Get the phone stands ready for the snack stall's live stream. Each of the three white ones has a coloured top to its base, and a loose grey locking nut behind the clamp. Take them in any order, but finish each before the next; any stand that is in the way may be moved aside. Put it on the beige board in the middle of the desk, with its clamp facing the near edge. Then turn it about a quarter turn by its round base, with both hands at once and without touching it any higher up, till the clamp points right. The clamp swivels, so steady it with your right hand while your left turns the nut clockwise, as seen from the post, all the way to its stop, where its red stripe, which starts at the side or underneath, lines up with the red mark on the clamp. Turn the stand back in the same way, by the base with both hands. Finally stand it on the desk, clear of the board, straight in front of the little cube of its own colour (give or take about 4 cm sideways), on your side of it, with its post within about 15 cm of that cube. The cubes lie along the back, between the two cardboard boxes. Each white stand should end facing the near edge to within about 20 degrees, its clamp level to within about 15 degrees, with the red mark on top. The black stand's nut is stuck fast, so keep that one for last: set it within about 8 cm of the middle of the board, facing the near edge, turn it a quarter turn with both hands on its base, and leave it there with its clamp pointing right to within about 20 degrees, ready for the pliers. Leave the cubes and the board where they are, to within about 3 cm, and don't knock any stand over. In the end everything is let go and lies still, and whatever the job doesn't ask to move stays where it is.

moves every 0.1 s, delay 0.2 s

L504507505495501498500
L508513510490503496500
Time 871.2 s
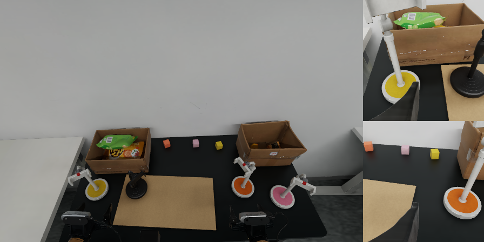C547 R560694315497538592600495506100 L415694317502536593600503497100

L512518516488504494460
L515519519488504492460
L516522521488502491465
L517525521488501491484
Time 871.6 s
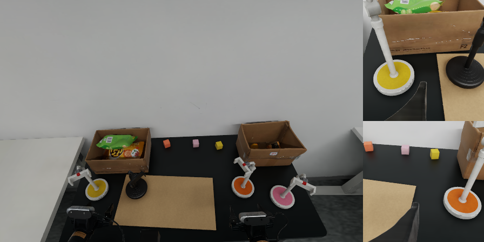C547 R560694315497538592600495506100 L417699320506548588600499493075

L517527522491499492495
L517527522493497493500
L516526522497496495500
L515527521498495497500
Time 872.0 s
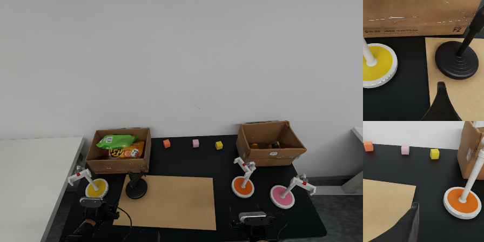C547 R560694315497538592600495506100 L423709326513561579599491491050

L515527521501494499500
L516527521503494501500
L517524524506495502500
L518524525508495504500
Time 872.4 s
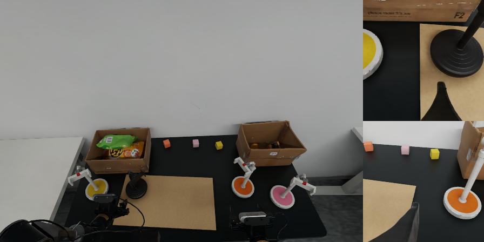C547 R560694315497538592600495506100 L429721331511566574599489494050

L522523528508496506500
L524522529509497508500
L515513520507498506500
L506505510504499503500
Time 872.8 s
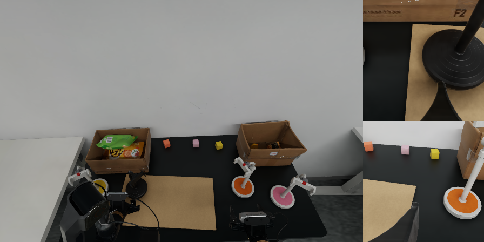C547 R560694315497538592600495506100 L436731339505562578600496497050

L500500504
L499499501
L498499501
L498499501
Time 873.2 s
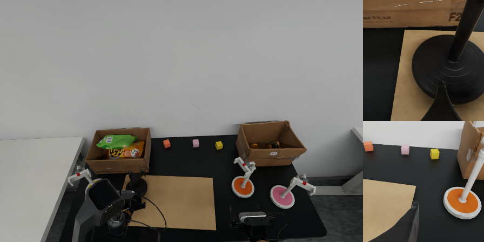C547 R560694315497538592600495506100 L440734343502559581600499498050

hold
L498499516
L498499530
L500499528
L503500525499501501500
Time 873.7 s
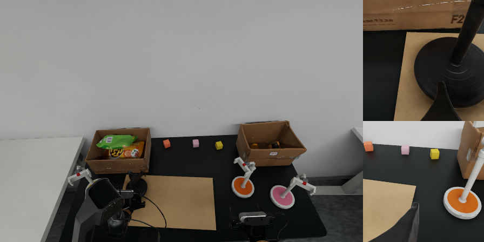C547 R560694315497538592600495506100 L438733345501558582600500499050

L502499525
L502499520499501500492
L502499513499501499492
L503499505499502499460
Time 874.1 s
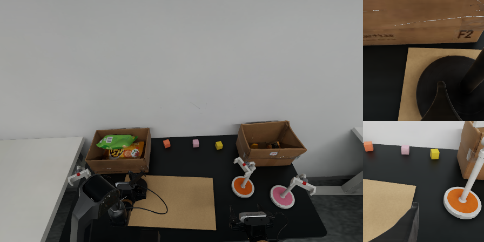C547 R560694315497538592600495506100 L438734354499558582600501500048

L503498502499502499460
L503498501500501499473
L503498501500501499483
L503498501500501499483
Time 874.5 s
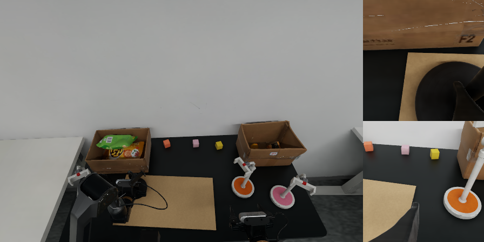C547 R560694315497538592600495506100 L438734356500558581600501500018

L503498501500501499483
L502490501
L502481501
L501470502
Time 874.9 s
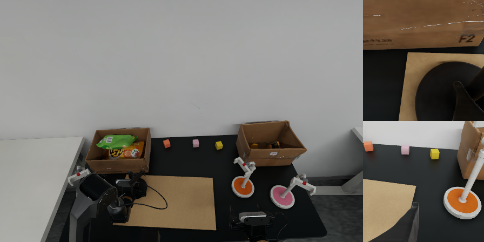C547 R560694315497538592600495506100 L438734356500559581600501499018

L499461503
L496471502
L495484502
L496492502
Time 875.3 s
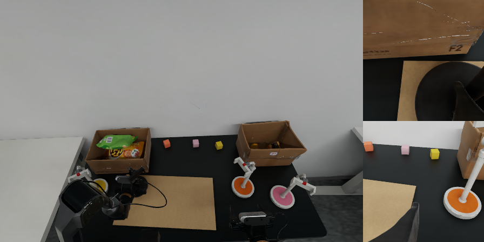C547 R560694315497538592600495506100 L440726356503560580600500496018

L497494502502498500490
L497494503503498500490
L497494503503498500490
L498494503503498500490
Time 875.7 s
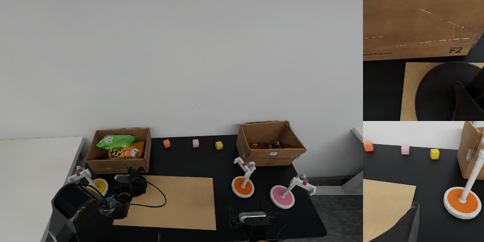C547 R560694315497538592600495506100 L439724356502561579600501497018

L499494503
L499496503
L500497502
L501499501
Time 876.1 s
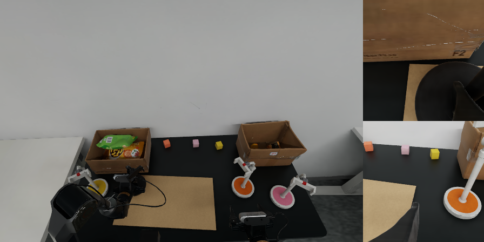C547 R560694315497538592600495506100 L438723356500560580600501499018

hold
hold
hold
hold
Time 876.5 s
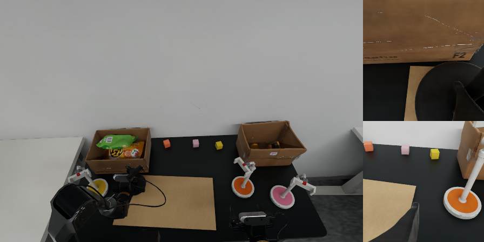C547 R560694315497538592600495506100 L438723356500559581600501500018

L500500498500506500490
L499499495500511500490
L498499492500516500490
L498499490500518500490
L498499489500519499490
L498499488500519499490
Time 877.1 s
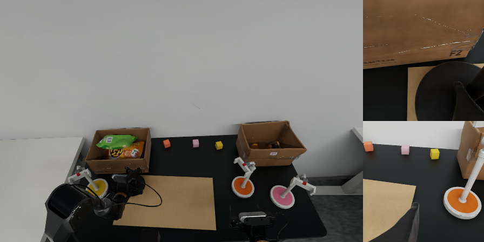C547 R560694315497538592600495506100 L437722355509559580599501488018

L499499487499519499490
L499499486499519500490
L499500485499519500490
L498501484499519500490
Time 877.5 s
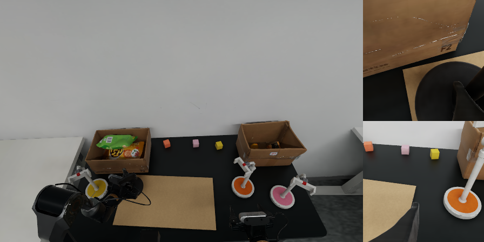C547 R560694315497538592600495506100 L436722352525559577595501468018

L498502483499519499490
L499503483499518499490
L499507483499518499490
L499511484499517500490
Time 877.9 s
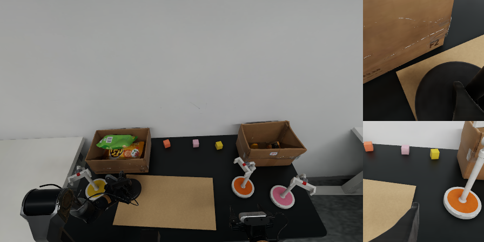C547 R560694315497538592600495506100 L435721348541559570586501449018

L499517490499511500490
L500519494499506500490
L500517497
L499515499
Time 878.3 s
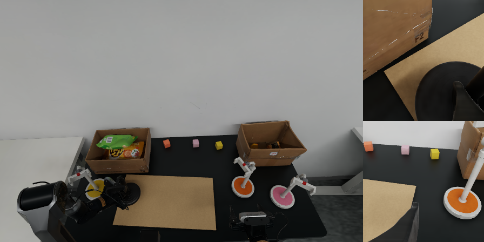C547 R560694315497538592600495506100 L434725344552559562577500436018

L497514500
L497513500
L498512500
L498511499
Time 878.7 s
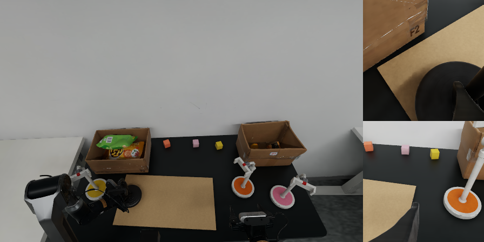C547 R560694315497538592600495506100 L435729343553559561576500435018

L498509499
L499508499
L499508499
L499507498
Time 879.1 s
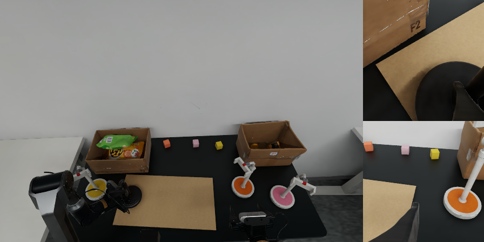C547 R560694315497538592600495506100 L434732344553558562576500435018

L499505498
L499504498
L499503498
L499503497
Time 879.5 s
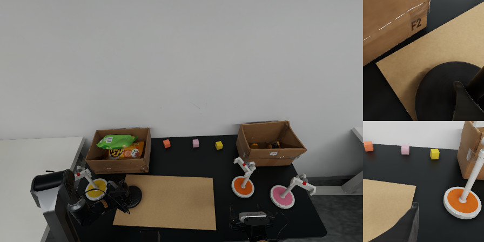C547 R560694315497538592600495506100 L434733344553558562576500435018

L499503497
L500503497
L500502498
hold
hold
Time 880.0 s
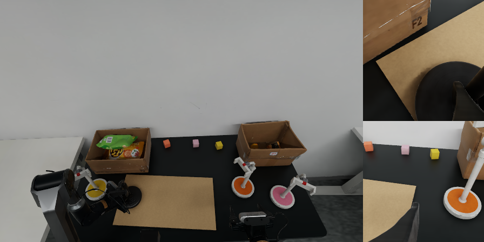C547 R560694315497538592600495506100 L434733344552559562576500435018

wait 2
L501500499500500500533
L500500499500500500533
L500501499500500500525
L499503498498500501505
L499504498
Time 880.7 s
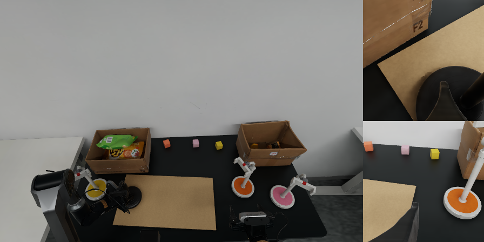C547 R560694315497538592600495506100 L434732344553557563577500436047

L499504498
L499503498
L493503489
L486502482
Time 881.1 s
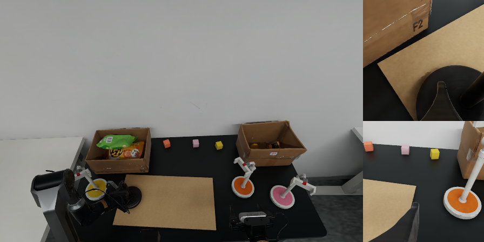C547 R560694315497538592600495506100 L434733344553557563577500436049

L478501471
L476501463
R503505505496502500500 L486500461505509502500
R506510510492504501500 L497500462510516505500
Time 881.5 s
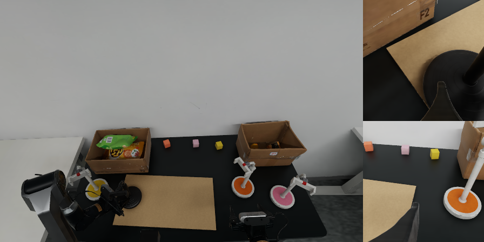C547 R560694315497538592600495506100 L427733339550558564578500438049

R508512515491505501460 L509500464516523508500
R509512517492506501460 L516499466519526509500
R509512518493506501465 L524497469522528510500
R510514518493506501484 L529495471522529511500
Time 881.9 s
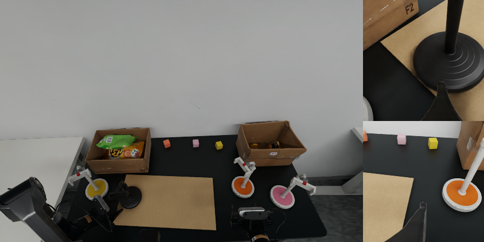C547 R561698318499547588600495503075 L424733328557554562567513427049

R511517519493506501495 L538494476520530513500
R512518521494507501500 L545493480517530514500
R512518521496507501500 L549492487511526513500
R512516520498506501500 L546491495507520513500
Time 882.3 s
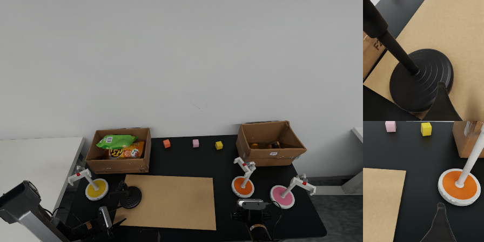C547 R564704324504556582600496498051 L433732320569549554537540416049

R512515519500506500500 L543490503504513511500
R511515518500506500500 L542490506502508509500
R510514518501505500500 L543490508501504507500
R510513517501505500500 L543491509501501506500
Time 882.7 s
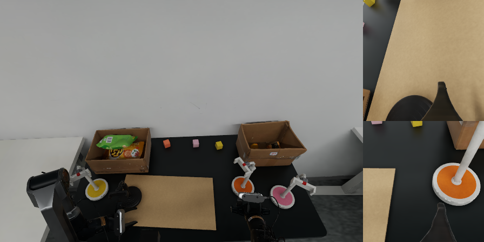C547 R567711330509561579600497491051 L448730318573556540506552415049

R510512519502505500500 L545492511501498506500
R510512522503506500500 L546492513501495506500
R511510525504507500500 L548491514500492505500
R511508526505508501500 L548490514498489504500
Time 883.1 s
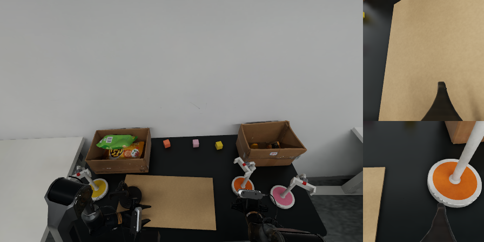C547 R570717334512563577599496487051 L464728319570561537496554416049

R510505525505507502500 L544491512496488503500
R508503525504507503500 L540491509495487502500
R505501517503505502500 L525495505496491501500
R503500509502503501500 L511497503498495500500
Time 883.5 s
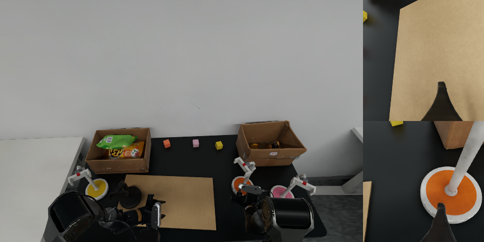C547 R573721342518560578598498479051 L480725324562566543500554416049

R502500503 L503498501
R501500502 L502498500
R500499502 L502498501
R500499502 L502498501
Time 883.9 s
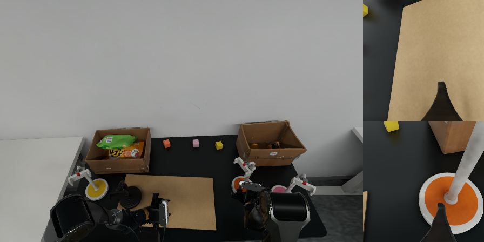C547 R574721345519560578597499477051 L484725324559567545504552415049

L502498501
L502498500
L502498500
hold
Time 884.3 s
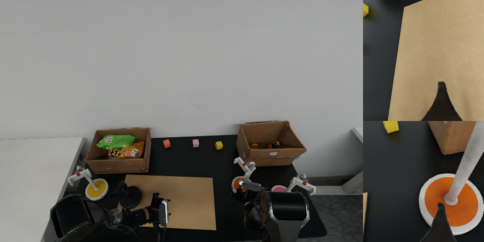C547 R574721345520559578597499476051 L484724325559567545505552415049

hold
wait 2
R504499515
R508498529
R507500525
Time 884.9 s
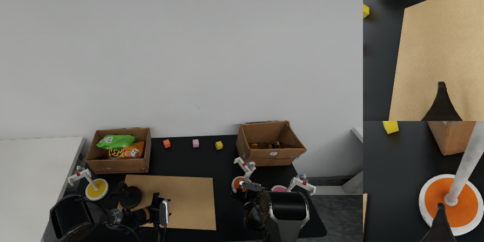C547 R574721346520559579597500476051 L484724325559567545505553415049

R506502520
R505503518
R504503515498499500491
R503503509498499499491
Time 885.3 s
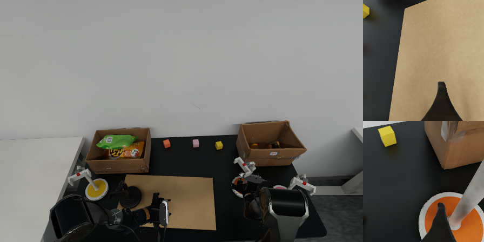C547 R577720355520557579597501474051 L484724325559567545505553415049

R501503502498499499460
R501503500498499499460
R501503499498499499473
R500503498498498499485
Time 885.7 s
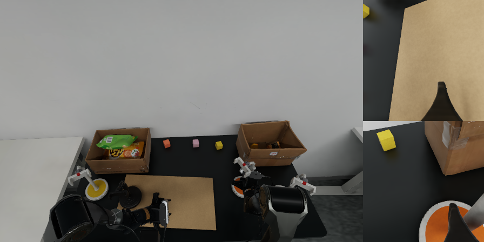C547 R578720358520557579597502474021 L484724325559567545505553415049

R500503498498498499485
R500503498498498499485
R500494498
R500485498
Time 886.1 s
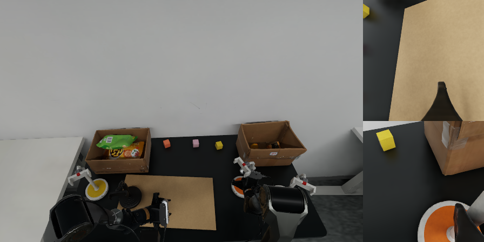C547 R578720358520557579597501474016 L484724325559567545505553415049

R500473498
R500461500
R502464505504501499490
R504467512508502499490
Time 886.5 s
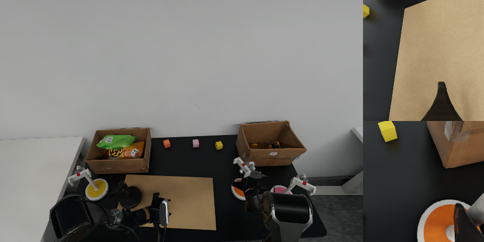C547 R577719355518564575597500477016 L484724325559567545505553415049

R505470516511502498490
R504471517512501498490
R504472517512501498490
R504472516512501498490
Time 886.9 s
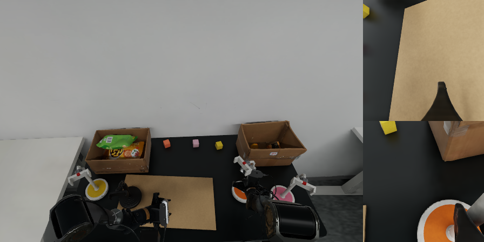C547 R576717353518568571597499477016 L484724325559567545505553415049

R504475515511501499490
R503483511508501499490
R502491505504501500490
R501497501
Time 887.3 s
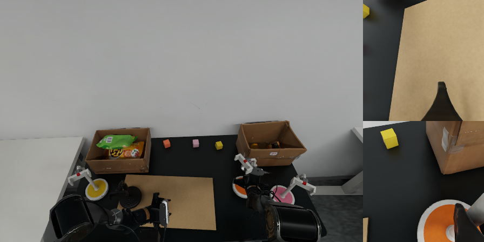C547 R577712357519562576597499476016 L484724325559567545505553415049

hold
hold
hold
hold
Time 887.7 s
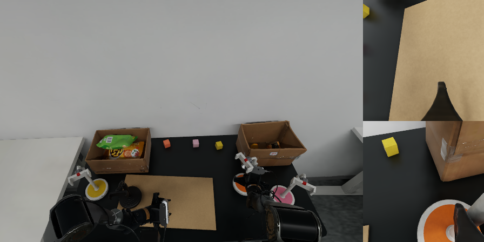C547 R577710358519560578597500476016 L484724325559567545505553415049

R487500498499494500490
R474499497500488500490
R461499496500481500490
R453500493499478499490
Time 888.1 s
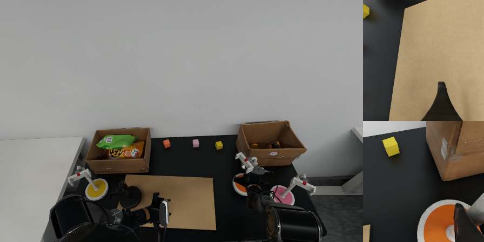C547 R576710358518560578597500477016 L484724325559567545505553415049

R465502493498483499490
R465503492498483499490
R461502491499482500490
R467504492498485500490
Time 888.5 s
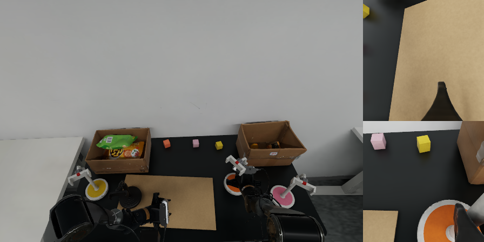C547 R565708357502559581600500497016 L484724325559567545505553415049

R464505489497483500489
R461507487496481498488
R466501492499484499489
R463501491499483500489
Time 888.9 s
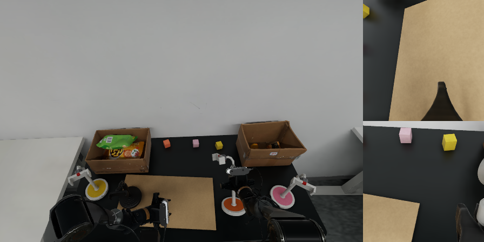C547 R554708355488559580599500514011 L484724325559567545505553415049

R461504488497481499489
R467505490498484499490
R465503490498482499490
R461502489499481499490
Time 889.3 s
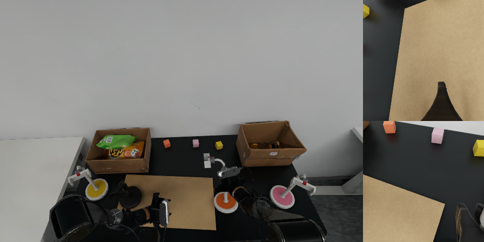C547 R543707353473559576594501533011 L484724325559567545505553415049

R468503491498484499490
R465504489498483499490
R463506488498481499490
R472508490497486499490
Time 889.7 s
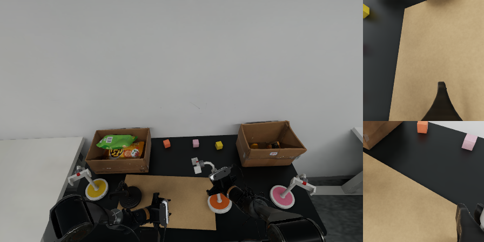C547 R532705351459558570586500551011 L484724325559567545505553415049

R471509489497485499490
R469511488497483498490
R467516487498482498490
R469519487498483498490
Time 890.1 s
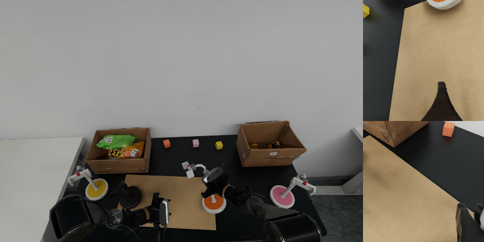C547 R522705349447558562576500564011 L484724325559567545505553415049

R479517490498488499490
R490521494499493498490
R496523496499497498490
R500525496498499497490
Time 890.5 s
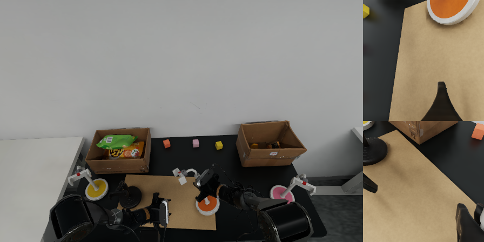C547 R513708346437557553565501576011 L484724325559567545505553415049

R503529495496500496490
R505533492494500495490
R506536490493500494490
R507539489492500493490
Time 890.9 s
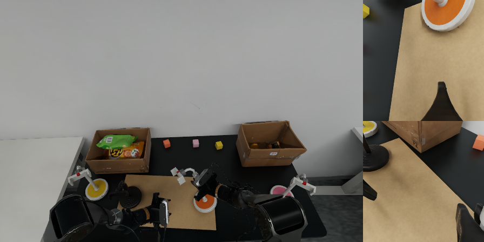C547 R511708348434552554563499577011 L484724325559567545505553415049

R508542488492500492490
R510543486491500491490
R511545485490501489490
R512548484489501488490
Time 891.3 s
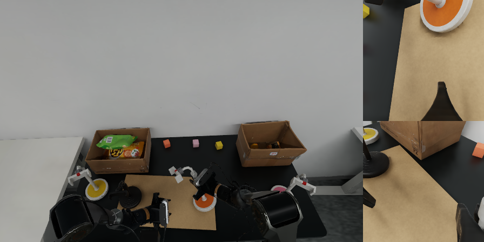C547 R509707349432547556563499578011 L484724325559567545505553415049

R513548483488500488490
R514547482488500487490
R514547481487500487490
R515547481487500487490
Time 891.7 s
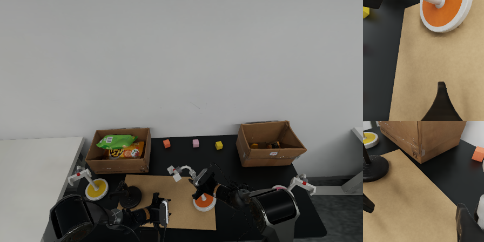C547 R508707350431545557563499578011 L484724325559567545505553415049

R515547481487500487490
R515547481487500487490
R515547481487500487490
R515547481487500487490
R515547481487500487539
R515547482487500487539
R514544482488501488529
R509528486492500492509
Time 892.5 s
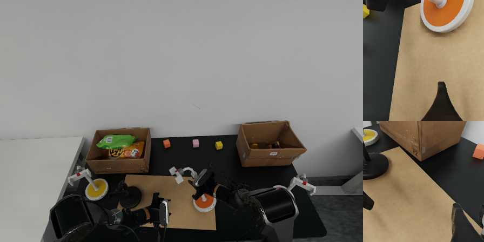C547 R509710349432548556563499578030 L484724325559567545505553415049

R505516491495500495500
R505513493496501497500
R504510494497500497500
R508513492
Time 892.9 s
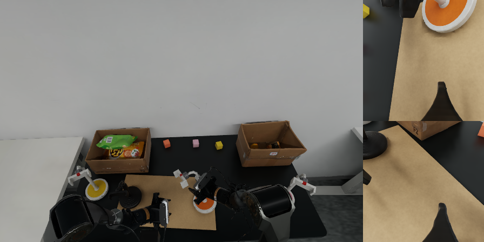C547 R511717347436556553563499578049 L484724325559567545505553415050

R512512491
R519511486
R523507484503501503500
R526503482503501503500
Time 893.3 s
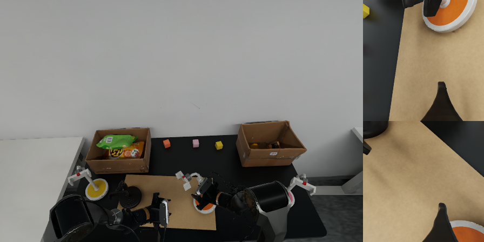C547 R515724342439562549563500578049 L484724325559567545505553415050

R525501480502500502500
R521498482503498502500
R513495488504498502500
R510493491504498502500
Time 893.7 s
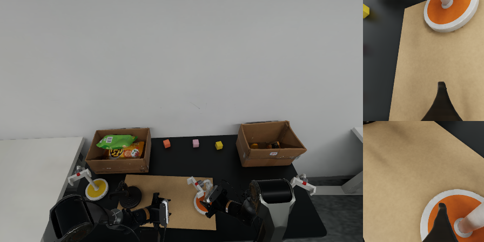C547 R525727335440562550565501576049 L484724325559567545505553415050

R509492493503499503500
R508492494503499503500
R506492496504499503500
R504492497504499502500
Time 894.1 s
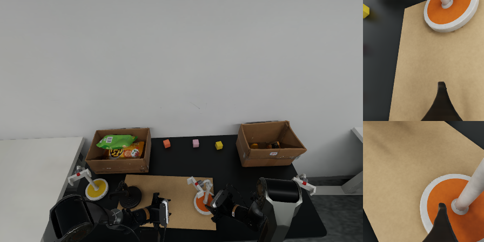C547 R530728331439562550564501577049 L484724325559567545505553415050

R504492497504499502500
R504493497503500503500
R504493498503500503500
R502492499503500503500
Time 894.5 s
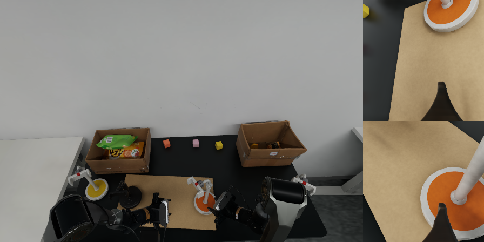C547 R533727329439562550564501577049 L484724325559567545505553415050

R499492501503499502500
R498493502503499502500
R498493503503500502500
R498493503503500502500
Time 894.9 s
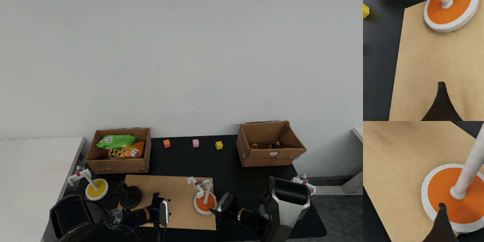C547 R534727328439561550563501577049 L484724325559567545505553415050

R498493503503500502500
R499493503503500502500
R499494503503500502500
R499496502
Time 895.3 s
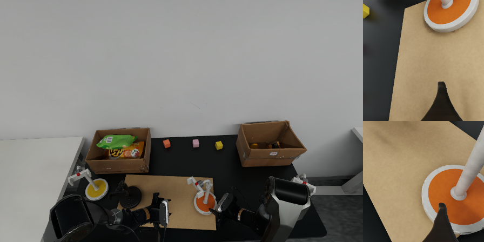C547 R534727328438560550563501577049 L484724325559567545505553415050

R499498501
hold
hold
hold
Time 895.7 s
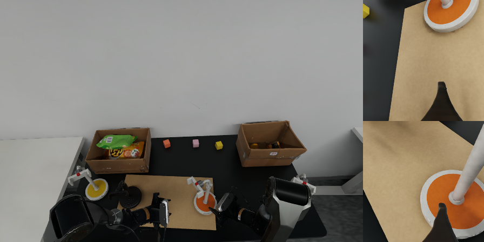C547 R534726328437558551563500577049 L484724325559567545505553415050

R509502504498508499500 L509500502497497496500
R517503509496516498500 L518500503494494491500
R526504514495524497500 L527500505491491486500
R532506516494528497500 L531501505489489483500
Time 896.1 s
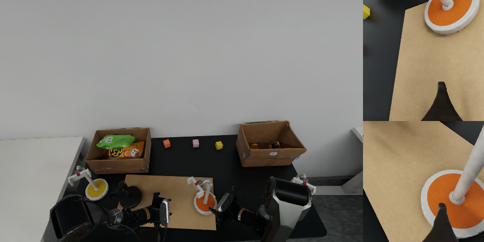C547 R534725329439559553565500576049 L486724325560566545507552415050

R535507515493531497500 L535500506487489482500
R537507515493532498500 L537499507486488481500
R539506513494533499500 L537499507486488480500
R540505513495533499500 L537499506486489480500
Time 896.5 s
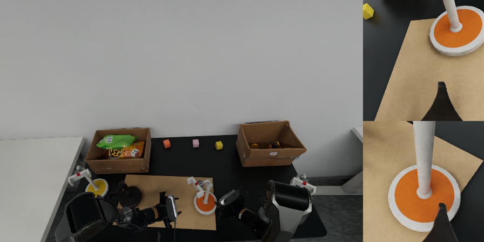C547 R544726334459563565585500553049 L496724326566561544525538411050

R538504510496531499500 L535499506486490481500
R537504508497530500500 L533499506486491482500
R533503506499527500500 L530499505488492483500
R530502504500525501500 L527500504489493484500
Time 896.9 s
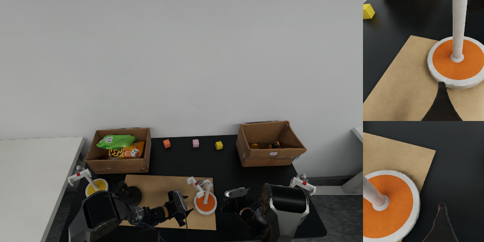C547 R556728338484567573598500522049 L509723329572553544541518411050

R520501502500517501500 L517500502493495490500
R511502500500509501500 L508500502496497494500
R503503500499504501500 L502501501498499498500
R500503500 L501502501
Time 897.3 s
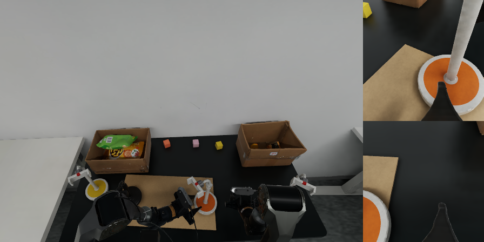C547 R564727340502566575600499498049 L516723330576548544549502413050

R500503499
R501503499
R501503499
hold
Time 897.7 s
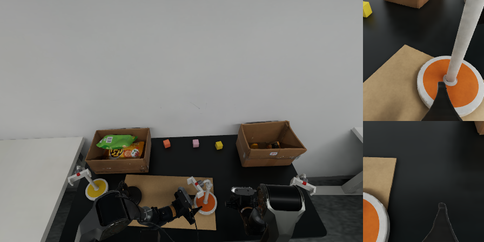C547 R565727340502566575600499497049 L517723330576547544550501413050

hold
hold
hold
L513498507
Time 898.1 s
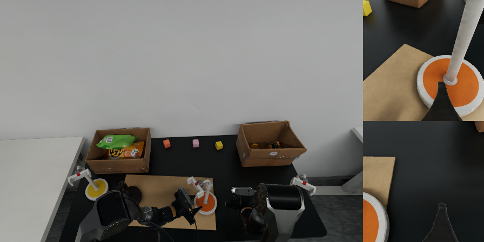C547 R565728339503567574600500496049 L517724330576547544550500413050

L526498514
L524499513
L520502511499500501500
L519504510
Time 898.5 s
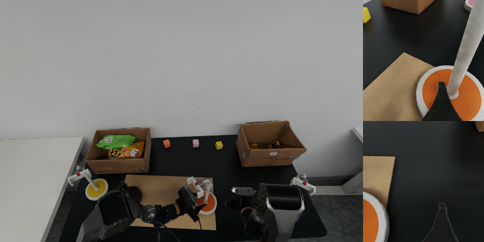C547 R565728339503567574600500496049 L522722333577545544550500413050

L515504508499500501492
L509503505499500502492
L502503501499500502460
L500504500499500502460
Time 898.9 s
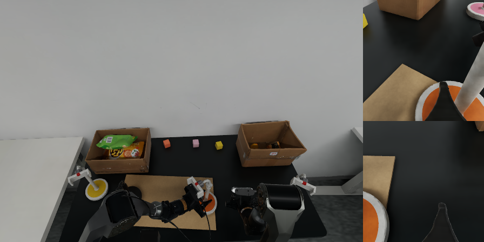C547 R565728339503567574600500496049 L529722336578545545550500413044

L499503499499500502474
L499503499499500502485
L499503499499500501485
L499503499499500501485
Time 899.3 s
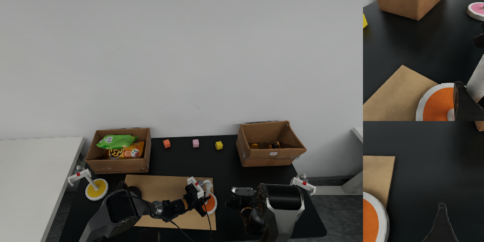C547 R565728339503567574600500496049 L529722337577545544550500413016

L499494499
L499485499
L499473499
L499461499
L501464501
L505466503504500495490
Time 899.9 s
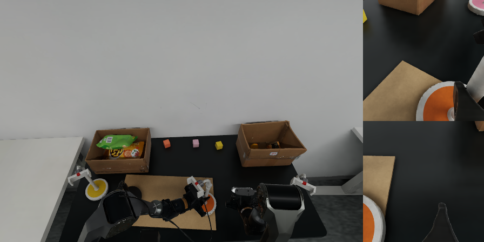C547 R565728339503567574600500496049 L528722336575551543550500413016

L509467505505500492490
L509467505506500491490
L510467505506500491490
L510467505506500491490
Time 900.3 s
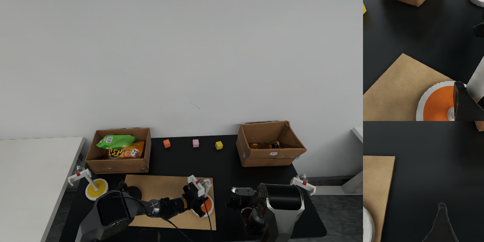C547 R565728339503567574600500496049 L526721335572556541550500413016

L509470505505500491490
L508475505504500492490
L506483503503500494490
L504491502502500497490
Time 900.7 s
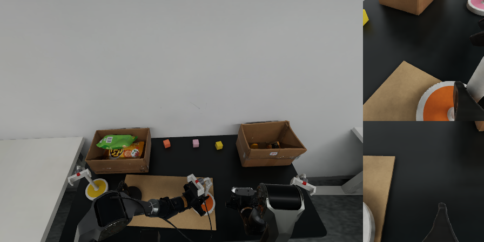C547 R565728339503567574600500496049 L527717336574551543550500413016

L502496501
hold
hold
hold
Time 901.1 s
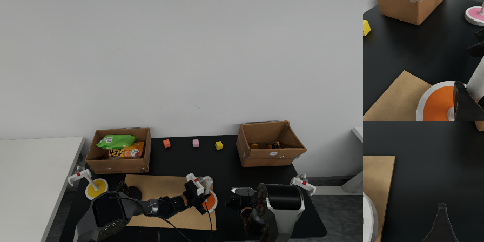C547 R565728339503567574600500496049 L528714336576548544550500413016

L491500506
L481501512
L474501516
L468503519
L469507517
L472510514
L481509508
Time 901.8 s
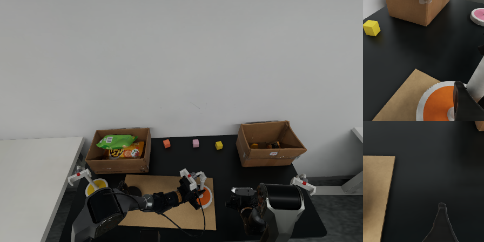C547 R565728339503567574600500496049 L522713341577547544550500413016

L489514503
L495519500
L496521499
L495523498498500502490
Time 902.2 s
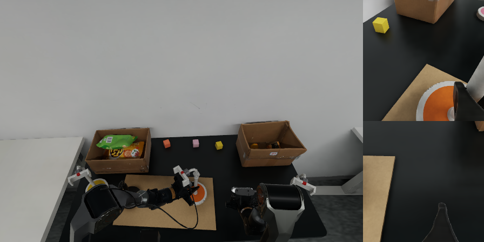C547 R565728339503567574600500496049 L516714345577546544550500413016

L495522498498499503490
L495520499498499503490
L495519500
L495518499
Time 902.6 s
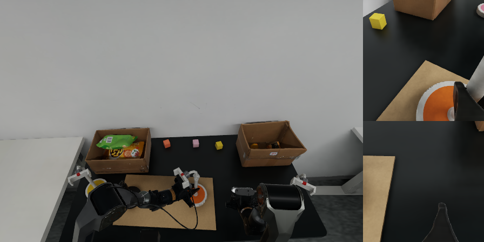C547 R565728339503567574600500496049 L517718345577546544550500413016

L496515499
L496514499
L496513499
L496512499
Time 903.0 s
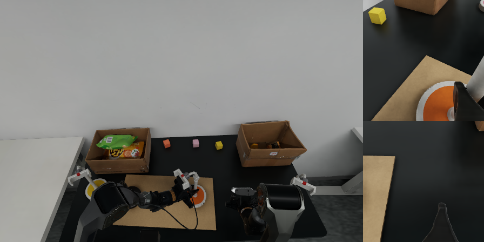C547 R565728339503567574600500496049 L516721345577547544550500413016

L496510499
L496509499
L496509499
L496509499
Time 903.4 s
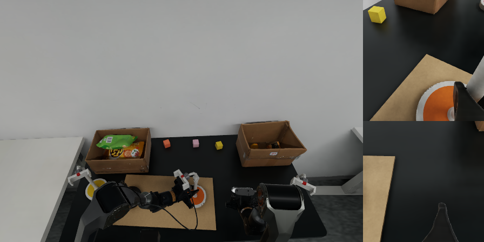C547 R565728339503567574600500496049 L516722345577547544550500413016

L496508499
L496508499
L496508499
L496507498
L497507498
L497507498
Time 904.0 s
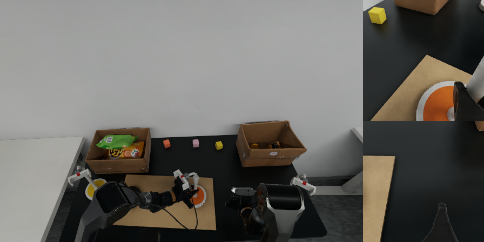C547 R565728339503567574600500496049 L516722345577546544550500413016

L497506498
L497506498
L498506498
L498506499
L498505499
L498505499
L498505499
L498505499
L498504499
L498504499
L498504499
L499504499
L499504499
L499503499
L499503499500500501535
L499503499500500501535
L499502499500500501526
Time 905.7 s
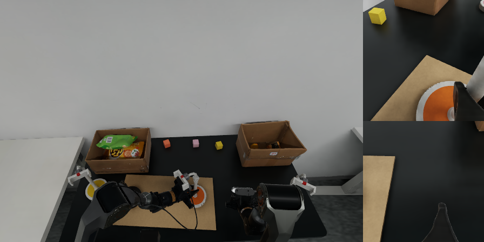C547 R565728339503567574600500496049 L516722345577546544550500413019

L500499501500500500506
L500498501
hold
hold
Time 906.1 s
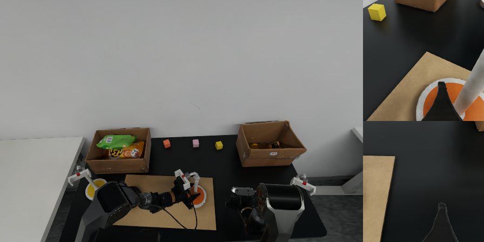C547 R565728339503567574600500496049 L516723344576547544550500413049

L491499494
L482499489
L470498482
L464495481
R491501498498500507500 L473494489507504504500
R482502495496501514500 L485494497513508510500
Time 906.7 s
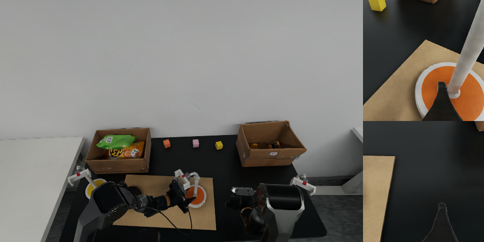C547 R565728339503567574600500496049 L508725340575549543550499414049

R476503493495501518465 L496494505518513516464
R474501494495501519465 L499497508519516520464
R474500495495501518480 L501499512520518521479
R474500495495501517500 L502498515521520521500
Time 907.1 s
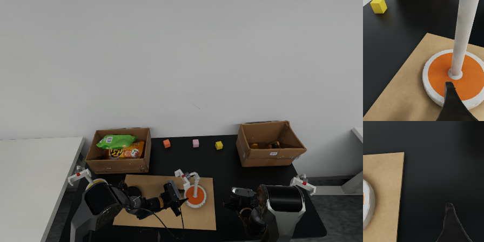C547 R560730337495571570599514493026 L503724338573553543542515410025

R475500496495501517500 L502498516523522521500
R476499497495501517500 L502498517523523521500
R477498497494501516500 L502499518523524520500
R477498498494501515500 L502500519523525519500
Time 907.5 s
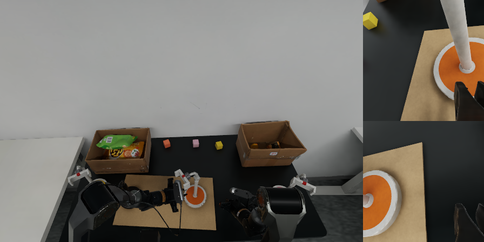C547 R552731334483574565594532488015 L503725343569561539514543411014

R477499498494501515500 L501503519523526518500
R477500498493501515500 L500507518523526518500
R478501498492502515500 L499510518523526517500
R478503497491502514500 L499511518523527517500
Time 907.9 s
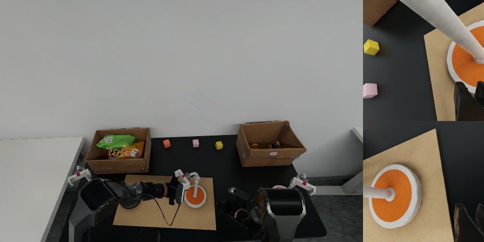C547 R546732332472575560587547482015 L503725348567565536479563426014

R478505496490502514500 L499512518523527515500
R478505496490502513500 L499512518522528514500
R478505497489502513500 L498513516521528513500
R478505498489503513500 L499512515521528511500
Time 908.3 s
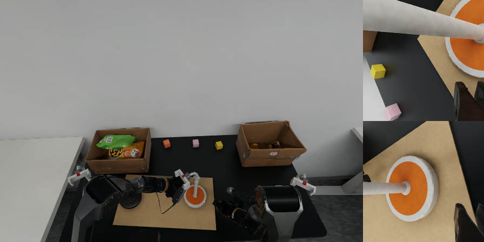C547 R539733330462576552577558473015 L503729354566568532448572454014

R479506499489503512500 L500512511520528508500
R479506499490502511500 L501511509518528505500
R479505502491502510500 L502510505515526502500
R479504505492502509500 L504510501513524501500
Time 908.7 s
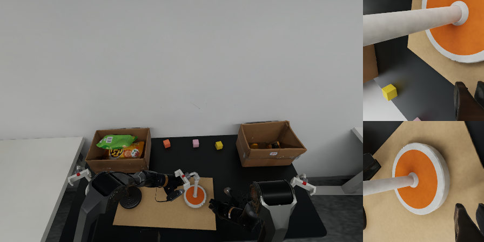C547 R532735328453577544567563462015 L502734359567569527430571490014

R485501506496501506500 L504506499508516500500
R491499505499500503500 L503502499504509500500
R496498503 L502499500502503499500
R497498503 L501498501
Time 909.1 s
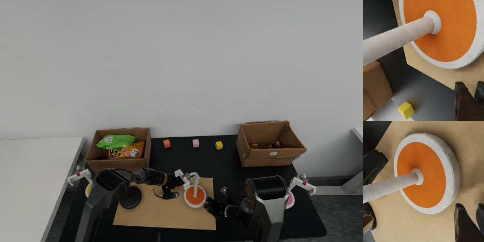C547 R527737328448576539561564454015 L503738359571568519430569515014

R497498504
R497498504
R498499503
R499499501
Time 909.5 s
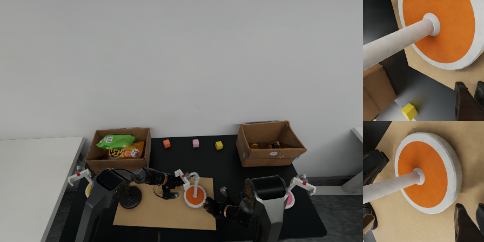C547 R527737329448576539561565454015 L503737359571568518430569518014

hold
hold
hold
R497501503 L501502499499502502500
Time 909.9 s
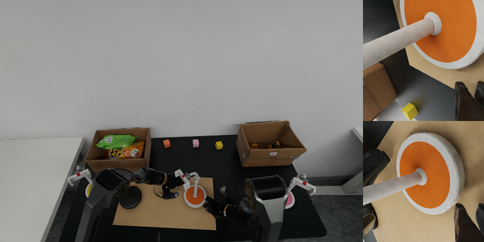C547 R527737329448576539561565455015 L503737359572567518431570517014

R495504506 L502504497499503503500
R493506507 L504504495499504503500
R494506508 L506504493499505504500
R495506508 L506504493499504504500
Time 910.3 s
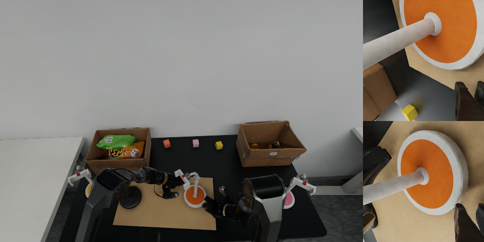C547 R525738330447576538561565456015 L503738359572568517430569518014

R496506507 L507503492500504504500
R497506506 L506504493500503503500
R498506506 L505504494
R499506505 L504503495
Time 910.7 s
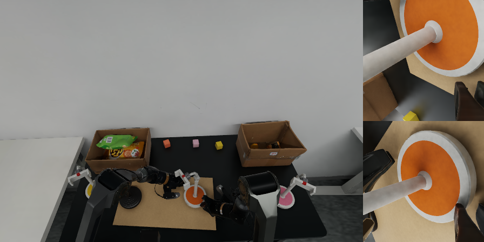C547 R523740332447576538561565456015 L505738358571570513429568520014

R499505505 L504503495
R499504506 L506503493
R497502507 L508503491
R495499509 L511502487
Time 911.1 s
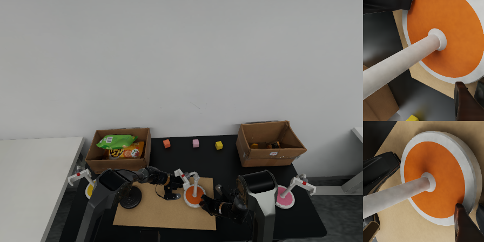C547 R522740333446574539560567456015 L506739357570570513429567520014

R494496511 L514502482
R497494514502497499500 L512501479498500500500
R499491517504494499500 L510500476496498500500
R501490519506492500500 L508499474495497499500
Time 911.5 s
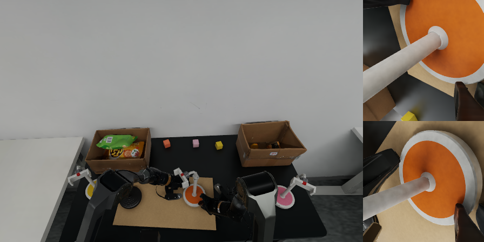C547 R521740333447576537561565454015 L506739358568571517427566519014

R502490521507492500500 L507499472495498499500
R503492523508492501500 L507499471495498498500
R502493524509492501500 L507498470495498498500
R500495525509492502500 L508497470495498498500
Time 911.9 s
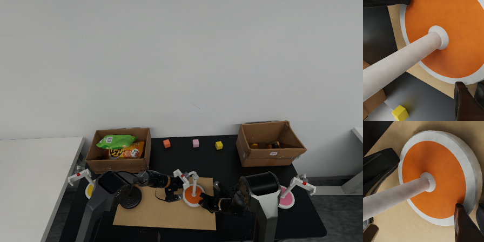C547 R522740334445577532567564462015 L504739357565572522425565509014

R499495525509492502500 L510497469495499498500
R498494525509492502500 L512496468495499497500
R498493524509492501500 L514495467495500496500
R497496523508492501500 L516494466496500496500
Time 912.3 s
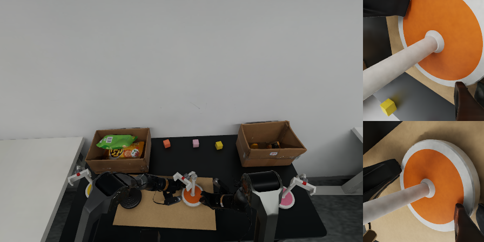C547 R522740338442575530570566472015 L500740355562574526423564499014

R496496521508492501500 L518493465496500495500
R494495519508492502500 L520492465496500495500
R492494518508491502500 L523491464496500494500
R491494517507491502500 L525491464497500494500
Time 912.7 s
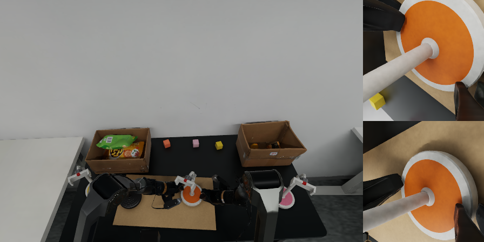C547 R523740342439574529573566482015 L497740351558576530423563488014

R489494515507491502500 L527490464498501494500
R487494512507490503500 L529489465498501493500
R485493508506490503500 L530488467498500493500
R483494504506488504500 L530490470499499493500
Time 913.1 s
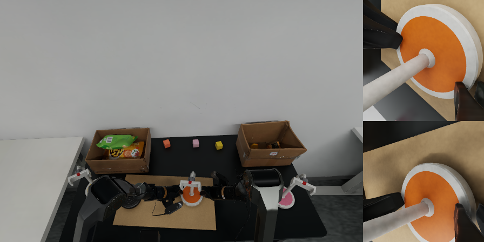C547 R523740347438573529575566492015 L497740346555577531425562478014

R481497500505487504500 L528489474499498493500
R480498497505486505500 L526488479500497494500
R479498495504486505500 L526486481500497494500
R484497494502489505500 L521488485501500495500
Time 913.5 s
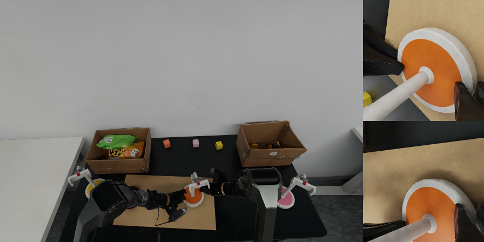C547 R523740352437572529576565502015 L500740338554578532428562470014

R488499494500491504500 L518488490502502495500
R492500494499493504500 L514488494503503495500
R495500495499495504500 L512489495503503495500
R498502497498497503500 L511490495503503495500
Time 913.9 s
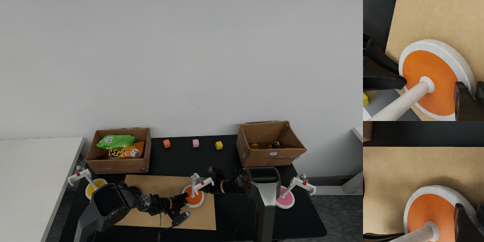C547 R521740353434570526574566511015 L502740334553578533429562466014

R500502498498498502500 L510490496503503495500
R502503499 L509491496503502496500
R502503499 L508492497502502497500
R501503499 L508492497502502497500
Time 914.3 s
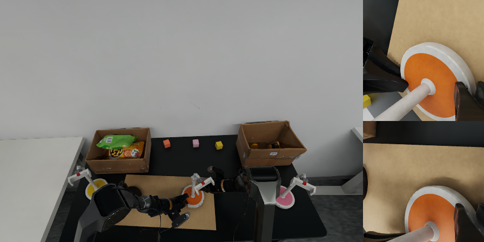C547 R521740353431569524572568513015 L503740334555577533430564468014

R500503498 L508492497502502497500
R500503498 L508493497502502497500
R500500500500500500500 L500500500500500500500
hold
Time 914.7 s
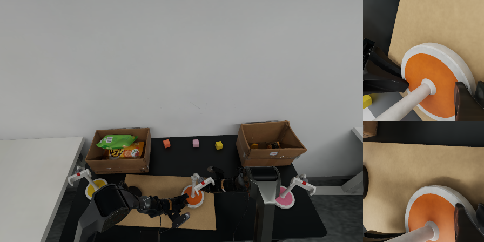C547 R521740353430568523572569514015 L503740333555577533430564468014

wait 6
R502498502 L498497497
R505495504 L495495495
R510490509 L490490490
R515485513 L484488486
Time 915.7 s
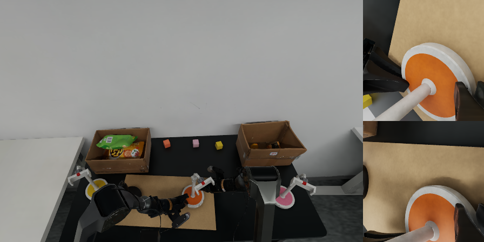C547 R521740353430568522572569514015 L503739333555576534430564468014

R520482505500507500500 L480487497502504504500
R522481494499512499500 L479488510505508507500
R519485481496517500500 L480491525507512510500
R517490474494520500500 L480495533509513512500
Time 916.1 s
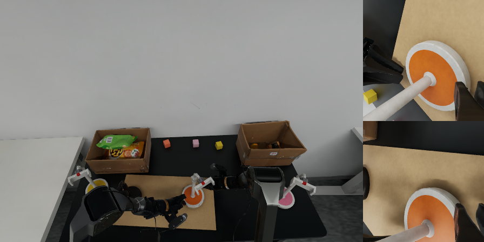C547 R525736355431569523572569511015 L499734332556576534430565471014

R513496471493522500500 L486499540510514511500
R510499469493522500500 L491502542511515510500
R504504467492522500500 L496511542508517505500
R498508465490522501500 L500518540505518500500
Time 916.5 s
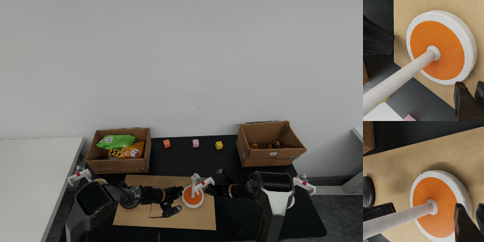C547 R529734345435570530571570491015 L496731343555577534421561489014

R493509472491518501500 L502518527501517492500
R492508481493514500500 L503515514497515486500
R494503492497509500500 L502509504497510489500
R498501497500505500500 L501505500499505494500
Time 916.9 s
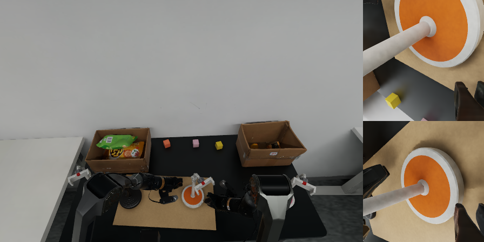C547 R528736334442574535566568467015 L496736356563573527423564507014

L499503499
L499503499
R501500498 L498504500
R501500497 L498504499
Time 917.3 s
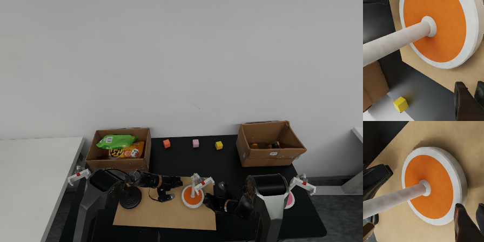C547 R526737334444573538564568464015 L496736357570568521429570510014

R501500498 L498503499
L499502499
L499502499
L499502499
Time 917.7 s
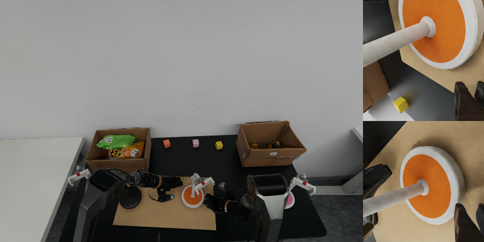C547 R527737333444574538564567463015 L496737357570568521429570511014

L499502499
L499501499
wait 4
R498501501 L503502498499502501500
R495505502500499500500 L507504496499503502500
R493506504 L509504495499504503500
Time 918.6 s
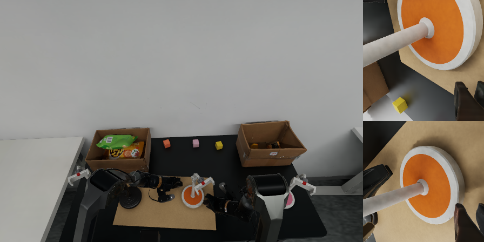C547 R527737333444574538564567463015 L496737356570568521429570510014

R493508504 L510502495500505504500
R493508506499499499500 L510501496500504503500
R494508508 L509501497500503502500
R495508508 L507501498
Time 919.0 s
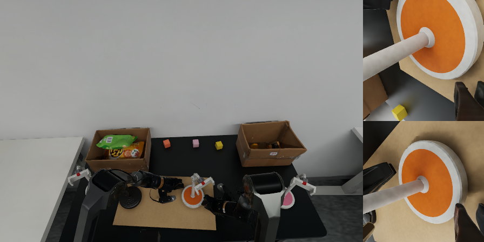C547 R524738333444574537564567463015 L498739354569570517428568511014

R497509506 L507501498
R497508506 L507500498
R496506506 L507500499
R495506506 L509499498
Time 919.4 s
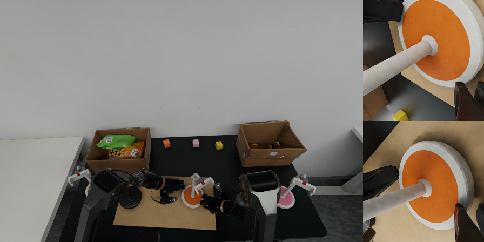C547 R523740334444574537565567464015 L500739353568571516427567512014

R494507507 L511498497
R493503508 L515498494
R490499510 L519497491
R491496513501497499500 L517496488500500499500
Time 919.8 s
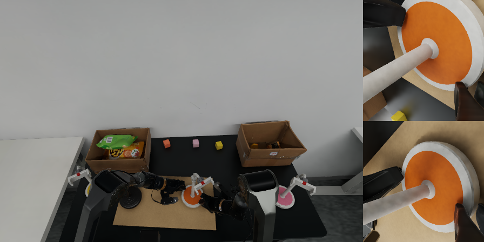C547 R521740335444574538564568464015 L500740353567572517426566511014

R493494516503493499500 L515495484498499498500
R494493519505490500500 L512494480497498498500
R495492522507489500500 L511493478496497497500
R495492523508489501500 L511493476496497496500
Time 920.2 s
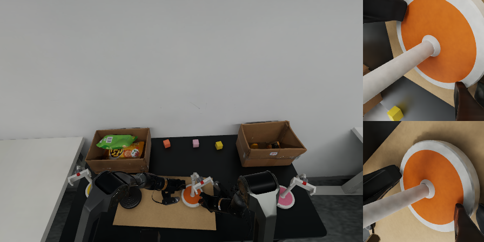C547 R521740336445576535566565463015 L500740354564574522424564507014

R495494523508490502500 L512492475496498496500
R493495522507491503500 L514492474497499495500
R492496521507491503500 L515492474497499495500
R490498520507490503500 L517491474497499495500
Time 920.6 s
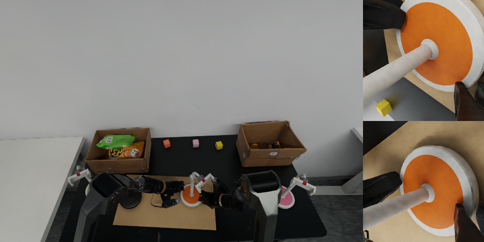C547 R522740339443576531572565474015 L497740351561575526423564496014

R490499519507490503500 L519491473497499494500
R489498517507490503500 L521490472497499494500
R489497516507490503500 L524489470498500493500
R488495514506490503500 L527488469498500493500
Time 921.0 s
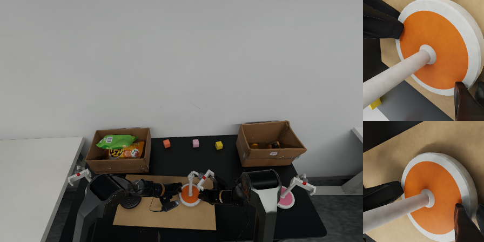C547 R521740342439574529573566484015 L494740349557577529423562486014

R487496513506490503500 L529489470499500493500
R485497510506489503500 L529488473499500492500
R483499506505488504500 L529486476500499492500
R487498504504489504500 L525487482501501493500
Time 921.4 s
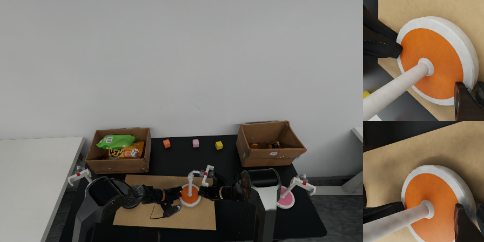C547 R521740347438573529575566493015 L495740342555578530425562477014

R491500502502492504500 L521487488502503493500
R495502500500494504500 L518486492503504494500
R497502500500495503500 L516487494503505494500
R500503501500496502500 L514488495503504494500
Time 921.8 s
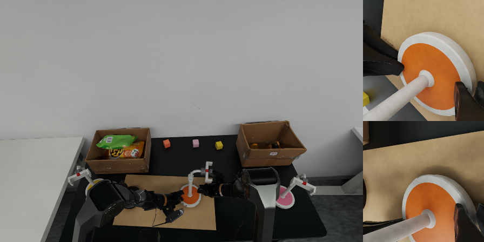C547 R520740350436571528574567501015 L497740337554578531426562472014

R502505502499497502500 L512489497503503494500
R503507502 L511489498503503495500
R502506502 L511490499503503495500
R502506501 L510490500503502496500
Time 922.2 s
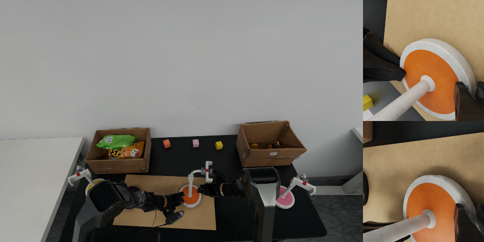C547 R520740350433569526573569504015 L498740336556577530427563474014

R502506501 L510490500503502496500
R502506501 L510491500502502496500
R500500500500500500500 L500500500500500500500
hold
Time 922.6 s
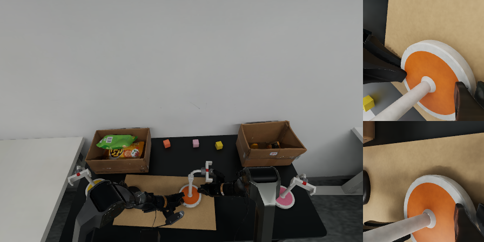C547 R520740350432569526572569505015 L498740336557577530427564475014

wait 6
R503498501 L497497498
R506495503 L494495497
R513490507 L488491493
R518485511 L482489490
R524473512499509502500 L480478493499494501500
R526463511496518504500 L480468496498488501500
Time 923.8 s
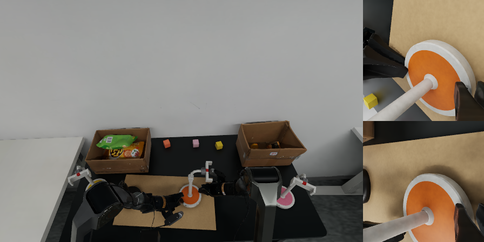C547 R522739350432569525572570504015 L497737334558576530428565476014

R525457507494527508540 L483462502496481500536
R523457501493532510540 L486462505493476500536
R521457497495535512536 L490460506489474498521
R521456498497537514517 L494456508487474496500
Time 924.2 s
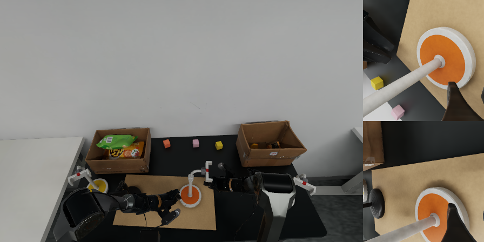C547 R530727353434567535567573488039 L493724334555574537433566467037

R522452496501538516506 L498449510483473493500
R523448493504538518500 L501445510479473491500
R522444489509535518500 L505441508473476488500
R522442486513532518500 L508438508469478486500
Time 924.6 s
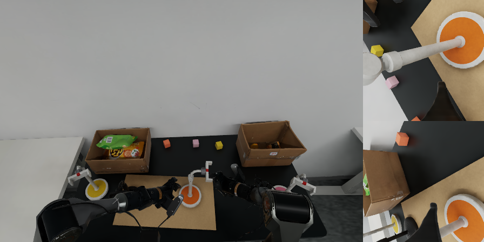C547 R535712351443558559545581464065 L493708337548576543451565441049

R518442483518527516500 L513438507466482485500
R514443482521522515500 L518439505464486484500
R504451484521516513500 L522451503465491486500
R497457486520511511500 L525463501466495488500
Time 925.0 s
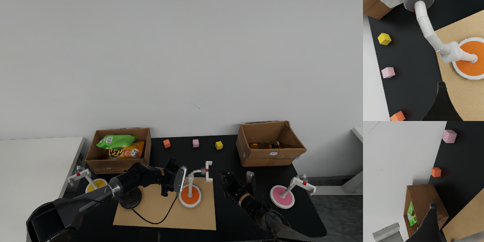C547 R541693346459537583517593467065 L498685342553579532479548415049

R485467489516504508500 L526479499471498491500
R477474490513500507500 L526488498475500493500
R468483491511495504500 L522497497481501495500
R464490491509493501500 L519502498485502497500
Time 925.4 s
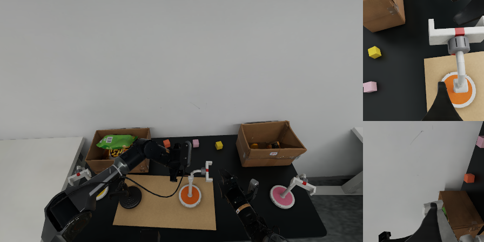C547 R537681341463515592503599485065 L508671344563577510490521403049

R476495494506496499500 L511504498490501499500
R490498498503499499500 L504504498494501500500
L500503498496501500500
L499502498497501500500
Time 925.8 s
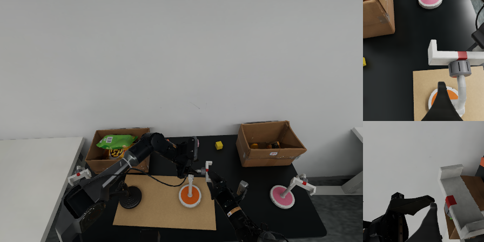C547 R526677339456507590502600493065 L514671344566575500491509401049

L499502498
L498502498
L498502499
L498502500
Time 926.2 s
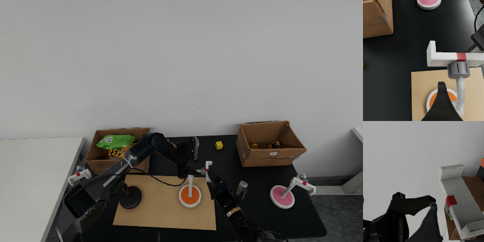C547 R526677339456506590502600494065 L514671343566575499490507401049

hold
hold
hold
hold
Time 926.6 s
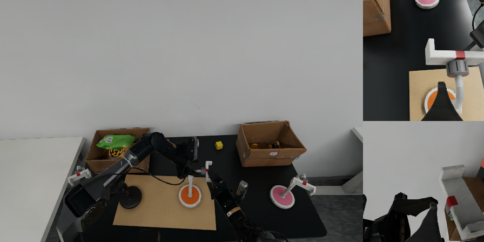C547 R526677339457506590502600494065 L514671343566575497490505401049

R499500499 L507508500
R497500499500498500500 L514515500
R496500499500498500486 L517519500
R495500498500497500486 L519519500
R496500498500498500485 L516514499501499499493
R496500498500498501491 L512510499501499500493
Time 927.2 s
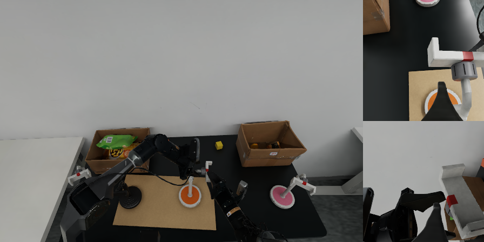C547 R526677339456506590503600495056 L516676344565576497490504401049

R497500499 L507506499
R498500499 L504503499
R498500499499499500474 L503501499501500500478
R498500498499498500474 L503501500501500500478
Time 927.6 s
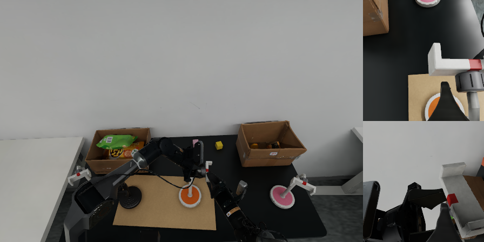C547 R526677339456506589502600495044 L519679344565576497490505401043

R498500499500499500487 L503501500501500500490
R498501499500499500488 L502501500501500500494
R498500499500499500488 L502501500501500500494
L502501500501500500494
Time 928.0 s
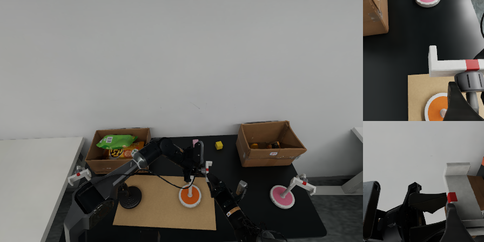C547 R526677339455506589502600495031 L520679343565576497490505401027

L502501501511499499504
L502501502520499498500
L502501503527499497500
L502500503529499497500
L502500503529499497500
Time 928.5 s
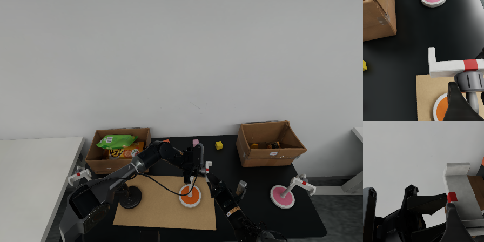C547 R526677339455506589502600495031 L520679344566575508490518402027

L502500503529499497500
L502500503530499497500
L502499503530499497500
L502499503530499497500
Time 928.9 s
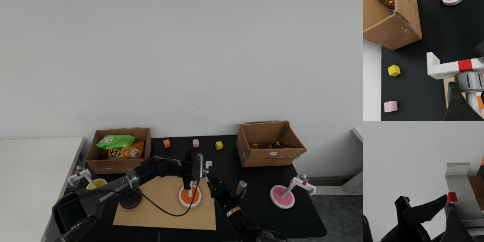C547 R526677339455506589502600495031 L520679344568566531491550414027

L502499503529499496500
L501498502529499496500
L501498502529499497500
L500498502529498497500
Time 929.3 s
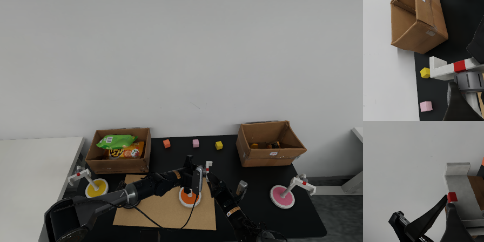C547 R526677339456506589502600494031 L520678345571549551493577436027

L500498501528498497500
L501498501529499497500
L501497501529500497500
L501497501529500497500
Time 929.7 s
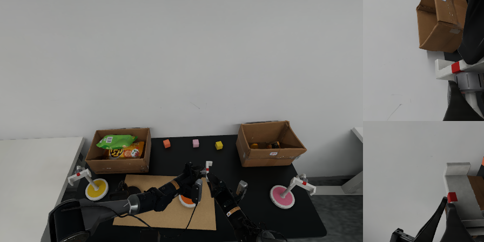C547 R526677339456506589502600494031 L520678345571527564496593465027

L501497501529500497500
L501498501520500497500
L501498501510500498500
L501499501502500499515
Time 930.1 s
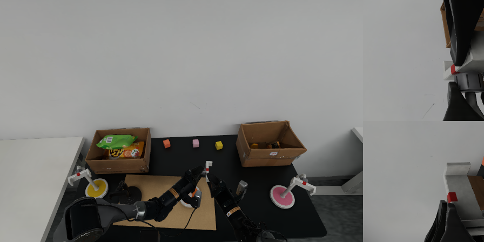C547 R526677339456506589502600494031 L520677345572503569499600497027

L501499501500501499515
L501499501499501499509
R504502502 L501498502
R504502502 L500498502
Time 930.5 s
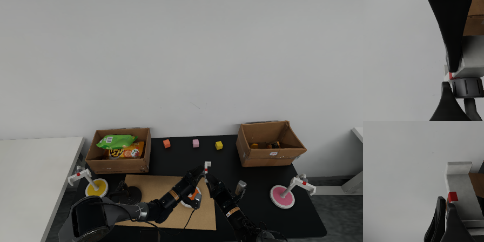C547 R524677338454505588502600496030 L520678345572499569499600503041

R504502502 L499499502
R503502501 L500501501484500502500
R503502501 L500502501469500503500
R502502501 L500503501457500504500
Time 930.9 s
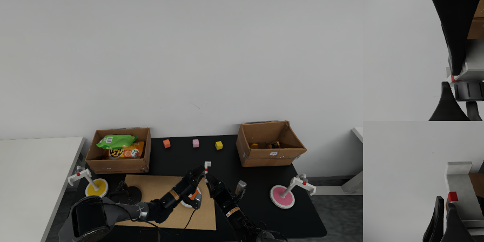C547 R524677338454505588502600496030 L521677345573500568500600501042

R502502501 L497504501452500504500
L497506499450500504500
L496506497450501504500
L497505494450501504500
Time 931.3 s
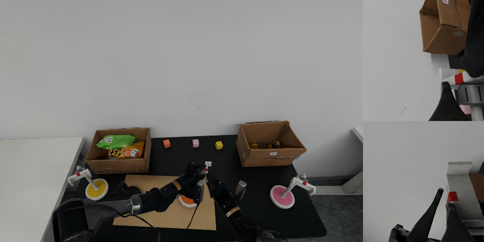C547 R525677338454505589501600495030 L522678345572532561495591458042

L497504492450501504500
L498504491450501505500
L499505490449501505500
L498505489449502505500
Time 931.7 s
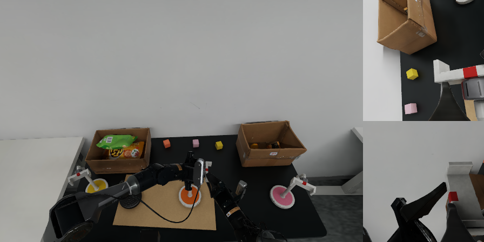C547 R525677338454505589501600495030 L521678345570562535492556418042

L498505489449502505500
L498503489465502503478
L498501490481501501478
L499499495493500499490
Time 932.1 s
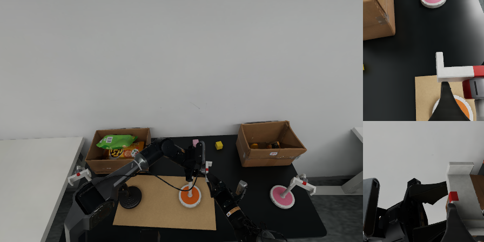C547 R525677338455505589501600495030 L521679344565576497491505401037

L499499498497500499494
L499499498497500499494
L499499498497500499494
L499499498498501499504
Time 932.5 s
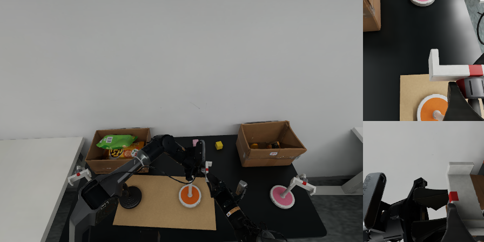C547 R525677338455505589502600495030 L521679343564576491490496401028

L499499498
hold
hold
hold
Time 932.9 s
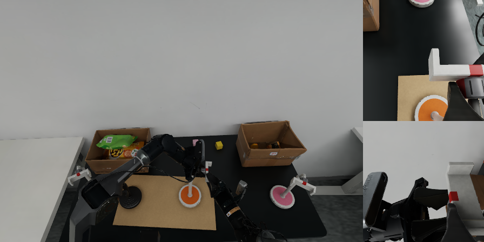C547 R525677338454505589502600495030 L521679343565575489491494401028

L500499501510500499500
L500499502520500499500
L500499502527500498500
L500499505532500499500
L500499504533500499500
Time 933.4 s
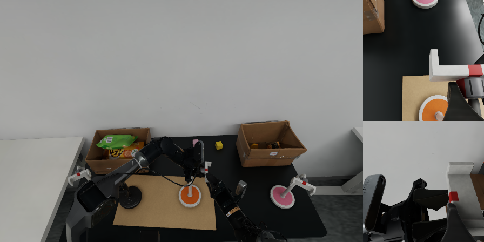C547 R525677338454505589502600496030 L520679343566575497492503400028

L500499504533500498500
L500499504533500498500
L500498504533500498500
L500498503533500499500
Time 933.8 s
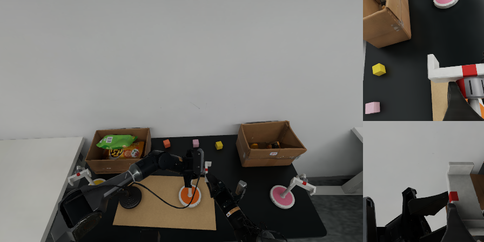C547 R525677338454505589502600496030 L520679344569570521493536407028

L500498503533500499500
L500498503533500498500
L500497502533500498500
L501497501532501498500
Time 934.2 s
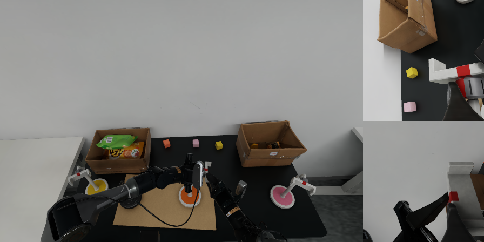C547 R525677338454505589502600496030 L520679344570556544494565425028

L500497500532500499500
L500497499531500498500
L500497499532500498500
L501498498522501499500
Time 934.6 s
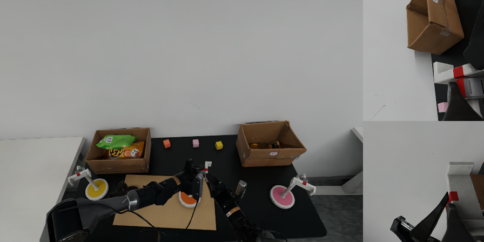C547 R525677338454505589502600496030 L521678345571537559496587451028

L501498498513501499500
L500500500500500500490
L500500500500500500490
L500500499501500500504
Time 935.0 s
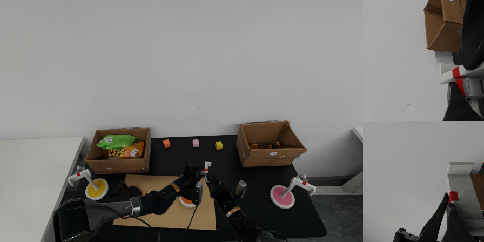C547 R525677338454505589502600496030 L520678345572523566498595468028

L500500499
hold
R500500500500500500529 L500500499501500500519
R500500500500500500529 L500500499501501500519
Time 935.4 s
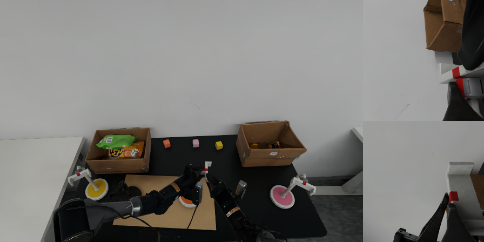C547 R525677338454505589502600496030 L520678345572524565498595468028

R500498500500500500519 L500499499501501500510
R500492501503500501500 L501499499
R500491501503500502500 L502498499
R500490501504500502500 L501498499
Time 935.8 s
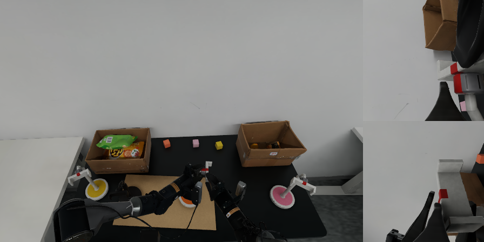C547 R525680338454509588504600491057 L520679345571524566498595468045

R500491501503500501500
R508492505503504501500 L495498494
R516495509502507500500 L489496489
R525497513501511500500 L481493482
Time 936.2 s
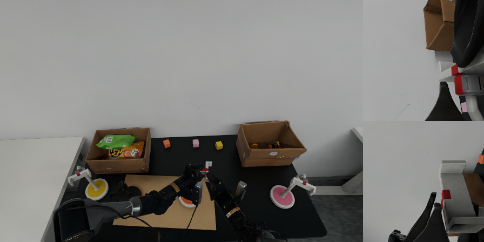C547 R525678338454508589503600493058 L520678345572524565498595468045

R530497515501513500500 L477490478
R531509519498511497500 L475501476501501503500
R530521522494508494500 L474512476501503507500
R518537523489499490460 L476530479501506512468
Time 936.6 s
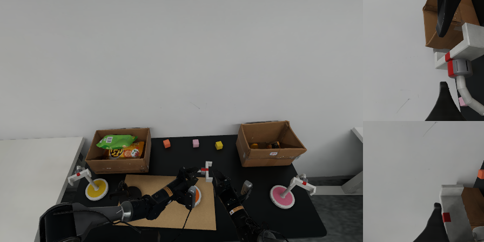C547 R533678342465507593502600493058 L513677340572524565497595468045

R505548523486492487460 L479541482500508515468
R493554522485483484470 L482551485499509518483
R486556521485478483489 L483556489498509519500
R482555519487473483500 L484561491496509519500
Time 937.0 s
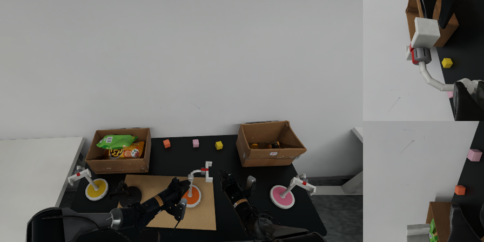C547 R541691350468523592513597480020 L505687333572533561483594469015

R481556516488471482500 L484564492495510520500
R481555512491469482500 L485563493495510519500
R482554510493468482500 L486561494495510519500
R482551508495468483500 L487558494494509517500
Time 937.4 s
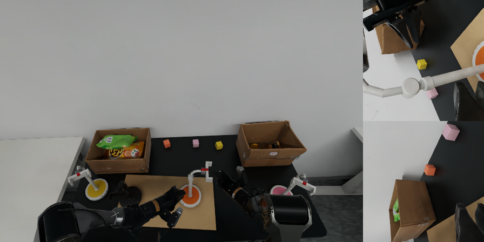C547 R535708357450542576536590475013 L500705330570549552462587470014

R483549506496469484500 L488555495494509516500
R483545502498470485500 L490551498494508515500
R483542500498471487500 L493547500495508513500
R481537495498474488500 L499539504496507511500
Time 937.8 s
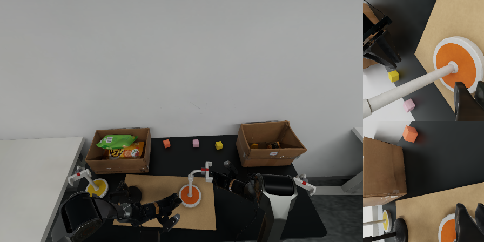C547 R529723361435554553557581487013 L495724329565564542443577470014

R479533491498476489500 L503533507497506509500
R486523491498485493500 L503521506498504506500
R493514494499493496500 L501511503499502504500
R498508496499497498500 L499506501
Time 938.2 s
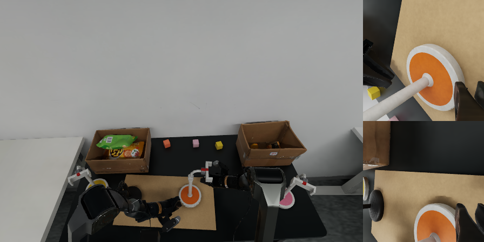C547 R523734360429562533567574505013 L495736330560572534433569472014

R500506499 L498504501
R500505499 L498504501
R500505499 L498503501
R500504499 L499503501
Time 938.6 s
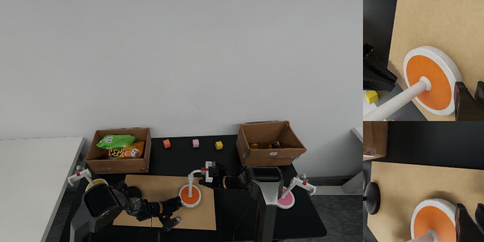C547 R522735359428563530568573507013 L495737330560573533432568473014

R500503500 L499502501
hold
hold
hold
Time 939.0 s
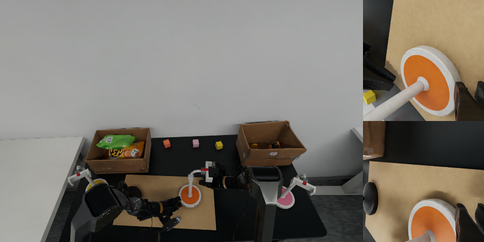C547 R522736359429564529568573507013 L495738330559574533431567472014

hold
R497502498500498498500 L503501502
R493506496499496497500 L505502504
R492508494499495497500 L507502505
R492508493498496497500 L507502505
R494507494498497498500 L507502504
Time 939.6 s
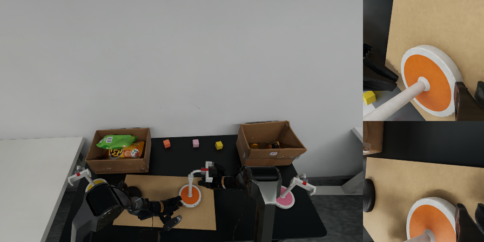C547 R521737358430566527570571510013 L496738331559574533431567473014

R494507495498498498500 L506502503
R495506496 L505502502
R496505497 L505502502
R496505497 L505501502
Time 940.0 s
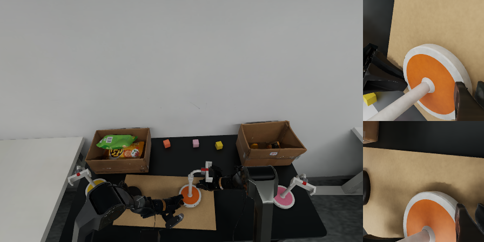C547 R519740356430568523571569512013 L498739333559574533431567473014

R495505495 L505500502
R493507492 L506499502
R491508489 L506498503
R488508485 L509495505
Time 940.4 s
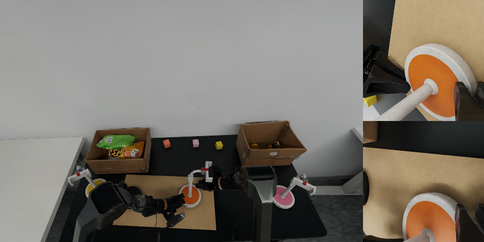C547 R518740357431568524572569513013 L499739334558574533430567473014

R486508481 L512492507
R490508478495502500500 L511490509501502497500
R494508475494503500500 L509487511503505497500
R496508472492504500500 L507486514504507496500
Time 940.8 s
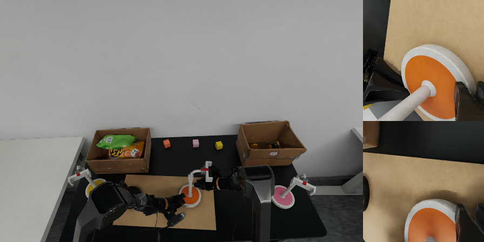C547 R516740358431567528572569511013 L499740334556577531428564472014

R498508470492504500500 L506486516505508496500
R499508469491504500500 L506487518505507495500
R499508467491504500500 L506486520505506495500
R498508466491504499500 L507486521505506494500
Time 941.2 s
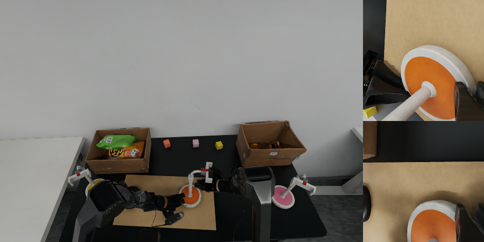C547 R517740357434567533572570502013 L498740335557577527425563480014

R498508465490503499500 L508486522505506494500
R497509464490503499500 L510486521505507494500
R497508465490504500500 L512486519505507494500
R495508463490504500500 L514486517505507494500
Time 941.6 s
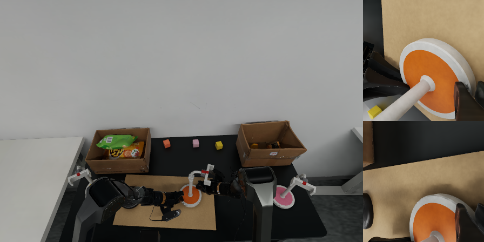C547 R519739354437569536571570492013 L497740339559577524423563488014

R493507463490503500500 L515486515504508494500
R491507462491503501500 L517486512504508494500
R489507461491502501500 L519485510504509493500
R486508459491502502500 L520486510504509493500
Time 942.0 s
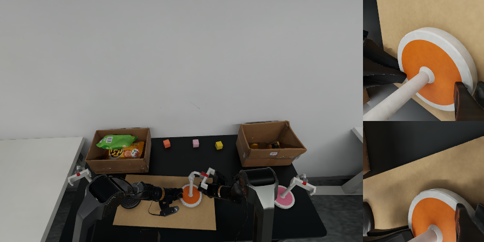C547 R521740351441571540570569480013 L496740343560577522422562497015

R485507458491501502500 L522486508503509493500
R482507457491501502500 L523486506503509493500
R479506456491500502500 L525486504503509492500
R477504456491499502500 L526484502503510492500
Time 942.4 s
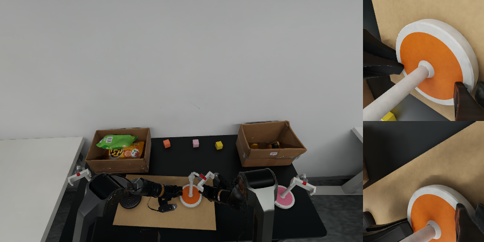C547 R522740348446572544565569468013 L496740346561577520421561506015

R475506456491498502500 L529485499502511492500
R474505458491498503500 L531484495501512492500
R475504462492499503500 L534485490501513491500
R474504458492496503500 L529484487499511491500
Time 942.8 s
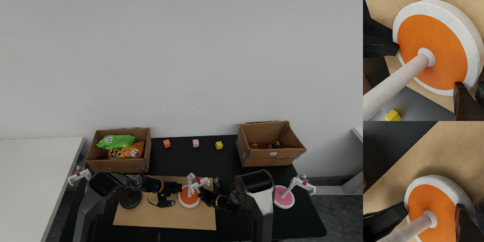C547 R521740343450574545561567459014 L495740351561576520421560513015

R479504464494496502500 L525486487498510491500
R477505461494493502500 L523487486497509491500
R482504468495495502500 L520486487497508491500
R490503476496495501500 L519486486496507491500
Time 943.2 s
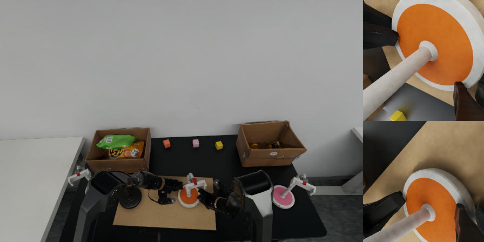C547 R519740339451574545559567455014 L496740354562576519422560518015

R497505483497497500500 L516488487496506492500
R499505486497497500500 L514489489497505493500
R499504487497497500500 L514489489497505494500
R499504488497498500500 L514490489498504494500
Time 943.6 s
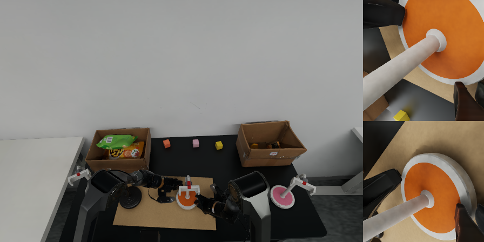C547 R516740335448574542560567456014 L496739354565574517424562519015

R500504489497498500500 L514492488498504494500
R500504489497498500500 L514494488498504495500
R500500500500500500500 L500500500500500500500
R500500500
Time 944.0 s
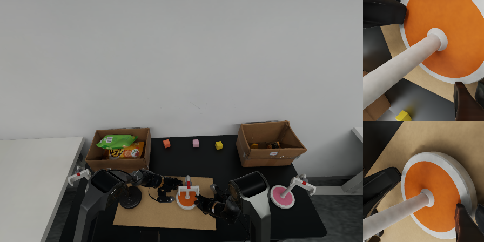C547 R516740334448574542560567456014 L497739354566574517425562521015

hold
R501501498 L502499498
R501501498 L502499498
R501501498 L502499499
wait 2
R503498496 L498497502
R505496494 L496494504
R510491489 L491489509
R515486486 L487484512
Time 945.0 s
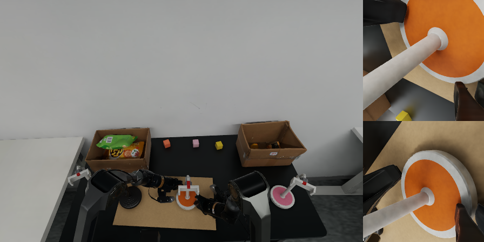C547 R516740333447574541560567457013 L497739354566574516425562520014

R513483490506494498500 L486471510501494500500
R510484495512488495500 L487462504502487502500
R505485501519481492537 L487461490501481502536
R501485504523478491537 L486466479499479503535
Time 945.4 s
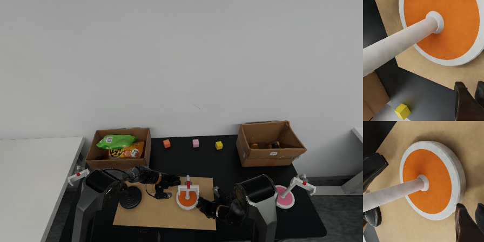C547 R519736329447574540563567461013 L493733357565574519424562518014

R498484507526477491522 L484471467497479500521
R497483508528476491500 L483472463496478496500
R497483509529476490500 L480474459495478492500
R496483509529475490500 L479476457494479490500
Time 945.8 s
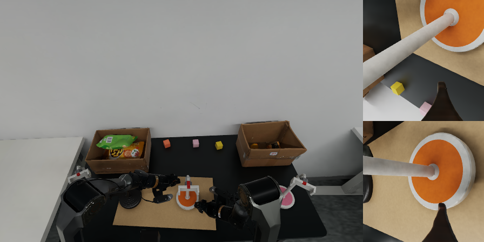C547 R519733329443571542576564495049 L489720350558575532421561502049

R496484509530476489500 L477478456494482488500
R496484509530476489500 L476479456493483486500
R496485509530477489500 L475481457494485484500
R496486509529478489500 L476481458496486482500
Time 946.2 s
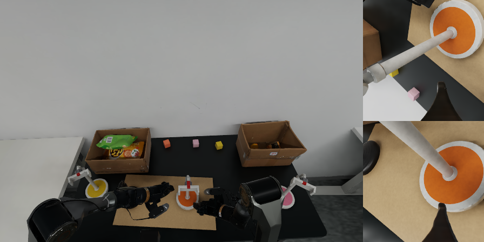C547 R517730330438565545579549537049 L482711335558571541430569480050

R496487508528480490500 L478482461498488481500
R497487509527481490500 L479482464499489481500
R497488509525484491500 L480483469500490482500
R497489509523486492500 L482485473500492483500
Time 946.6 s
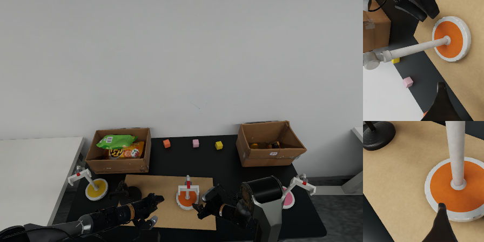C547 R515727331434559546569523568049 L474705321564561547448579467050

R498491509516492496500 L488490484500495489500
R500492509509497499500 L494494493500497494500
R501494508504500501500 L499497498
R501494507503501502500
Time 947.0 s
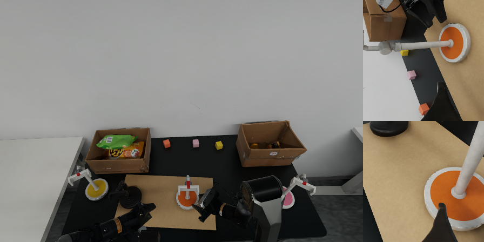C547 R514725332431555547558502582049 L469701313568551552464585462050

R501495507502501502500
R501495507502502502500
R501496506
R501497503
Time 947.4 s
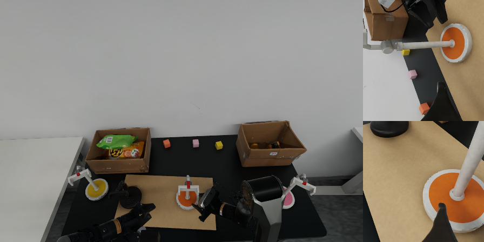C547 R514724332431554548557501582049 L469701313568551552465586462050

R501498503
R501499502
hold
hold
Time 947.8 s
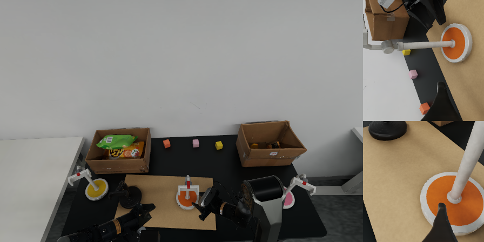C547 R514724333431553549558501582049 L469701313569550553466586463050

hold
R488499509
R476498518
R477499516
R480501513
R481502511
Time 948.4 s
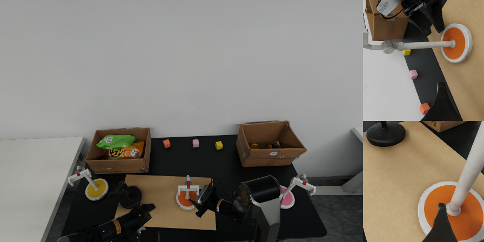C547 R510722337430552549558500582049 L469701313569550553466586463050

R485503509498500499493
R490504505498500499493
R496505501498500499460
R498505498498500499460
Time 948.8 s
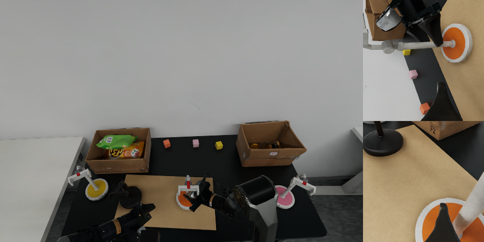C547 R504722342430551550558500582045 L469701313569550553466586463050

R499505498499500499472
R500504498499500499485
R500504498499500499485
R500504498498500499485
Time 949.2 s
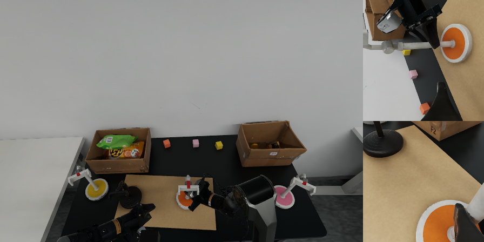C547 R503722342430551550558500582016 L469701313569550553466586463050

R500495498
R500486498
R500475498
R499463499
R496465501503499502490
R493469503505498505490
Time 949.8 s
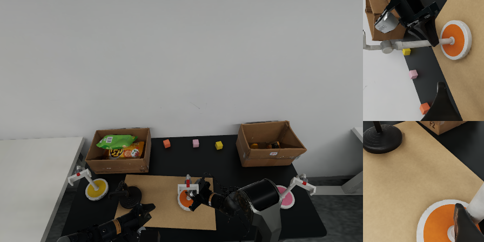C547 R505721341434557548559502581016 L469701313569550553466586463050

R490473506507498506490
R490474507507498506490
R490475507507498506490
R490474507508498507490
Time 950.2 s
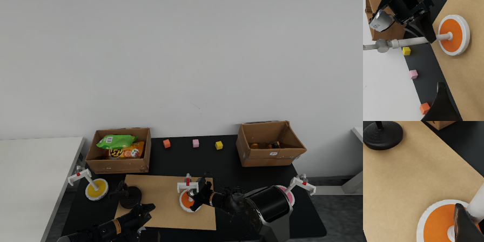C547 R506719340435561546560502580016 L469701313569550553466586463050

R490478507507498506490
R492484505505499505490
R496490503503499503490
R498496501
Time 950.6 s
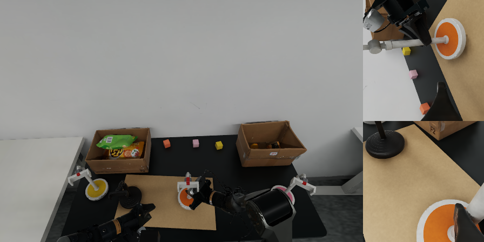C547 R504715341433556548559501581016 L469701313569550553466586463050

hold
hold
hold
hold
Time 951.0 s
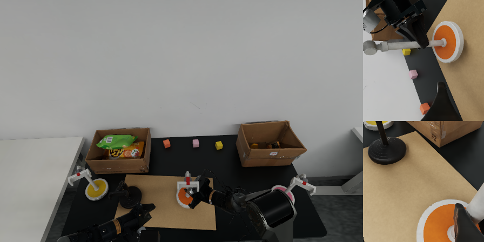C547 R503713341431554548558500582016 L469701313569550553466586463050

R493499514
R485497526500499500490
R486498525
R485501526499498499490
R484504527498498498490
R484505527497498498490
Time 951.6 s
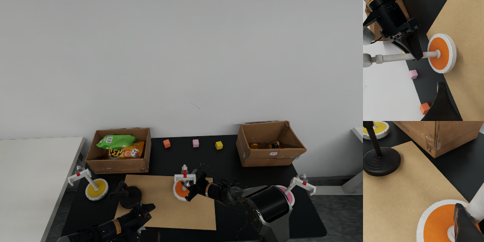C547 R499710349430551549557500582016 L469701313569550553466586463050

R483503530498499498490
R482501533
R482501533
R482501534
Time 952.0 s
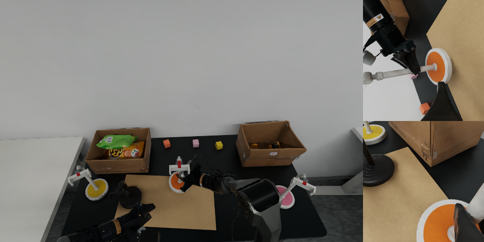C547 R493710359429552547555500584016 L469701313569550553466586463050

R482502535
R483502535
R483501536498502498490
R482501538499503498490
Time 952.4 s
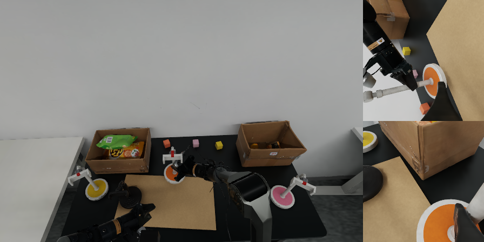C547 R486710371428552546554500584016 L469701313569550553466586463050

R484501536499504498490
R485502537499505498490
R485503539499506498490
R489503534500506498490
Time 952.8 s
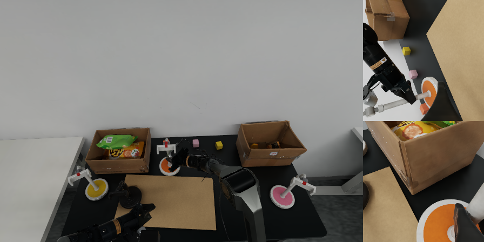C547 R479711382428553546554501584016 L469701313569550553466586463050

R491507532501507498490
R492510531501508498490
R495508527501508498490
R500511519501507498490
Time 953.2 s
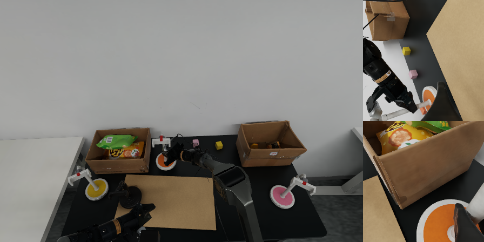C547 R473714391429553547556502583016 L469701313569550553466586463050

R504511513502505499490
R505509510502505499490
R505507510502505499490
R504504509502504499490
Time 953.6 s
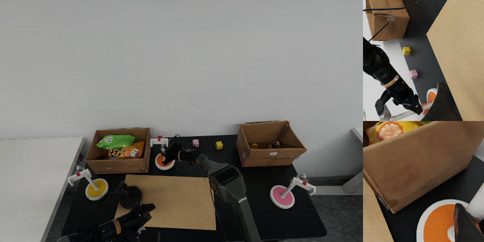C547 R471720395431554548558502582016 L469701313569550553466586463050

R504503508502504499490
R504503508502504499490
R504504508502504499490
R504504507501504499490
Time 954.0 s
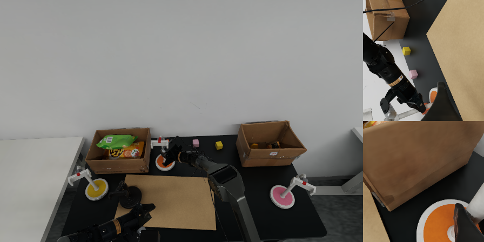C547 R472723395431554548558502581016 L469701313569550553466586463050

R504505506501503499490
R505507505500503498490
R505507505500503498490
R505507505499504498490
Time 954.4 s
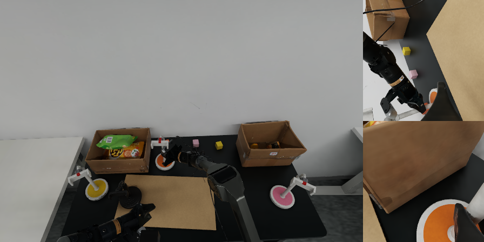C547 R471723396431552549558501581016 L469701313569550553466586463050

R505507505499504498490
R505507505499504498490
R506507505499504498490
R506507504499504498490
R505507504500503498490
R505506503500503497490
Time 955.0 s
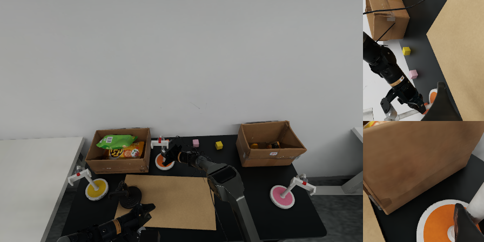C547 R471723396431552550559501581016 L469701313569550553466586463050

R505506502500502497490
R504506501
R504505500
R504505500
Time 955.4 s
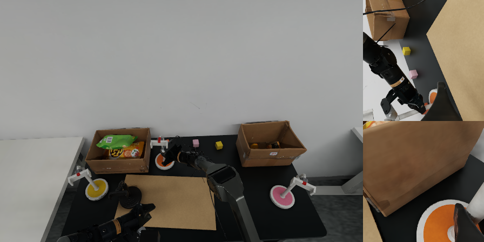C547 R471723397432552551560501580016 L469701313569550553466586463050

R504505500
R503505500
R503504500
R503504500
R502504500
R502503500
R502503500
R502503500
R502503500
R502503500
R502502500
R501502500
R501502500
R501502500500500500535
R501502500499500500535
R500501499499500500526
R496499497499499503507
R494498496499498503500
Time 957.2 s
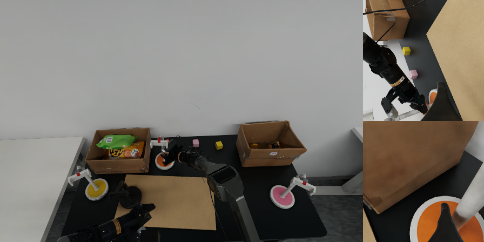C547 R473724398434554553562498579046 L469701313569550553466586463050

R495498496499498502500
R496499497
R506500491
R515501485
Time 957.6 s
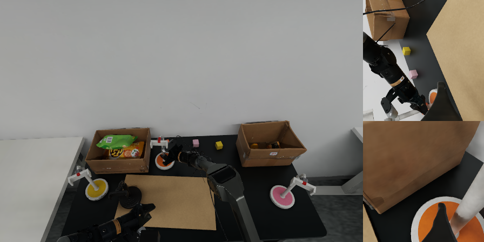C547 R472724397433553552561499579049 L469701313569550553466586463050

R527501479
R536497477
R544495477501503501500
R548495477500505501500
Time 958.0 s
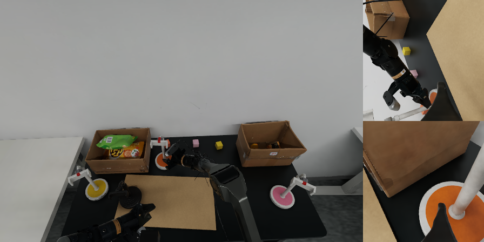C547 R478726391433555550560501580049 L469701313569550553466586463050

R555496476499508501500
R560497475499510501500
R566497475499513501500
R569497475498515501500
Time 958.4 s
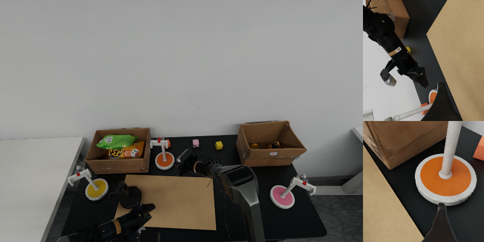C547 R494726382436556552565503576049 L469701313569550553466586463050

R572498475498516501500
R573498474499517500500
R574499474499518500500
R574498474500519499500
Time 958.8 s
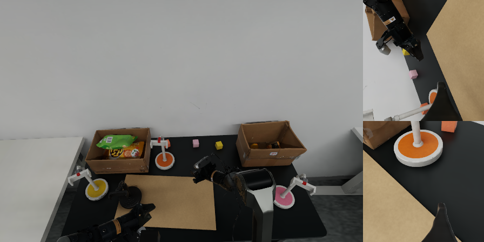C547 R518726372445558560577507564049 L469701313569550553466586463050

R574498474500520499500
R574498473500521499500
R575499473501521498500
R575499472501522498500
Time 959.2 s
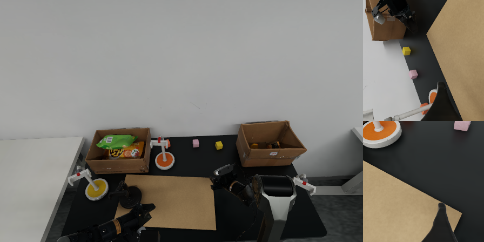C547 R543726363460560569589508545049 L469701313569550553466586463050

R575498472502522497500
R574498471502522497500
R572498470502521497500
R570498469502521496500
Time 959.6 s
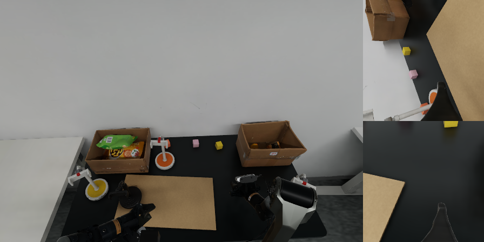C547 R569726354482560578598507518049 L469701313569550553466586463050

R568498469503520496500
R566498469503520496500
R561499470503518497500
R557500471503517497500
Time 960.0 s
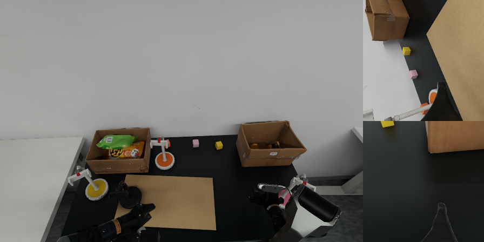C547 R594725344506558581600503491049 L469701313569550553466586463050

R552499475504515497500
R549498478504513496500
R531499487503507497500
R514500494501502498500
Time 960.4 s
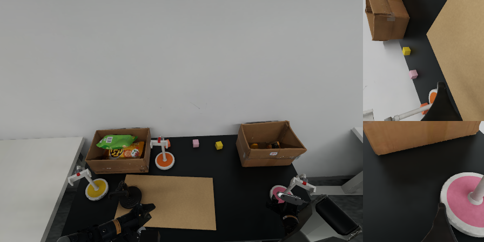C547 R614724334525555580595502469049 L469701313569550553466586463050

R503500500
hold
hold
hold
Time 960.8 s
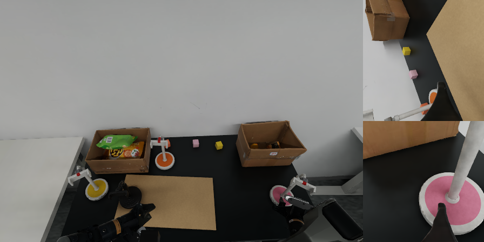C547 R619724331530553579593501464049 L469701313569550553466586463050

hold
hold
hold
hold
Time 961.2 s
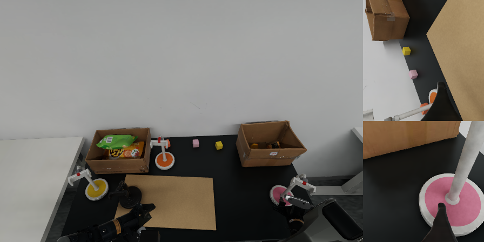C547 R619724332529553580594500465049 L469701313569550553466586463050

R505500513
R510499527
R509500526
R510501524500503502500
R510502523500503502500
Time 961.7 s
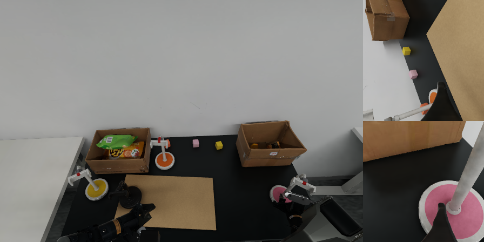C547 R621724337528552581595498468049 L469701313569550553466586463050

R508501518500503502492
R505501511500502502492
R502502504500502502460
R501502502500502502460
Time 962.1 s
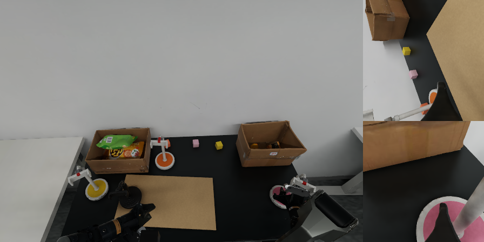C547 R624724344529552581595498467044 L469701313569550553466586463050

R501501501500502502473
R501501500499502502485
R501501500499502501485
R501501500499501501485
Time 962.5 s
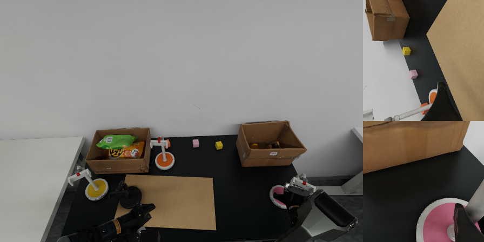C547 R624724345529552580594500467016 L469701313569550553466586463050

R500492500
R500484500
R500472500
R500460501
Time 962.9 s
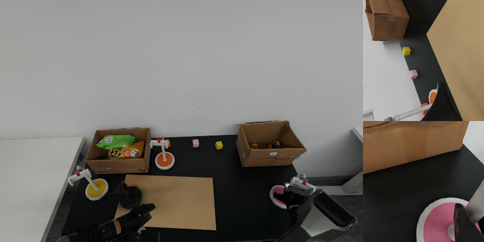C547 R624724344529554579594500466016 L469701313569550553466586463050

R501463504504499498490
R502467509508499497490
R504472511509499496490
R505475510509499495490
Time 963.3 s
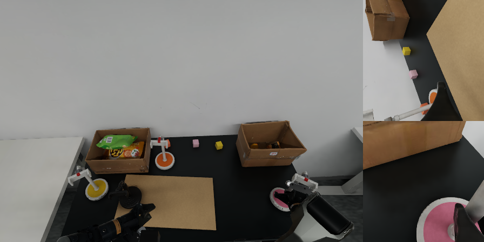C547 R623721342527561575593501465016 L469701313569550553466586463050

R505475510509498495490
R504475511509498495490
R504477510508499496490
R504483508506499497490
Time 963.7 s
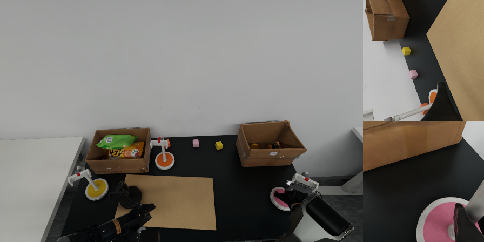C547 R623719342528560575594501465016 L469701313569550553466586463050

R503490504504500498490
R501496501
hold
hold
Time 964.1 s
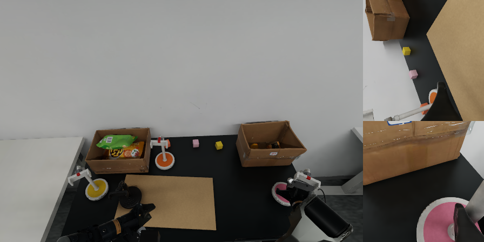C547 R624714345529554579594501466016 L469701313569550553466586463050

hold
R485500500499499500490
R470499502
R469500502
R464502503499498501490
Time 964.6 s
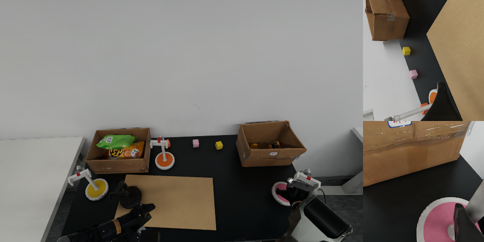C547 R622713345529553580594500465016 L469701313569550553466586463050

R461502502499497501490
R462501501
R458500502499496500490
R457500502499496500490
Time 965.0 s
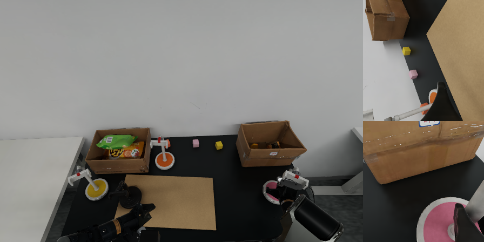C547 R610712346527553580595501468016 L469701313569550553466586463050

R457500502498496500490
R456501501498495500490
R456502500498494500490
R456502499498494500490
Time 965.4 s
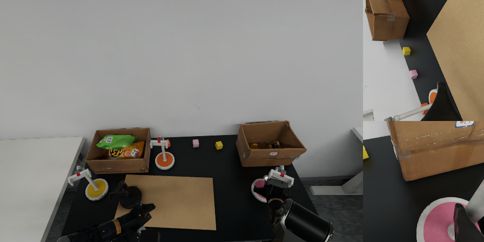C547 R596711347523553582596501472016 L469701313569550553466586463050

R455501499498493500490
R455501499498492500490
R455501499498492500490
R455502499498491500490
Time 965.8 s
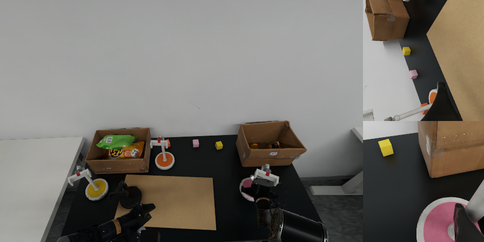C547 R582710348517553583598501479016 L469701313569550553466586463050

R455502498497491500490
R455501498497490499490
R455501498498490499490
R455501499498490499490
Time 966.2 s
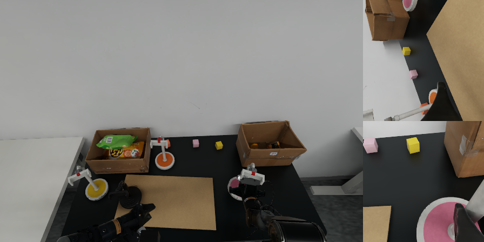C547 R567708348509553585599501489016 L469701313569550553466586463050

R455500500499490499490
R454498501499490499490
R453498501500490499490
R453499501499490499490
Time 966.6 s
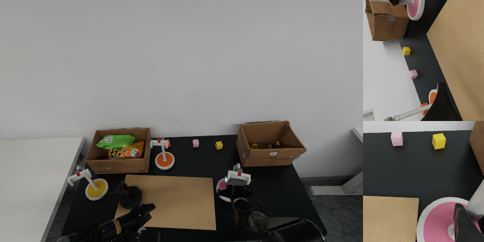C547 R553708347500554584600501499016 L469701313569550553466586463050

R453501500499491499490
R453502500499492499490
R455503500499493498490
R455506500500493498490
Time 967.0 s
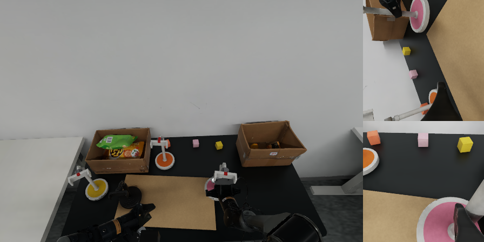C547 R538707348492554584600501509016 L469701313569550553466586463050

R454508499500493498490
R461508499500494498490
R464514499500495498490
R468518499500496498490
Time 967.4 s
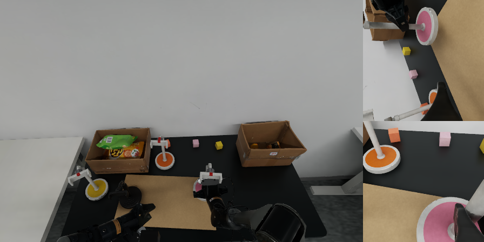C547 R524708347487554583599501514016 L469701313569550553466586463050

R474518499500497499490
R482519498
R489519499
R493517499
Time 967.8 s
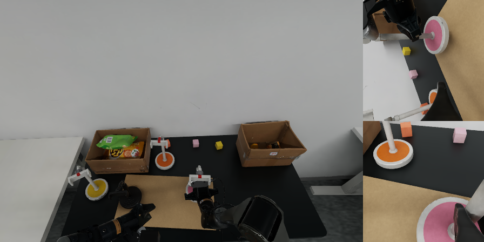C547 R516713347486554583599500517016 L469701313569550553466586463050

R493515499501496499490
R493513498501496499490
R494513498500496499490
R495513497500496499490
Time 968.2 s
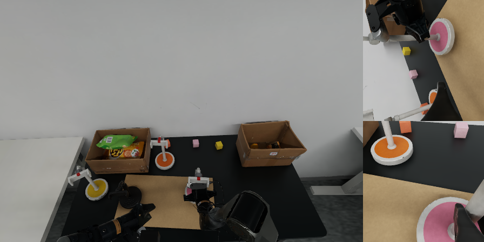C547 R515718348487554583599500516016 L469701313569550553466586463050

R495514496500496499490
R496511496500497499490
R497510496499497498490
R497510496499497498490
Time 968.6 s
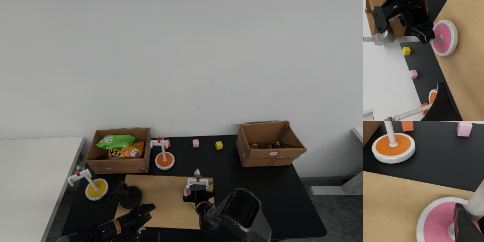C547 R514721348486553584599501516016 L469701313569550553466586463050

R497509496499497498490
R497507496499497498490
R497506496500497499490
R497505496500497499490
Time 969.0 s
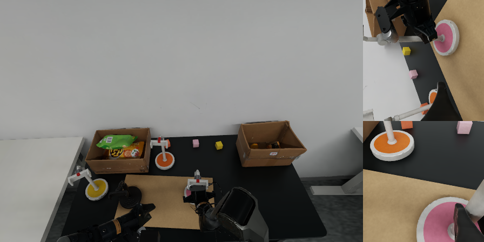C547 R515722348486553583599501516016 L469701313569550553466586463050

R497505496500497498490
R497505496499497498490
R498505496499497498490
R499504497
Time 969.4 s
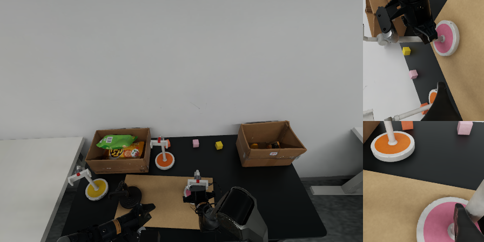C547 R514722348486553584599501517016 L469701313569550553466586463050

R500503497
R500503498
R501503498
R501503498
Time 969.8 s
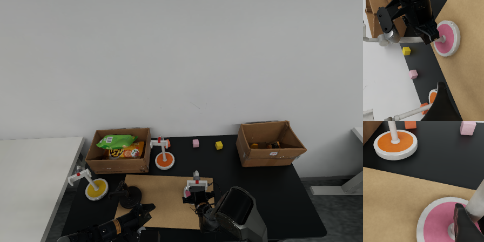C547 R514723348484553584598500519016 L469701313569550553466586463050

R501503498499500500535
R501503498499500499535
R501504498498500499526
R502508496496500499507
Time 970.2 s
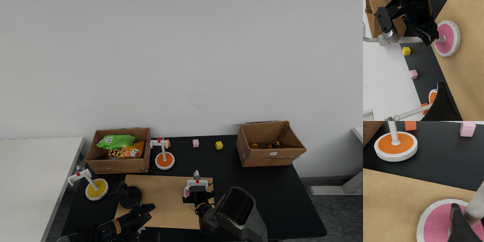C547 R513722348484551585598500519033 L469701313569550553466586463050

R502508496496500499500
R502507497496501499500
R502505498
R504503488
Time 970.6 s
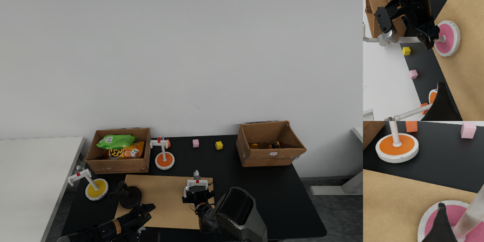C547 R513722348484551584598500519049 L469701313569550553466586463050

R505501479
R509501465
R512499459
R512500468498502506500 L509508515500503508500
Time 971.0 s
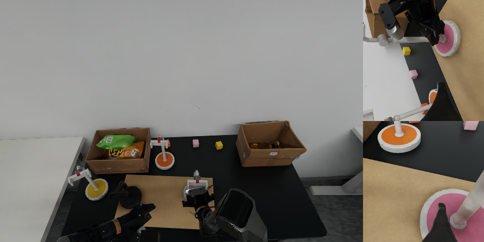C547 R513724343483554582598499521049 L469701313569550553466586463050

R512502480495503512500 L519516530500506515500
R511506489489504518464 L528523545501510521463
R509509493485504523465 L531528552502513523463
R510512494481506526479 L531530556504514523478
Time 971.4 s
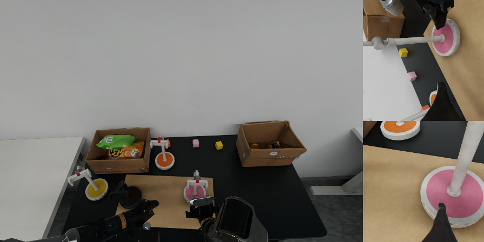C547 R517724332481557580598507519042 L473703318566556550457583464042

R510514494477507528500 L531532558505515523500
R509515494475509528500 L528533558506516520500
R508515494475510527500 L526534558508516517500
R508515494474510525500 L523534555508518511500
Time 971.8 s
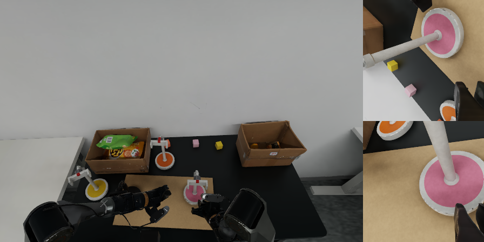C547 R520728332469565570593537506015 L485713336558569542433570477013

R508514495474510524500 L522534553507519506500
R508515495474510521500 L521533547505521500500
R506515497474510519500 L522532540504522496500
R502514502477508516500 L523531527501522493500
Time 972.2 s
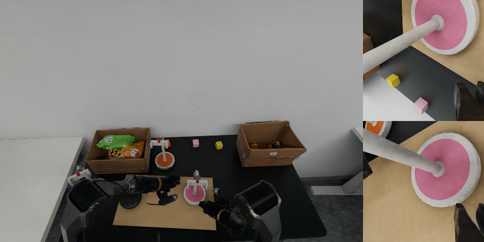C547 R524732330458572555577560480015 L494725355558573536423563497013

R500513505480507514500 L525530516499521492500
R499509504487504509500 L516519506499515495500
R500506502493502504500 L507509502500508497500
R500504501497501501500 L501502502
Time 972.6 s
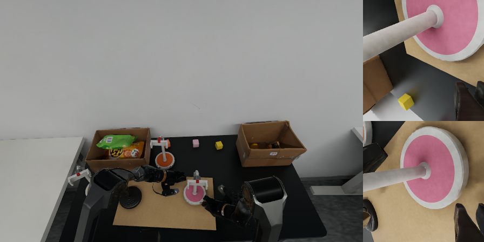C547 R525736331449575541562566458015 L502736363571568521429569515013

R501503501 L499500504
R501503501 L498501504
R501503501 L498501504
R501502501 L498501503
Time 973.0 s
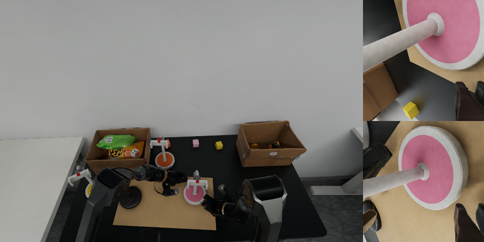C547 R525737331447575539560566455015 L503737362573566517431570518013

L499500502
hold
hold
hold
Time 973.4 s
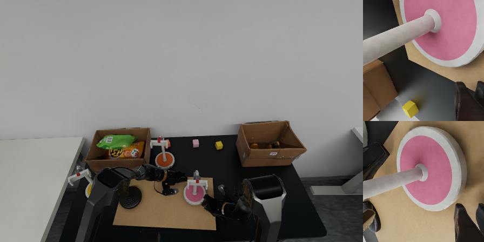C547 R525737331447576539560565454015 L503737363573566517431570519013

hold
R499501503 L502502497499501502500
R498504506 L505504495499503503500
R496505508 L506504493499504504500
R494506507 L507504492499504504500
R494506506 L507504491499504504500
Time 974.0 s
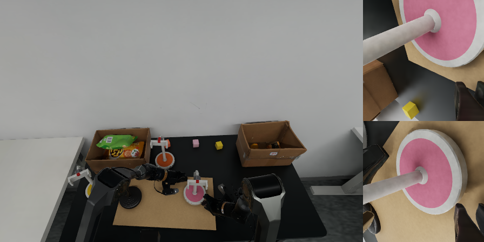C547 R525738332448576539560565454015 L503737363572567516431570520013

R494506505 L507504492499503503500
R494504505 L505504493
R494502505 L504504495
R493502506 L505503495
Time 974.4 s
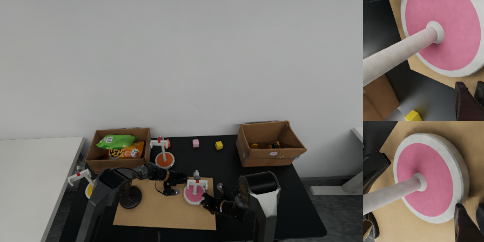C547 R524740334448576539560565453015 L505738361571569512430568523013

R493502505 L505503494
R493501506 L507503491
R492500507 L511502487
R491497509 L514502482
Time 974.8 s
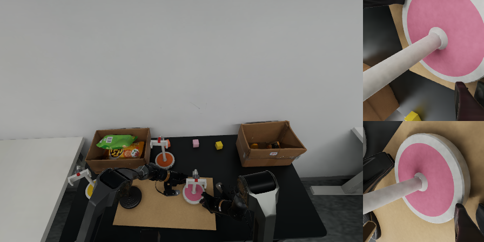C547 R523740335448576539560565453015 L505738361570570513429567523013

R489493510 L517502477
R492491513502496500500 L515502474496500500500
R494490515504493500500 L512501472495499499500
R496489518507490501500 L510500470494498498500
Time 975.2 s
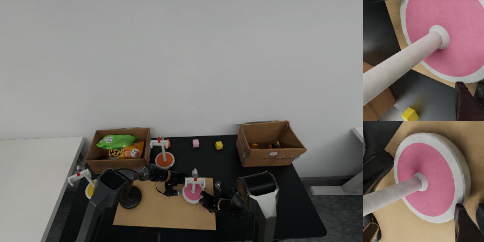C547 R522740336449577538560563451015 L505739362568571517427565521013

R497488520508490501500 L509500468493498498500
R498489520508490501500 L509500468493498498500
R498493516507490502500 L508499471494497498500
R497494518508490502500 L508499471494497498500
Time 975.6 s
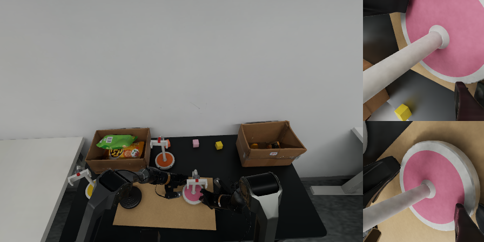C547 R522739339447577535566563459015 L504739360566572521425565513013

R495495519508490503500 L508498471494497497500
R493494518509489503500 L508498471494497497500
R493493518508489503500 L510497470495498497500
R492492518508490502500 L512497469495498497500
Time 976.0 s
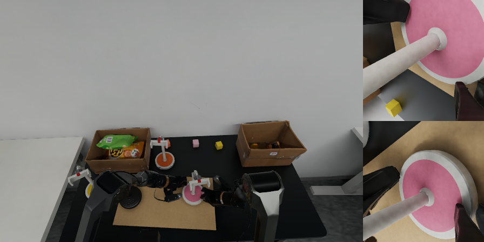C547 R524740342444577532570564468015 L501739358564573525424565503013

R491492517508490502500 L513496468495498497500
R490492516507490503500 L515495467495498496500
R489492515507490503500 L517495467495498496500
R487493513507490504500 L519495466496499495500
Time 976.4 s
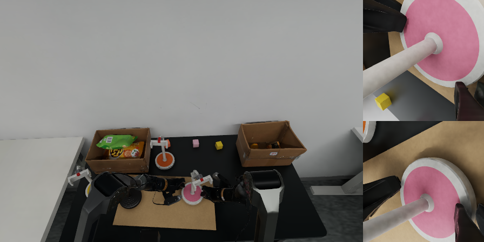C547 R524740345442575530573565478015 L499739355561574528424565493013

R485495511507489504500 L520494467496499495500
R483496508507488504500 L522493467496499494500
R481495505506487504500 L523491469497498494500
R480495502505487504500 L524490471497497494500
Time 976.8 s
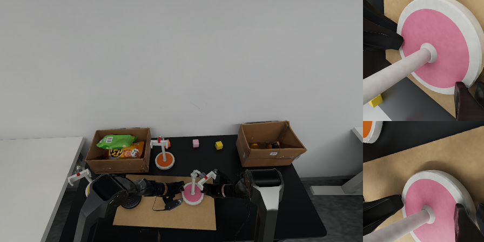C547 R525740350440574530574566487015 L498740350558576530425564484013

R479497499505486504500 L524490473498497494500
R478499496505486505500 L523489477498496494500
R477499493504485505500 L522488480499496494500
R477498491504484504500 L521488483499495495500
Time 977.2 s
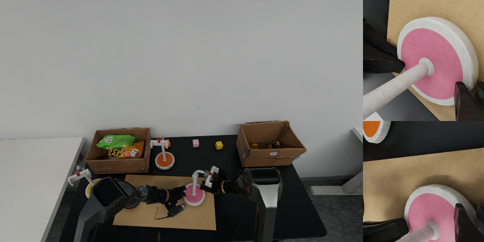C547 R524740354438572530575566497015 L500740343556577531427564476014

R477498490503484504500 L520488486499494495500
R483498491502487504500 L517488490500497495500
R487498491500490504500 L513489492501499495500
R490498492499492504500 L510489494502501495500
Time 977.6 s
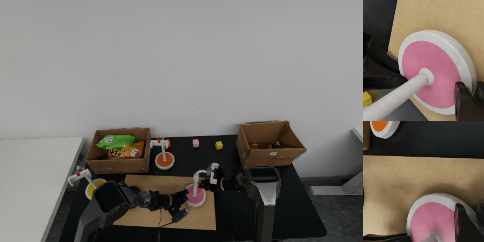C547 R522740357435571528575566508015 L503740338554577533429563468014

R492499493499494503500 L509490495502501496500
R495501495499496503500 L508491495502501496500
R497502497499497503500 L507492495502501496500
R498502498499497502500 L506493495502501496500
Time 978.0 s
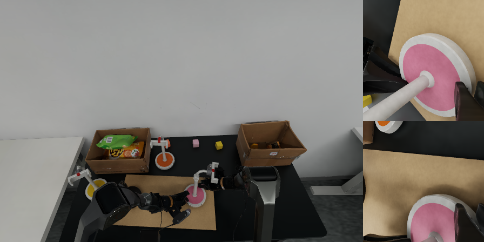C547 R521740357432569525573567512015 L503740337555577533430564467013

R498502498499497501500 L506493496501501497500
R497502497 L505493496
R497502497 L505494496
R498502497 L505494496
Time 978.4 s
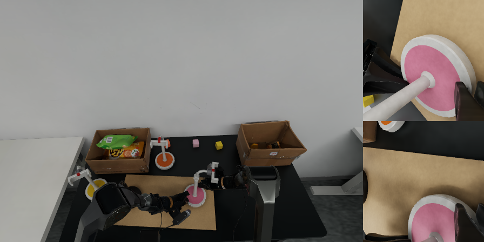C547 R521740357431568523572568513015 L504740336556576534431565468013

R500500500500500500500 L500500500500500500500
L500500500
hold
hold
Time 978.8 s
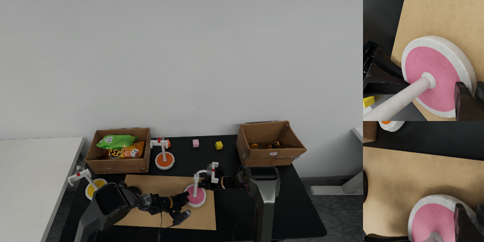C547 R521740357431568523572568513015 L504740336556576534431565468013

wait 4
R502498502 L497498498
R505495504 L495495495
R510490509 L490491490
R514485514 L485489485
R519475516499508502500 L483482487498496501500
R522466516498516504500 L484475490496492500500
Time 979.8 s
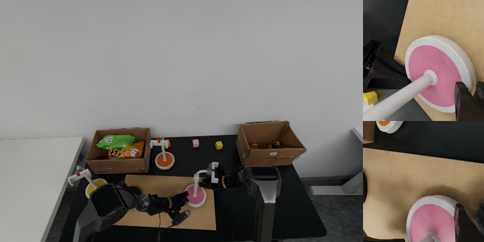C547 R523739358431569522572568512015 L503737335557575534432566469013

R522461513497524507540 L487471495494487500536
R521462508496528509540 L487472497491484500536
R521463505496532512536 L489472500489483499522
R522463504496534513517 L491470503488482498500
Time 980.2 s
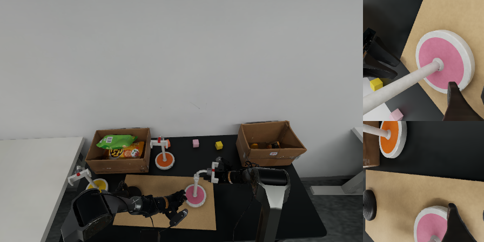C547 R530730363433567532570571497039 L500726333556574538437567462037

R523461503498535514506 L495466505487482497500
R523460501499535515500 L497464506486482496500
R523458497502535516500 L499462506483482495500
R524456494505535517500 L500459507481482493500
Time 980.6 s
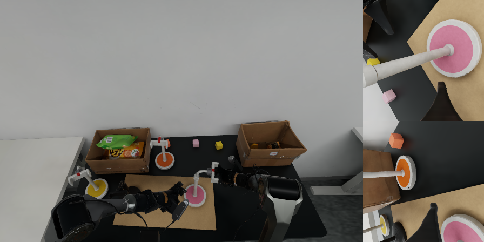C547 R537719364440561553554579470065 L498714334551576540449564443050

R524452489509534517500 L501454509477482491500
R524448486513533516500 L502450510475483490500
R520443480519529514500 L508445510471485489500
R517441475522525512500 L512443509468486487500
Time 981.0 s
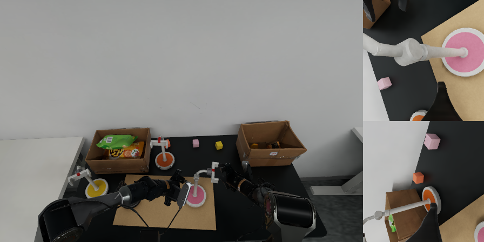C547 R545706361457549576524587457065 L501699338551579535468555423050

R507442468524517511500 L519447508466490487500
R499444464525511509500 L525454507464494488500
R481454464522499506500 L528470504468498490500
R467463465519491503500 L529482500472501492500
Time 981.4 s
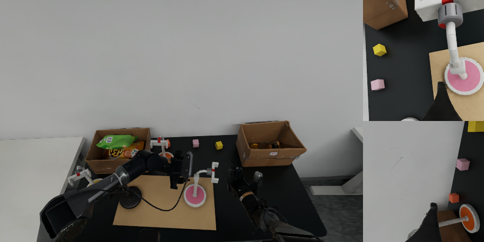C547 R549689352474526593502596473065 L508677343560578519488532406050

R458477471513485500500 L524496498479502495500
R457486476509482497500 L520504498485502497500
R473492485506488497500 L510507498490501500500
R486494491505494498500 L503506499494500501500
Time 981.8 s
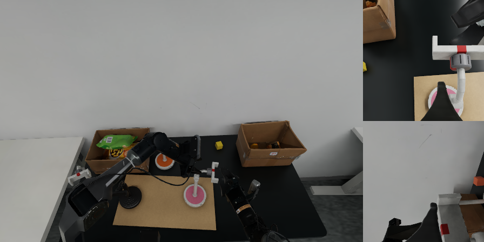C547 R538679342464510593500599490065 L518670344568573499491507401050

R494494495504497499500 L499505498496500501500
R497494496504498500500 L498504498497500501500
R499495497 L498504498
R499495497 L498504498
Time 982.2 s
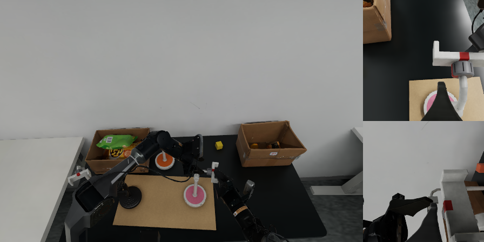C547 R533678340457508590502600492065 L520670345569573496491503400050

R499497498 L498504498
L499503499
L499503500
L499502501
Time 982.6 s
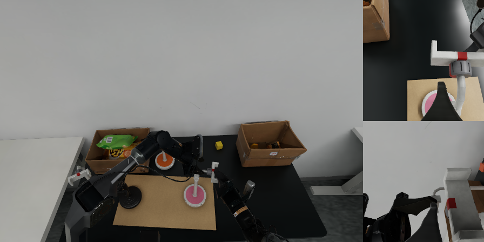C547 R533677339456506590501600494065 L520671344568573494491501400050

hold
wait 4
R498500499 L507507499
R497500498500499500500 L514515498500502501500
R496500498500498500487 L518519498
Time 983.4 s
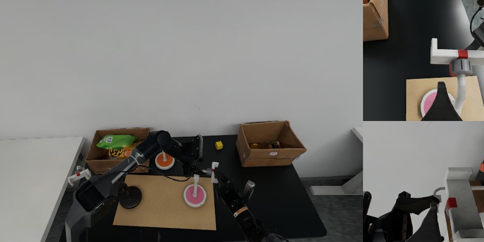C547 R532677339456506590502600495065 L520672344568573494491500400050

R498500499499499500487 L520518498
R498500499499499501485 L517510499502501500492
R498500499499499501491 L513505500503501499492
R498501500498500501495 L508500500503501499500
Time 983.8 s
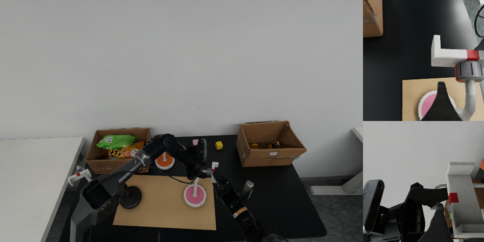C547 R531677338455505589503600496051 L523678344566575491490497401048

L505498501503500499500
R500502501498500501473 L504498501503500499479
R502501502499501501474 L504498501503500499479
R502501502499501501487 L504498500503501499490
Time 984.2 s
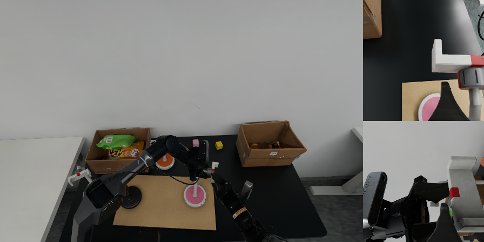C547 R530677337453505588503600495038 L525680343566574491489498401037

R501501502499501501488 L504498501503500499494
R501501502499501501488 L503498501502500499494
L503498501502500499494
L502498502510500499504
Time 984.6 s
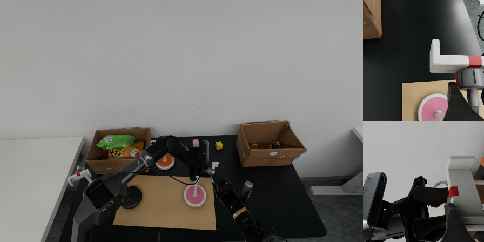C547 R530677337453505588502600495030 L525680343566574491489498401027

L502498502519499498500
L502499503525499497500
L501499502527499497500
L501498502527499497500
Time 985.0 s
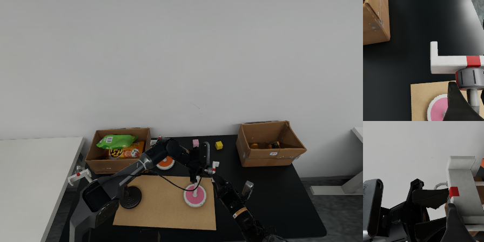C547 R531677338454505589502600495030 L526680344567574501489512401027

L500498502527499497500
L500498501526499497500
L500498501526500497500
L500498501526500497500
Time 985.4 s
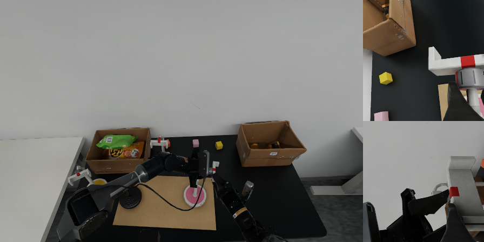C547 R531677338454505589501600495030 L526679345570568524490542410027

L500498501527500497500
L500498500527499497500
L500498500527499498500
L500498499526500497500
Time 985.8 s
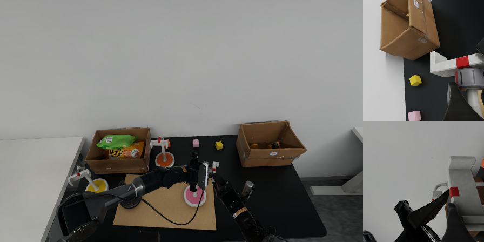C547 R531677338454505589501600495030 L526679345572554543492568427027

L500497499526500497500
L500498499526501497500
L501498499527501498500
L501498499519501499500
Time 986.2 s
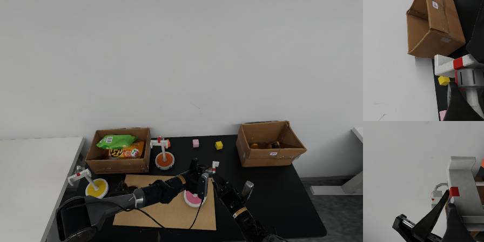C547 R531677338454505589501600495030 L526678346573536558496587451027

L501499498510501500500
L501500498504501501515
L501500498502501501515
L501501499501501501509
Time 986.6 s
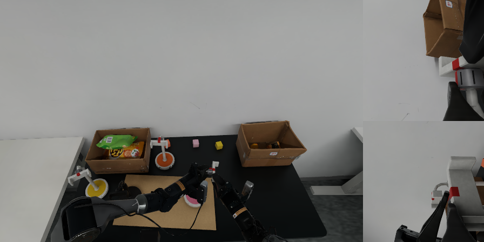C547 R531677338454505589501600495030 L526678346574523563498595468030

L500502500
L499503500
L499503501
L499504500484500502500
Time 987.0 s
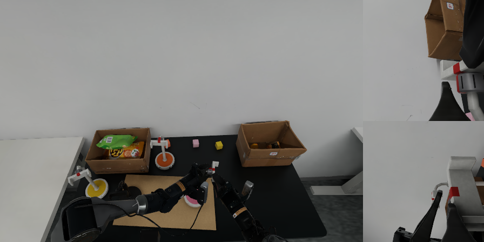C547 R531677338454505589502600495030 L526677345575522563497595470042

L500504500469500504500
L500503499459501504500
L498499499455500503500
L497499498468499502479
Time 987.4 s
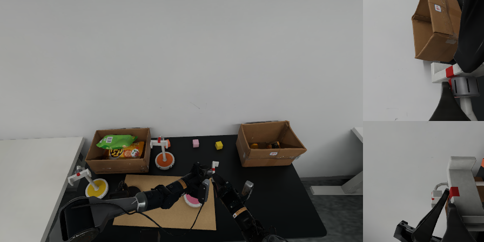C547 R531677338454505589502600495030 L527679345574536557492588454042

L498500497482500500479
L499501498492500500490
L500500499497500500494
L501500499498500500494
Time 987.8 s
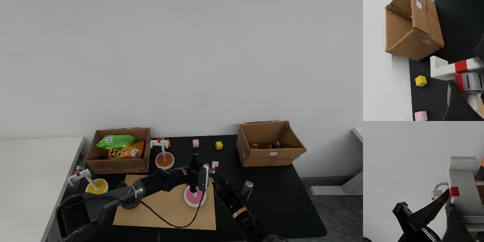C547 R530677338454505588502600495030 L526679345572554544491569429027

L500500499498500500494
L500500499499500500504
hold
hold
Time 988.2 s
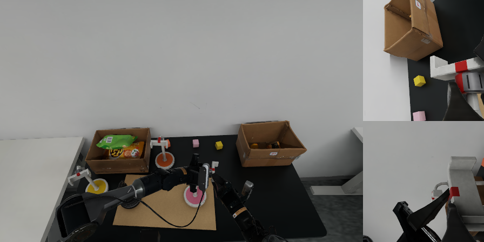C547 R530677338454505588502600495030 L526679345572554543492568428027

hold
L500500500509500499500
L500499501518499498500
L500498501525499497500
L500498501528499497500
L500497501529500496500
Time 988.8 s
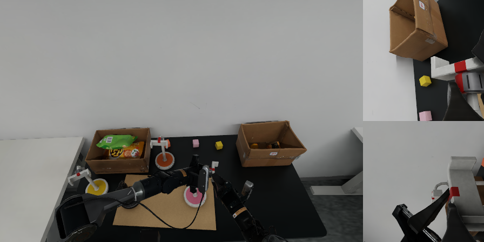C547 R530677338454505588502600495030 L526679345573549548493575435027

L499497501530500497500
L500497500530500496500
L500497500531500497500
L499498500521500498500
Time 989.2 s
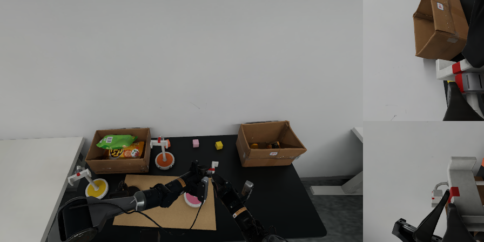C547 R530677338454505588502600495030 L526678345574530560496592460027

L499498500513500499490
L500500500500500500490
L500500500500500500504
hold
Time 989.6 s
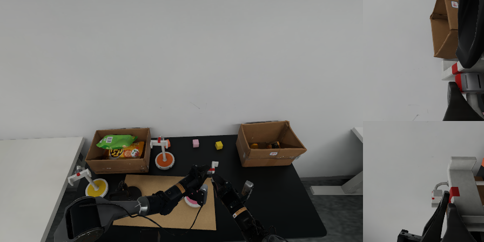C547 R530677338454505588502600495030 L526678346575516564499597477028

hold
hold
R500500499500500499529 L500500500501500500519
R500500499500500499529 L500500500501500500519
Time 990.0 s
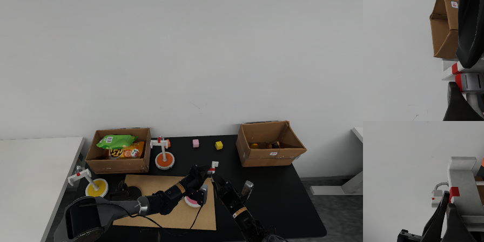C547 R530677338454505588501600495030 L526678346575517564498597477027

R500501500500499499519 L500500500501500500510
hold
hold
R499499499
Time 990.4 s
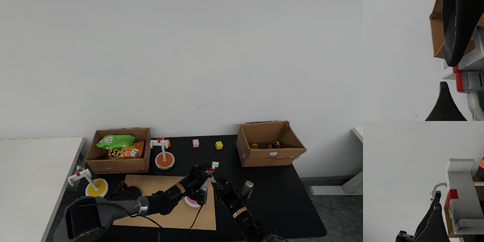C547 R531677338454506589502600494057 L526678346575517564498597477045

hold
R508499503500504501500 L494498494
R516499507500507501500 L487498489
R525500510500511500500 L480496481
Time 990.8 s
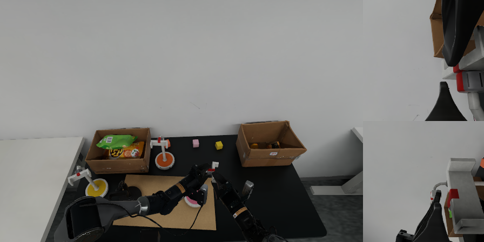C547 R531677338454506588502600495057 L526678346575516565498597477045

R532501512500513500500 L475491477
R533513516495512498500 L473500477500501502500
R533525520491510496500 L472512478500503506500
R520541523486501492460 L474530481498505512468
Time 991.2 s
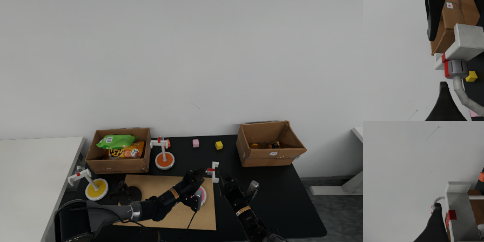C547 R539677341464506593501600494057 L520678340575518564496597478045

R508550525483493488460 L477543483497507515468
R495554524484484485470 L480552487495508518483
R489556522485479483490 L481558491494507519500
R485556519488474482500 L483561493493507520500
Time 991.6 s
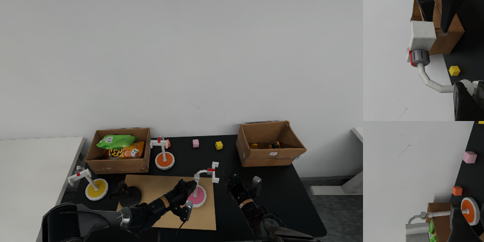C547 R546691349467525591511597477019 L512688333576528559482596477015

R484555517490471481500 L483563493493507520500
R484552514493469481500 L484561494492507519500
R484550512495468482500 L484558495492507518500
R484547509497468483500 L485555496493506517500
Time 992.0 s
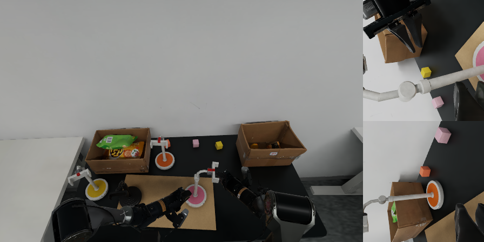C547 R541709357449544574535589471014 L506707331572547551461588474014

R484544507499469484500 L486553497493506516500
R484540503500470485500 L490547499494506515500
R482537501501471487500 L493542502494505513500
R481533496501473489500 L498535505495505511500
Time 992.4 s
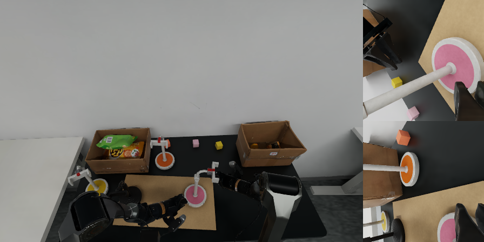C547 R535725361435556552557581484014 L502725329566563541443577472014

R480529493501476490500 L501531507496504509500
R487518494501484493500 L501519506497502506500
R494510496501492495500 L499510503498500503500
R498504498501497497500 L498504502
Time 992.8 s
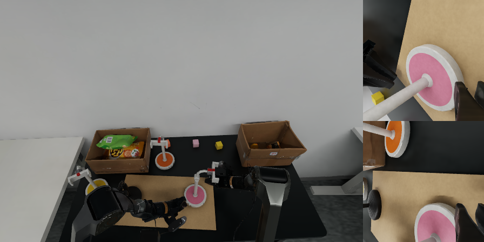C547 R529735360429562532566575503014 L501736330561572534433569474014

R500502500501499497500 L498502502
R501502501 L498501502
R501502501 L498501502
L498501502
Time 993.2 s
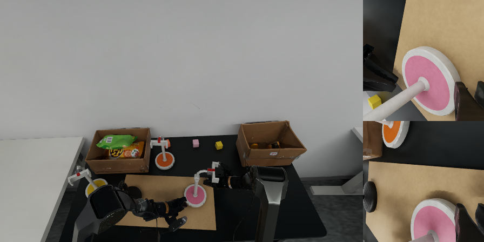C547 R528736359428564529568573506014 L502737330560573533432568474014

L498501502
hold
hold
hold
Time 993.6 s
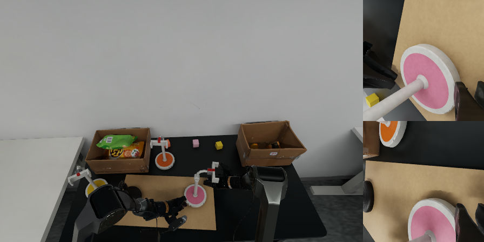C547 R528737359429565529569572506014 L501738331559574533432567472014

hold
R498501498500498499500 L504501501
R495504496500496498500 L507503503
R493505495499495497500 L509503504
R492507494499495497500 L508503504
R494508493498496498500 L507503503
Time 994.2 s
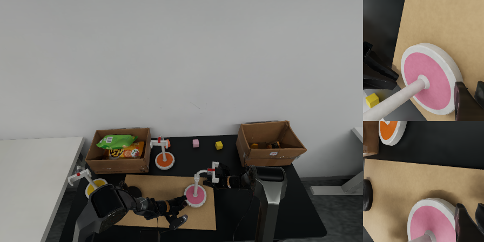C547 R527737359430566527570571508014 L502738332559574533432567472014

R494509493498498498500 L506503503
R496509494 L505502502
R496509494 L504501502
R496509494 L505501502
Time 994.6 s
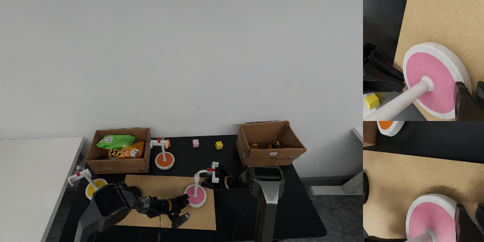C547 R525739357430568524571569512014 L504739334559574534432567472014

R496509493 L505501502
R494509491 L506499502
R493510488497501501500 L506498503
R490512485497500501500 L509496505
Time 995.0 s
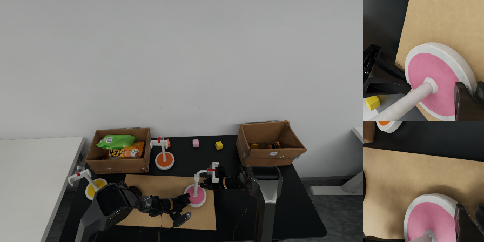C547 R524740357431568524572568514014 L505739334559574533432567472014

R487513481496500500500 L512493507
R491512479494502500500 L510491508502503499500
R494512475492504500500 L508489511504506498500
R497511472491505500500 L507488513505508497500
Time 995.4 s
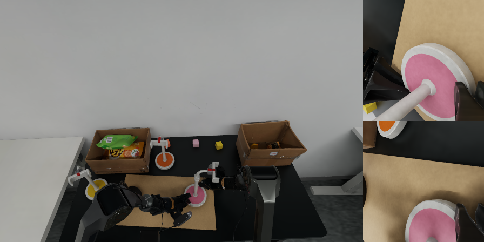C547 R522740358431567528572568513014 L506740335556576532429564471014

R499511470490505500500 L506488515505509496500
R500511468490504500500 L505488517505508496500
R500512467490504499500 L505488519505508495500
R500512465489504499500 L506489520505507495500
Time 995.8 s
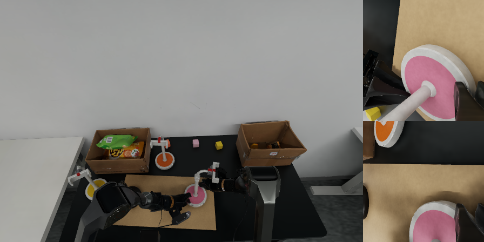C547 R523740358433567533571570503014 L505740336557577528425563479014

R500514465489505499500 L507489519505507495500
R498515464489505500500 L509489519505507495500
R496514462489504501500 L509489518505507495500
R495512460488504501500 L511488517505508495500
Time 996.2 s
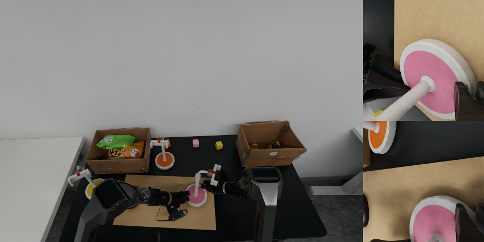C547 R525740356437568537572570493014 L504740339560576525424563488015

R493511458488503501500 L512488517505508495500
R491510457488503501500 L514489515505508495500
R488511457488502501500 L516489512504508495500
R485510456489501501500 L518488509504509494500
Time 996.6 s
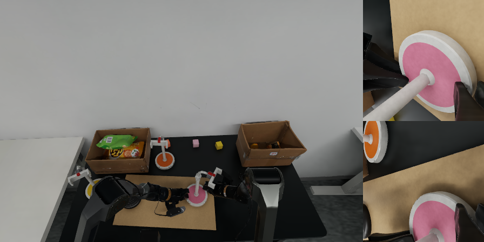C547 R528740353441569542569570481014 L503740342561576522423563497015

R483510455489501502500 L518488508504509494500
R480510454489500502500 L520488506504509494500
R478510453489499503500 L522488505503510494500
R475510452489499503500 L524488503503510494500
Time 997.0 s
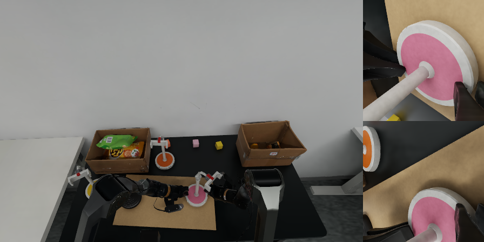C547 R529740350447571546566569469014 L503740346562576520422563505015

R473509451489498503500 L525488500502511493500
R471509451489497503500 L527488497502511493500
R470508452490496503500 L530488492502512492500
R474507458492494503500 L532484489500512491500
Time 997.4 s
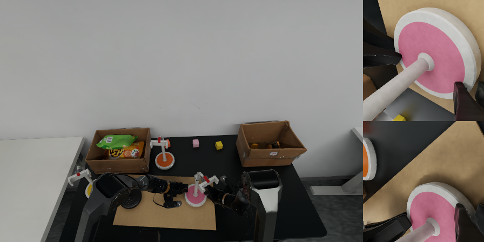C547 R529740346451573549560568458014 L502740350562576520422561513015

R476507456491492502500 L528486488499511492500
R480504462493493502500 L523486485498509492500
R487502471494493501500 L522487483497509492500
R493502479496494501500 L519488484497508492500
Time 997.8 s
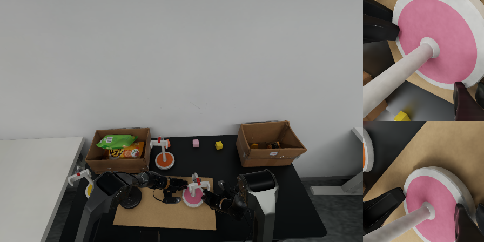C547 R525740339450574546559568455014 L502740355563575520422560517015

R496503482496496501500 L516490486497507493500
R497504485497497500500 L514491488497506493500
R498504488497498500500 L513491488498506494500
R498503489497498500500 L513493488498505495500
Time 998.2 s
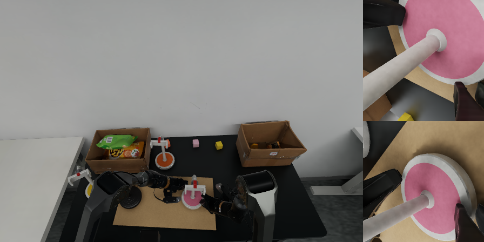C547 R523740335448574542560567456014 L503739354565574518424562519015

R498503489497498500500 L513495488498505495500
R498504489497498500500 L513495488498505495500
R500500500500500500500 L500500500500500500500
R500500500
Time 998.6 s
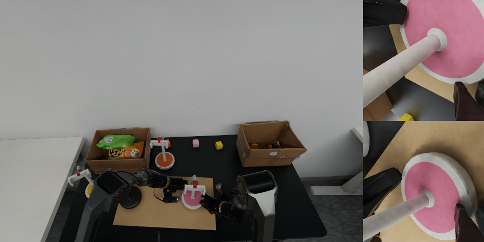C547 R523740335448574542560567456014 L503739354566573517425564518015

hold
R500501498
R500501498 L501499499
R500501498 L501500499
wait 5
R502498497 L499497501
R505495494 L496494504
R510491489 L491489509
R514486486 L486484514
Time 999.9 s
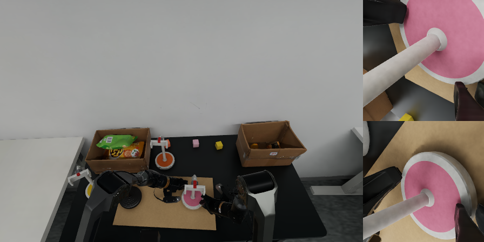C547 R523740334448574541561567457014 L503739354566573517425563518014

R517485492502501499500 L487480512496492497500
R518487497503503497500 L489478507492484495500
R518490501504504495536 L494480499487476492535
R518492504505504494536 L495483494484472491535
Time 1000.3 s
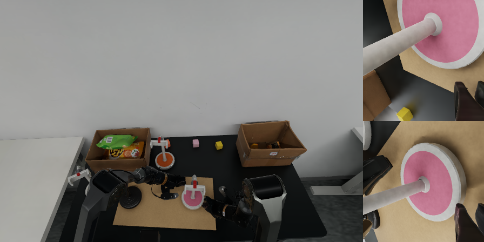C547 R526736330447574542561567458014 L500735357566573518425564515014

R519492506506505494521 L497487491482469490520
R520492508506506494500 L499488489481468489500
R520492508506506494500 L500490487480468488500
R520493509506506494500 L500491486479468486500
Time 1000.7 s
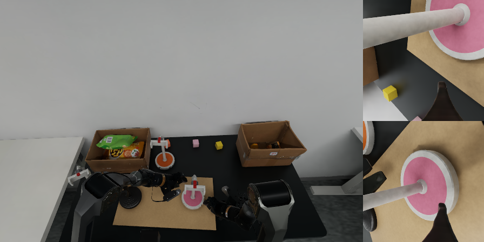C547 R530733330452575546564566461049 L499730355565571526431570482049

R520493508506507493500 L501493485479468485500
R520493509506507493500 L501494485479469484500
R520493508506507493500 L501495485479469483500
R519493508506506493500 L501496485479469482500
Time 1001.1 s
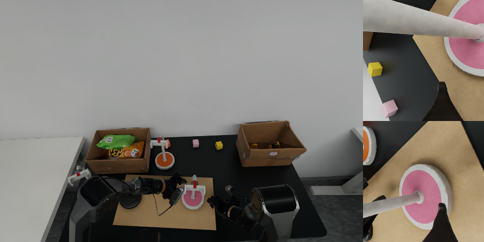C547 R535731332459574553567564462049 L500728350565569533454570445049

R518492508506506493500 L502496485480470480500
R518492508506506494500 L503495486482470478500
R518492507506506494500 L503495487483470477500
R518491507506506494500 L503495488484469477500
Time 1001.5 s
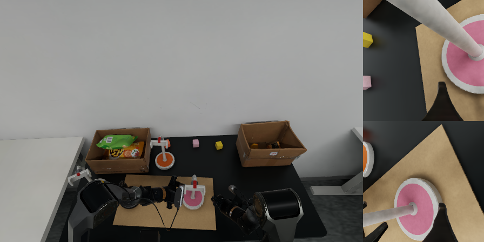C547 R540730333468573560570561463049 L500728344564566539488559420049

R518490508506506493500 L503495489485469477500
R518490508507506494500 L503496489486469477500
R518491507506506494500 L502498490487470476500
R518491507506506494500 L501500491488470477500
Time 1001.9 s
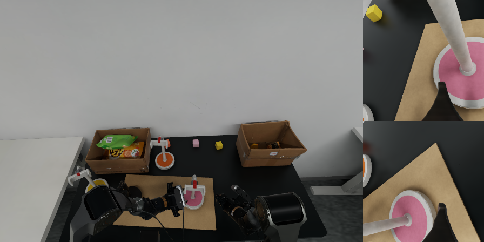C547 R544728335476572565573558463049 L502727339563559549528542414049

R517489508506506494500 L500500492489472478500
R516489508506506494500 L500500493491473478500
R514490507505505495500 L499500494492476480500
R514491506505505496500 L498499495493478482500
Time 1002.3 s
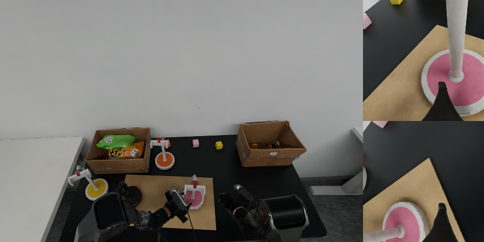C547 R549726337484570569575554463049 L505727334560552561562519424049

R510493504503504498500 L498498499496486488500
R507495503502503499500 L498497502499492493500
R504496503502502500500 L499497504501496497500
R504496502 L500497504502498498500
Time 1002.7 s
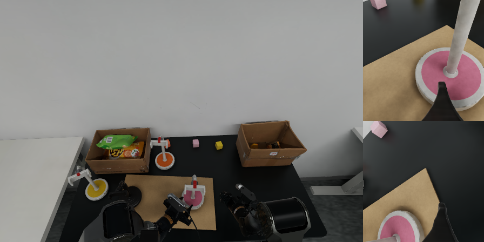C547 R552724338489568572577552463049 L504728332554549569578502437049

R504496502 L500497504502498498500
R503497502 L500496504
R503497502 L500497503
R503498502 L500498502
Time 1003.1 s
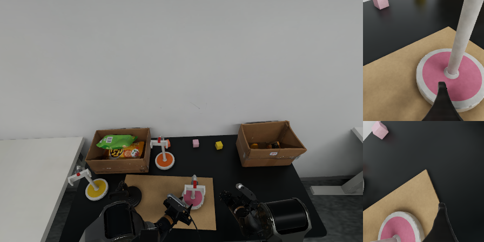C547 R552724338489568573577552463049 L504727332554547570579501439049

R502498501
hold
hold
hold
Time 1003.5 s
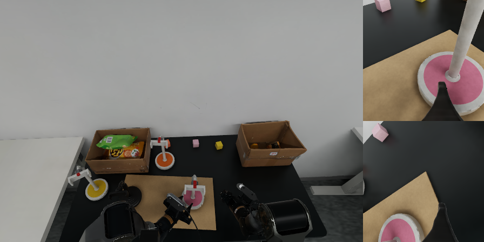C547 R553723338490567573577552463049 L505727333554546571580501439049

hold
L509499512
L518498523
L517499521
L514502520
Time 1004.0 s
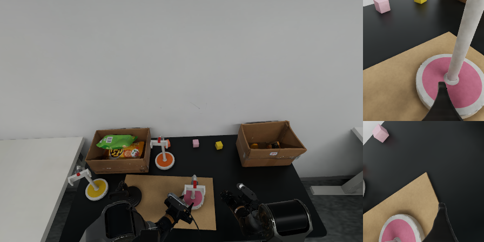C547 R553723338490567573577552463049 L507726334554545571580500440049

L514503518500502503500
L511503514500502503493
L507503509500502503493
L503503504500502503460
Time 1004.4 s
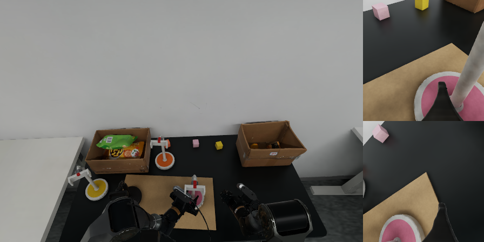C547 R553723338490567573576552462049 L512726341553545572581499441047

L501503502499502502460
L500503500499502502473
L500503499499502502485
L500503499500502502485
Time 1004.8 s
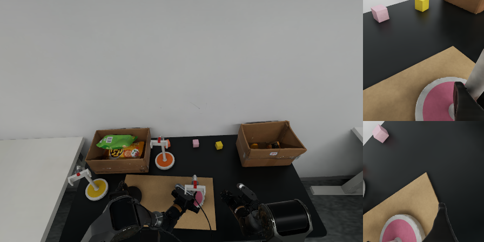C547 R553723338490567573576553462049 L513726343553545572581500441015

L500503499499502502485
L500494499
L499485499
L499473499
L500461500
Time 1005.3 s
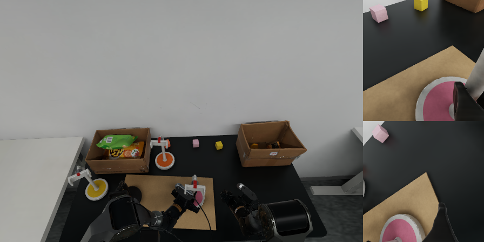C547 R553723338490567573576553462049 L513726343554546571580500440016

L500464502503499498490
L503467505505499495490
L505467509507498493490
L506467510508498492490
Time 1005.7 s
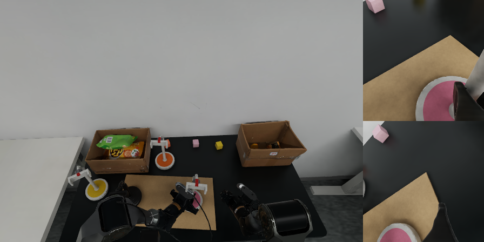C547 R553723338490567573576553462049 L511725340551555566578502438016

L507467509508498492490
L507467510508498492490
L506471510507498493490
L504478508506498495490
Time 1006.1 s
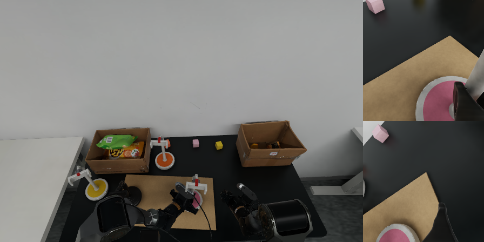C547 R553723338490567573576553462049 L511723341552554566578502438016

L503487505504499497490
L502494503
L502498501
hold
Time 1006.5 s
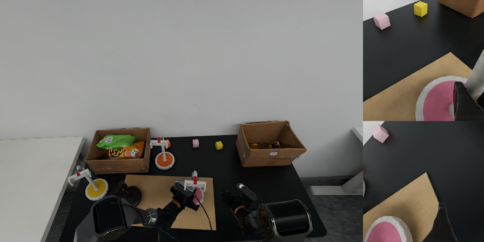C547 R553723338490567573576553462049 L512717343553548570579501439016

hold
hold
hold
hold
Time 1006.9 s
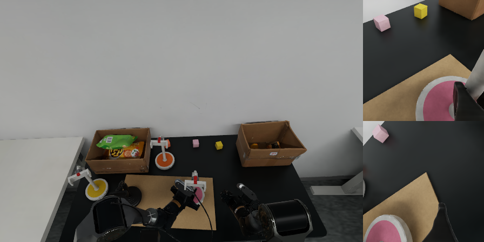C547 R553723338490567573576553462049 L513717343553547570579501439016

L501499515
L503498529500499500490
L503499530
L503500534
L504502535499500502490
L505503535
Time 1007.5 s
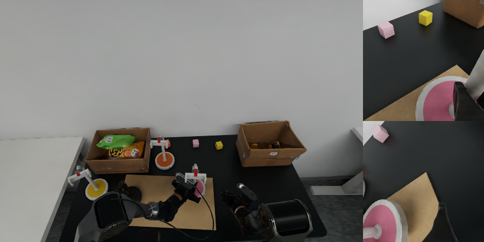C547 R553723338490567573576552462049 L514715351553546572581500441016

L505502538
L505501540
L505501540499501501490
L505500540
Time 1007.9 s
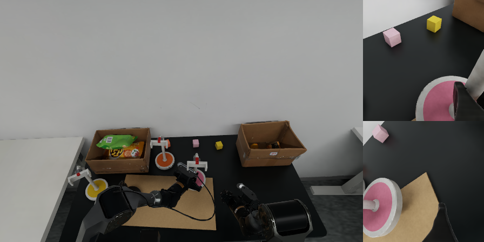C547 R553723338490567573576552462049 L516715364552546572581500441016

L505500541
L505499539
L505500540
L505501541
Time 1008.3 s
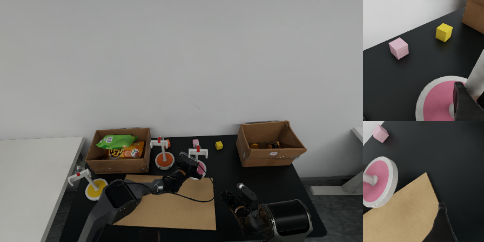C547 R553723338490567573576552462049 L518715378552547572581499442016

L504501535500501501490
L503507533
L503510530
L503509523
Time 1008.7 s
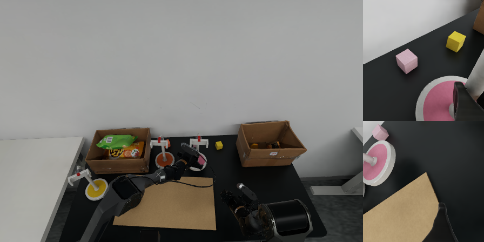C547 R553723338490567573576552462049 L519716391552547571581499442016

L502513513
L502513505
L502510501
L502508501
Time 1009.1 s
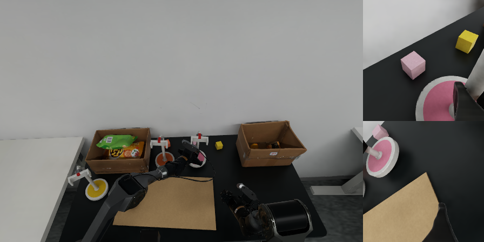C547 R553723338490567573576552462049 L520722398552548571581501441016

L502503502
L502501503
L502501502
L502503502
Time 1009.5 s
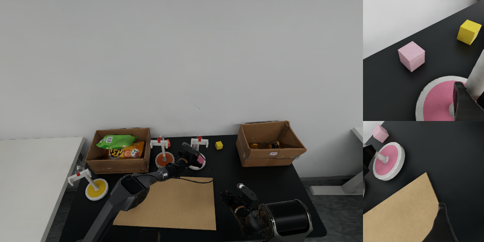C547 R553723338490567573576552462049 L520727398551549570580501441016

L501503501
L501505500
L500507500
L500506499
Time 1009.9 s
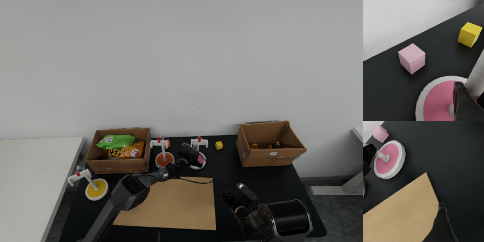C547 R553723338490567573576552462049 L520727398552547571581501441016

L500506499
L500506499
L500506499
L500506498
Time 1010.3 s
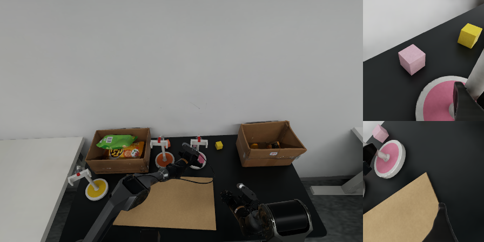C547 R553723338490567573576552462049 L520727399552546572581500441016

L500506498
L499506498
L499505499
L499505499
L499505498
L499505499
L499504499
L499504499
L499504499
L499504499
L500504499
L499504499
L499503499
L500503499
L500503499
L500503499
L500503499
L500502499
L500503499
L500502499
L500502499500501500535
L499502499500501500535
L499503499500500500526
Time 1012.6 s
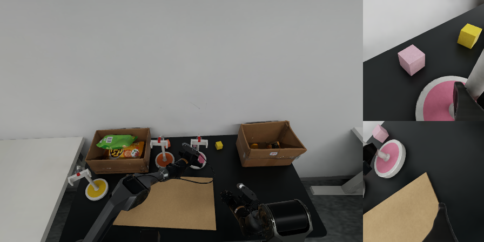C547 R553723338490567573576552462049 L520727399552546572581500441020

L498505499500500502506
L498505499
L498505499
L499504498
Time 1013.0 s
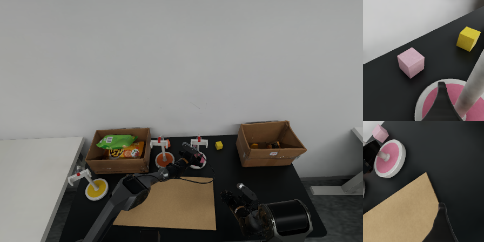C547 R553723338490567573576552462049 L521726399553545572580500441049

L492505490
L486505481
L479503471
L476498465
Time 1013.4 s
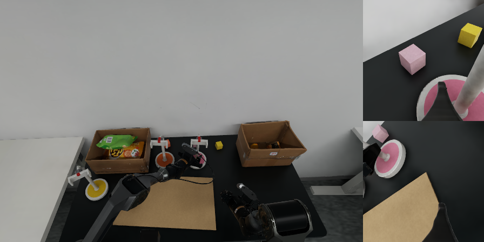C547 R553723338490567573576552462049 L519728397552547572581501441049

L472487464
L471479462503500499500
L467469462504499500500
L462462463505499501500
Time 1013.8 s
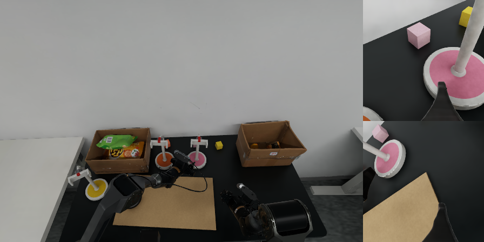C547 R553723338490567573576552462049 L508728386550548572582501442049

L456457467503498501500
L452454471501497501500
L446453478499496500500
L441454484497496500500
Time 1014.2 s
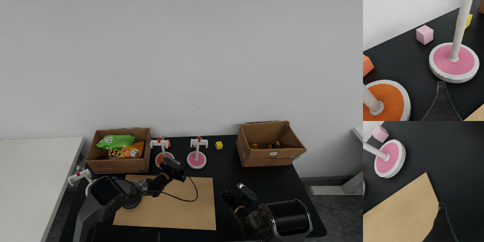C547 R553723338490567573576552462049 L496715374549546574582504443049

L438458490496495499500
L437460492497495498500
L435463495499494498500
L433465497501493498500
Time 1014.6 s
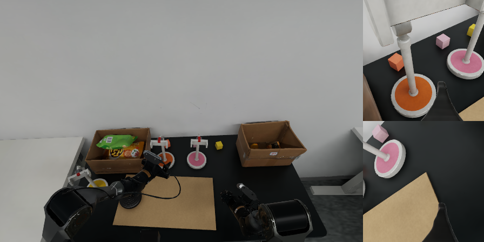C547 R553723338490567573576552462049 L476698370545545577586502448049

L432468500502491499500
L431469502503490499500
L430471503504490499500
L428473503503489498500
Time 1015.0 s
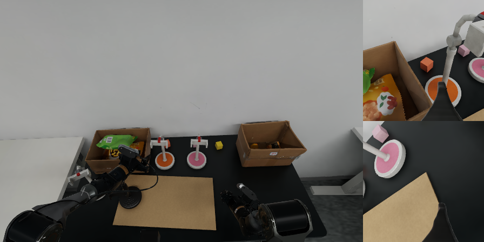C547 R553723338490567573576552462049 L453684371539541582590500457049

L428476502503490497500
L428477502503491496500
L428479502502492495500
L427481501501493494500
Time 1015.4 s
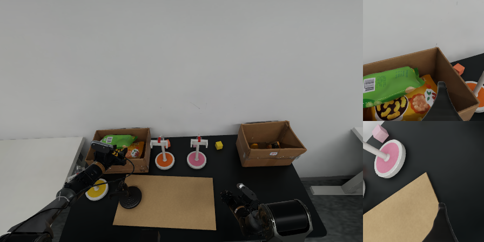C547 R553723338490567573576552462049 L427675373528536589595500470049

L426489497499495493500
L425498495497496492500
L426509491496498492500
L427515488496499492500
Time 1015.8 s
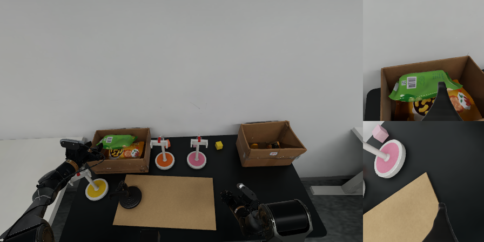C547 R553723338490567573576552462049 L401669373522533592598494479049

L433528483497502496500
L439538479498503500500
L455552474498505506500
L467560471498506511500
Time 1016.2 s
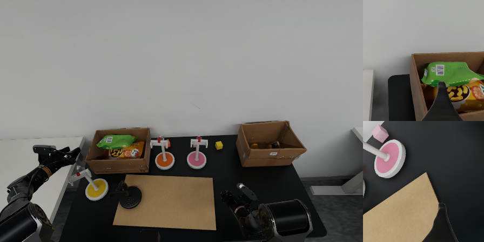C547 R553723338490567573576552462049 L377675369523534591597485481049

L486566467497507513500
L501570464496507513500
L516569465495506511500
L524566466494504509500
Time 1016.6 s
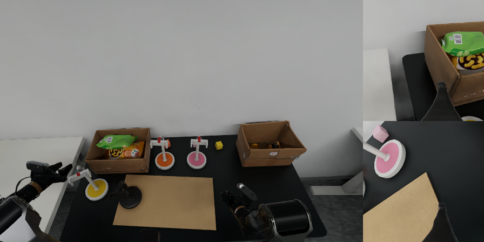C547 R553723338490567573576552462049 L366694359524539589597494476049

L528561470494502506500
L527558472493501504500
L526551476493500502500
L525546479493500501500
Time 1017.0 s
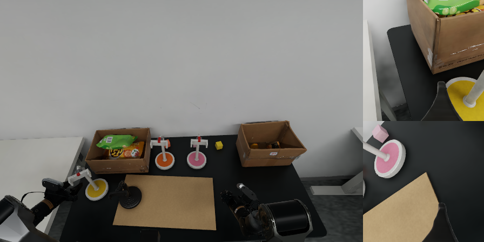C547 R553723338490567573576552462049 L375714348527546585595501470049

L516530486495499501500
L508517492496499501500
L502508497
L502506497
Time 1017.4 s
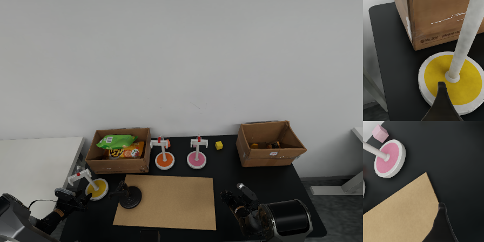C547 R553723338490567573576552462049 L382726342526550582595501469049

L502505497
L502505497
L501504498
L501503499
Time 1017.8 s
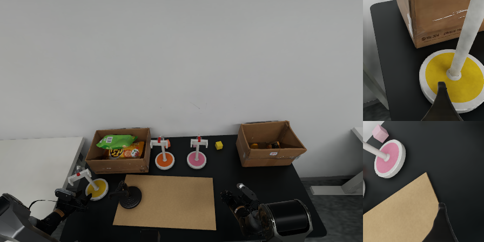C547 R553723338490567573576552462049 L382727342525551582595502470049

L501502499
hold
hold
hold
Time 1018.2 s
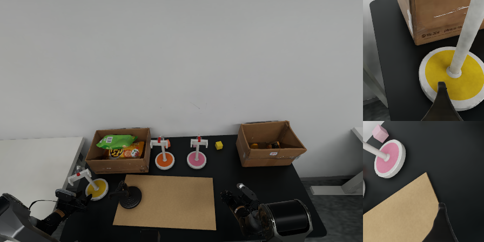C547 R553723338490567573576552462049 L382728341525552582595501470049

hold
L505499514
L510499528
L509499528
L507498527
L505498527
L504498522501499500493
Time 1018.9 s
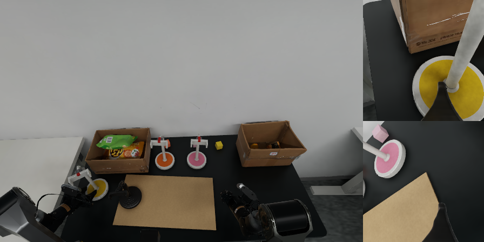C547 R553723338490567573576552462049 L386728348526553581595500469049

L502498516501499500493
L499498510501499500460
L498498506501500500460
L498498505501500500473
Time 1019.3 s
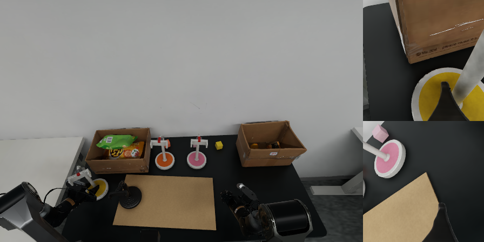C547 R553723338490567573576552462049 L388728353525553581595500470035

L500499503501501499485
L500498503501501499485
L500498503501501500485
L500490503
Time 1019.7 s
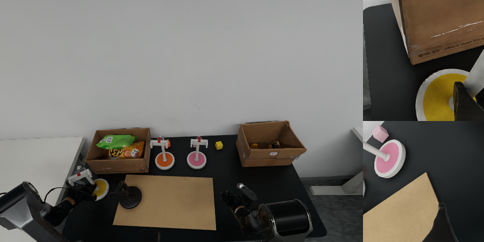C547 R553723338490567573576552462049 L387728354525553581596501471016

L500481503
L500469502
L501458503
L501461505505501500490
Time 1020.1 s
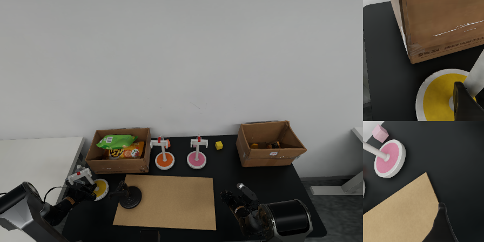C547 R553723338490567573576552462049 L387728353525555580596499471016

L502469507507501499490
L502477507507501500490
L501480508507501500490
L500480508508501501490
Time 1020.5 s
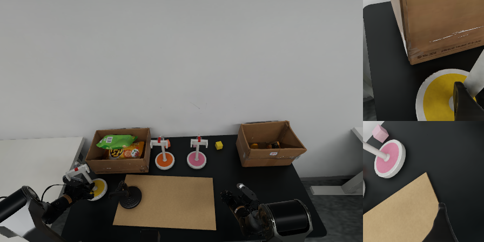C547 R553723338490567573576552462049 L387723352525558578596497471016

L501480508508501501490
L501482507507501501490
L501487506505501500490
L500493504503501500490
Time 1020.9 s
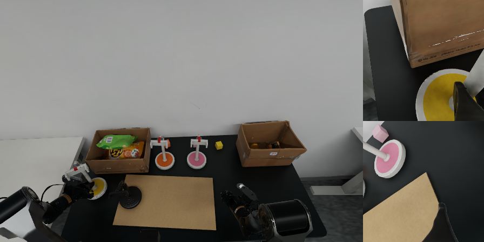C547 R553723338490567573576552462049 L387720353525556579596499471016

L499497502
L499499501
hold
hold
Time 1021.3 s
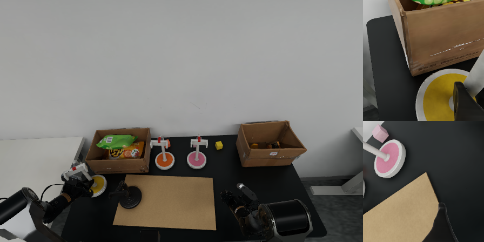C547 R553723338490567573576552462049 L387718354526553581595500470016

hold
L511487500500502500490
L522474499500505500490
L534463499499507499490
L541460497498508498490
L544461498497508498490
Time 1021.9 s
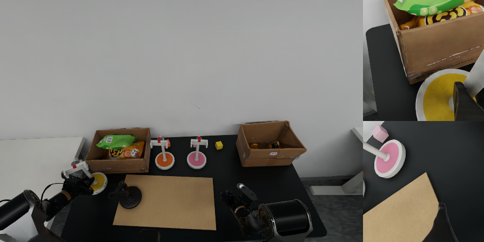C547 R553723338490567573576552462049 L391711355528552581594502467016

L544461500497507498490
L543462508498506499490
L541461516499504499490
L535468521500502500490
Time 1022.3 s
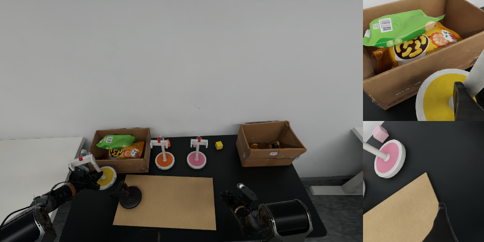C547 R553723338490567573576552462049 L407696355539551576589500454016

L529476524501501500490
L525481525501500501490
L526486523501501502490
L528490522501502502490
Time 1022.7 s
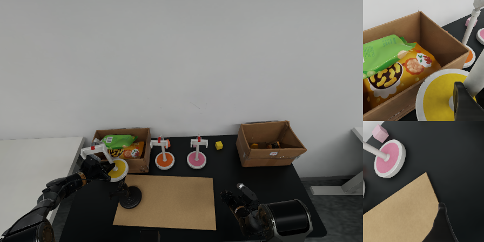C547 R553723338490567573576552462049 L423686360548551572584499445016

L530494520500503502490
L531499515500503501490
L532501510500504501490
L533502507500504501490
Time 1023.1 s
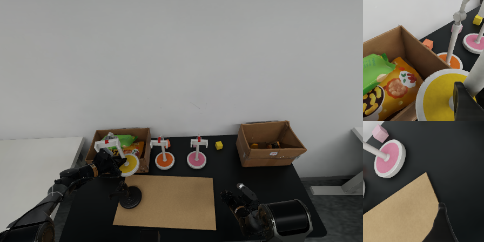C547 R553723338490567573576552462049 L436683363554551567578500437016

L533503505501504501490
L532504504501503501490
L532505503501503501490
L532509503501502502490
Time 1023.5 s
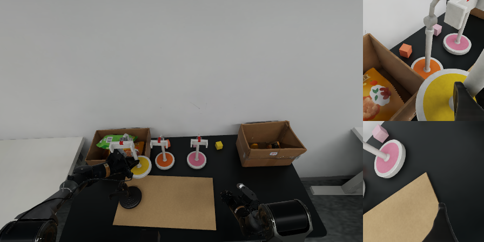C547 R553723338490567573576552462049 L450685361562552559569498428016

L532511502502501502490
L531513502502501501490
L531515501501500501490
L531517500500500502490
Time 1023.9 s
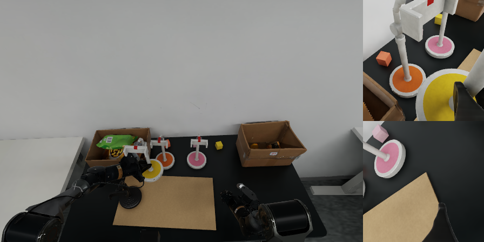C547 R553723338490567573576552462049 L464688358568551552562499421016

L532519500500499502490
L532519499500499502490
L532518499
L532517498501498502490
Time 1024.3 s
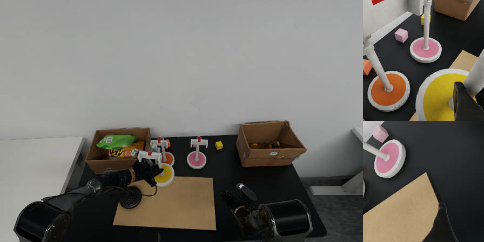C547 R553723338490567573576552462049 L477694355571551548557499418016

L533516498501497502490
L535515498501497501490
L530510499501497501490
L531509499501497501490
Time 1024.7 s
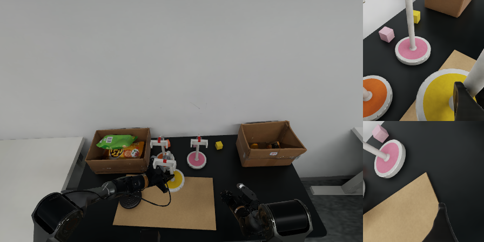C547 R553723338490567573576552462049 L489701352571553547556499417016

L533510498501496501490
L526507499501497500490
L526508497501496500490
L529510496501496500490
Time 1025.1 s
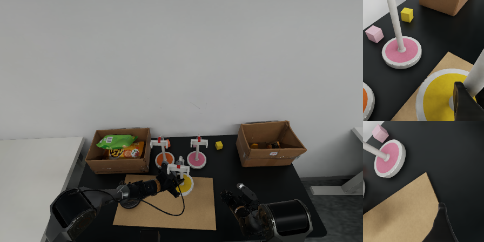C547 R553723338490567573576552462049 L500706349569554548557500418016

L532513496501495500490
L533514494501495500490
L530517495501495499490
L526516497502495499490
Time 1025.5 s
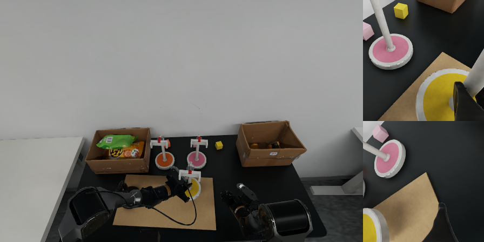C547 R553723338490567573576552462049 L509712347566555551561500421016

L519510500503496498490
L512508502503497498490
L508507503503499498490
L506504503502500498490
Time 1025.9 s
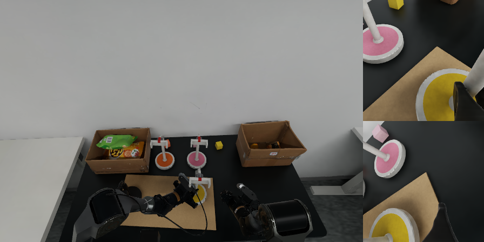C547 R553723338490567573576552462049 L515721344563556554565500424016

L506504503
L506502502
L506501502502501497490
L506500502502501497490
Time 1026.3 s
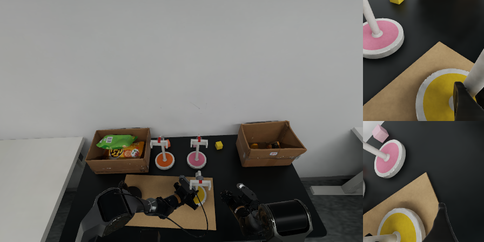C547 R553723338490567573576552462049 L516725345562556555566501425016

L506500501502501498490
L505498501
L505499501
L505501500
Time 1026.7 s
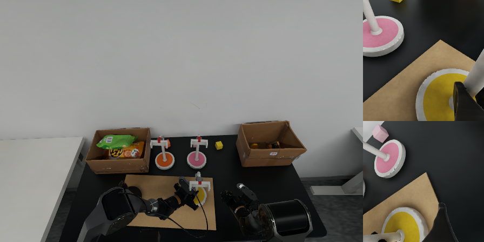C547 R553723338490567573576552462049 L516727345563555556566501425016

L505501500
L504500499
L503500499
L503500498
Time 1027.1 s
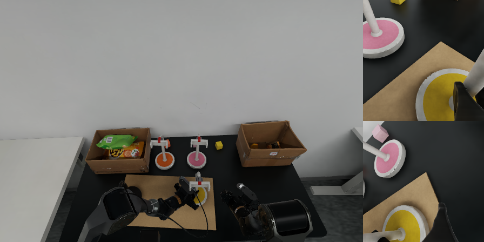C547 R553723338490567573576552462049 L516727346563553556566501425016

L503500498
L503500498
L503500498
L503500499
L502500499
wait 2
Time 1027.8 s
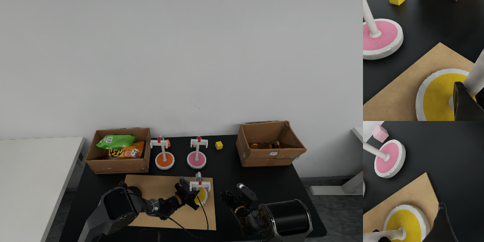C547 R553723338490567573576552462049 L517727346564553556566501425016

hold
L500500499500500500535
L500500499500500500535
L498503499499500501526
L492515496497500504506
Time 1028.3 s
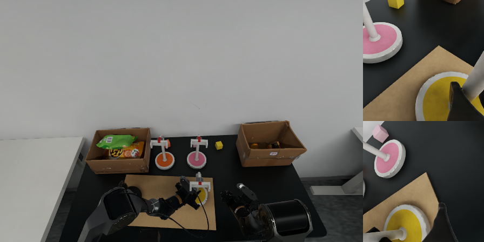C547 R553723338490567573576552462049 L519725346565550557565501424034

L491518495496500505500
L491517496496500505500
L493515497496500504500
L486512491497500503500
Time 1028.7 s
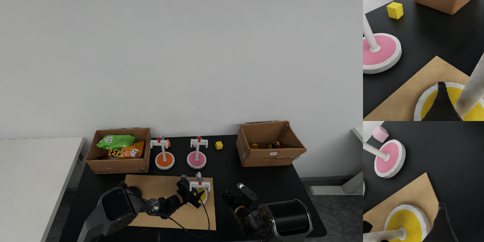C547 R553723338490567573576552462049 L519723346566549557565501424049

L480507484
L472502477
L469494475
R494504498498499503500 L478490484507506502500
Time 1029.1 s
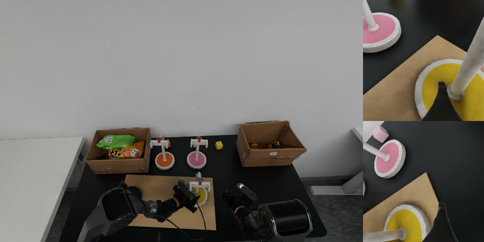C547 R553723338490567573576552462049 L513729342563555554565501424049

R488508496496497506500 L486489494512513507500
R485510494494496508465 L494488506516519512464
R482511494493494508465 L496489513519522515464
R483511494493495508479 L498491516520524518479
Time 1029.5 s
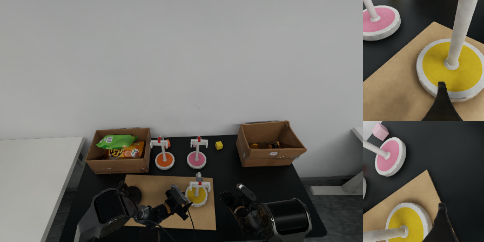C547 R551724338487568572575554462042 L505728336565556552558509419042

R484511495493495508500 L500492518521525519500
R485510496494496508500 L501491520523526519500
R485509497494496507500 L501491521523527519500
R485508498494496507500 L501492522524527519500
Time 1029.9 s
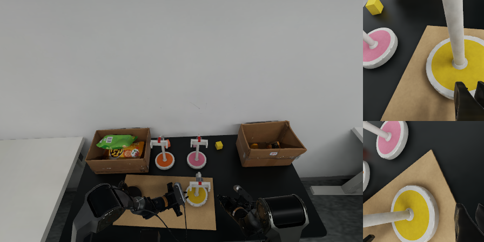C547 R546728335477572565572558461014 L504728340567559545530534411014

R485507499495496507500 L501493523524527518500
R486508497494496507500 L501496523524527518500
R486509496494496507500 L501499523524527517500
R486508497494496507500 L500504522524528517500
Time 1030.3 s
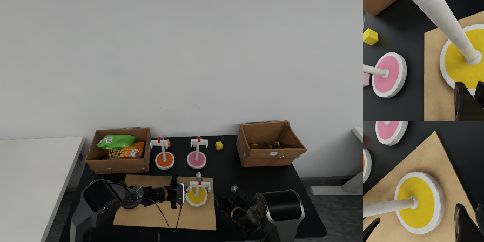C547 R541730333469574559569561460014 L504726347568562539493559419014

R485507498494496508500 L500507522524528516500
R485506499494496508500 L500509521524528515500
R485506499494496507500 L500510521524528514500
R486506499494496507500 L500510520523528513500
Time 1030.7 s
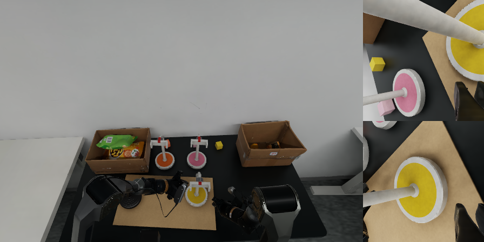C547 R537733330461576552566563458014 L504728353568565534458572445014

R486506499494497507500 L500510519523529511500
R486507499494497506500 L501509516521528509500
R486506500495497506500 L503509513519528507500
R485506502496497506500 L505509508516526504500
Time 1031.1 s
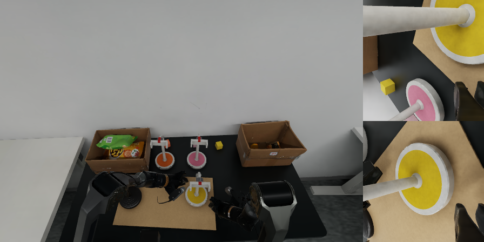C547 R533735329454576545563564455014 L503733359568568528435573481014

R484505503496496505500 L506509504514524502500
R488503503498497504500 L505504501509516500500
R493502502499498502500 L504500501505508499500
R496502501 L503497502503503499500
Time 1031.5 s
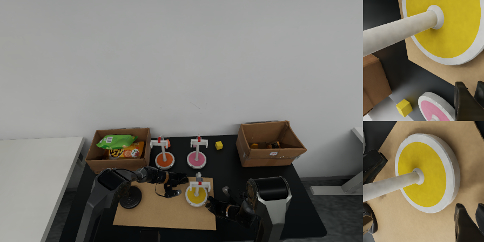C547 R529737329449576540560565453014 L504738361571568519430570512014

R497501502 L502496504
R497501502 L502496504
R497501502 L502496504
R498500501 L501497503
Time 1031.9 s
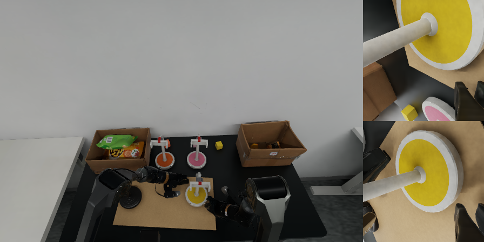C547 R528737330448576539560565453014 L505738361572568517430570517014

L500498501
hold
hold
hold
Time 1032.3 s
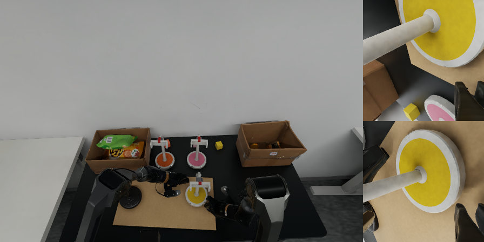C547 R528737330448576539560565454014 L505737361572567518431570519014

hold
R498501502 L503501498499502501500
R495504505 L506503495499503502500
R494505506 L508503493499504503500
R494506507 L508504491499505504500
R496506508 L508504490499505504500
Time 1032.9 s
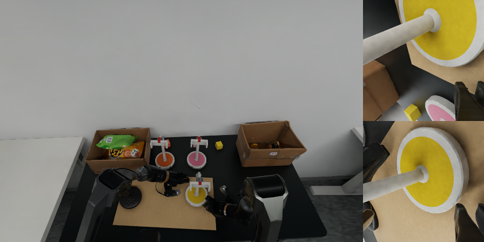C547 R526738330447576538561565455014 L505737362572567516431570519014

R496506508 L507505491499504504500
R497505506 L505505493499502503500
R498505505 L504504494
R499505505 L505503494
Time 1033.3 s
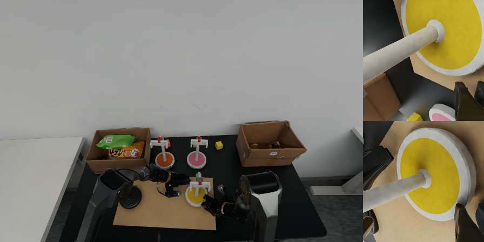C547 R524740332447576538560566454014 L507738359571569512430568522014

R499504505 L505504494
R498502505 L506504492
R497500507 L508504490
R495497509 L511504486
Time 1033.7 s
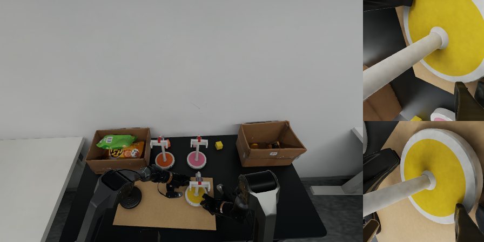C547 R523740333446574539559567455014 L508738358570570512429567522014

R494494511 L514504481
R497492513502498499500 L512503478497500500500
R499491516504494500500 L509502475496498499500
R501490518506492500500 L507501473495497499500
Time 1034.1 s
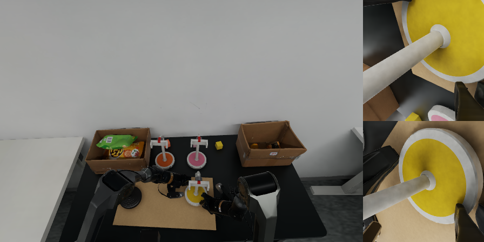C547 R522740334448577537560564452014 L509739360569571516428566521014

R501490520508491500500 L506501472494497499500
R502492522508492501500 L506501471494498499500
R502493524509492501500 L507501471494498498500
R501494525509492502500 L508500470494498498500
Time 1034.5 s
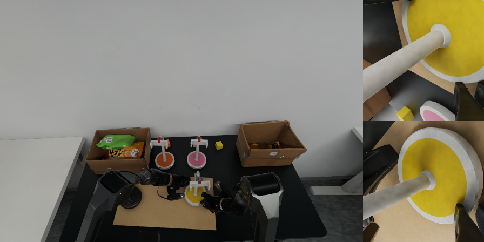C547 R523740335446578532566563459014 L506739359567572521426566512014

R500494525509492502500 L509499468494499498500
R500496524509492501500 L510499466494499498500
R499495523509492501500 L512498465495500497500
R498495522509492501500 L515498464495500496500
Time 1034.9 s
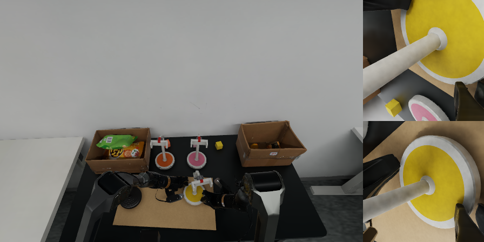C547 R524740338442576530569565469014 L503739357563573526424565502014

R497495521508492501500 L517497463495500496500
R495495520508491501500 L519496462495500495500
R494496519508491501500 L521495461495501495500
R492495517508491501500 L523495461495501495500
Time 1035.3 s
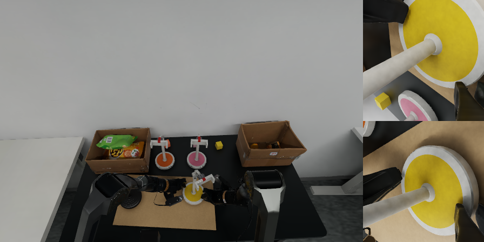C547 R525740342439574529571567479014 L500739355560575530424564492014

R491495515507491501500 L526494461496501494500
R489496513507490502500 L528493461496501494500
R487498511507490502500 L530492461497501493500
R485498508506489503500 L532491462498501493500
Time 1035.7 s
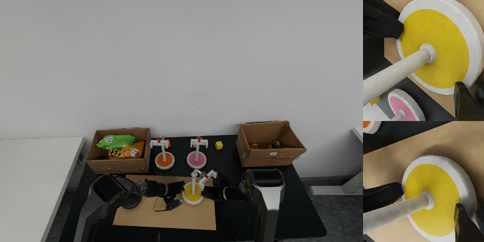C547 R525740346438573528574567489015 L498740350556577532425563481014

R483500505505488503500 L532490464498501493500
R481500501505487504500 L532490468499500493500
R480501496504487504500 L530490473499499493500
R479502492503486503500 L529488478500498493500
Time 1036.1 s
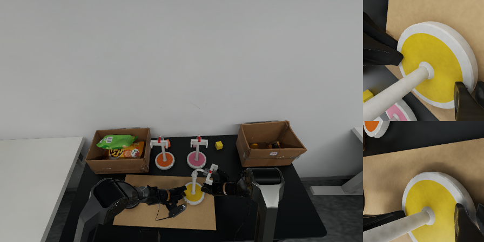C547 R525740352437572529575567498015 L500740343554577532427563473014

R479502489503485503500 L528487481500498493500
R483501489501488503500 L523488485501500494500
R488501489499490503500 L518489490502501495500
R491502490498492503500 L513490494503502495500
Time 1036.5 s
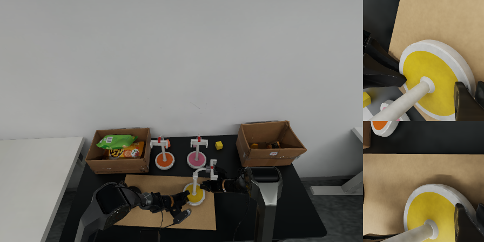C547 R523740355434570528574567508015 L504740337554578533430563467014

R494502491498494503500 L511490496503502495500
R497501493497496502500 L510491496502502495500
R499501495498497501500 L508492496502502496500
R500503496498498501500 L508494496502502496500
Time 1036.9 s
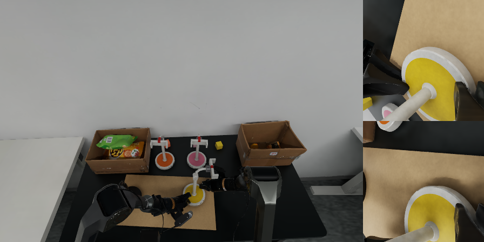C547 R523740356431568525572568513015 L505740335555577533430564467014

R500503495 L507494496502502497500
R499504495 L507496497502501497500
R500505495 L507497497501501497500
R500505495 L506497497501501497500
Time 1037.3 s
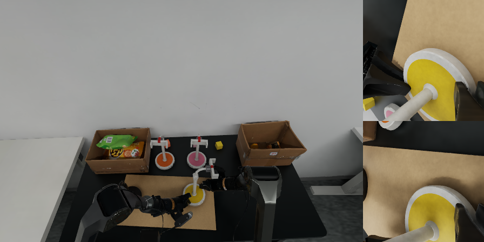C547 R523740356430568524571569513015 L506740334556576534431565468014

R500500500500500500500 L500500500500500500500
hold
hold
hold
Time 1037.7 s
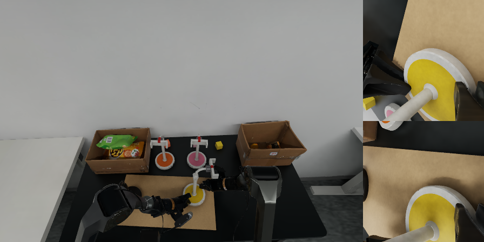C547 R523740356430567524571569513015 L506740334556575534431565468014

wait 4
R502498502 L498498497
R505495504 L495495495
R510490509 L490490490
R514485513 L485487485
R518474515497507506500 L484482486498496500500
R519465514494514511500 L486477490496492500500
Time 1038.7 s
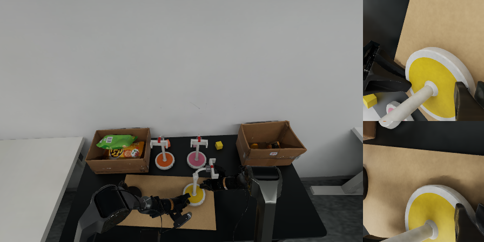C547 R524739356430568521571569513014 L504738333556575534431566469014

R519458511492520517540 L487473495493487499536
R518454508491523520540 L487472498491484499536
R518450502492526523537 L488469501487480497521
R518447500492528525517 L490465503485478496500
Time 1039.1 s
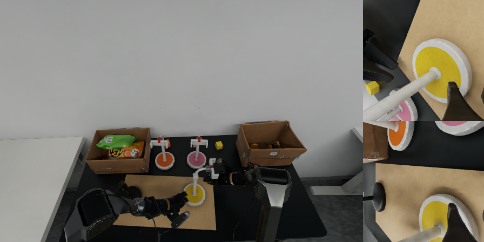C547 R529730360426562527564577498039 L501729332555575537436566461038

R520444498497529525506 L494457508481475493500
R521441496501530523500 L496452512478474490500
R522443493505530518500 L497450513473474488500
R522445492508529514500 L498450512471476486500
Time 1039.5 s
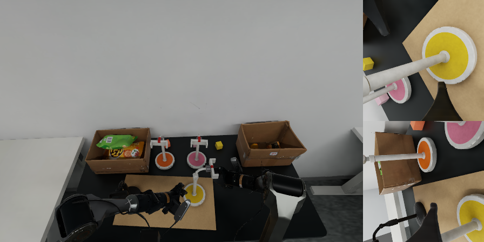C547 R535714359423545545538589476065 L499716334549578538452561437049

R520450491510528510500 L501450511469479485500
R519453490512526507500 L503449510469481485500
R517456488513524504500 L507449509467483484500
R515458487514522503500 L509450508466485484500
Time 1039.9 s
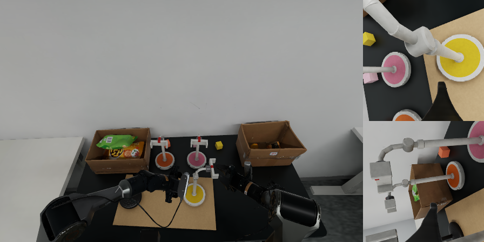C547 R540697355436531570517595473065 L500698340553580528481543412049

R511463486513519503500 L515455507465489484500
R508469485512517504500 L519460506465491484500
R498475483510512505500 L526467504466494485500
R489480482509509505500 L532472503468496485500
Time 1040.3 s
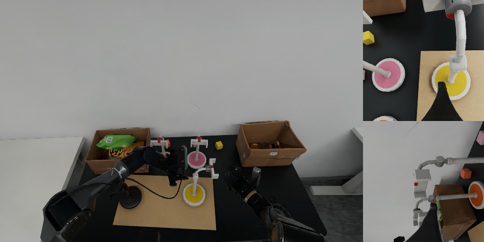C547 R543684351452517586507599485065 L505680345564576511503512401049

R476487483506501503500 L531484501475499489500
R468493485504496501500 L527493499481500492500
R479497491503496500500 L516499498488500496500
R492498495 L508500497493500498500
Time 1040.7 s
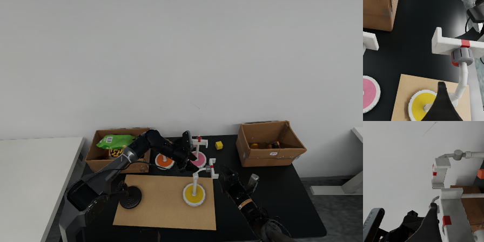C547 R536678345455507589501600493065 L515672348575566493507481402049

R502498499 L502500496496500499500
R503498499 L501499496
R503498499 L501500496
R503498500 L500500496
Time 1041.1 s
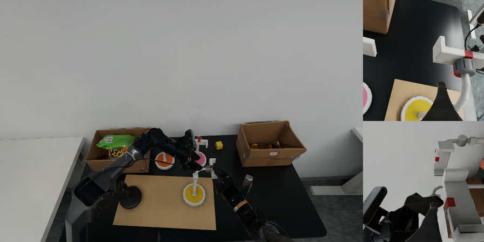C547 R532678343452506587502600494065 L518672349576564490508475404049

R502498500 L500500497
R501498500 L500501498
R501498499 L500501498
hold
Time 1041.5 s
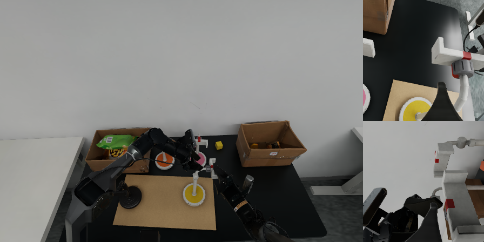C547 R532678343453506588502600494065 L518672349577563489508474404049

hold
hold
hold
hold
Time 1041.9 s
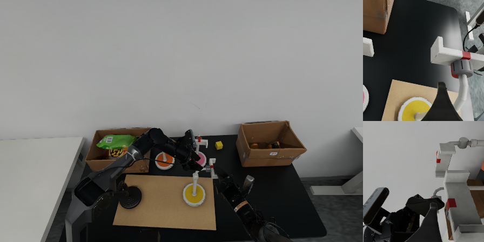C547 R532677343453505588502600495065 L518672348577563489508473404049

hold
R498501499 L508506498
R496501499 L516513496500501500500
R495500499500499500486 L520516495
R497500499500499500486 L521518496
R498501500500500500485 L516513499501500500493
R498500500500500500491 L512508500501500500493
L507504502
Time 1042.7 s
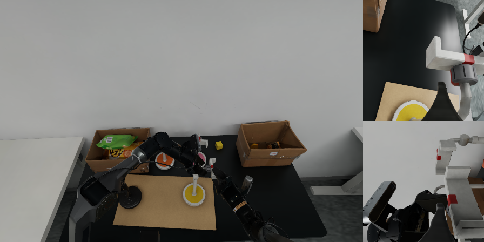C547 R531677342452505587502600495050 L523677346576564486506471404048

L505500503
R500501500499500499474 L504498504502499499478
R500501500499500499474 L504498503502499499478
R501501501499500500487 L504498503502499499490
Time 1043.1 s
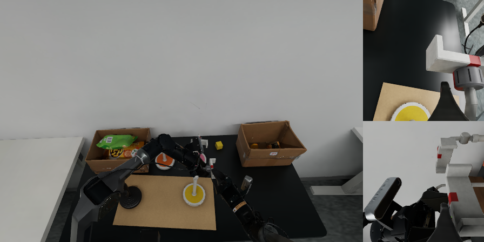C547 R531677342451505587501600495038 L524679345575564485506470405037

R500502501499500499489 L503498502502500499494
R500502501499500500489 L503498502502500499494
R500502501499500500489 L503498502502500499494
L502498502511499500504
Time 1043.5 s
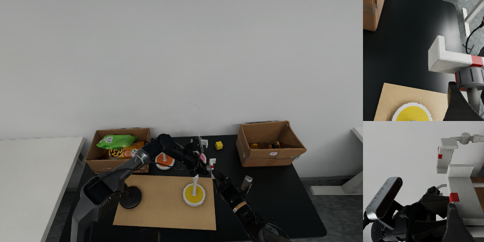C547 R531677342452505587501600495030 L524679345575564485506471405027

L502498503521499501500
L501499503527499502500
L500499503530499502500
R498501500 L500498503530499502500
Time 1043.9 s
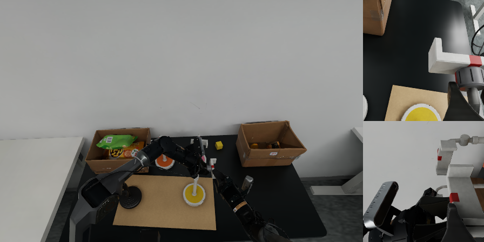C547 R531677342452505588501600495030 L525679346575566494506484402027

L500498503530499502500
L499498502530499502500
L499498502530499501500
L499498502530499502500
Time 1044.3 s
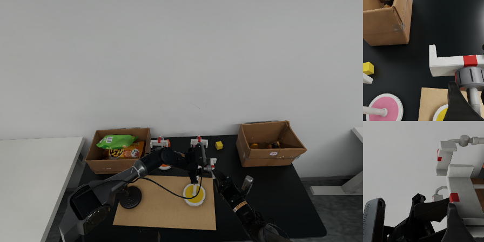C547 R532677343453505588501600495030 L525679347573566516506518402027

L499498502531499502500
L500497501531499502500
L500497501531500502500
L500497500530500502500
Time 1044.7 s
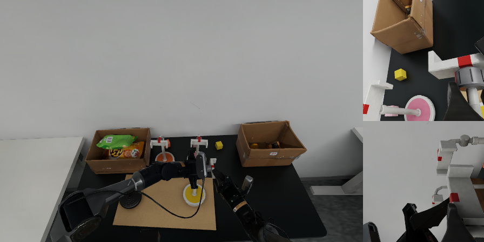C547 R531677343453505588501600495030 L525679347572558538506550414027

L500497500530500502500
L500497499530500502500
L500497499530499502500
L500497499530500502500
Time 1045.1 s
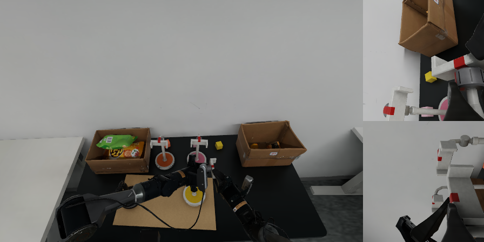C547 R531677343453505588501600495030 L525679348571543555504576435027

L501497499531500503500
L501498498521501502500
L502498498512501501500
L502499498505501501515
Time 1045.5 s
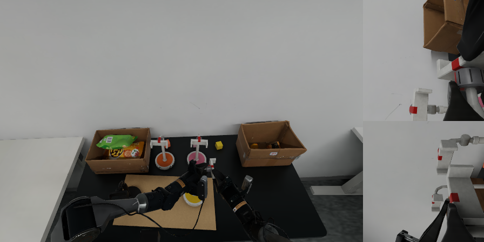C547 R531677343452505588502600495030 L524678348570525567503593463027

L502499498503502501515
L501500499502502502509
hold
L499503501
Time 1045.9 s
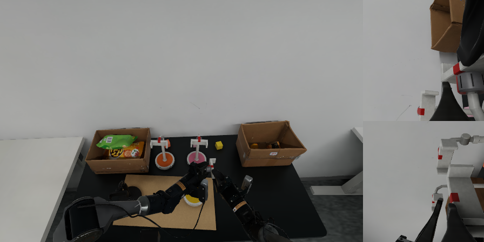C547 R531677342452505588502600495030 L525677348570520568503595469041

L499503501
L499504500488500500500
L499504500476501499500
L499503500467500498500
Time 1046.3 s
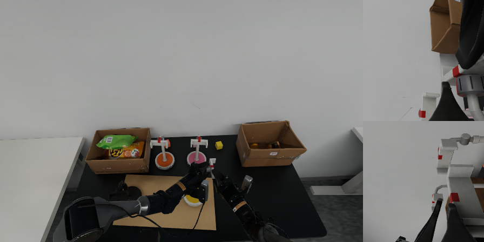C547 R531677343452505588502600495030 L526678347571521567502595469042

L498500500463499496500
L498500498462499496500
L498501497462500496500
L498500497474500497479
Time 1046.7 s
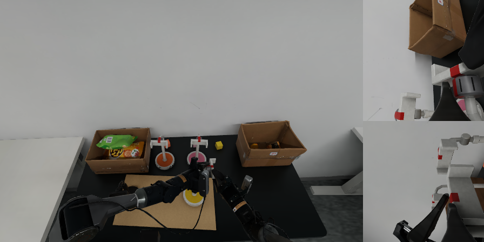C547 R531677343452505588502600495030 L526679347571541557502580440042

L498499497486499498479
L499501498494500499490
L499501499497500500494
L499501498498500500494
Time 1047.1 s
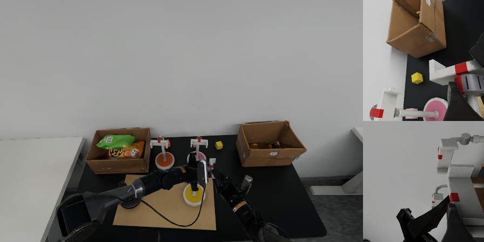C547 R531677342452505588502600495030 L526678347572552545505562422027

L500501498498500500494
L500501498498500500504
hold
hold
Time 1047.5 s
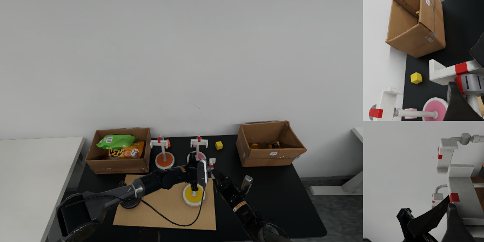C547 R531677342452505587501600495030 L526678347572552545504561421028

hold
hold
L499500500508500500500
L499500500516499501500
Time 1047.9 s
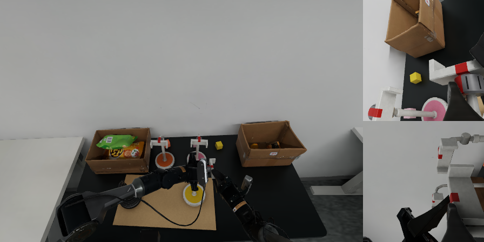C547 R531677342452505587501600495030 L526678347572553545505561421028

L498499502523499502500
L498499502526499502500
L498499502527499502500
L498498502527499502500
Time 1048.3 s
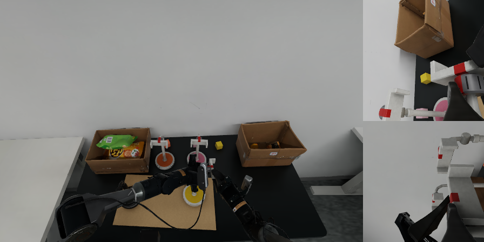C547 R531677342452505587501600495030 L526678347572546552504572431028

L499498502528499502500
L499498502528499502500
L499498502528499502500
L499498501528499502500
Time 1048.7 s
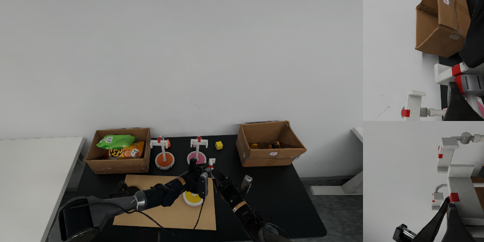C547 R530677342451505587502600496030 L525678347571531563503588453028

L499498501520499502500
L498498501513499501490
L500500500500500500490
L500500500500500500504
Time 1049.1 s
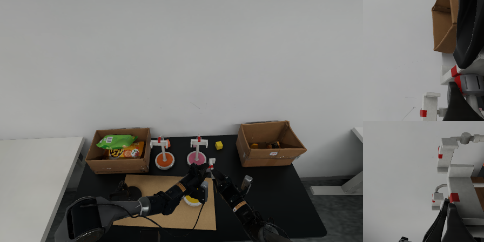C547 R531677342452505587502600495030 L525678348571517569503596473028

hold
hold
hold
R500500500500500499529 L500500500501500500519
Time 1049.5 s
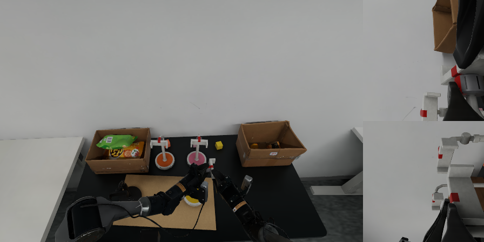C547 R531677342452505587502600495030 L525678348571517569503596474027

R500501500500500499529 L500500500501500500519
R500499500501500500519 L500500500501500500510
R500494500503500500500
R499492500504499500500
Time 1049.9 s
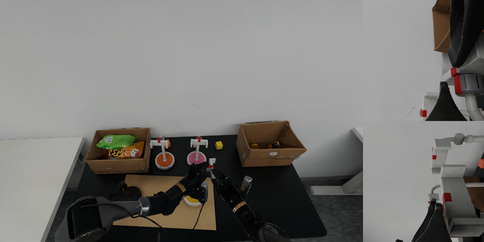C547 R531679342452508587502600492056 L525678348571517569503596473045

R499493500504499500500
R499493500503500500500
R509496504502503500500 L494498494
R518498508501507500500 L488497488
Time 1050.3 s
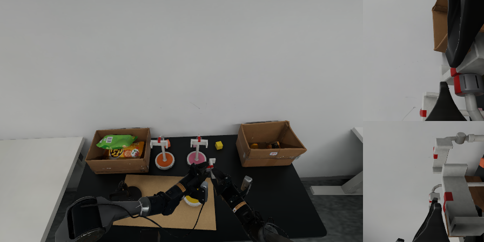C547 R531678342452507587502600493057 L525678348571517569503596473045

R527498510501511500500 L481495481
R531498511501512500500 L477490477
R530514517496508496500 L474503475501502504500
R527529523491504493500 L471518474500504509500
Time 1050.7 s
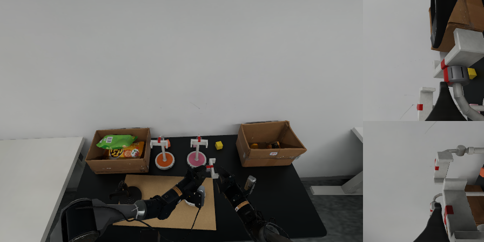C547 R536678344458506591502600494057 L521679343571518568501596474045

R511545526487492488460 L473538477498507515469
R498554527485484485460 L477551480496509519469
R488558525486476482470 L481559485495511521483
R483560522488472480490 L482563489493510521500
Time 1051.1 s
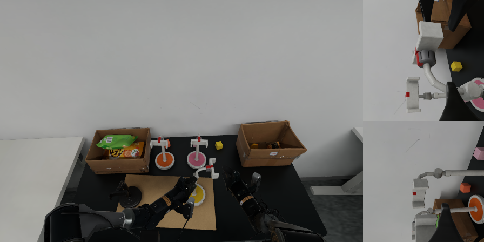C547 R544689352462520590510598483033 L512686335572526564489596473024

R482561519491470479500 L483566492492510521500
R482560516493469479500 L484567493492509522500
R482557513496469480500 L484564494492509521500
R481555511497468480500 L485562495493509520500
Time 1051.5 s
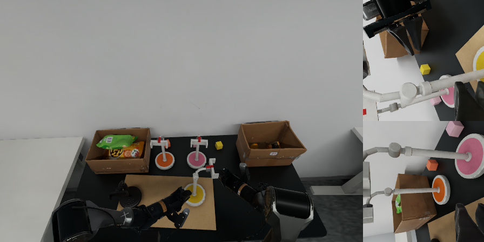C547 R538708359442540571536591478014 L506706331571547553464588471014

R480551507499469482500 L487556498493508518500
R480548504500470483500 L490551500494508516500
R480541498501473485500 L497541505495507513500
R480536494501475486500 L501535509496506510500
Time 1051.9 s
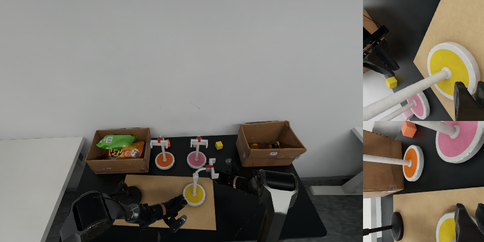C547 R532725363430554546558581493014 L501727328563566541442575469014

R487523495501484491500 L502521508497503506500
R495512498500492495500 L500510505498500504500
R499505501500497497500 L499503504
R502503503 L499502503
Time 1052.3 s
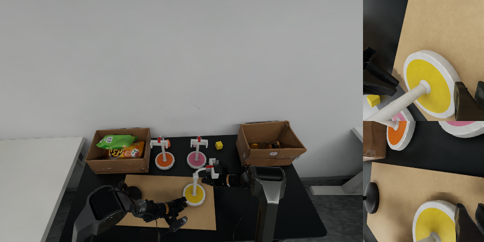C547 R525736361427562528567574509014 L502737329559573534433568471014

R502503502 L499501503
R502503502 L499501503
R501502502 L499501503
R501501502 L499501502
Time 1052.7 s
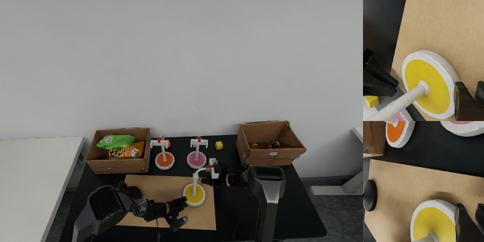C547 R526736361427563528568573511014 L502737330558574534432567471014

hold
hold
hold
hold
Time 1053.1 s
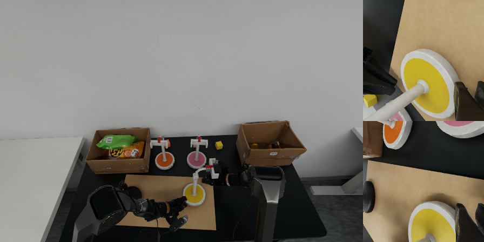C547 R526736362428564528568572510014 L501738330558574534432567470014

R497502497500499499500 L502501503
R494505494499497498500 L504502506
R493507493499496497500 L506502507
R493508492499495497500 L506502507
R494507493499496497500 L506502505500501499500
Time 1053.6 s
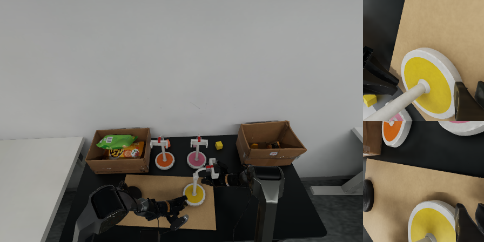C547 R525737361429565526569572511014 L502738331557574534432567469014

R494507494499496497500 L505503504
R495506495 L505502503
R496506496 L505500502
R497505496 L505499502
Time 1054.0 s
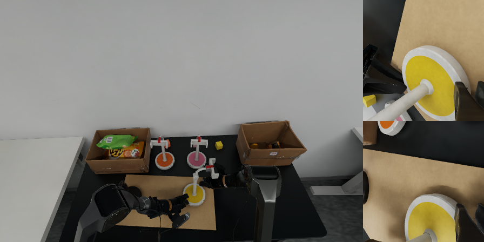C547 R523740358430568522571569513014 L504739334557574534432567469014

R495505494 L505499503
R493507491 L505499504
R491507488 L506499504
R489509484 L508496506
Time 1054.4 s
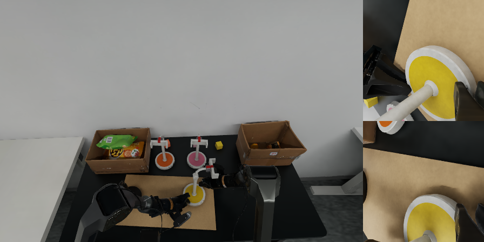C547 R522740359430568523571569514014 L505739335558574534433567469014

R487509481 L510493508
R490510478496501501500 L508491510502504499500
R493510475494503500500 L506489512504506498500
R496509472493504500500 L504487514505508497500
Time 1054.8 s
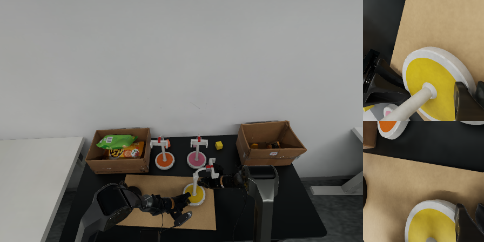C547 R521740360431567527572569513014 L505740335556576532430564469014

R498508470492504499500 L503487516506508497500
R498508469492503499500 L503487519506508496500
R498508468492502499500 L503486520506508496500
R498509466492502499500 L504486521505508495500
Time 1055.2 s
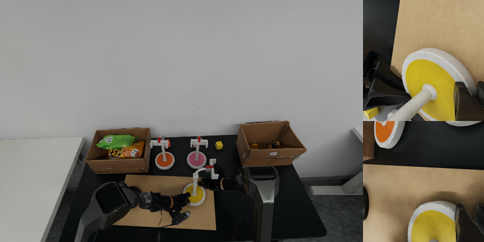C547 R522740359433567532572570503014 L504740336557577529426563477015

R498510465491503499500 L505486521505507495500
R499508466491503499500 L508485519505508495500
R498508465491503500500 L510485518505509495500
R496507464491503500500 L512485516505509494500
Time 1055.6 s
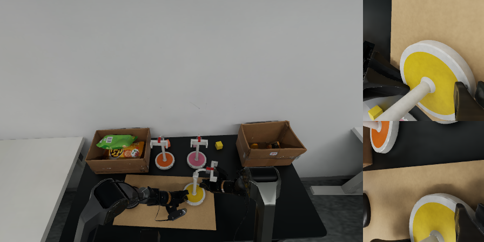C547 R523740357436568536571570494014 L502740340558577526424563485015

R494508464491503501500 L514485515505509494500
R492508464491503501500 L517485512505510494500
R490507463491502501500 L519486510505511494500
R488506461491502501500 L520486508505511493500
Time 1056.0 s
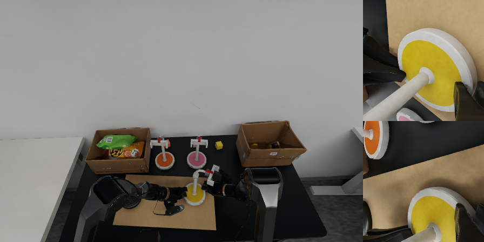C547 R526740353440570539570570482014 L501740344559577524422562492015

R486507460491501501500 L520488507504511493500
R484509459492500501500 L522489505504511493500
R481507459492500501500 L523487503504511493500
R478506457492499502500 L524486501503511494500
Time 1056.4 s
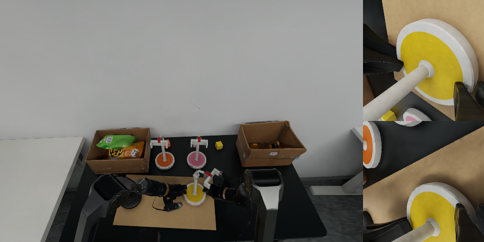C547 R528740350445571543566569470014 L501740347561576522422563502015

R476506455491498502500 L526487499503512494500
R474505456492498502500 L528487496502513493500
R473504457492497502500 L530487491502514493500
R474502461493498502500 L532488486501515492500
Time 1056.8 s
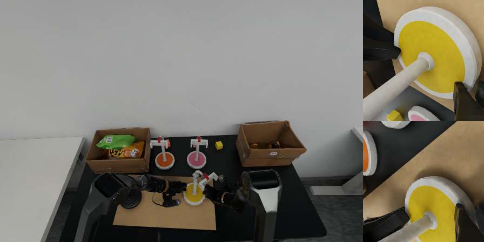C547 R527740346449573546561568460014 L501740352562576521422561510015

R475502465493499502500 L534488480500516492500
R482503472495498502500 L530488479499515492500
R489502480497497501500 L525488478497513492500
R494502484498496500500 L521490479496511493500
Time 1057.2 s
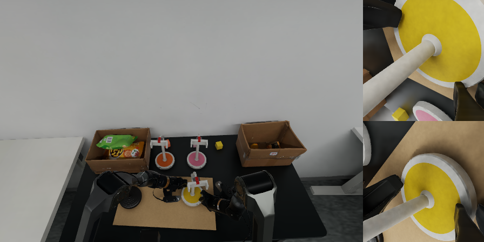C547 R522740337450575543558566453015 L502740357563575522422560517015

R497501486498496500500 L517492481496509493500
R497501487499496500500 L516492483497509493500
R498501487499497500500 L514493485497508494500
R499503488499497500500 L512494487498508495500
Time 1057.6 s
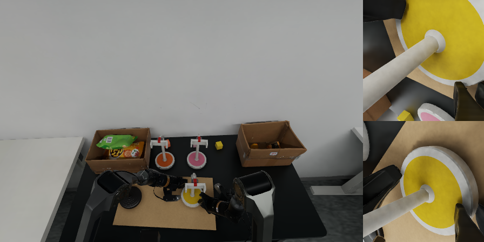C547 R520740335449575542558566452015 L503739357565574519424562520015

R499503490499497500500 L511494487498507496500
R499502491500497500500 L511494487498506496500
R499502491500497499500 L511495487498505496500
R499503491 L511496487498505496500
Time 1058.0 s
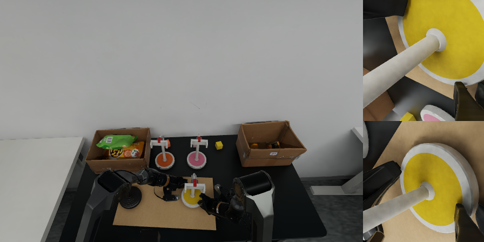C547 R520740334448575542558566452014 L503739357567572517426564521015

R500500500500500500500 L500500500500500500500
hold
hold
R501501498 L502500498
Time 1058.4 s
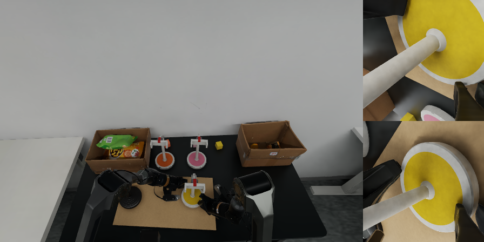C547 R520740334448575542558567453014 L503739357567572516426564521015

R501501497 L501500498
R500501498
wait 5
R502498497 L499497501
R505495494 L496495504
R509490489 L491490510
R513486485 L488484513
R511483489507499495500 L482476507501494502500
R507483493513497491500 L478470497501487504500
R501485499517495486536 L476473484500482505535
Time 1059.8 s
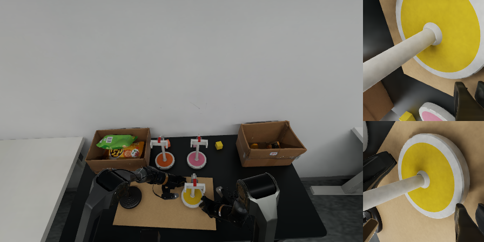C547 R522737329448575540559566453014 L501737358567573516426564520014

R498486504519495484536 L478478475499479505535
R496488507520495483521 L479482468498478504520
R496489508521496482500 L479483466497477503500
R495489508521496481500 L477484463495479500500
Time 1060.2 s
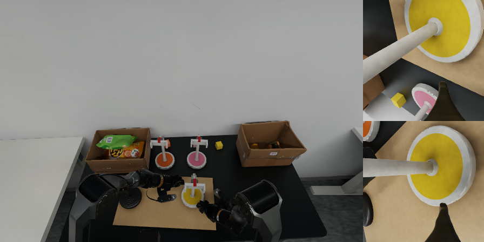C547 R521733327455575549571563469047 L494728353559576527420560506048

R494488510521496481500 L476484462493480497500
R494488510520497479500 L474485460492482493500
R492489512520498479500 L473486459492483490500
R491489512520500478500 L472487459493485487500
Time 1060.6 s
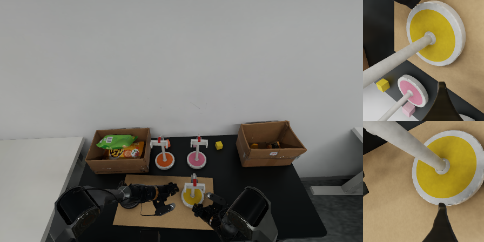C547 R518732327467572561586550488049 L487723340553577536422561483049

R491490512519501477500 L473487459495486484500
R491490511518503477500 L475486461497486482500
R492490509516504477500 L475485463499487482500
R493490507515505478500 L476485467501488482500
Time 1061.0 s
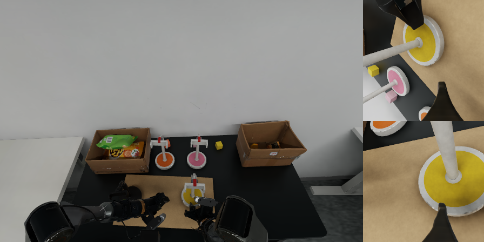C547 R514730329481565574596528500049 L478719325556573539436568465049

R495490506513506478500 L476486470502489483500
R498491505509505485500 L485490482502493489500
R501493504505504492500 L493493494502496494500
R503495504503502498500 L499495500501499497500
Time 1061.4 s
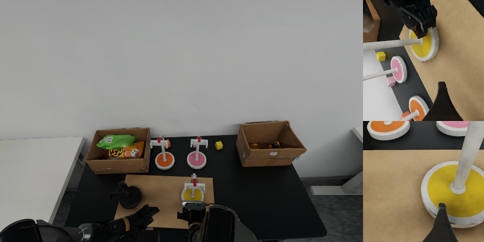C547 R510728330498556583600504500049 L469715313563563546454578457049

R501496504 L501496500
R501496504 L501498499
R501496504 L500498499
R500496503
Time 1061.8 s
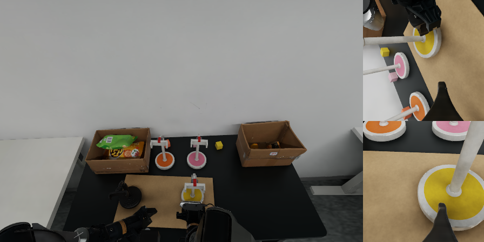C547 R511728331502554584600500498049 L469714312563560548458579457049

R500498502
R500498501
hold
hold
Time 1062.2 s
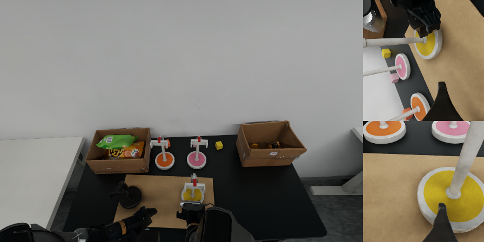C547 R511727331502553585600499498049 L469714312564560548458580457049

R499499516
R499498531
R499499528
R498500524
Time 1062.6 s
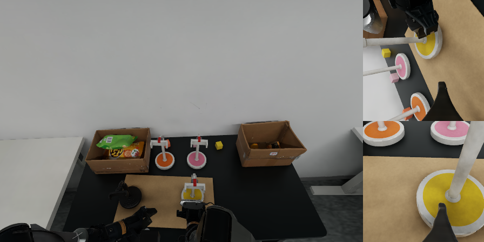C547 R511727334503552585600500496049 L469713312564560548458580457049

R498502522
R498502518498498499493
R498503511498498499493
R497504504498498499460
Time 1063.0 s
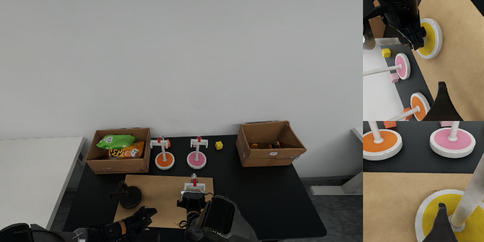C547 R511726343503551586600501496047 L469713312564560548458580457049

R498504501498499499460
R498504499498499499473
R499504499498499499485
R499504499498499499485
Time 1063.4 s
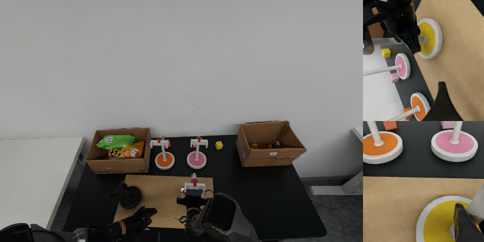C547 R511726345503552586600501496016 L469713312564560548458580457049

R499504499498499499485
R499495499
R499486499
R500474498
R500463499
R501466502503501501490
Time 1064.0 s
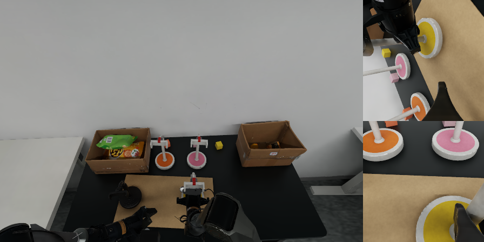C547 R511725345503555584600499498016 L469713312564560548458580457049

R501471505506501501490
R501479506507501502490
R500482506507501502490
R499482506507501502490
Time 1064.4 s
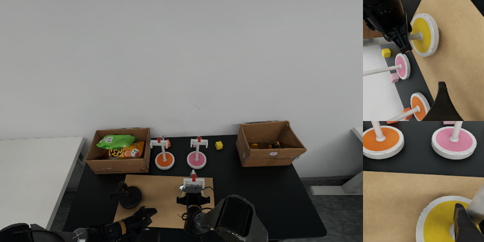C547 R511721343503558581600498498016 L469713312564560548458580457049

R499482506507501502490
R500483506506501502490
R500488505505501502490
R500493503
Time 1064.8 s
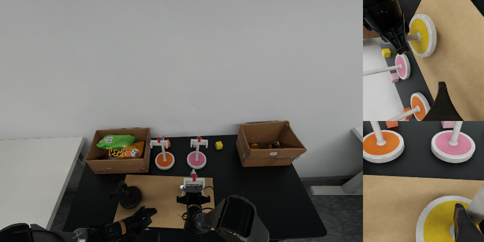C547 R511719344503556583600498498016 L469713312564560548458580457049

R499498501
hold
hold
hold
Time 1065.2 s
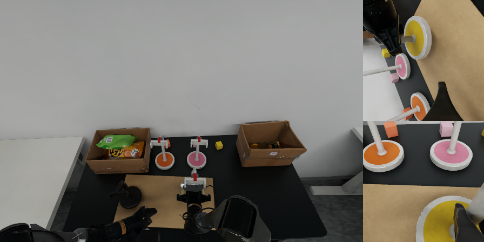C547 R511717345503553584600500497016 L469713312564560548458580457049

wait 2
R511500510
R523500520500501499490
R523500520
R526500522
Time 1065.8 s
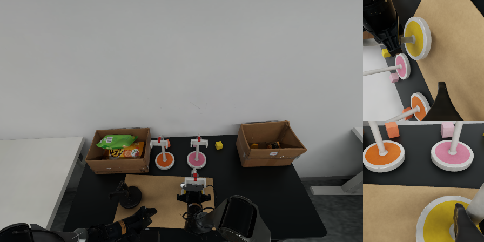C547 R512716346502553585600500498016 L469713312564560548458580457049

R527500524499501501490
R528500525
R529499527499502501490
R530499528
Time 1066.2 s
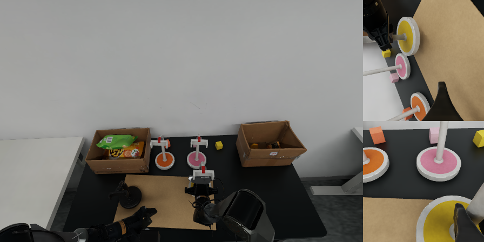C547 R521716354504553585600499496016 L469713312564560548458580457049

R530499528
R530497530
R529496532501500501490
R528495534
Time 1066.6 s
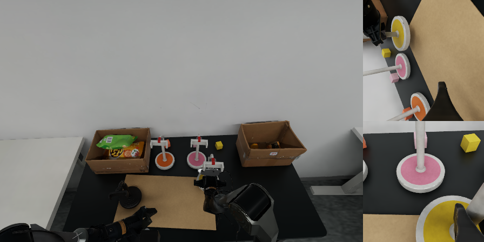C547 R532717363505554584600498494016 L469713312564560548458580457049

R527494536
R527496537
R526497535
R524497538
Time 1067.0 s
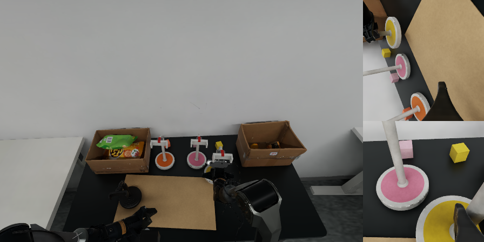C547 R542716372505554584600499495016 L469713312564560548458580457049

R522496540501499500490
R518495536
R516500536
R514504534
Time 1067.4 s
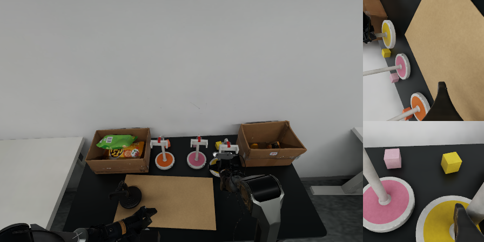C547 R549717383504554584600499496016 L469713312564560548458580457049

R511504528501500501490
R508508518
R505509512
R504507509
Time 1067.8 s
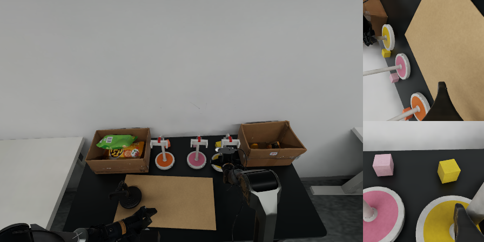C547 R553720391503555584600499498016 L469713312564560548458580457049

R504504509503502501490
R505500510504502501490
R505498510504502501490
R505500509503502501490
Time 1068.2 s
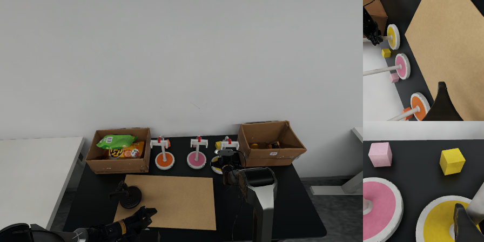C547 R553726391502556582600499499016 L469713312564560548458580457049

R505502508502503501490
R505502507502503501490
R505503505
R505505504
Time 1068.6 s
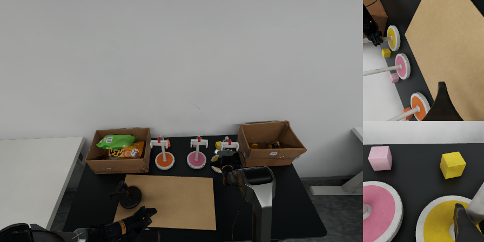C547 R553727393502554584600499499016 L469713312564560548458580457049

R505505504
R505504503
R504504503
R504504502
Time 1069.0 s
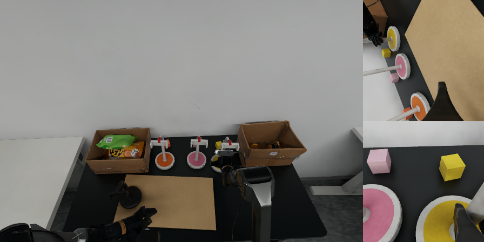C547 R553727393502552585600500498016 L469713312564560548458580457049

R504504502
R504504502
R504504502
R504504501
R503504499
R503504498
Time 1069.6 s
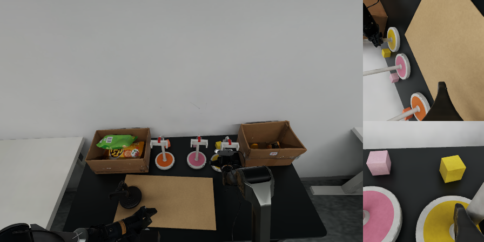C547 R553727394502552586600500498016 L469713312564560548458580457049

R503504498
R503503498
R502503498
R502503498
R502503498
R502503498
R502503498
R501502498
R501502498
R501502499
R501502499
R501502498
R501502499
R501502499
R501502499
R500502499
hold
R500502499499500500535
R500501499499500500535
R499501499499499500526
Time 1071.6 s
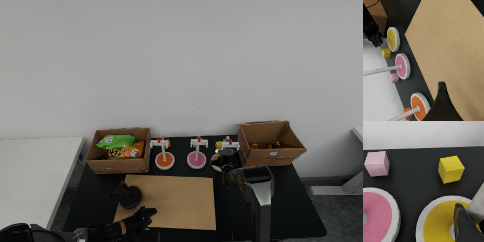C547 R554727395503552585600500497020 L469713312564560548458580457049

R494499500501498501506
R493498501
R494498501
R494498500
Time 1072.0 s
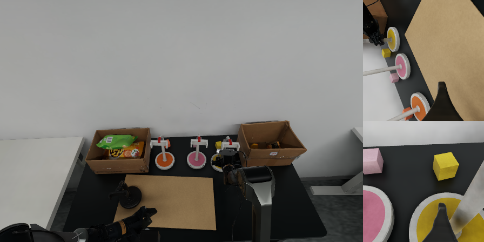C547 R555728394504553584600500495049 L469713312564560548458580457049

R495499489
R496500478
R497501464
R498501456
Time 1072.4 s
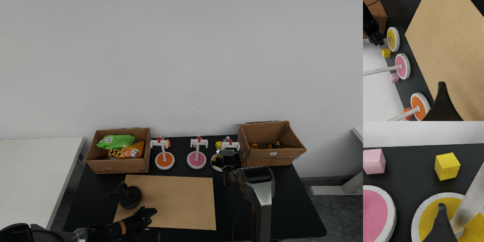C547 R555728393503553585600500496049 L469713312564560548458580457049

R484500456499496500500 L500498497500501500500
R471500458499492500500 L500495493500502499500
R454501462498487500500 L499494490500503499500
R446502464498484500500 L497496488499503500500
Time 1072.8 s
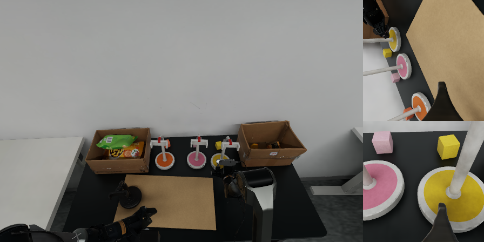C547 R552728379501554584600500499049 L469712312565559549459581458049

R437502468498482501500 L498496487499504500500
R433502470498481501500 L498496487499504500500
R429502471498479501500 L498495487499504500500
R428503472498479501500 L498496487499504500500
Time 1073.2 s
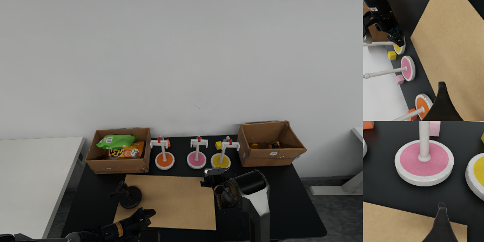C547 R532729367485556582598500519049 L468709310568556547460582459049

R426504472498479501500 L498496487499504500500
R424504474498479501500 L498496487500504500500
R424505474498479501500 L498496487500504500500
R425507473498478500500 L498496488500504500500
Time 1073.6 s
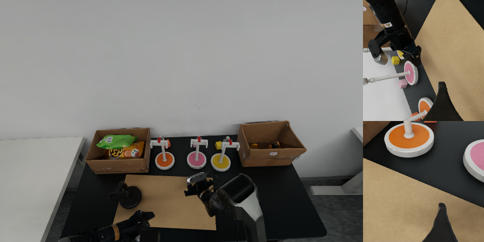C547 R508729358464556575591502542049 L468707306571555545460583462049

R425507473499479500500 L498496489500504500500
R426507473500479500500 L498496488501504500500
R427507473500480500500 L498496488501504500500
R429507473501480499500 L498496489500503500500
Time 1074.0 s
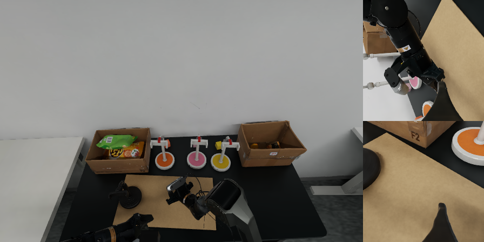C547 R482729350446555564577503563049 L468704303574553543460585465049

R433507475501482499500 L497496491500503500500
R436507476502483499500 L498497491
R444507479502485499500 L498497491501503500500
R449507481502486498500 L498498492
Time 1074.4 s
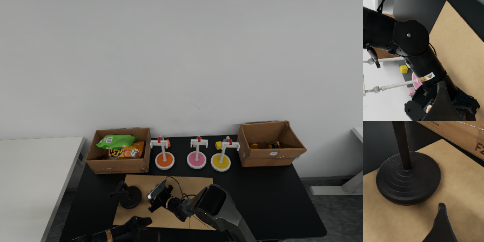C547 R458730342432553551562503579049 L467702300576550541461586468049

R469507487501491498500 L498500495
R486506493500495498500 L499501498
R497506497 L499502499
R499505499 L499502499
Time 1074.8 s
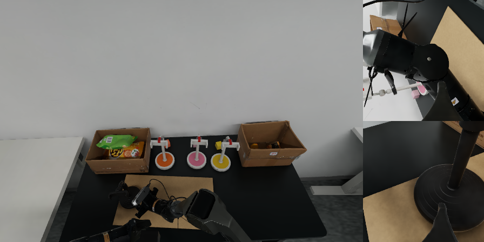C547 R443731337426551543550501587049 L467700298578548540461587470049

R500504500
R500504500
R500503500
R500502500
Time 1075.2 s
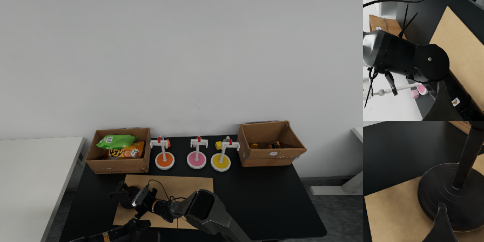C547 R442732336425552542549500587049 L467700298577549540461587470049

hold
hold
hold
R487499507
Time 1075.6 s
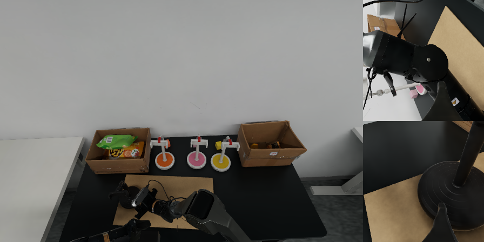C547 R443733336426553541549500587049 L466700297577550540460586470049

R473498514
R475498513
R478499512
R480500511
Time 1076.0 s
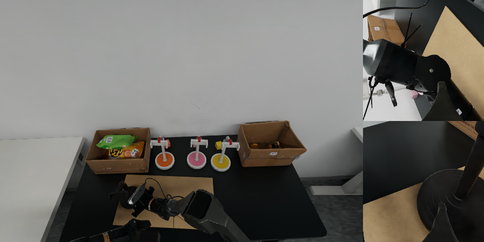C547 R437732339426552541549500587049 L466700297577550540460586470049

R484500508500501500493
R490500505500501500493
R496500502500500500460
R499501501500500499460
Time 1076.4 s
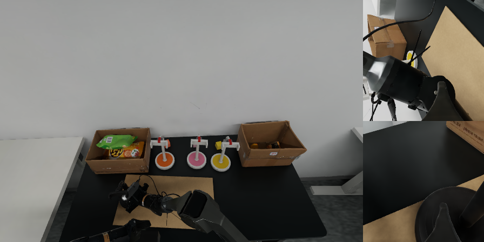C547 R431732343426552542549500587044 L466700297577550540460586470049

R499500500500500500473
R500500500500500500483
R500500500500500500483
R500500500500500500483
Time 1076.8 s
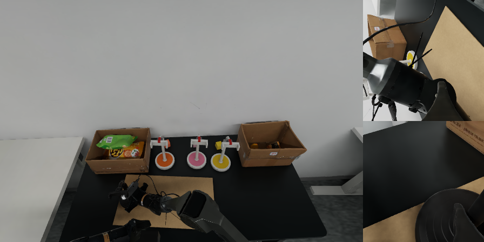C547 R430732343426553542549501587017 L466700297577550540460586470049

R500491500
R500482500
R501471500
R500459500
R498461501502500502490
R496465503503500505490
R494472503504500506490
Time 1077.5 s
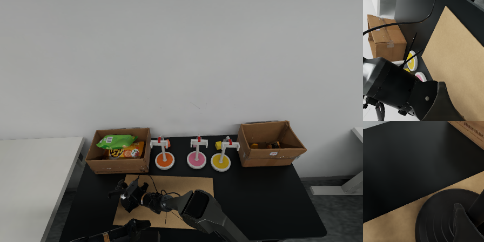C547 R432730342429558540549501587017 L466700297577550540460586470049

R495477503503500505490
R495477503503501505490
R495477503503500506490
R495480503503500505490
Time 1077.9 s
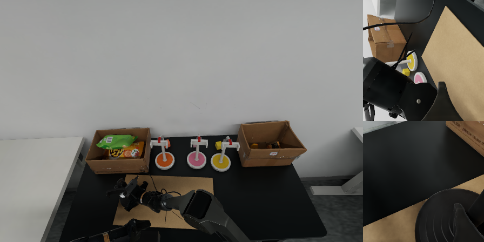C547 R432728342429558540549500587017 L466700297577550540460586470049

R496485502502501504490
R497492501
R498497500
hold
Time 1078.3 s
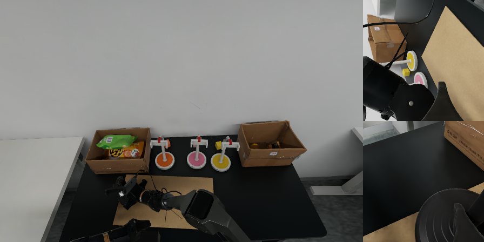C547 R431723343427554541549500587017 L466700297577550540460586470049

hold
hold
hold
R515500500
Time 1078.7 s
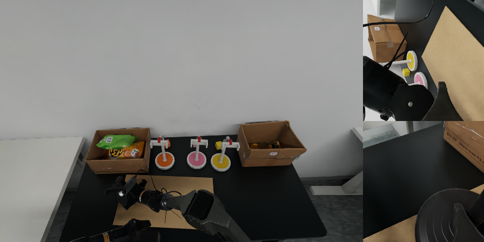C547 R431722343427554542549500587017 L466700297577550540460586470049

R530499500500502500490
R531499499
R536499502499503500490
R540499503499504500490
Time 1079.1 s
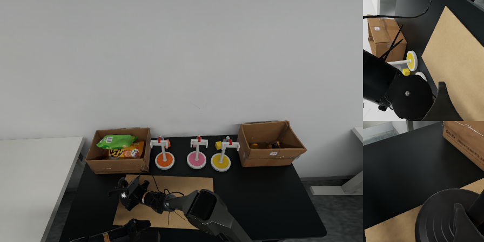C547 R435722341427554542550500587017 L466700297577550540460586470049

R542499502500504500490
R543500501500504500490
R544500501500504500490
R544501500500504500490
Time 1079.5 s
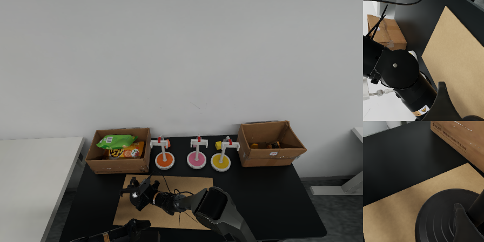C547 R448721341429554545553500585017 L466700297577550540460586470049

R544502500499504500490
R545503499499504500490
R540504499499504500490
R538509499499504500490
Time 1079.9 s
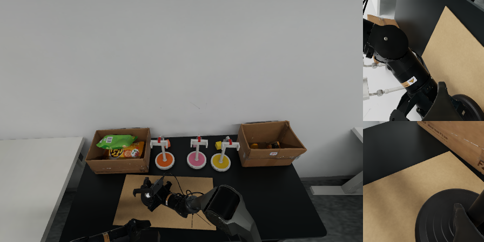C547 R462720341431553548557499582017 L466700297577550540460586470049

R534513499499504500490
R528513499499503500490
R518517499
R509520499
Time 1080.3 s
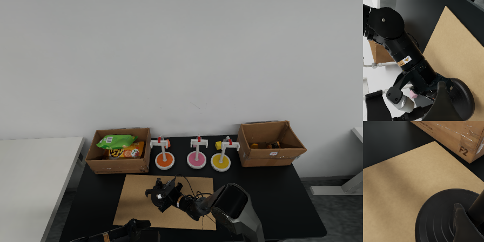C547 R473722341433553552561499580017 L466700297577550540460586470049

R505522498
R505523498
R505522498498500498490
R505520498
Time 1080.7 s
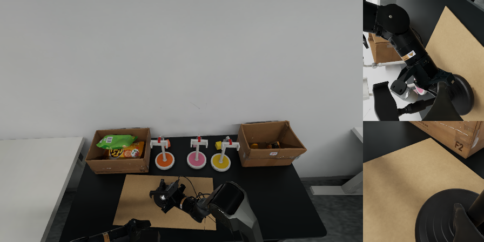C547 R475725341432551553561500579017 L466700297577550540460586470049

R505518498
R504517498
R504515499
R504514499
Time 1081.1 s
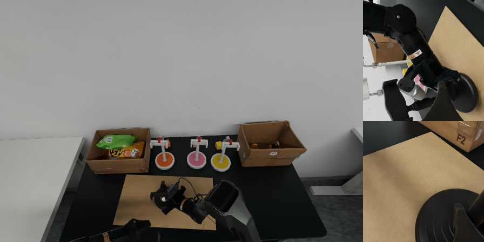C547 R476729341432551553561500579017 L466700297577550540460586470049

R504514499
R504512500
R504510500
R504508500
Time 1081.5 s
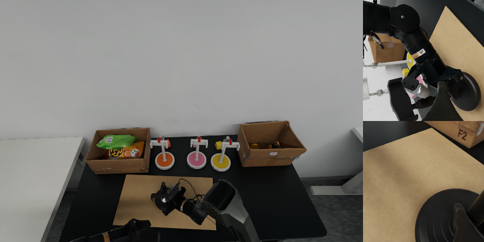C547 R476731340432552552561500579017 L466700297577550540460586470049

R503507500
R503508500
R504508500
R503506500
R502504500
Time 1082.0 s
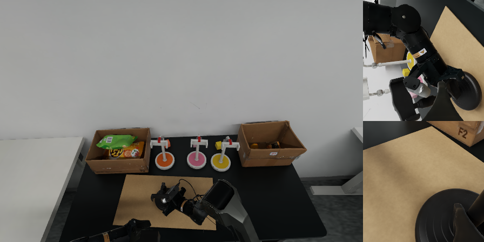C547 R476732340433552552561500579017 L466700297577550540460586470049

R501502500
hold
hold
hold
hold
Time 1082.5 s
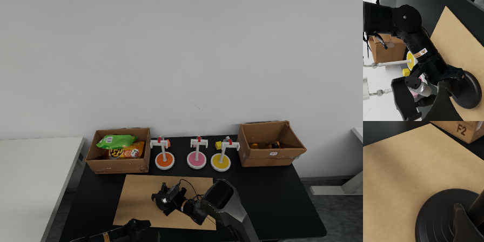C547 R477732341433553552562500579017 L466700297577550540460586470049

hold
R500501499499500499533
R500501499499500499533
R501502499499500499525
R502503498499500499506
R502503498
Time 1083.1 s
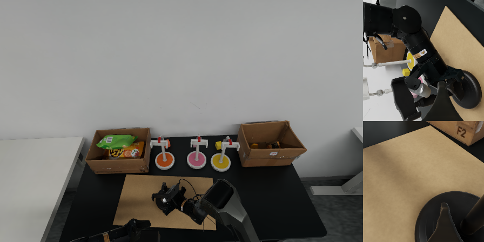C547 R476732341433552553562500579046 L466700297577550540460586470049

R502503498
R502503498
R510503491
R519503484
R530503477
R535501473
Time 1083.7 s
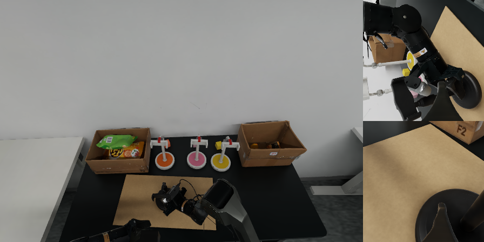C547 R478733340433553552562500579049 L466700297577550540460586470049

R531499477497502502500 L498509516502498504500
R524497483493503505500 L496519533503496508500
R517499488485509509461 L494526546503497510461
R514502490477513511461 L495528550502500510461
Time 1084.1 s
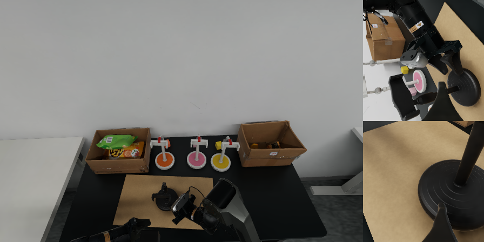C547 R488733332434554552562502578049 L466702301574552543458585469049

R510504491472517512476 L495528550501504509476
R508507492469520512495 L494529551502507508495
R506508492468522511500 L494530549502510507500
R506508492467523511500 L495529547503513506500
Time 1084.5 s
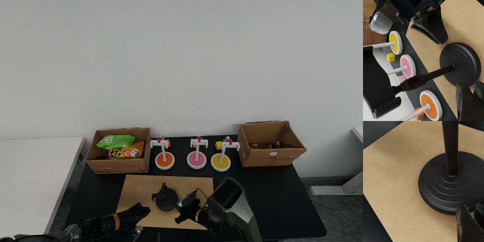C547 R492733329434557549571527565011 L463712318566561545448579469010

R504508492468524511500 L496529546505515505500
R502506494469525511500 L497529544506516505500
R499505495470525510500 L499528540506517505500
R498505495471525510500 L500528538507518505500
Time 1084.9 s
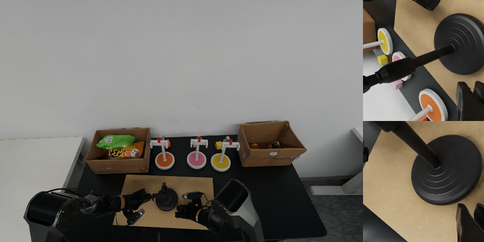C547 R494735327439566544579554529011 L461722336566564539439576479009

R497507496473524510500 L502527532506518505500
R496507496475523510500 L504526528506518504500
R494507498478520509500 L508525519505517505500
R492508499480518508500 L512524512504517505500
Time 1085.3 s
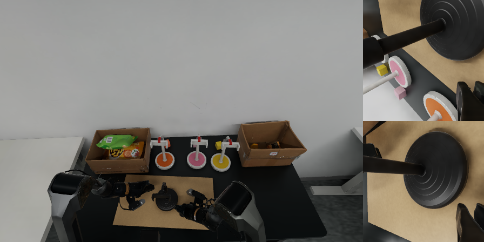C547 R494736327443572540574566487011 L462731350569565531432574497009

R494506499487512505500 L509517503502512504500
R497506498492506502500 L504511497500507502500
R499506497496502499500 L500507494499503501500
R500506497 L499506495
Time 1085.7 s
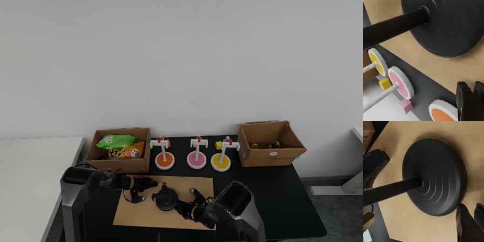C547 R492737327444574538563568462011 L465737356571566525430571511009

R500505497 L499505495
R500505497 L499505495
R500504498 L500504496
R501503499 L500502497
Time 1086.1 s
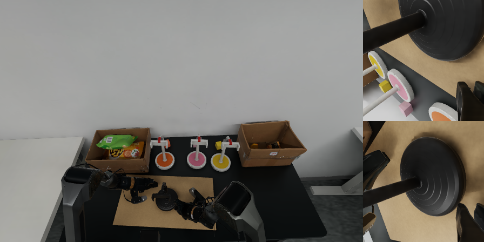C547 R492738327444575537563567460011 L465738356571566524430571512009

L500501497
L500501498
hold
hold
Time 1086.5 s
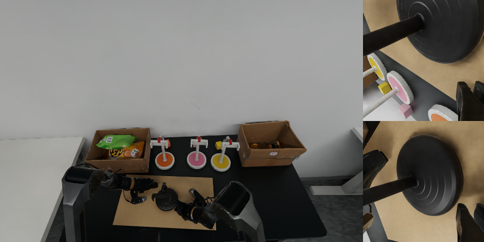C547 R492738326445575536564566460011 L465738355571567523430570512009

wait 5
R497501501 L505501497500502502500
R495503502 L510502495500505503500
R493505504 L510503494499505504500
R493506506 L508502496499505504500
R493506506 L506502499500503503500
R494505506 L506501501500502503500
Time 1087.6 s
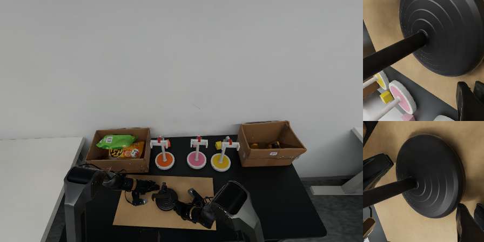C547 R491740327445576536564566459011 L467739352570569518429569515009

R495504505 L505501501
R496505504 L504500502
R497507503 L504500501
R496506504 L505499500
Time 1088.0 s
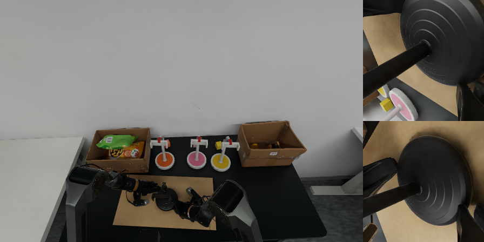C547 R489741329445575536563566460011 L469740351569571515428567517009

R496504504 L508499498
R496503504 L509499495
R495503505 L512499492
R494501506 L514500489
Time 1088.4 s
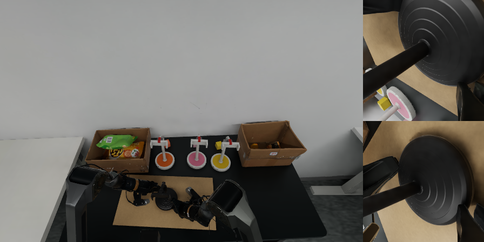C547 R488741329444575537563567460011 L468741352568571517427566516009

R497499509501497499500 L511499487499500498500
R500498512502494499500 L508499484497498498500
R501497515504492499500 L506499482496496498500
R502496518505491500500 L504499480495496498500
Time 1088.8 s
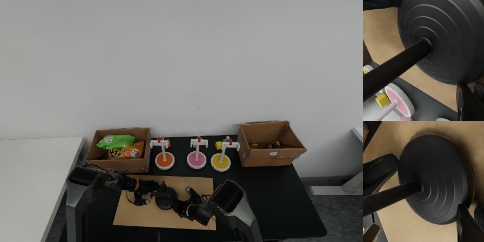C547 R488741330444575535564566460011 L468740353567572521425565514009

R503499519505491500500 L504499480495496497500
R503498520505492500500 L504498480495495497500
R502497522505492501500 L504498479496495497500
R501497523505493501500 L505498478496496497500
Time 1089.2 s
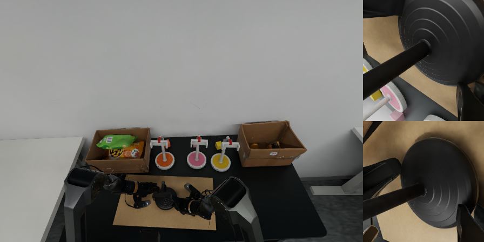C547 R488740333442575531569566470011 L466740351565572524425566505009

R499499522506492501500 L506498478496496497500
R497499520506492501500 L507498478496496497500
R495498520506491501500 L508498478496496497500
R494496519506491501500 L510496477496497497500
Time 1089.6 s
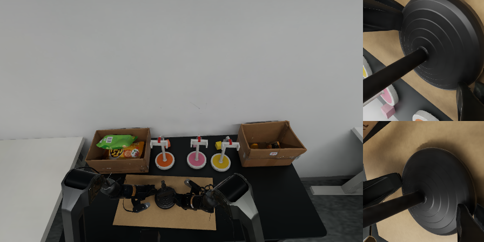C547 R490740337439574529572567480011 L464740348562573529425566495009

R491493519507490502500 L512494476496497497500
R491495520507489502500 L512494477497496497500
R489497515506489502500 L513495478498496496500
R487498510505489502500 L512494482498495496500
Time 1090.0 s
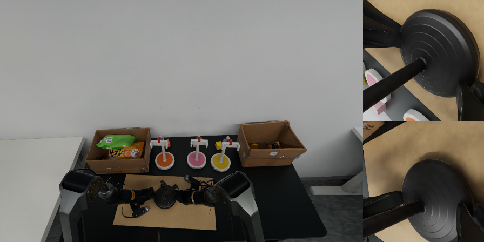C547 R490740342437573527573567489011 L463740342560574530426565486009

R487498506505488502500 L512493487499493497500
R487500504505488502500 L511493489499492497500
R487501503505488502500 L511494491500492497500
R487502502505488502500 L512493493500492497500
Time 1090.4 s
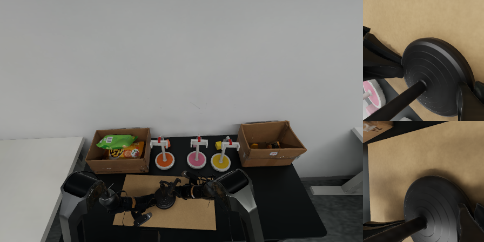C547 R488740347435571526574568499011 L465741334558576530427565477009

R488504500504488502500 L512492495500492496500
R489505499504488501500 L512492496500492496500
R492507497503490501500 L510493500501493496500
R497506496502493500500 L507493503501495497500
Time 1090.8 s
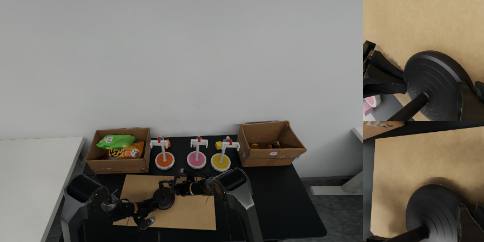C547 R485740350431569523572569509011 L467741329556576532430564470009

R502505497501495499500 L504495505502497498500
R505505499500496498500 L502496505502498498500
R507505500500497498500 L502496505502498498500
R508505501 L501496504502498498500
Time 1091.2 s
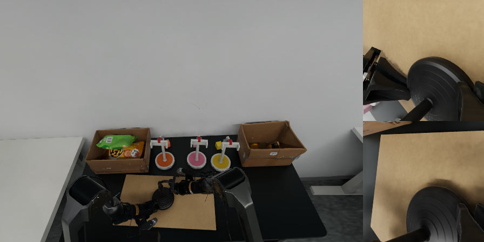C547 R483740351429567521570570514011 L469740328556576534431565467009

R507505501 L501497504
R506505500 L501498504
R506505500 L501499503
R506505500 L501499503
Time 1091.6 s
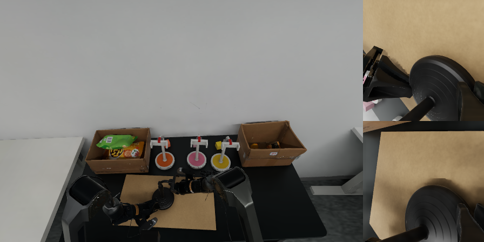C547 R484740351428567519570570516011 L469740329556575535432566468009

R500500500500500500500 L500500500500500500500
hold
hold
hold
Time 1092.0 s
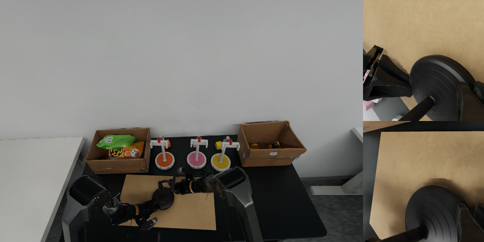C547 R484740351428567519570570516011 L469740329556574536433566467009

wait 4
R503498502 L498498498
R505495505 L495495495
R510490510 L490490490
R514485514 L486486486
R527479516504505498500 L483482489500495499500
R537474516507511497500 L482479493500490498500
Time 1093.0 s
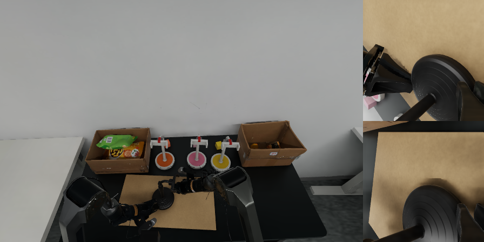C547 R486740352429568518570569515011 L468737327557574536433567468009

R547475511509517495540 L481477498500485496540
R552479507510521494540 L479476502500481495540
R553482504510523493540 L480476506500479494540
R553482503510523493525 L480477507500478493526
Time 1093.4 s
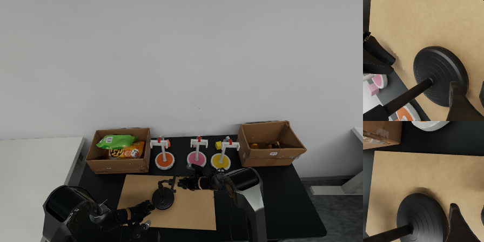C547 R498734356435570530575565510035 L463730324556572542438569463034

R552482502510523493512 L481478506500479492513
R552483501509523494500 L482479506500480492500
R550483500509522494500 L484479505500482492500
R548483499509521494500 L484480504500483492500
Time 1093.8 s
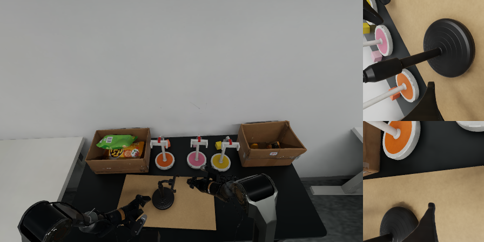C547 R515730356452571551581558495069 L457722327550567555453574452070

R544483499509520494500 L485483503500485492500
R540483500509518495500 L487485502500487492500
R526486501507512497500 L492490501500491494500
R514489502505506499500 L495495500499495497500
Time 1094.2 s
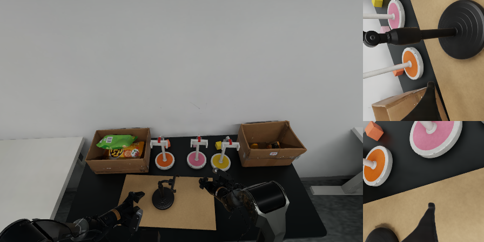C547 R530726354471570565582553479069 L452715329545561565469579447070

R505491503504502500500 L497499500499497498500
R502492503504501500500
R502493502504500500500
R501493502504500500500
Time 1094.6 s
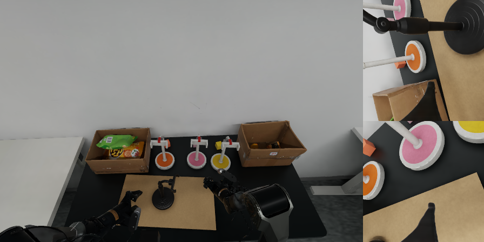C547 R534725354477569569582552474069 L451714329544560567474580446070

R501494502
R501496501
hold
hold
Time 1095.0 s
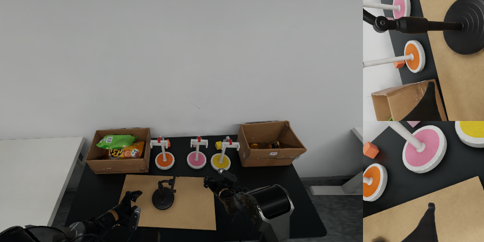C547 R534724355477567571582553476069 L451714329543560567475580445070

hold
hold
hold
hold
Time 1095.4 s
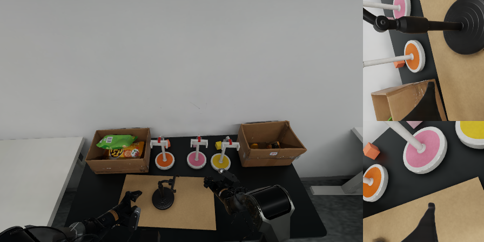C547 R535723355477567571582553476069 L451714329543560567475580445070

hold
hold
hold
hold
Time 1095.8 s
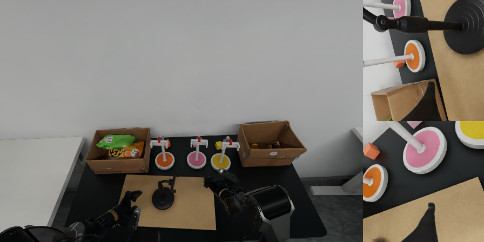C547 R535723355477567571582553476069 L451714329543560567475580445070

hold
hold
hold
hold
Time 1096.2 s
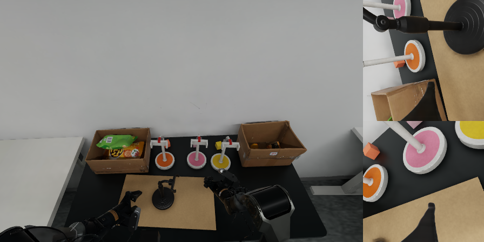C547 R535723355477567571582553476069 L451714329543560567475580445070

done
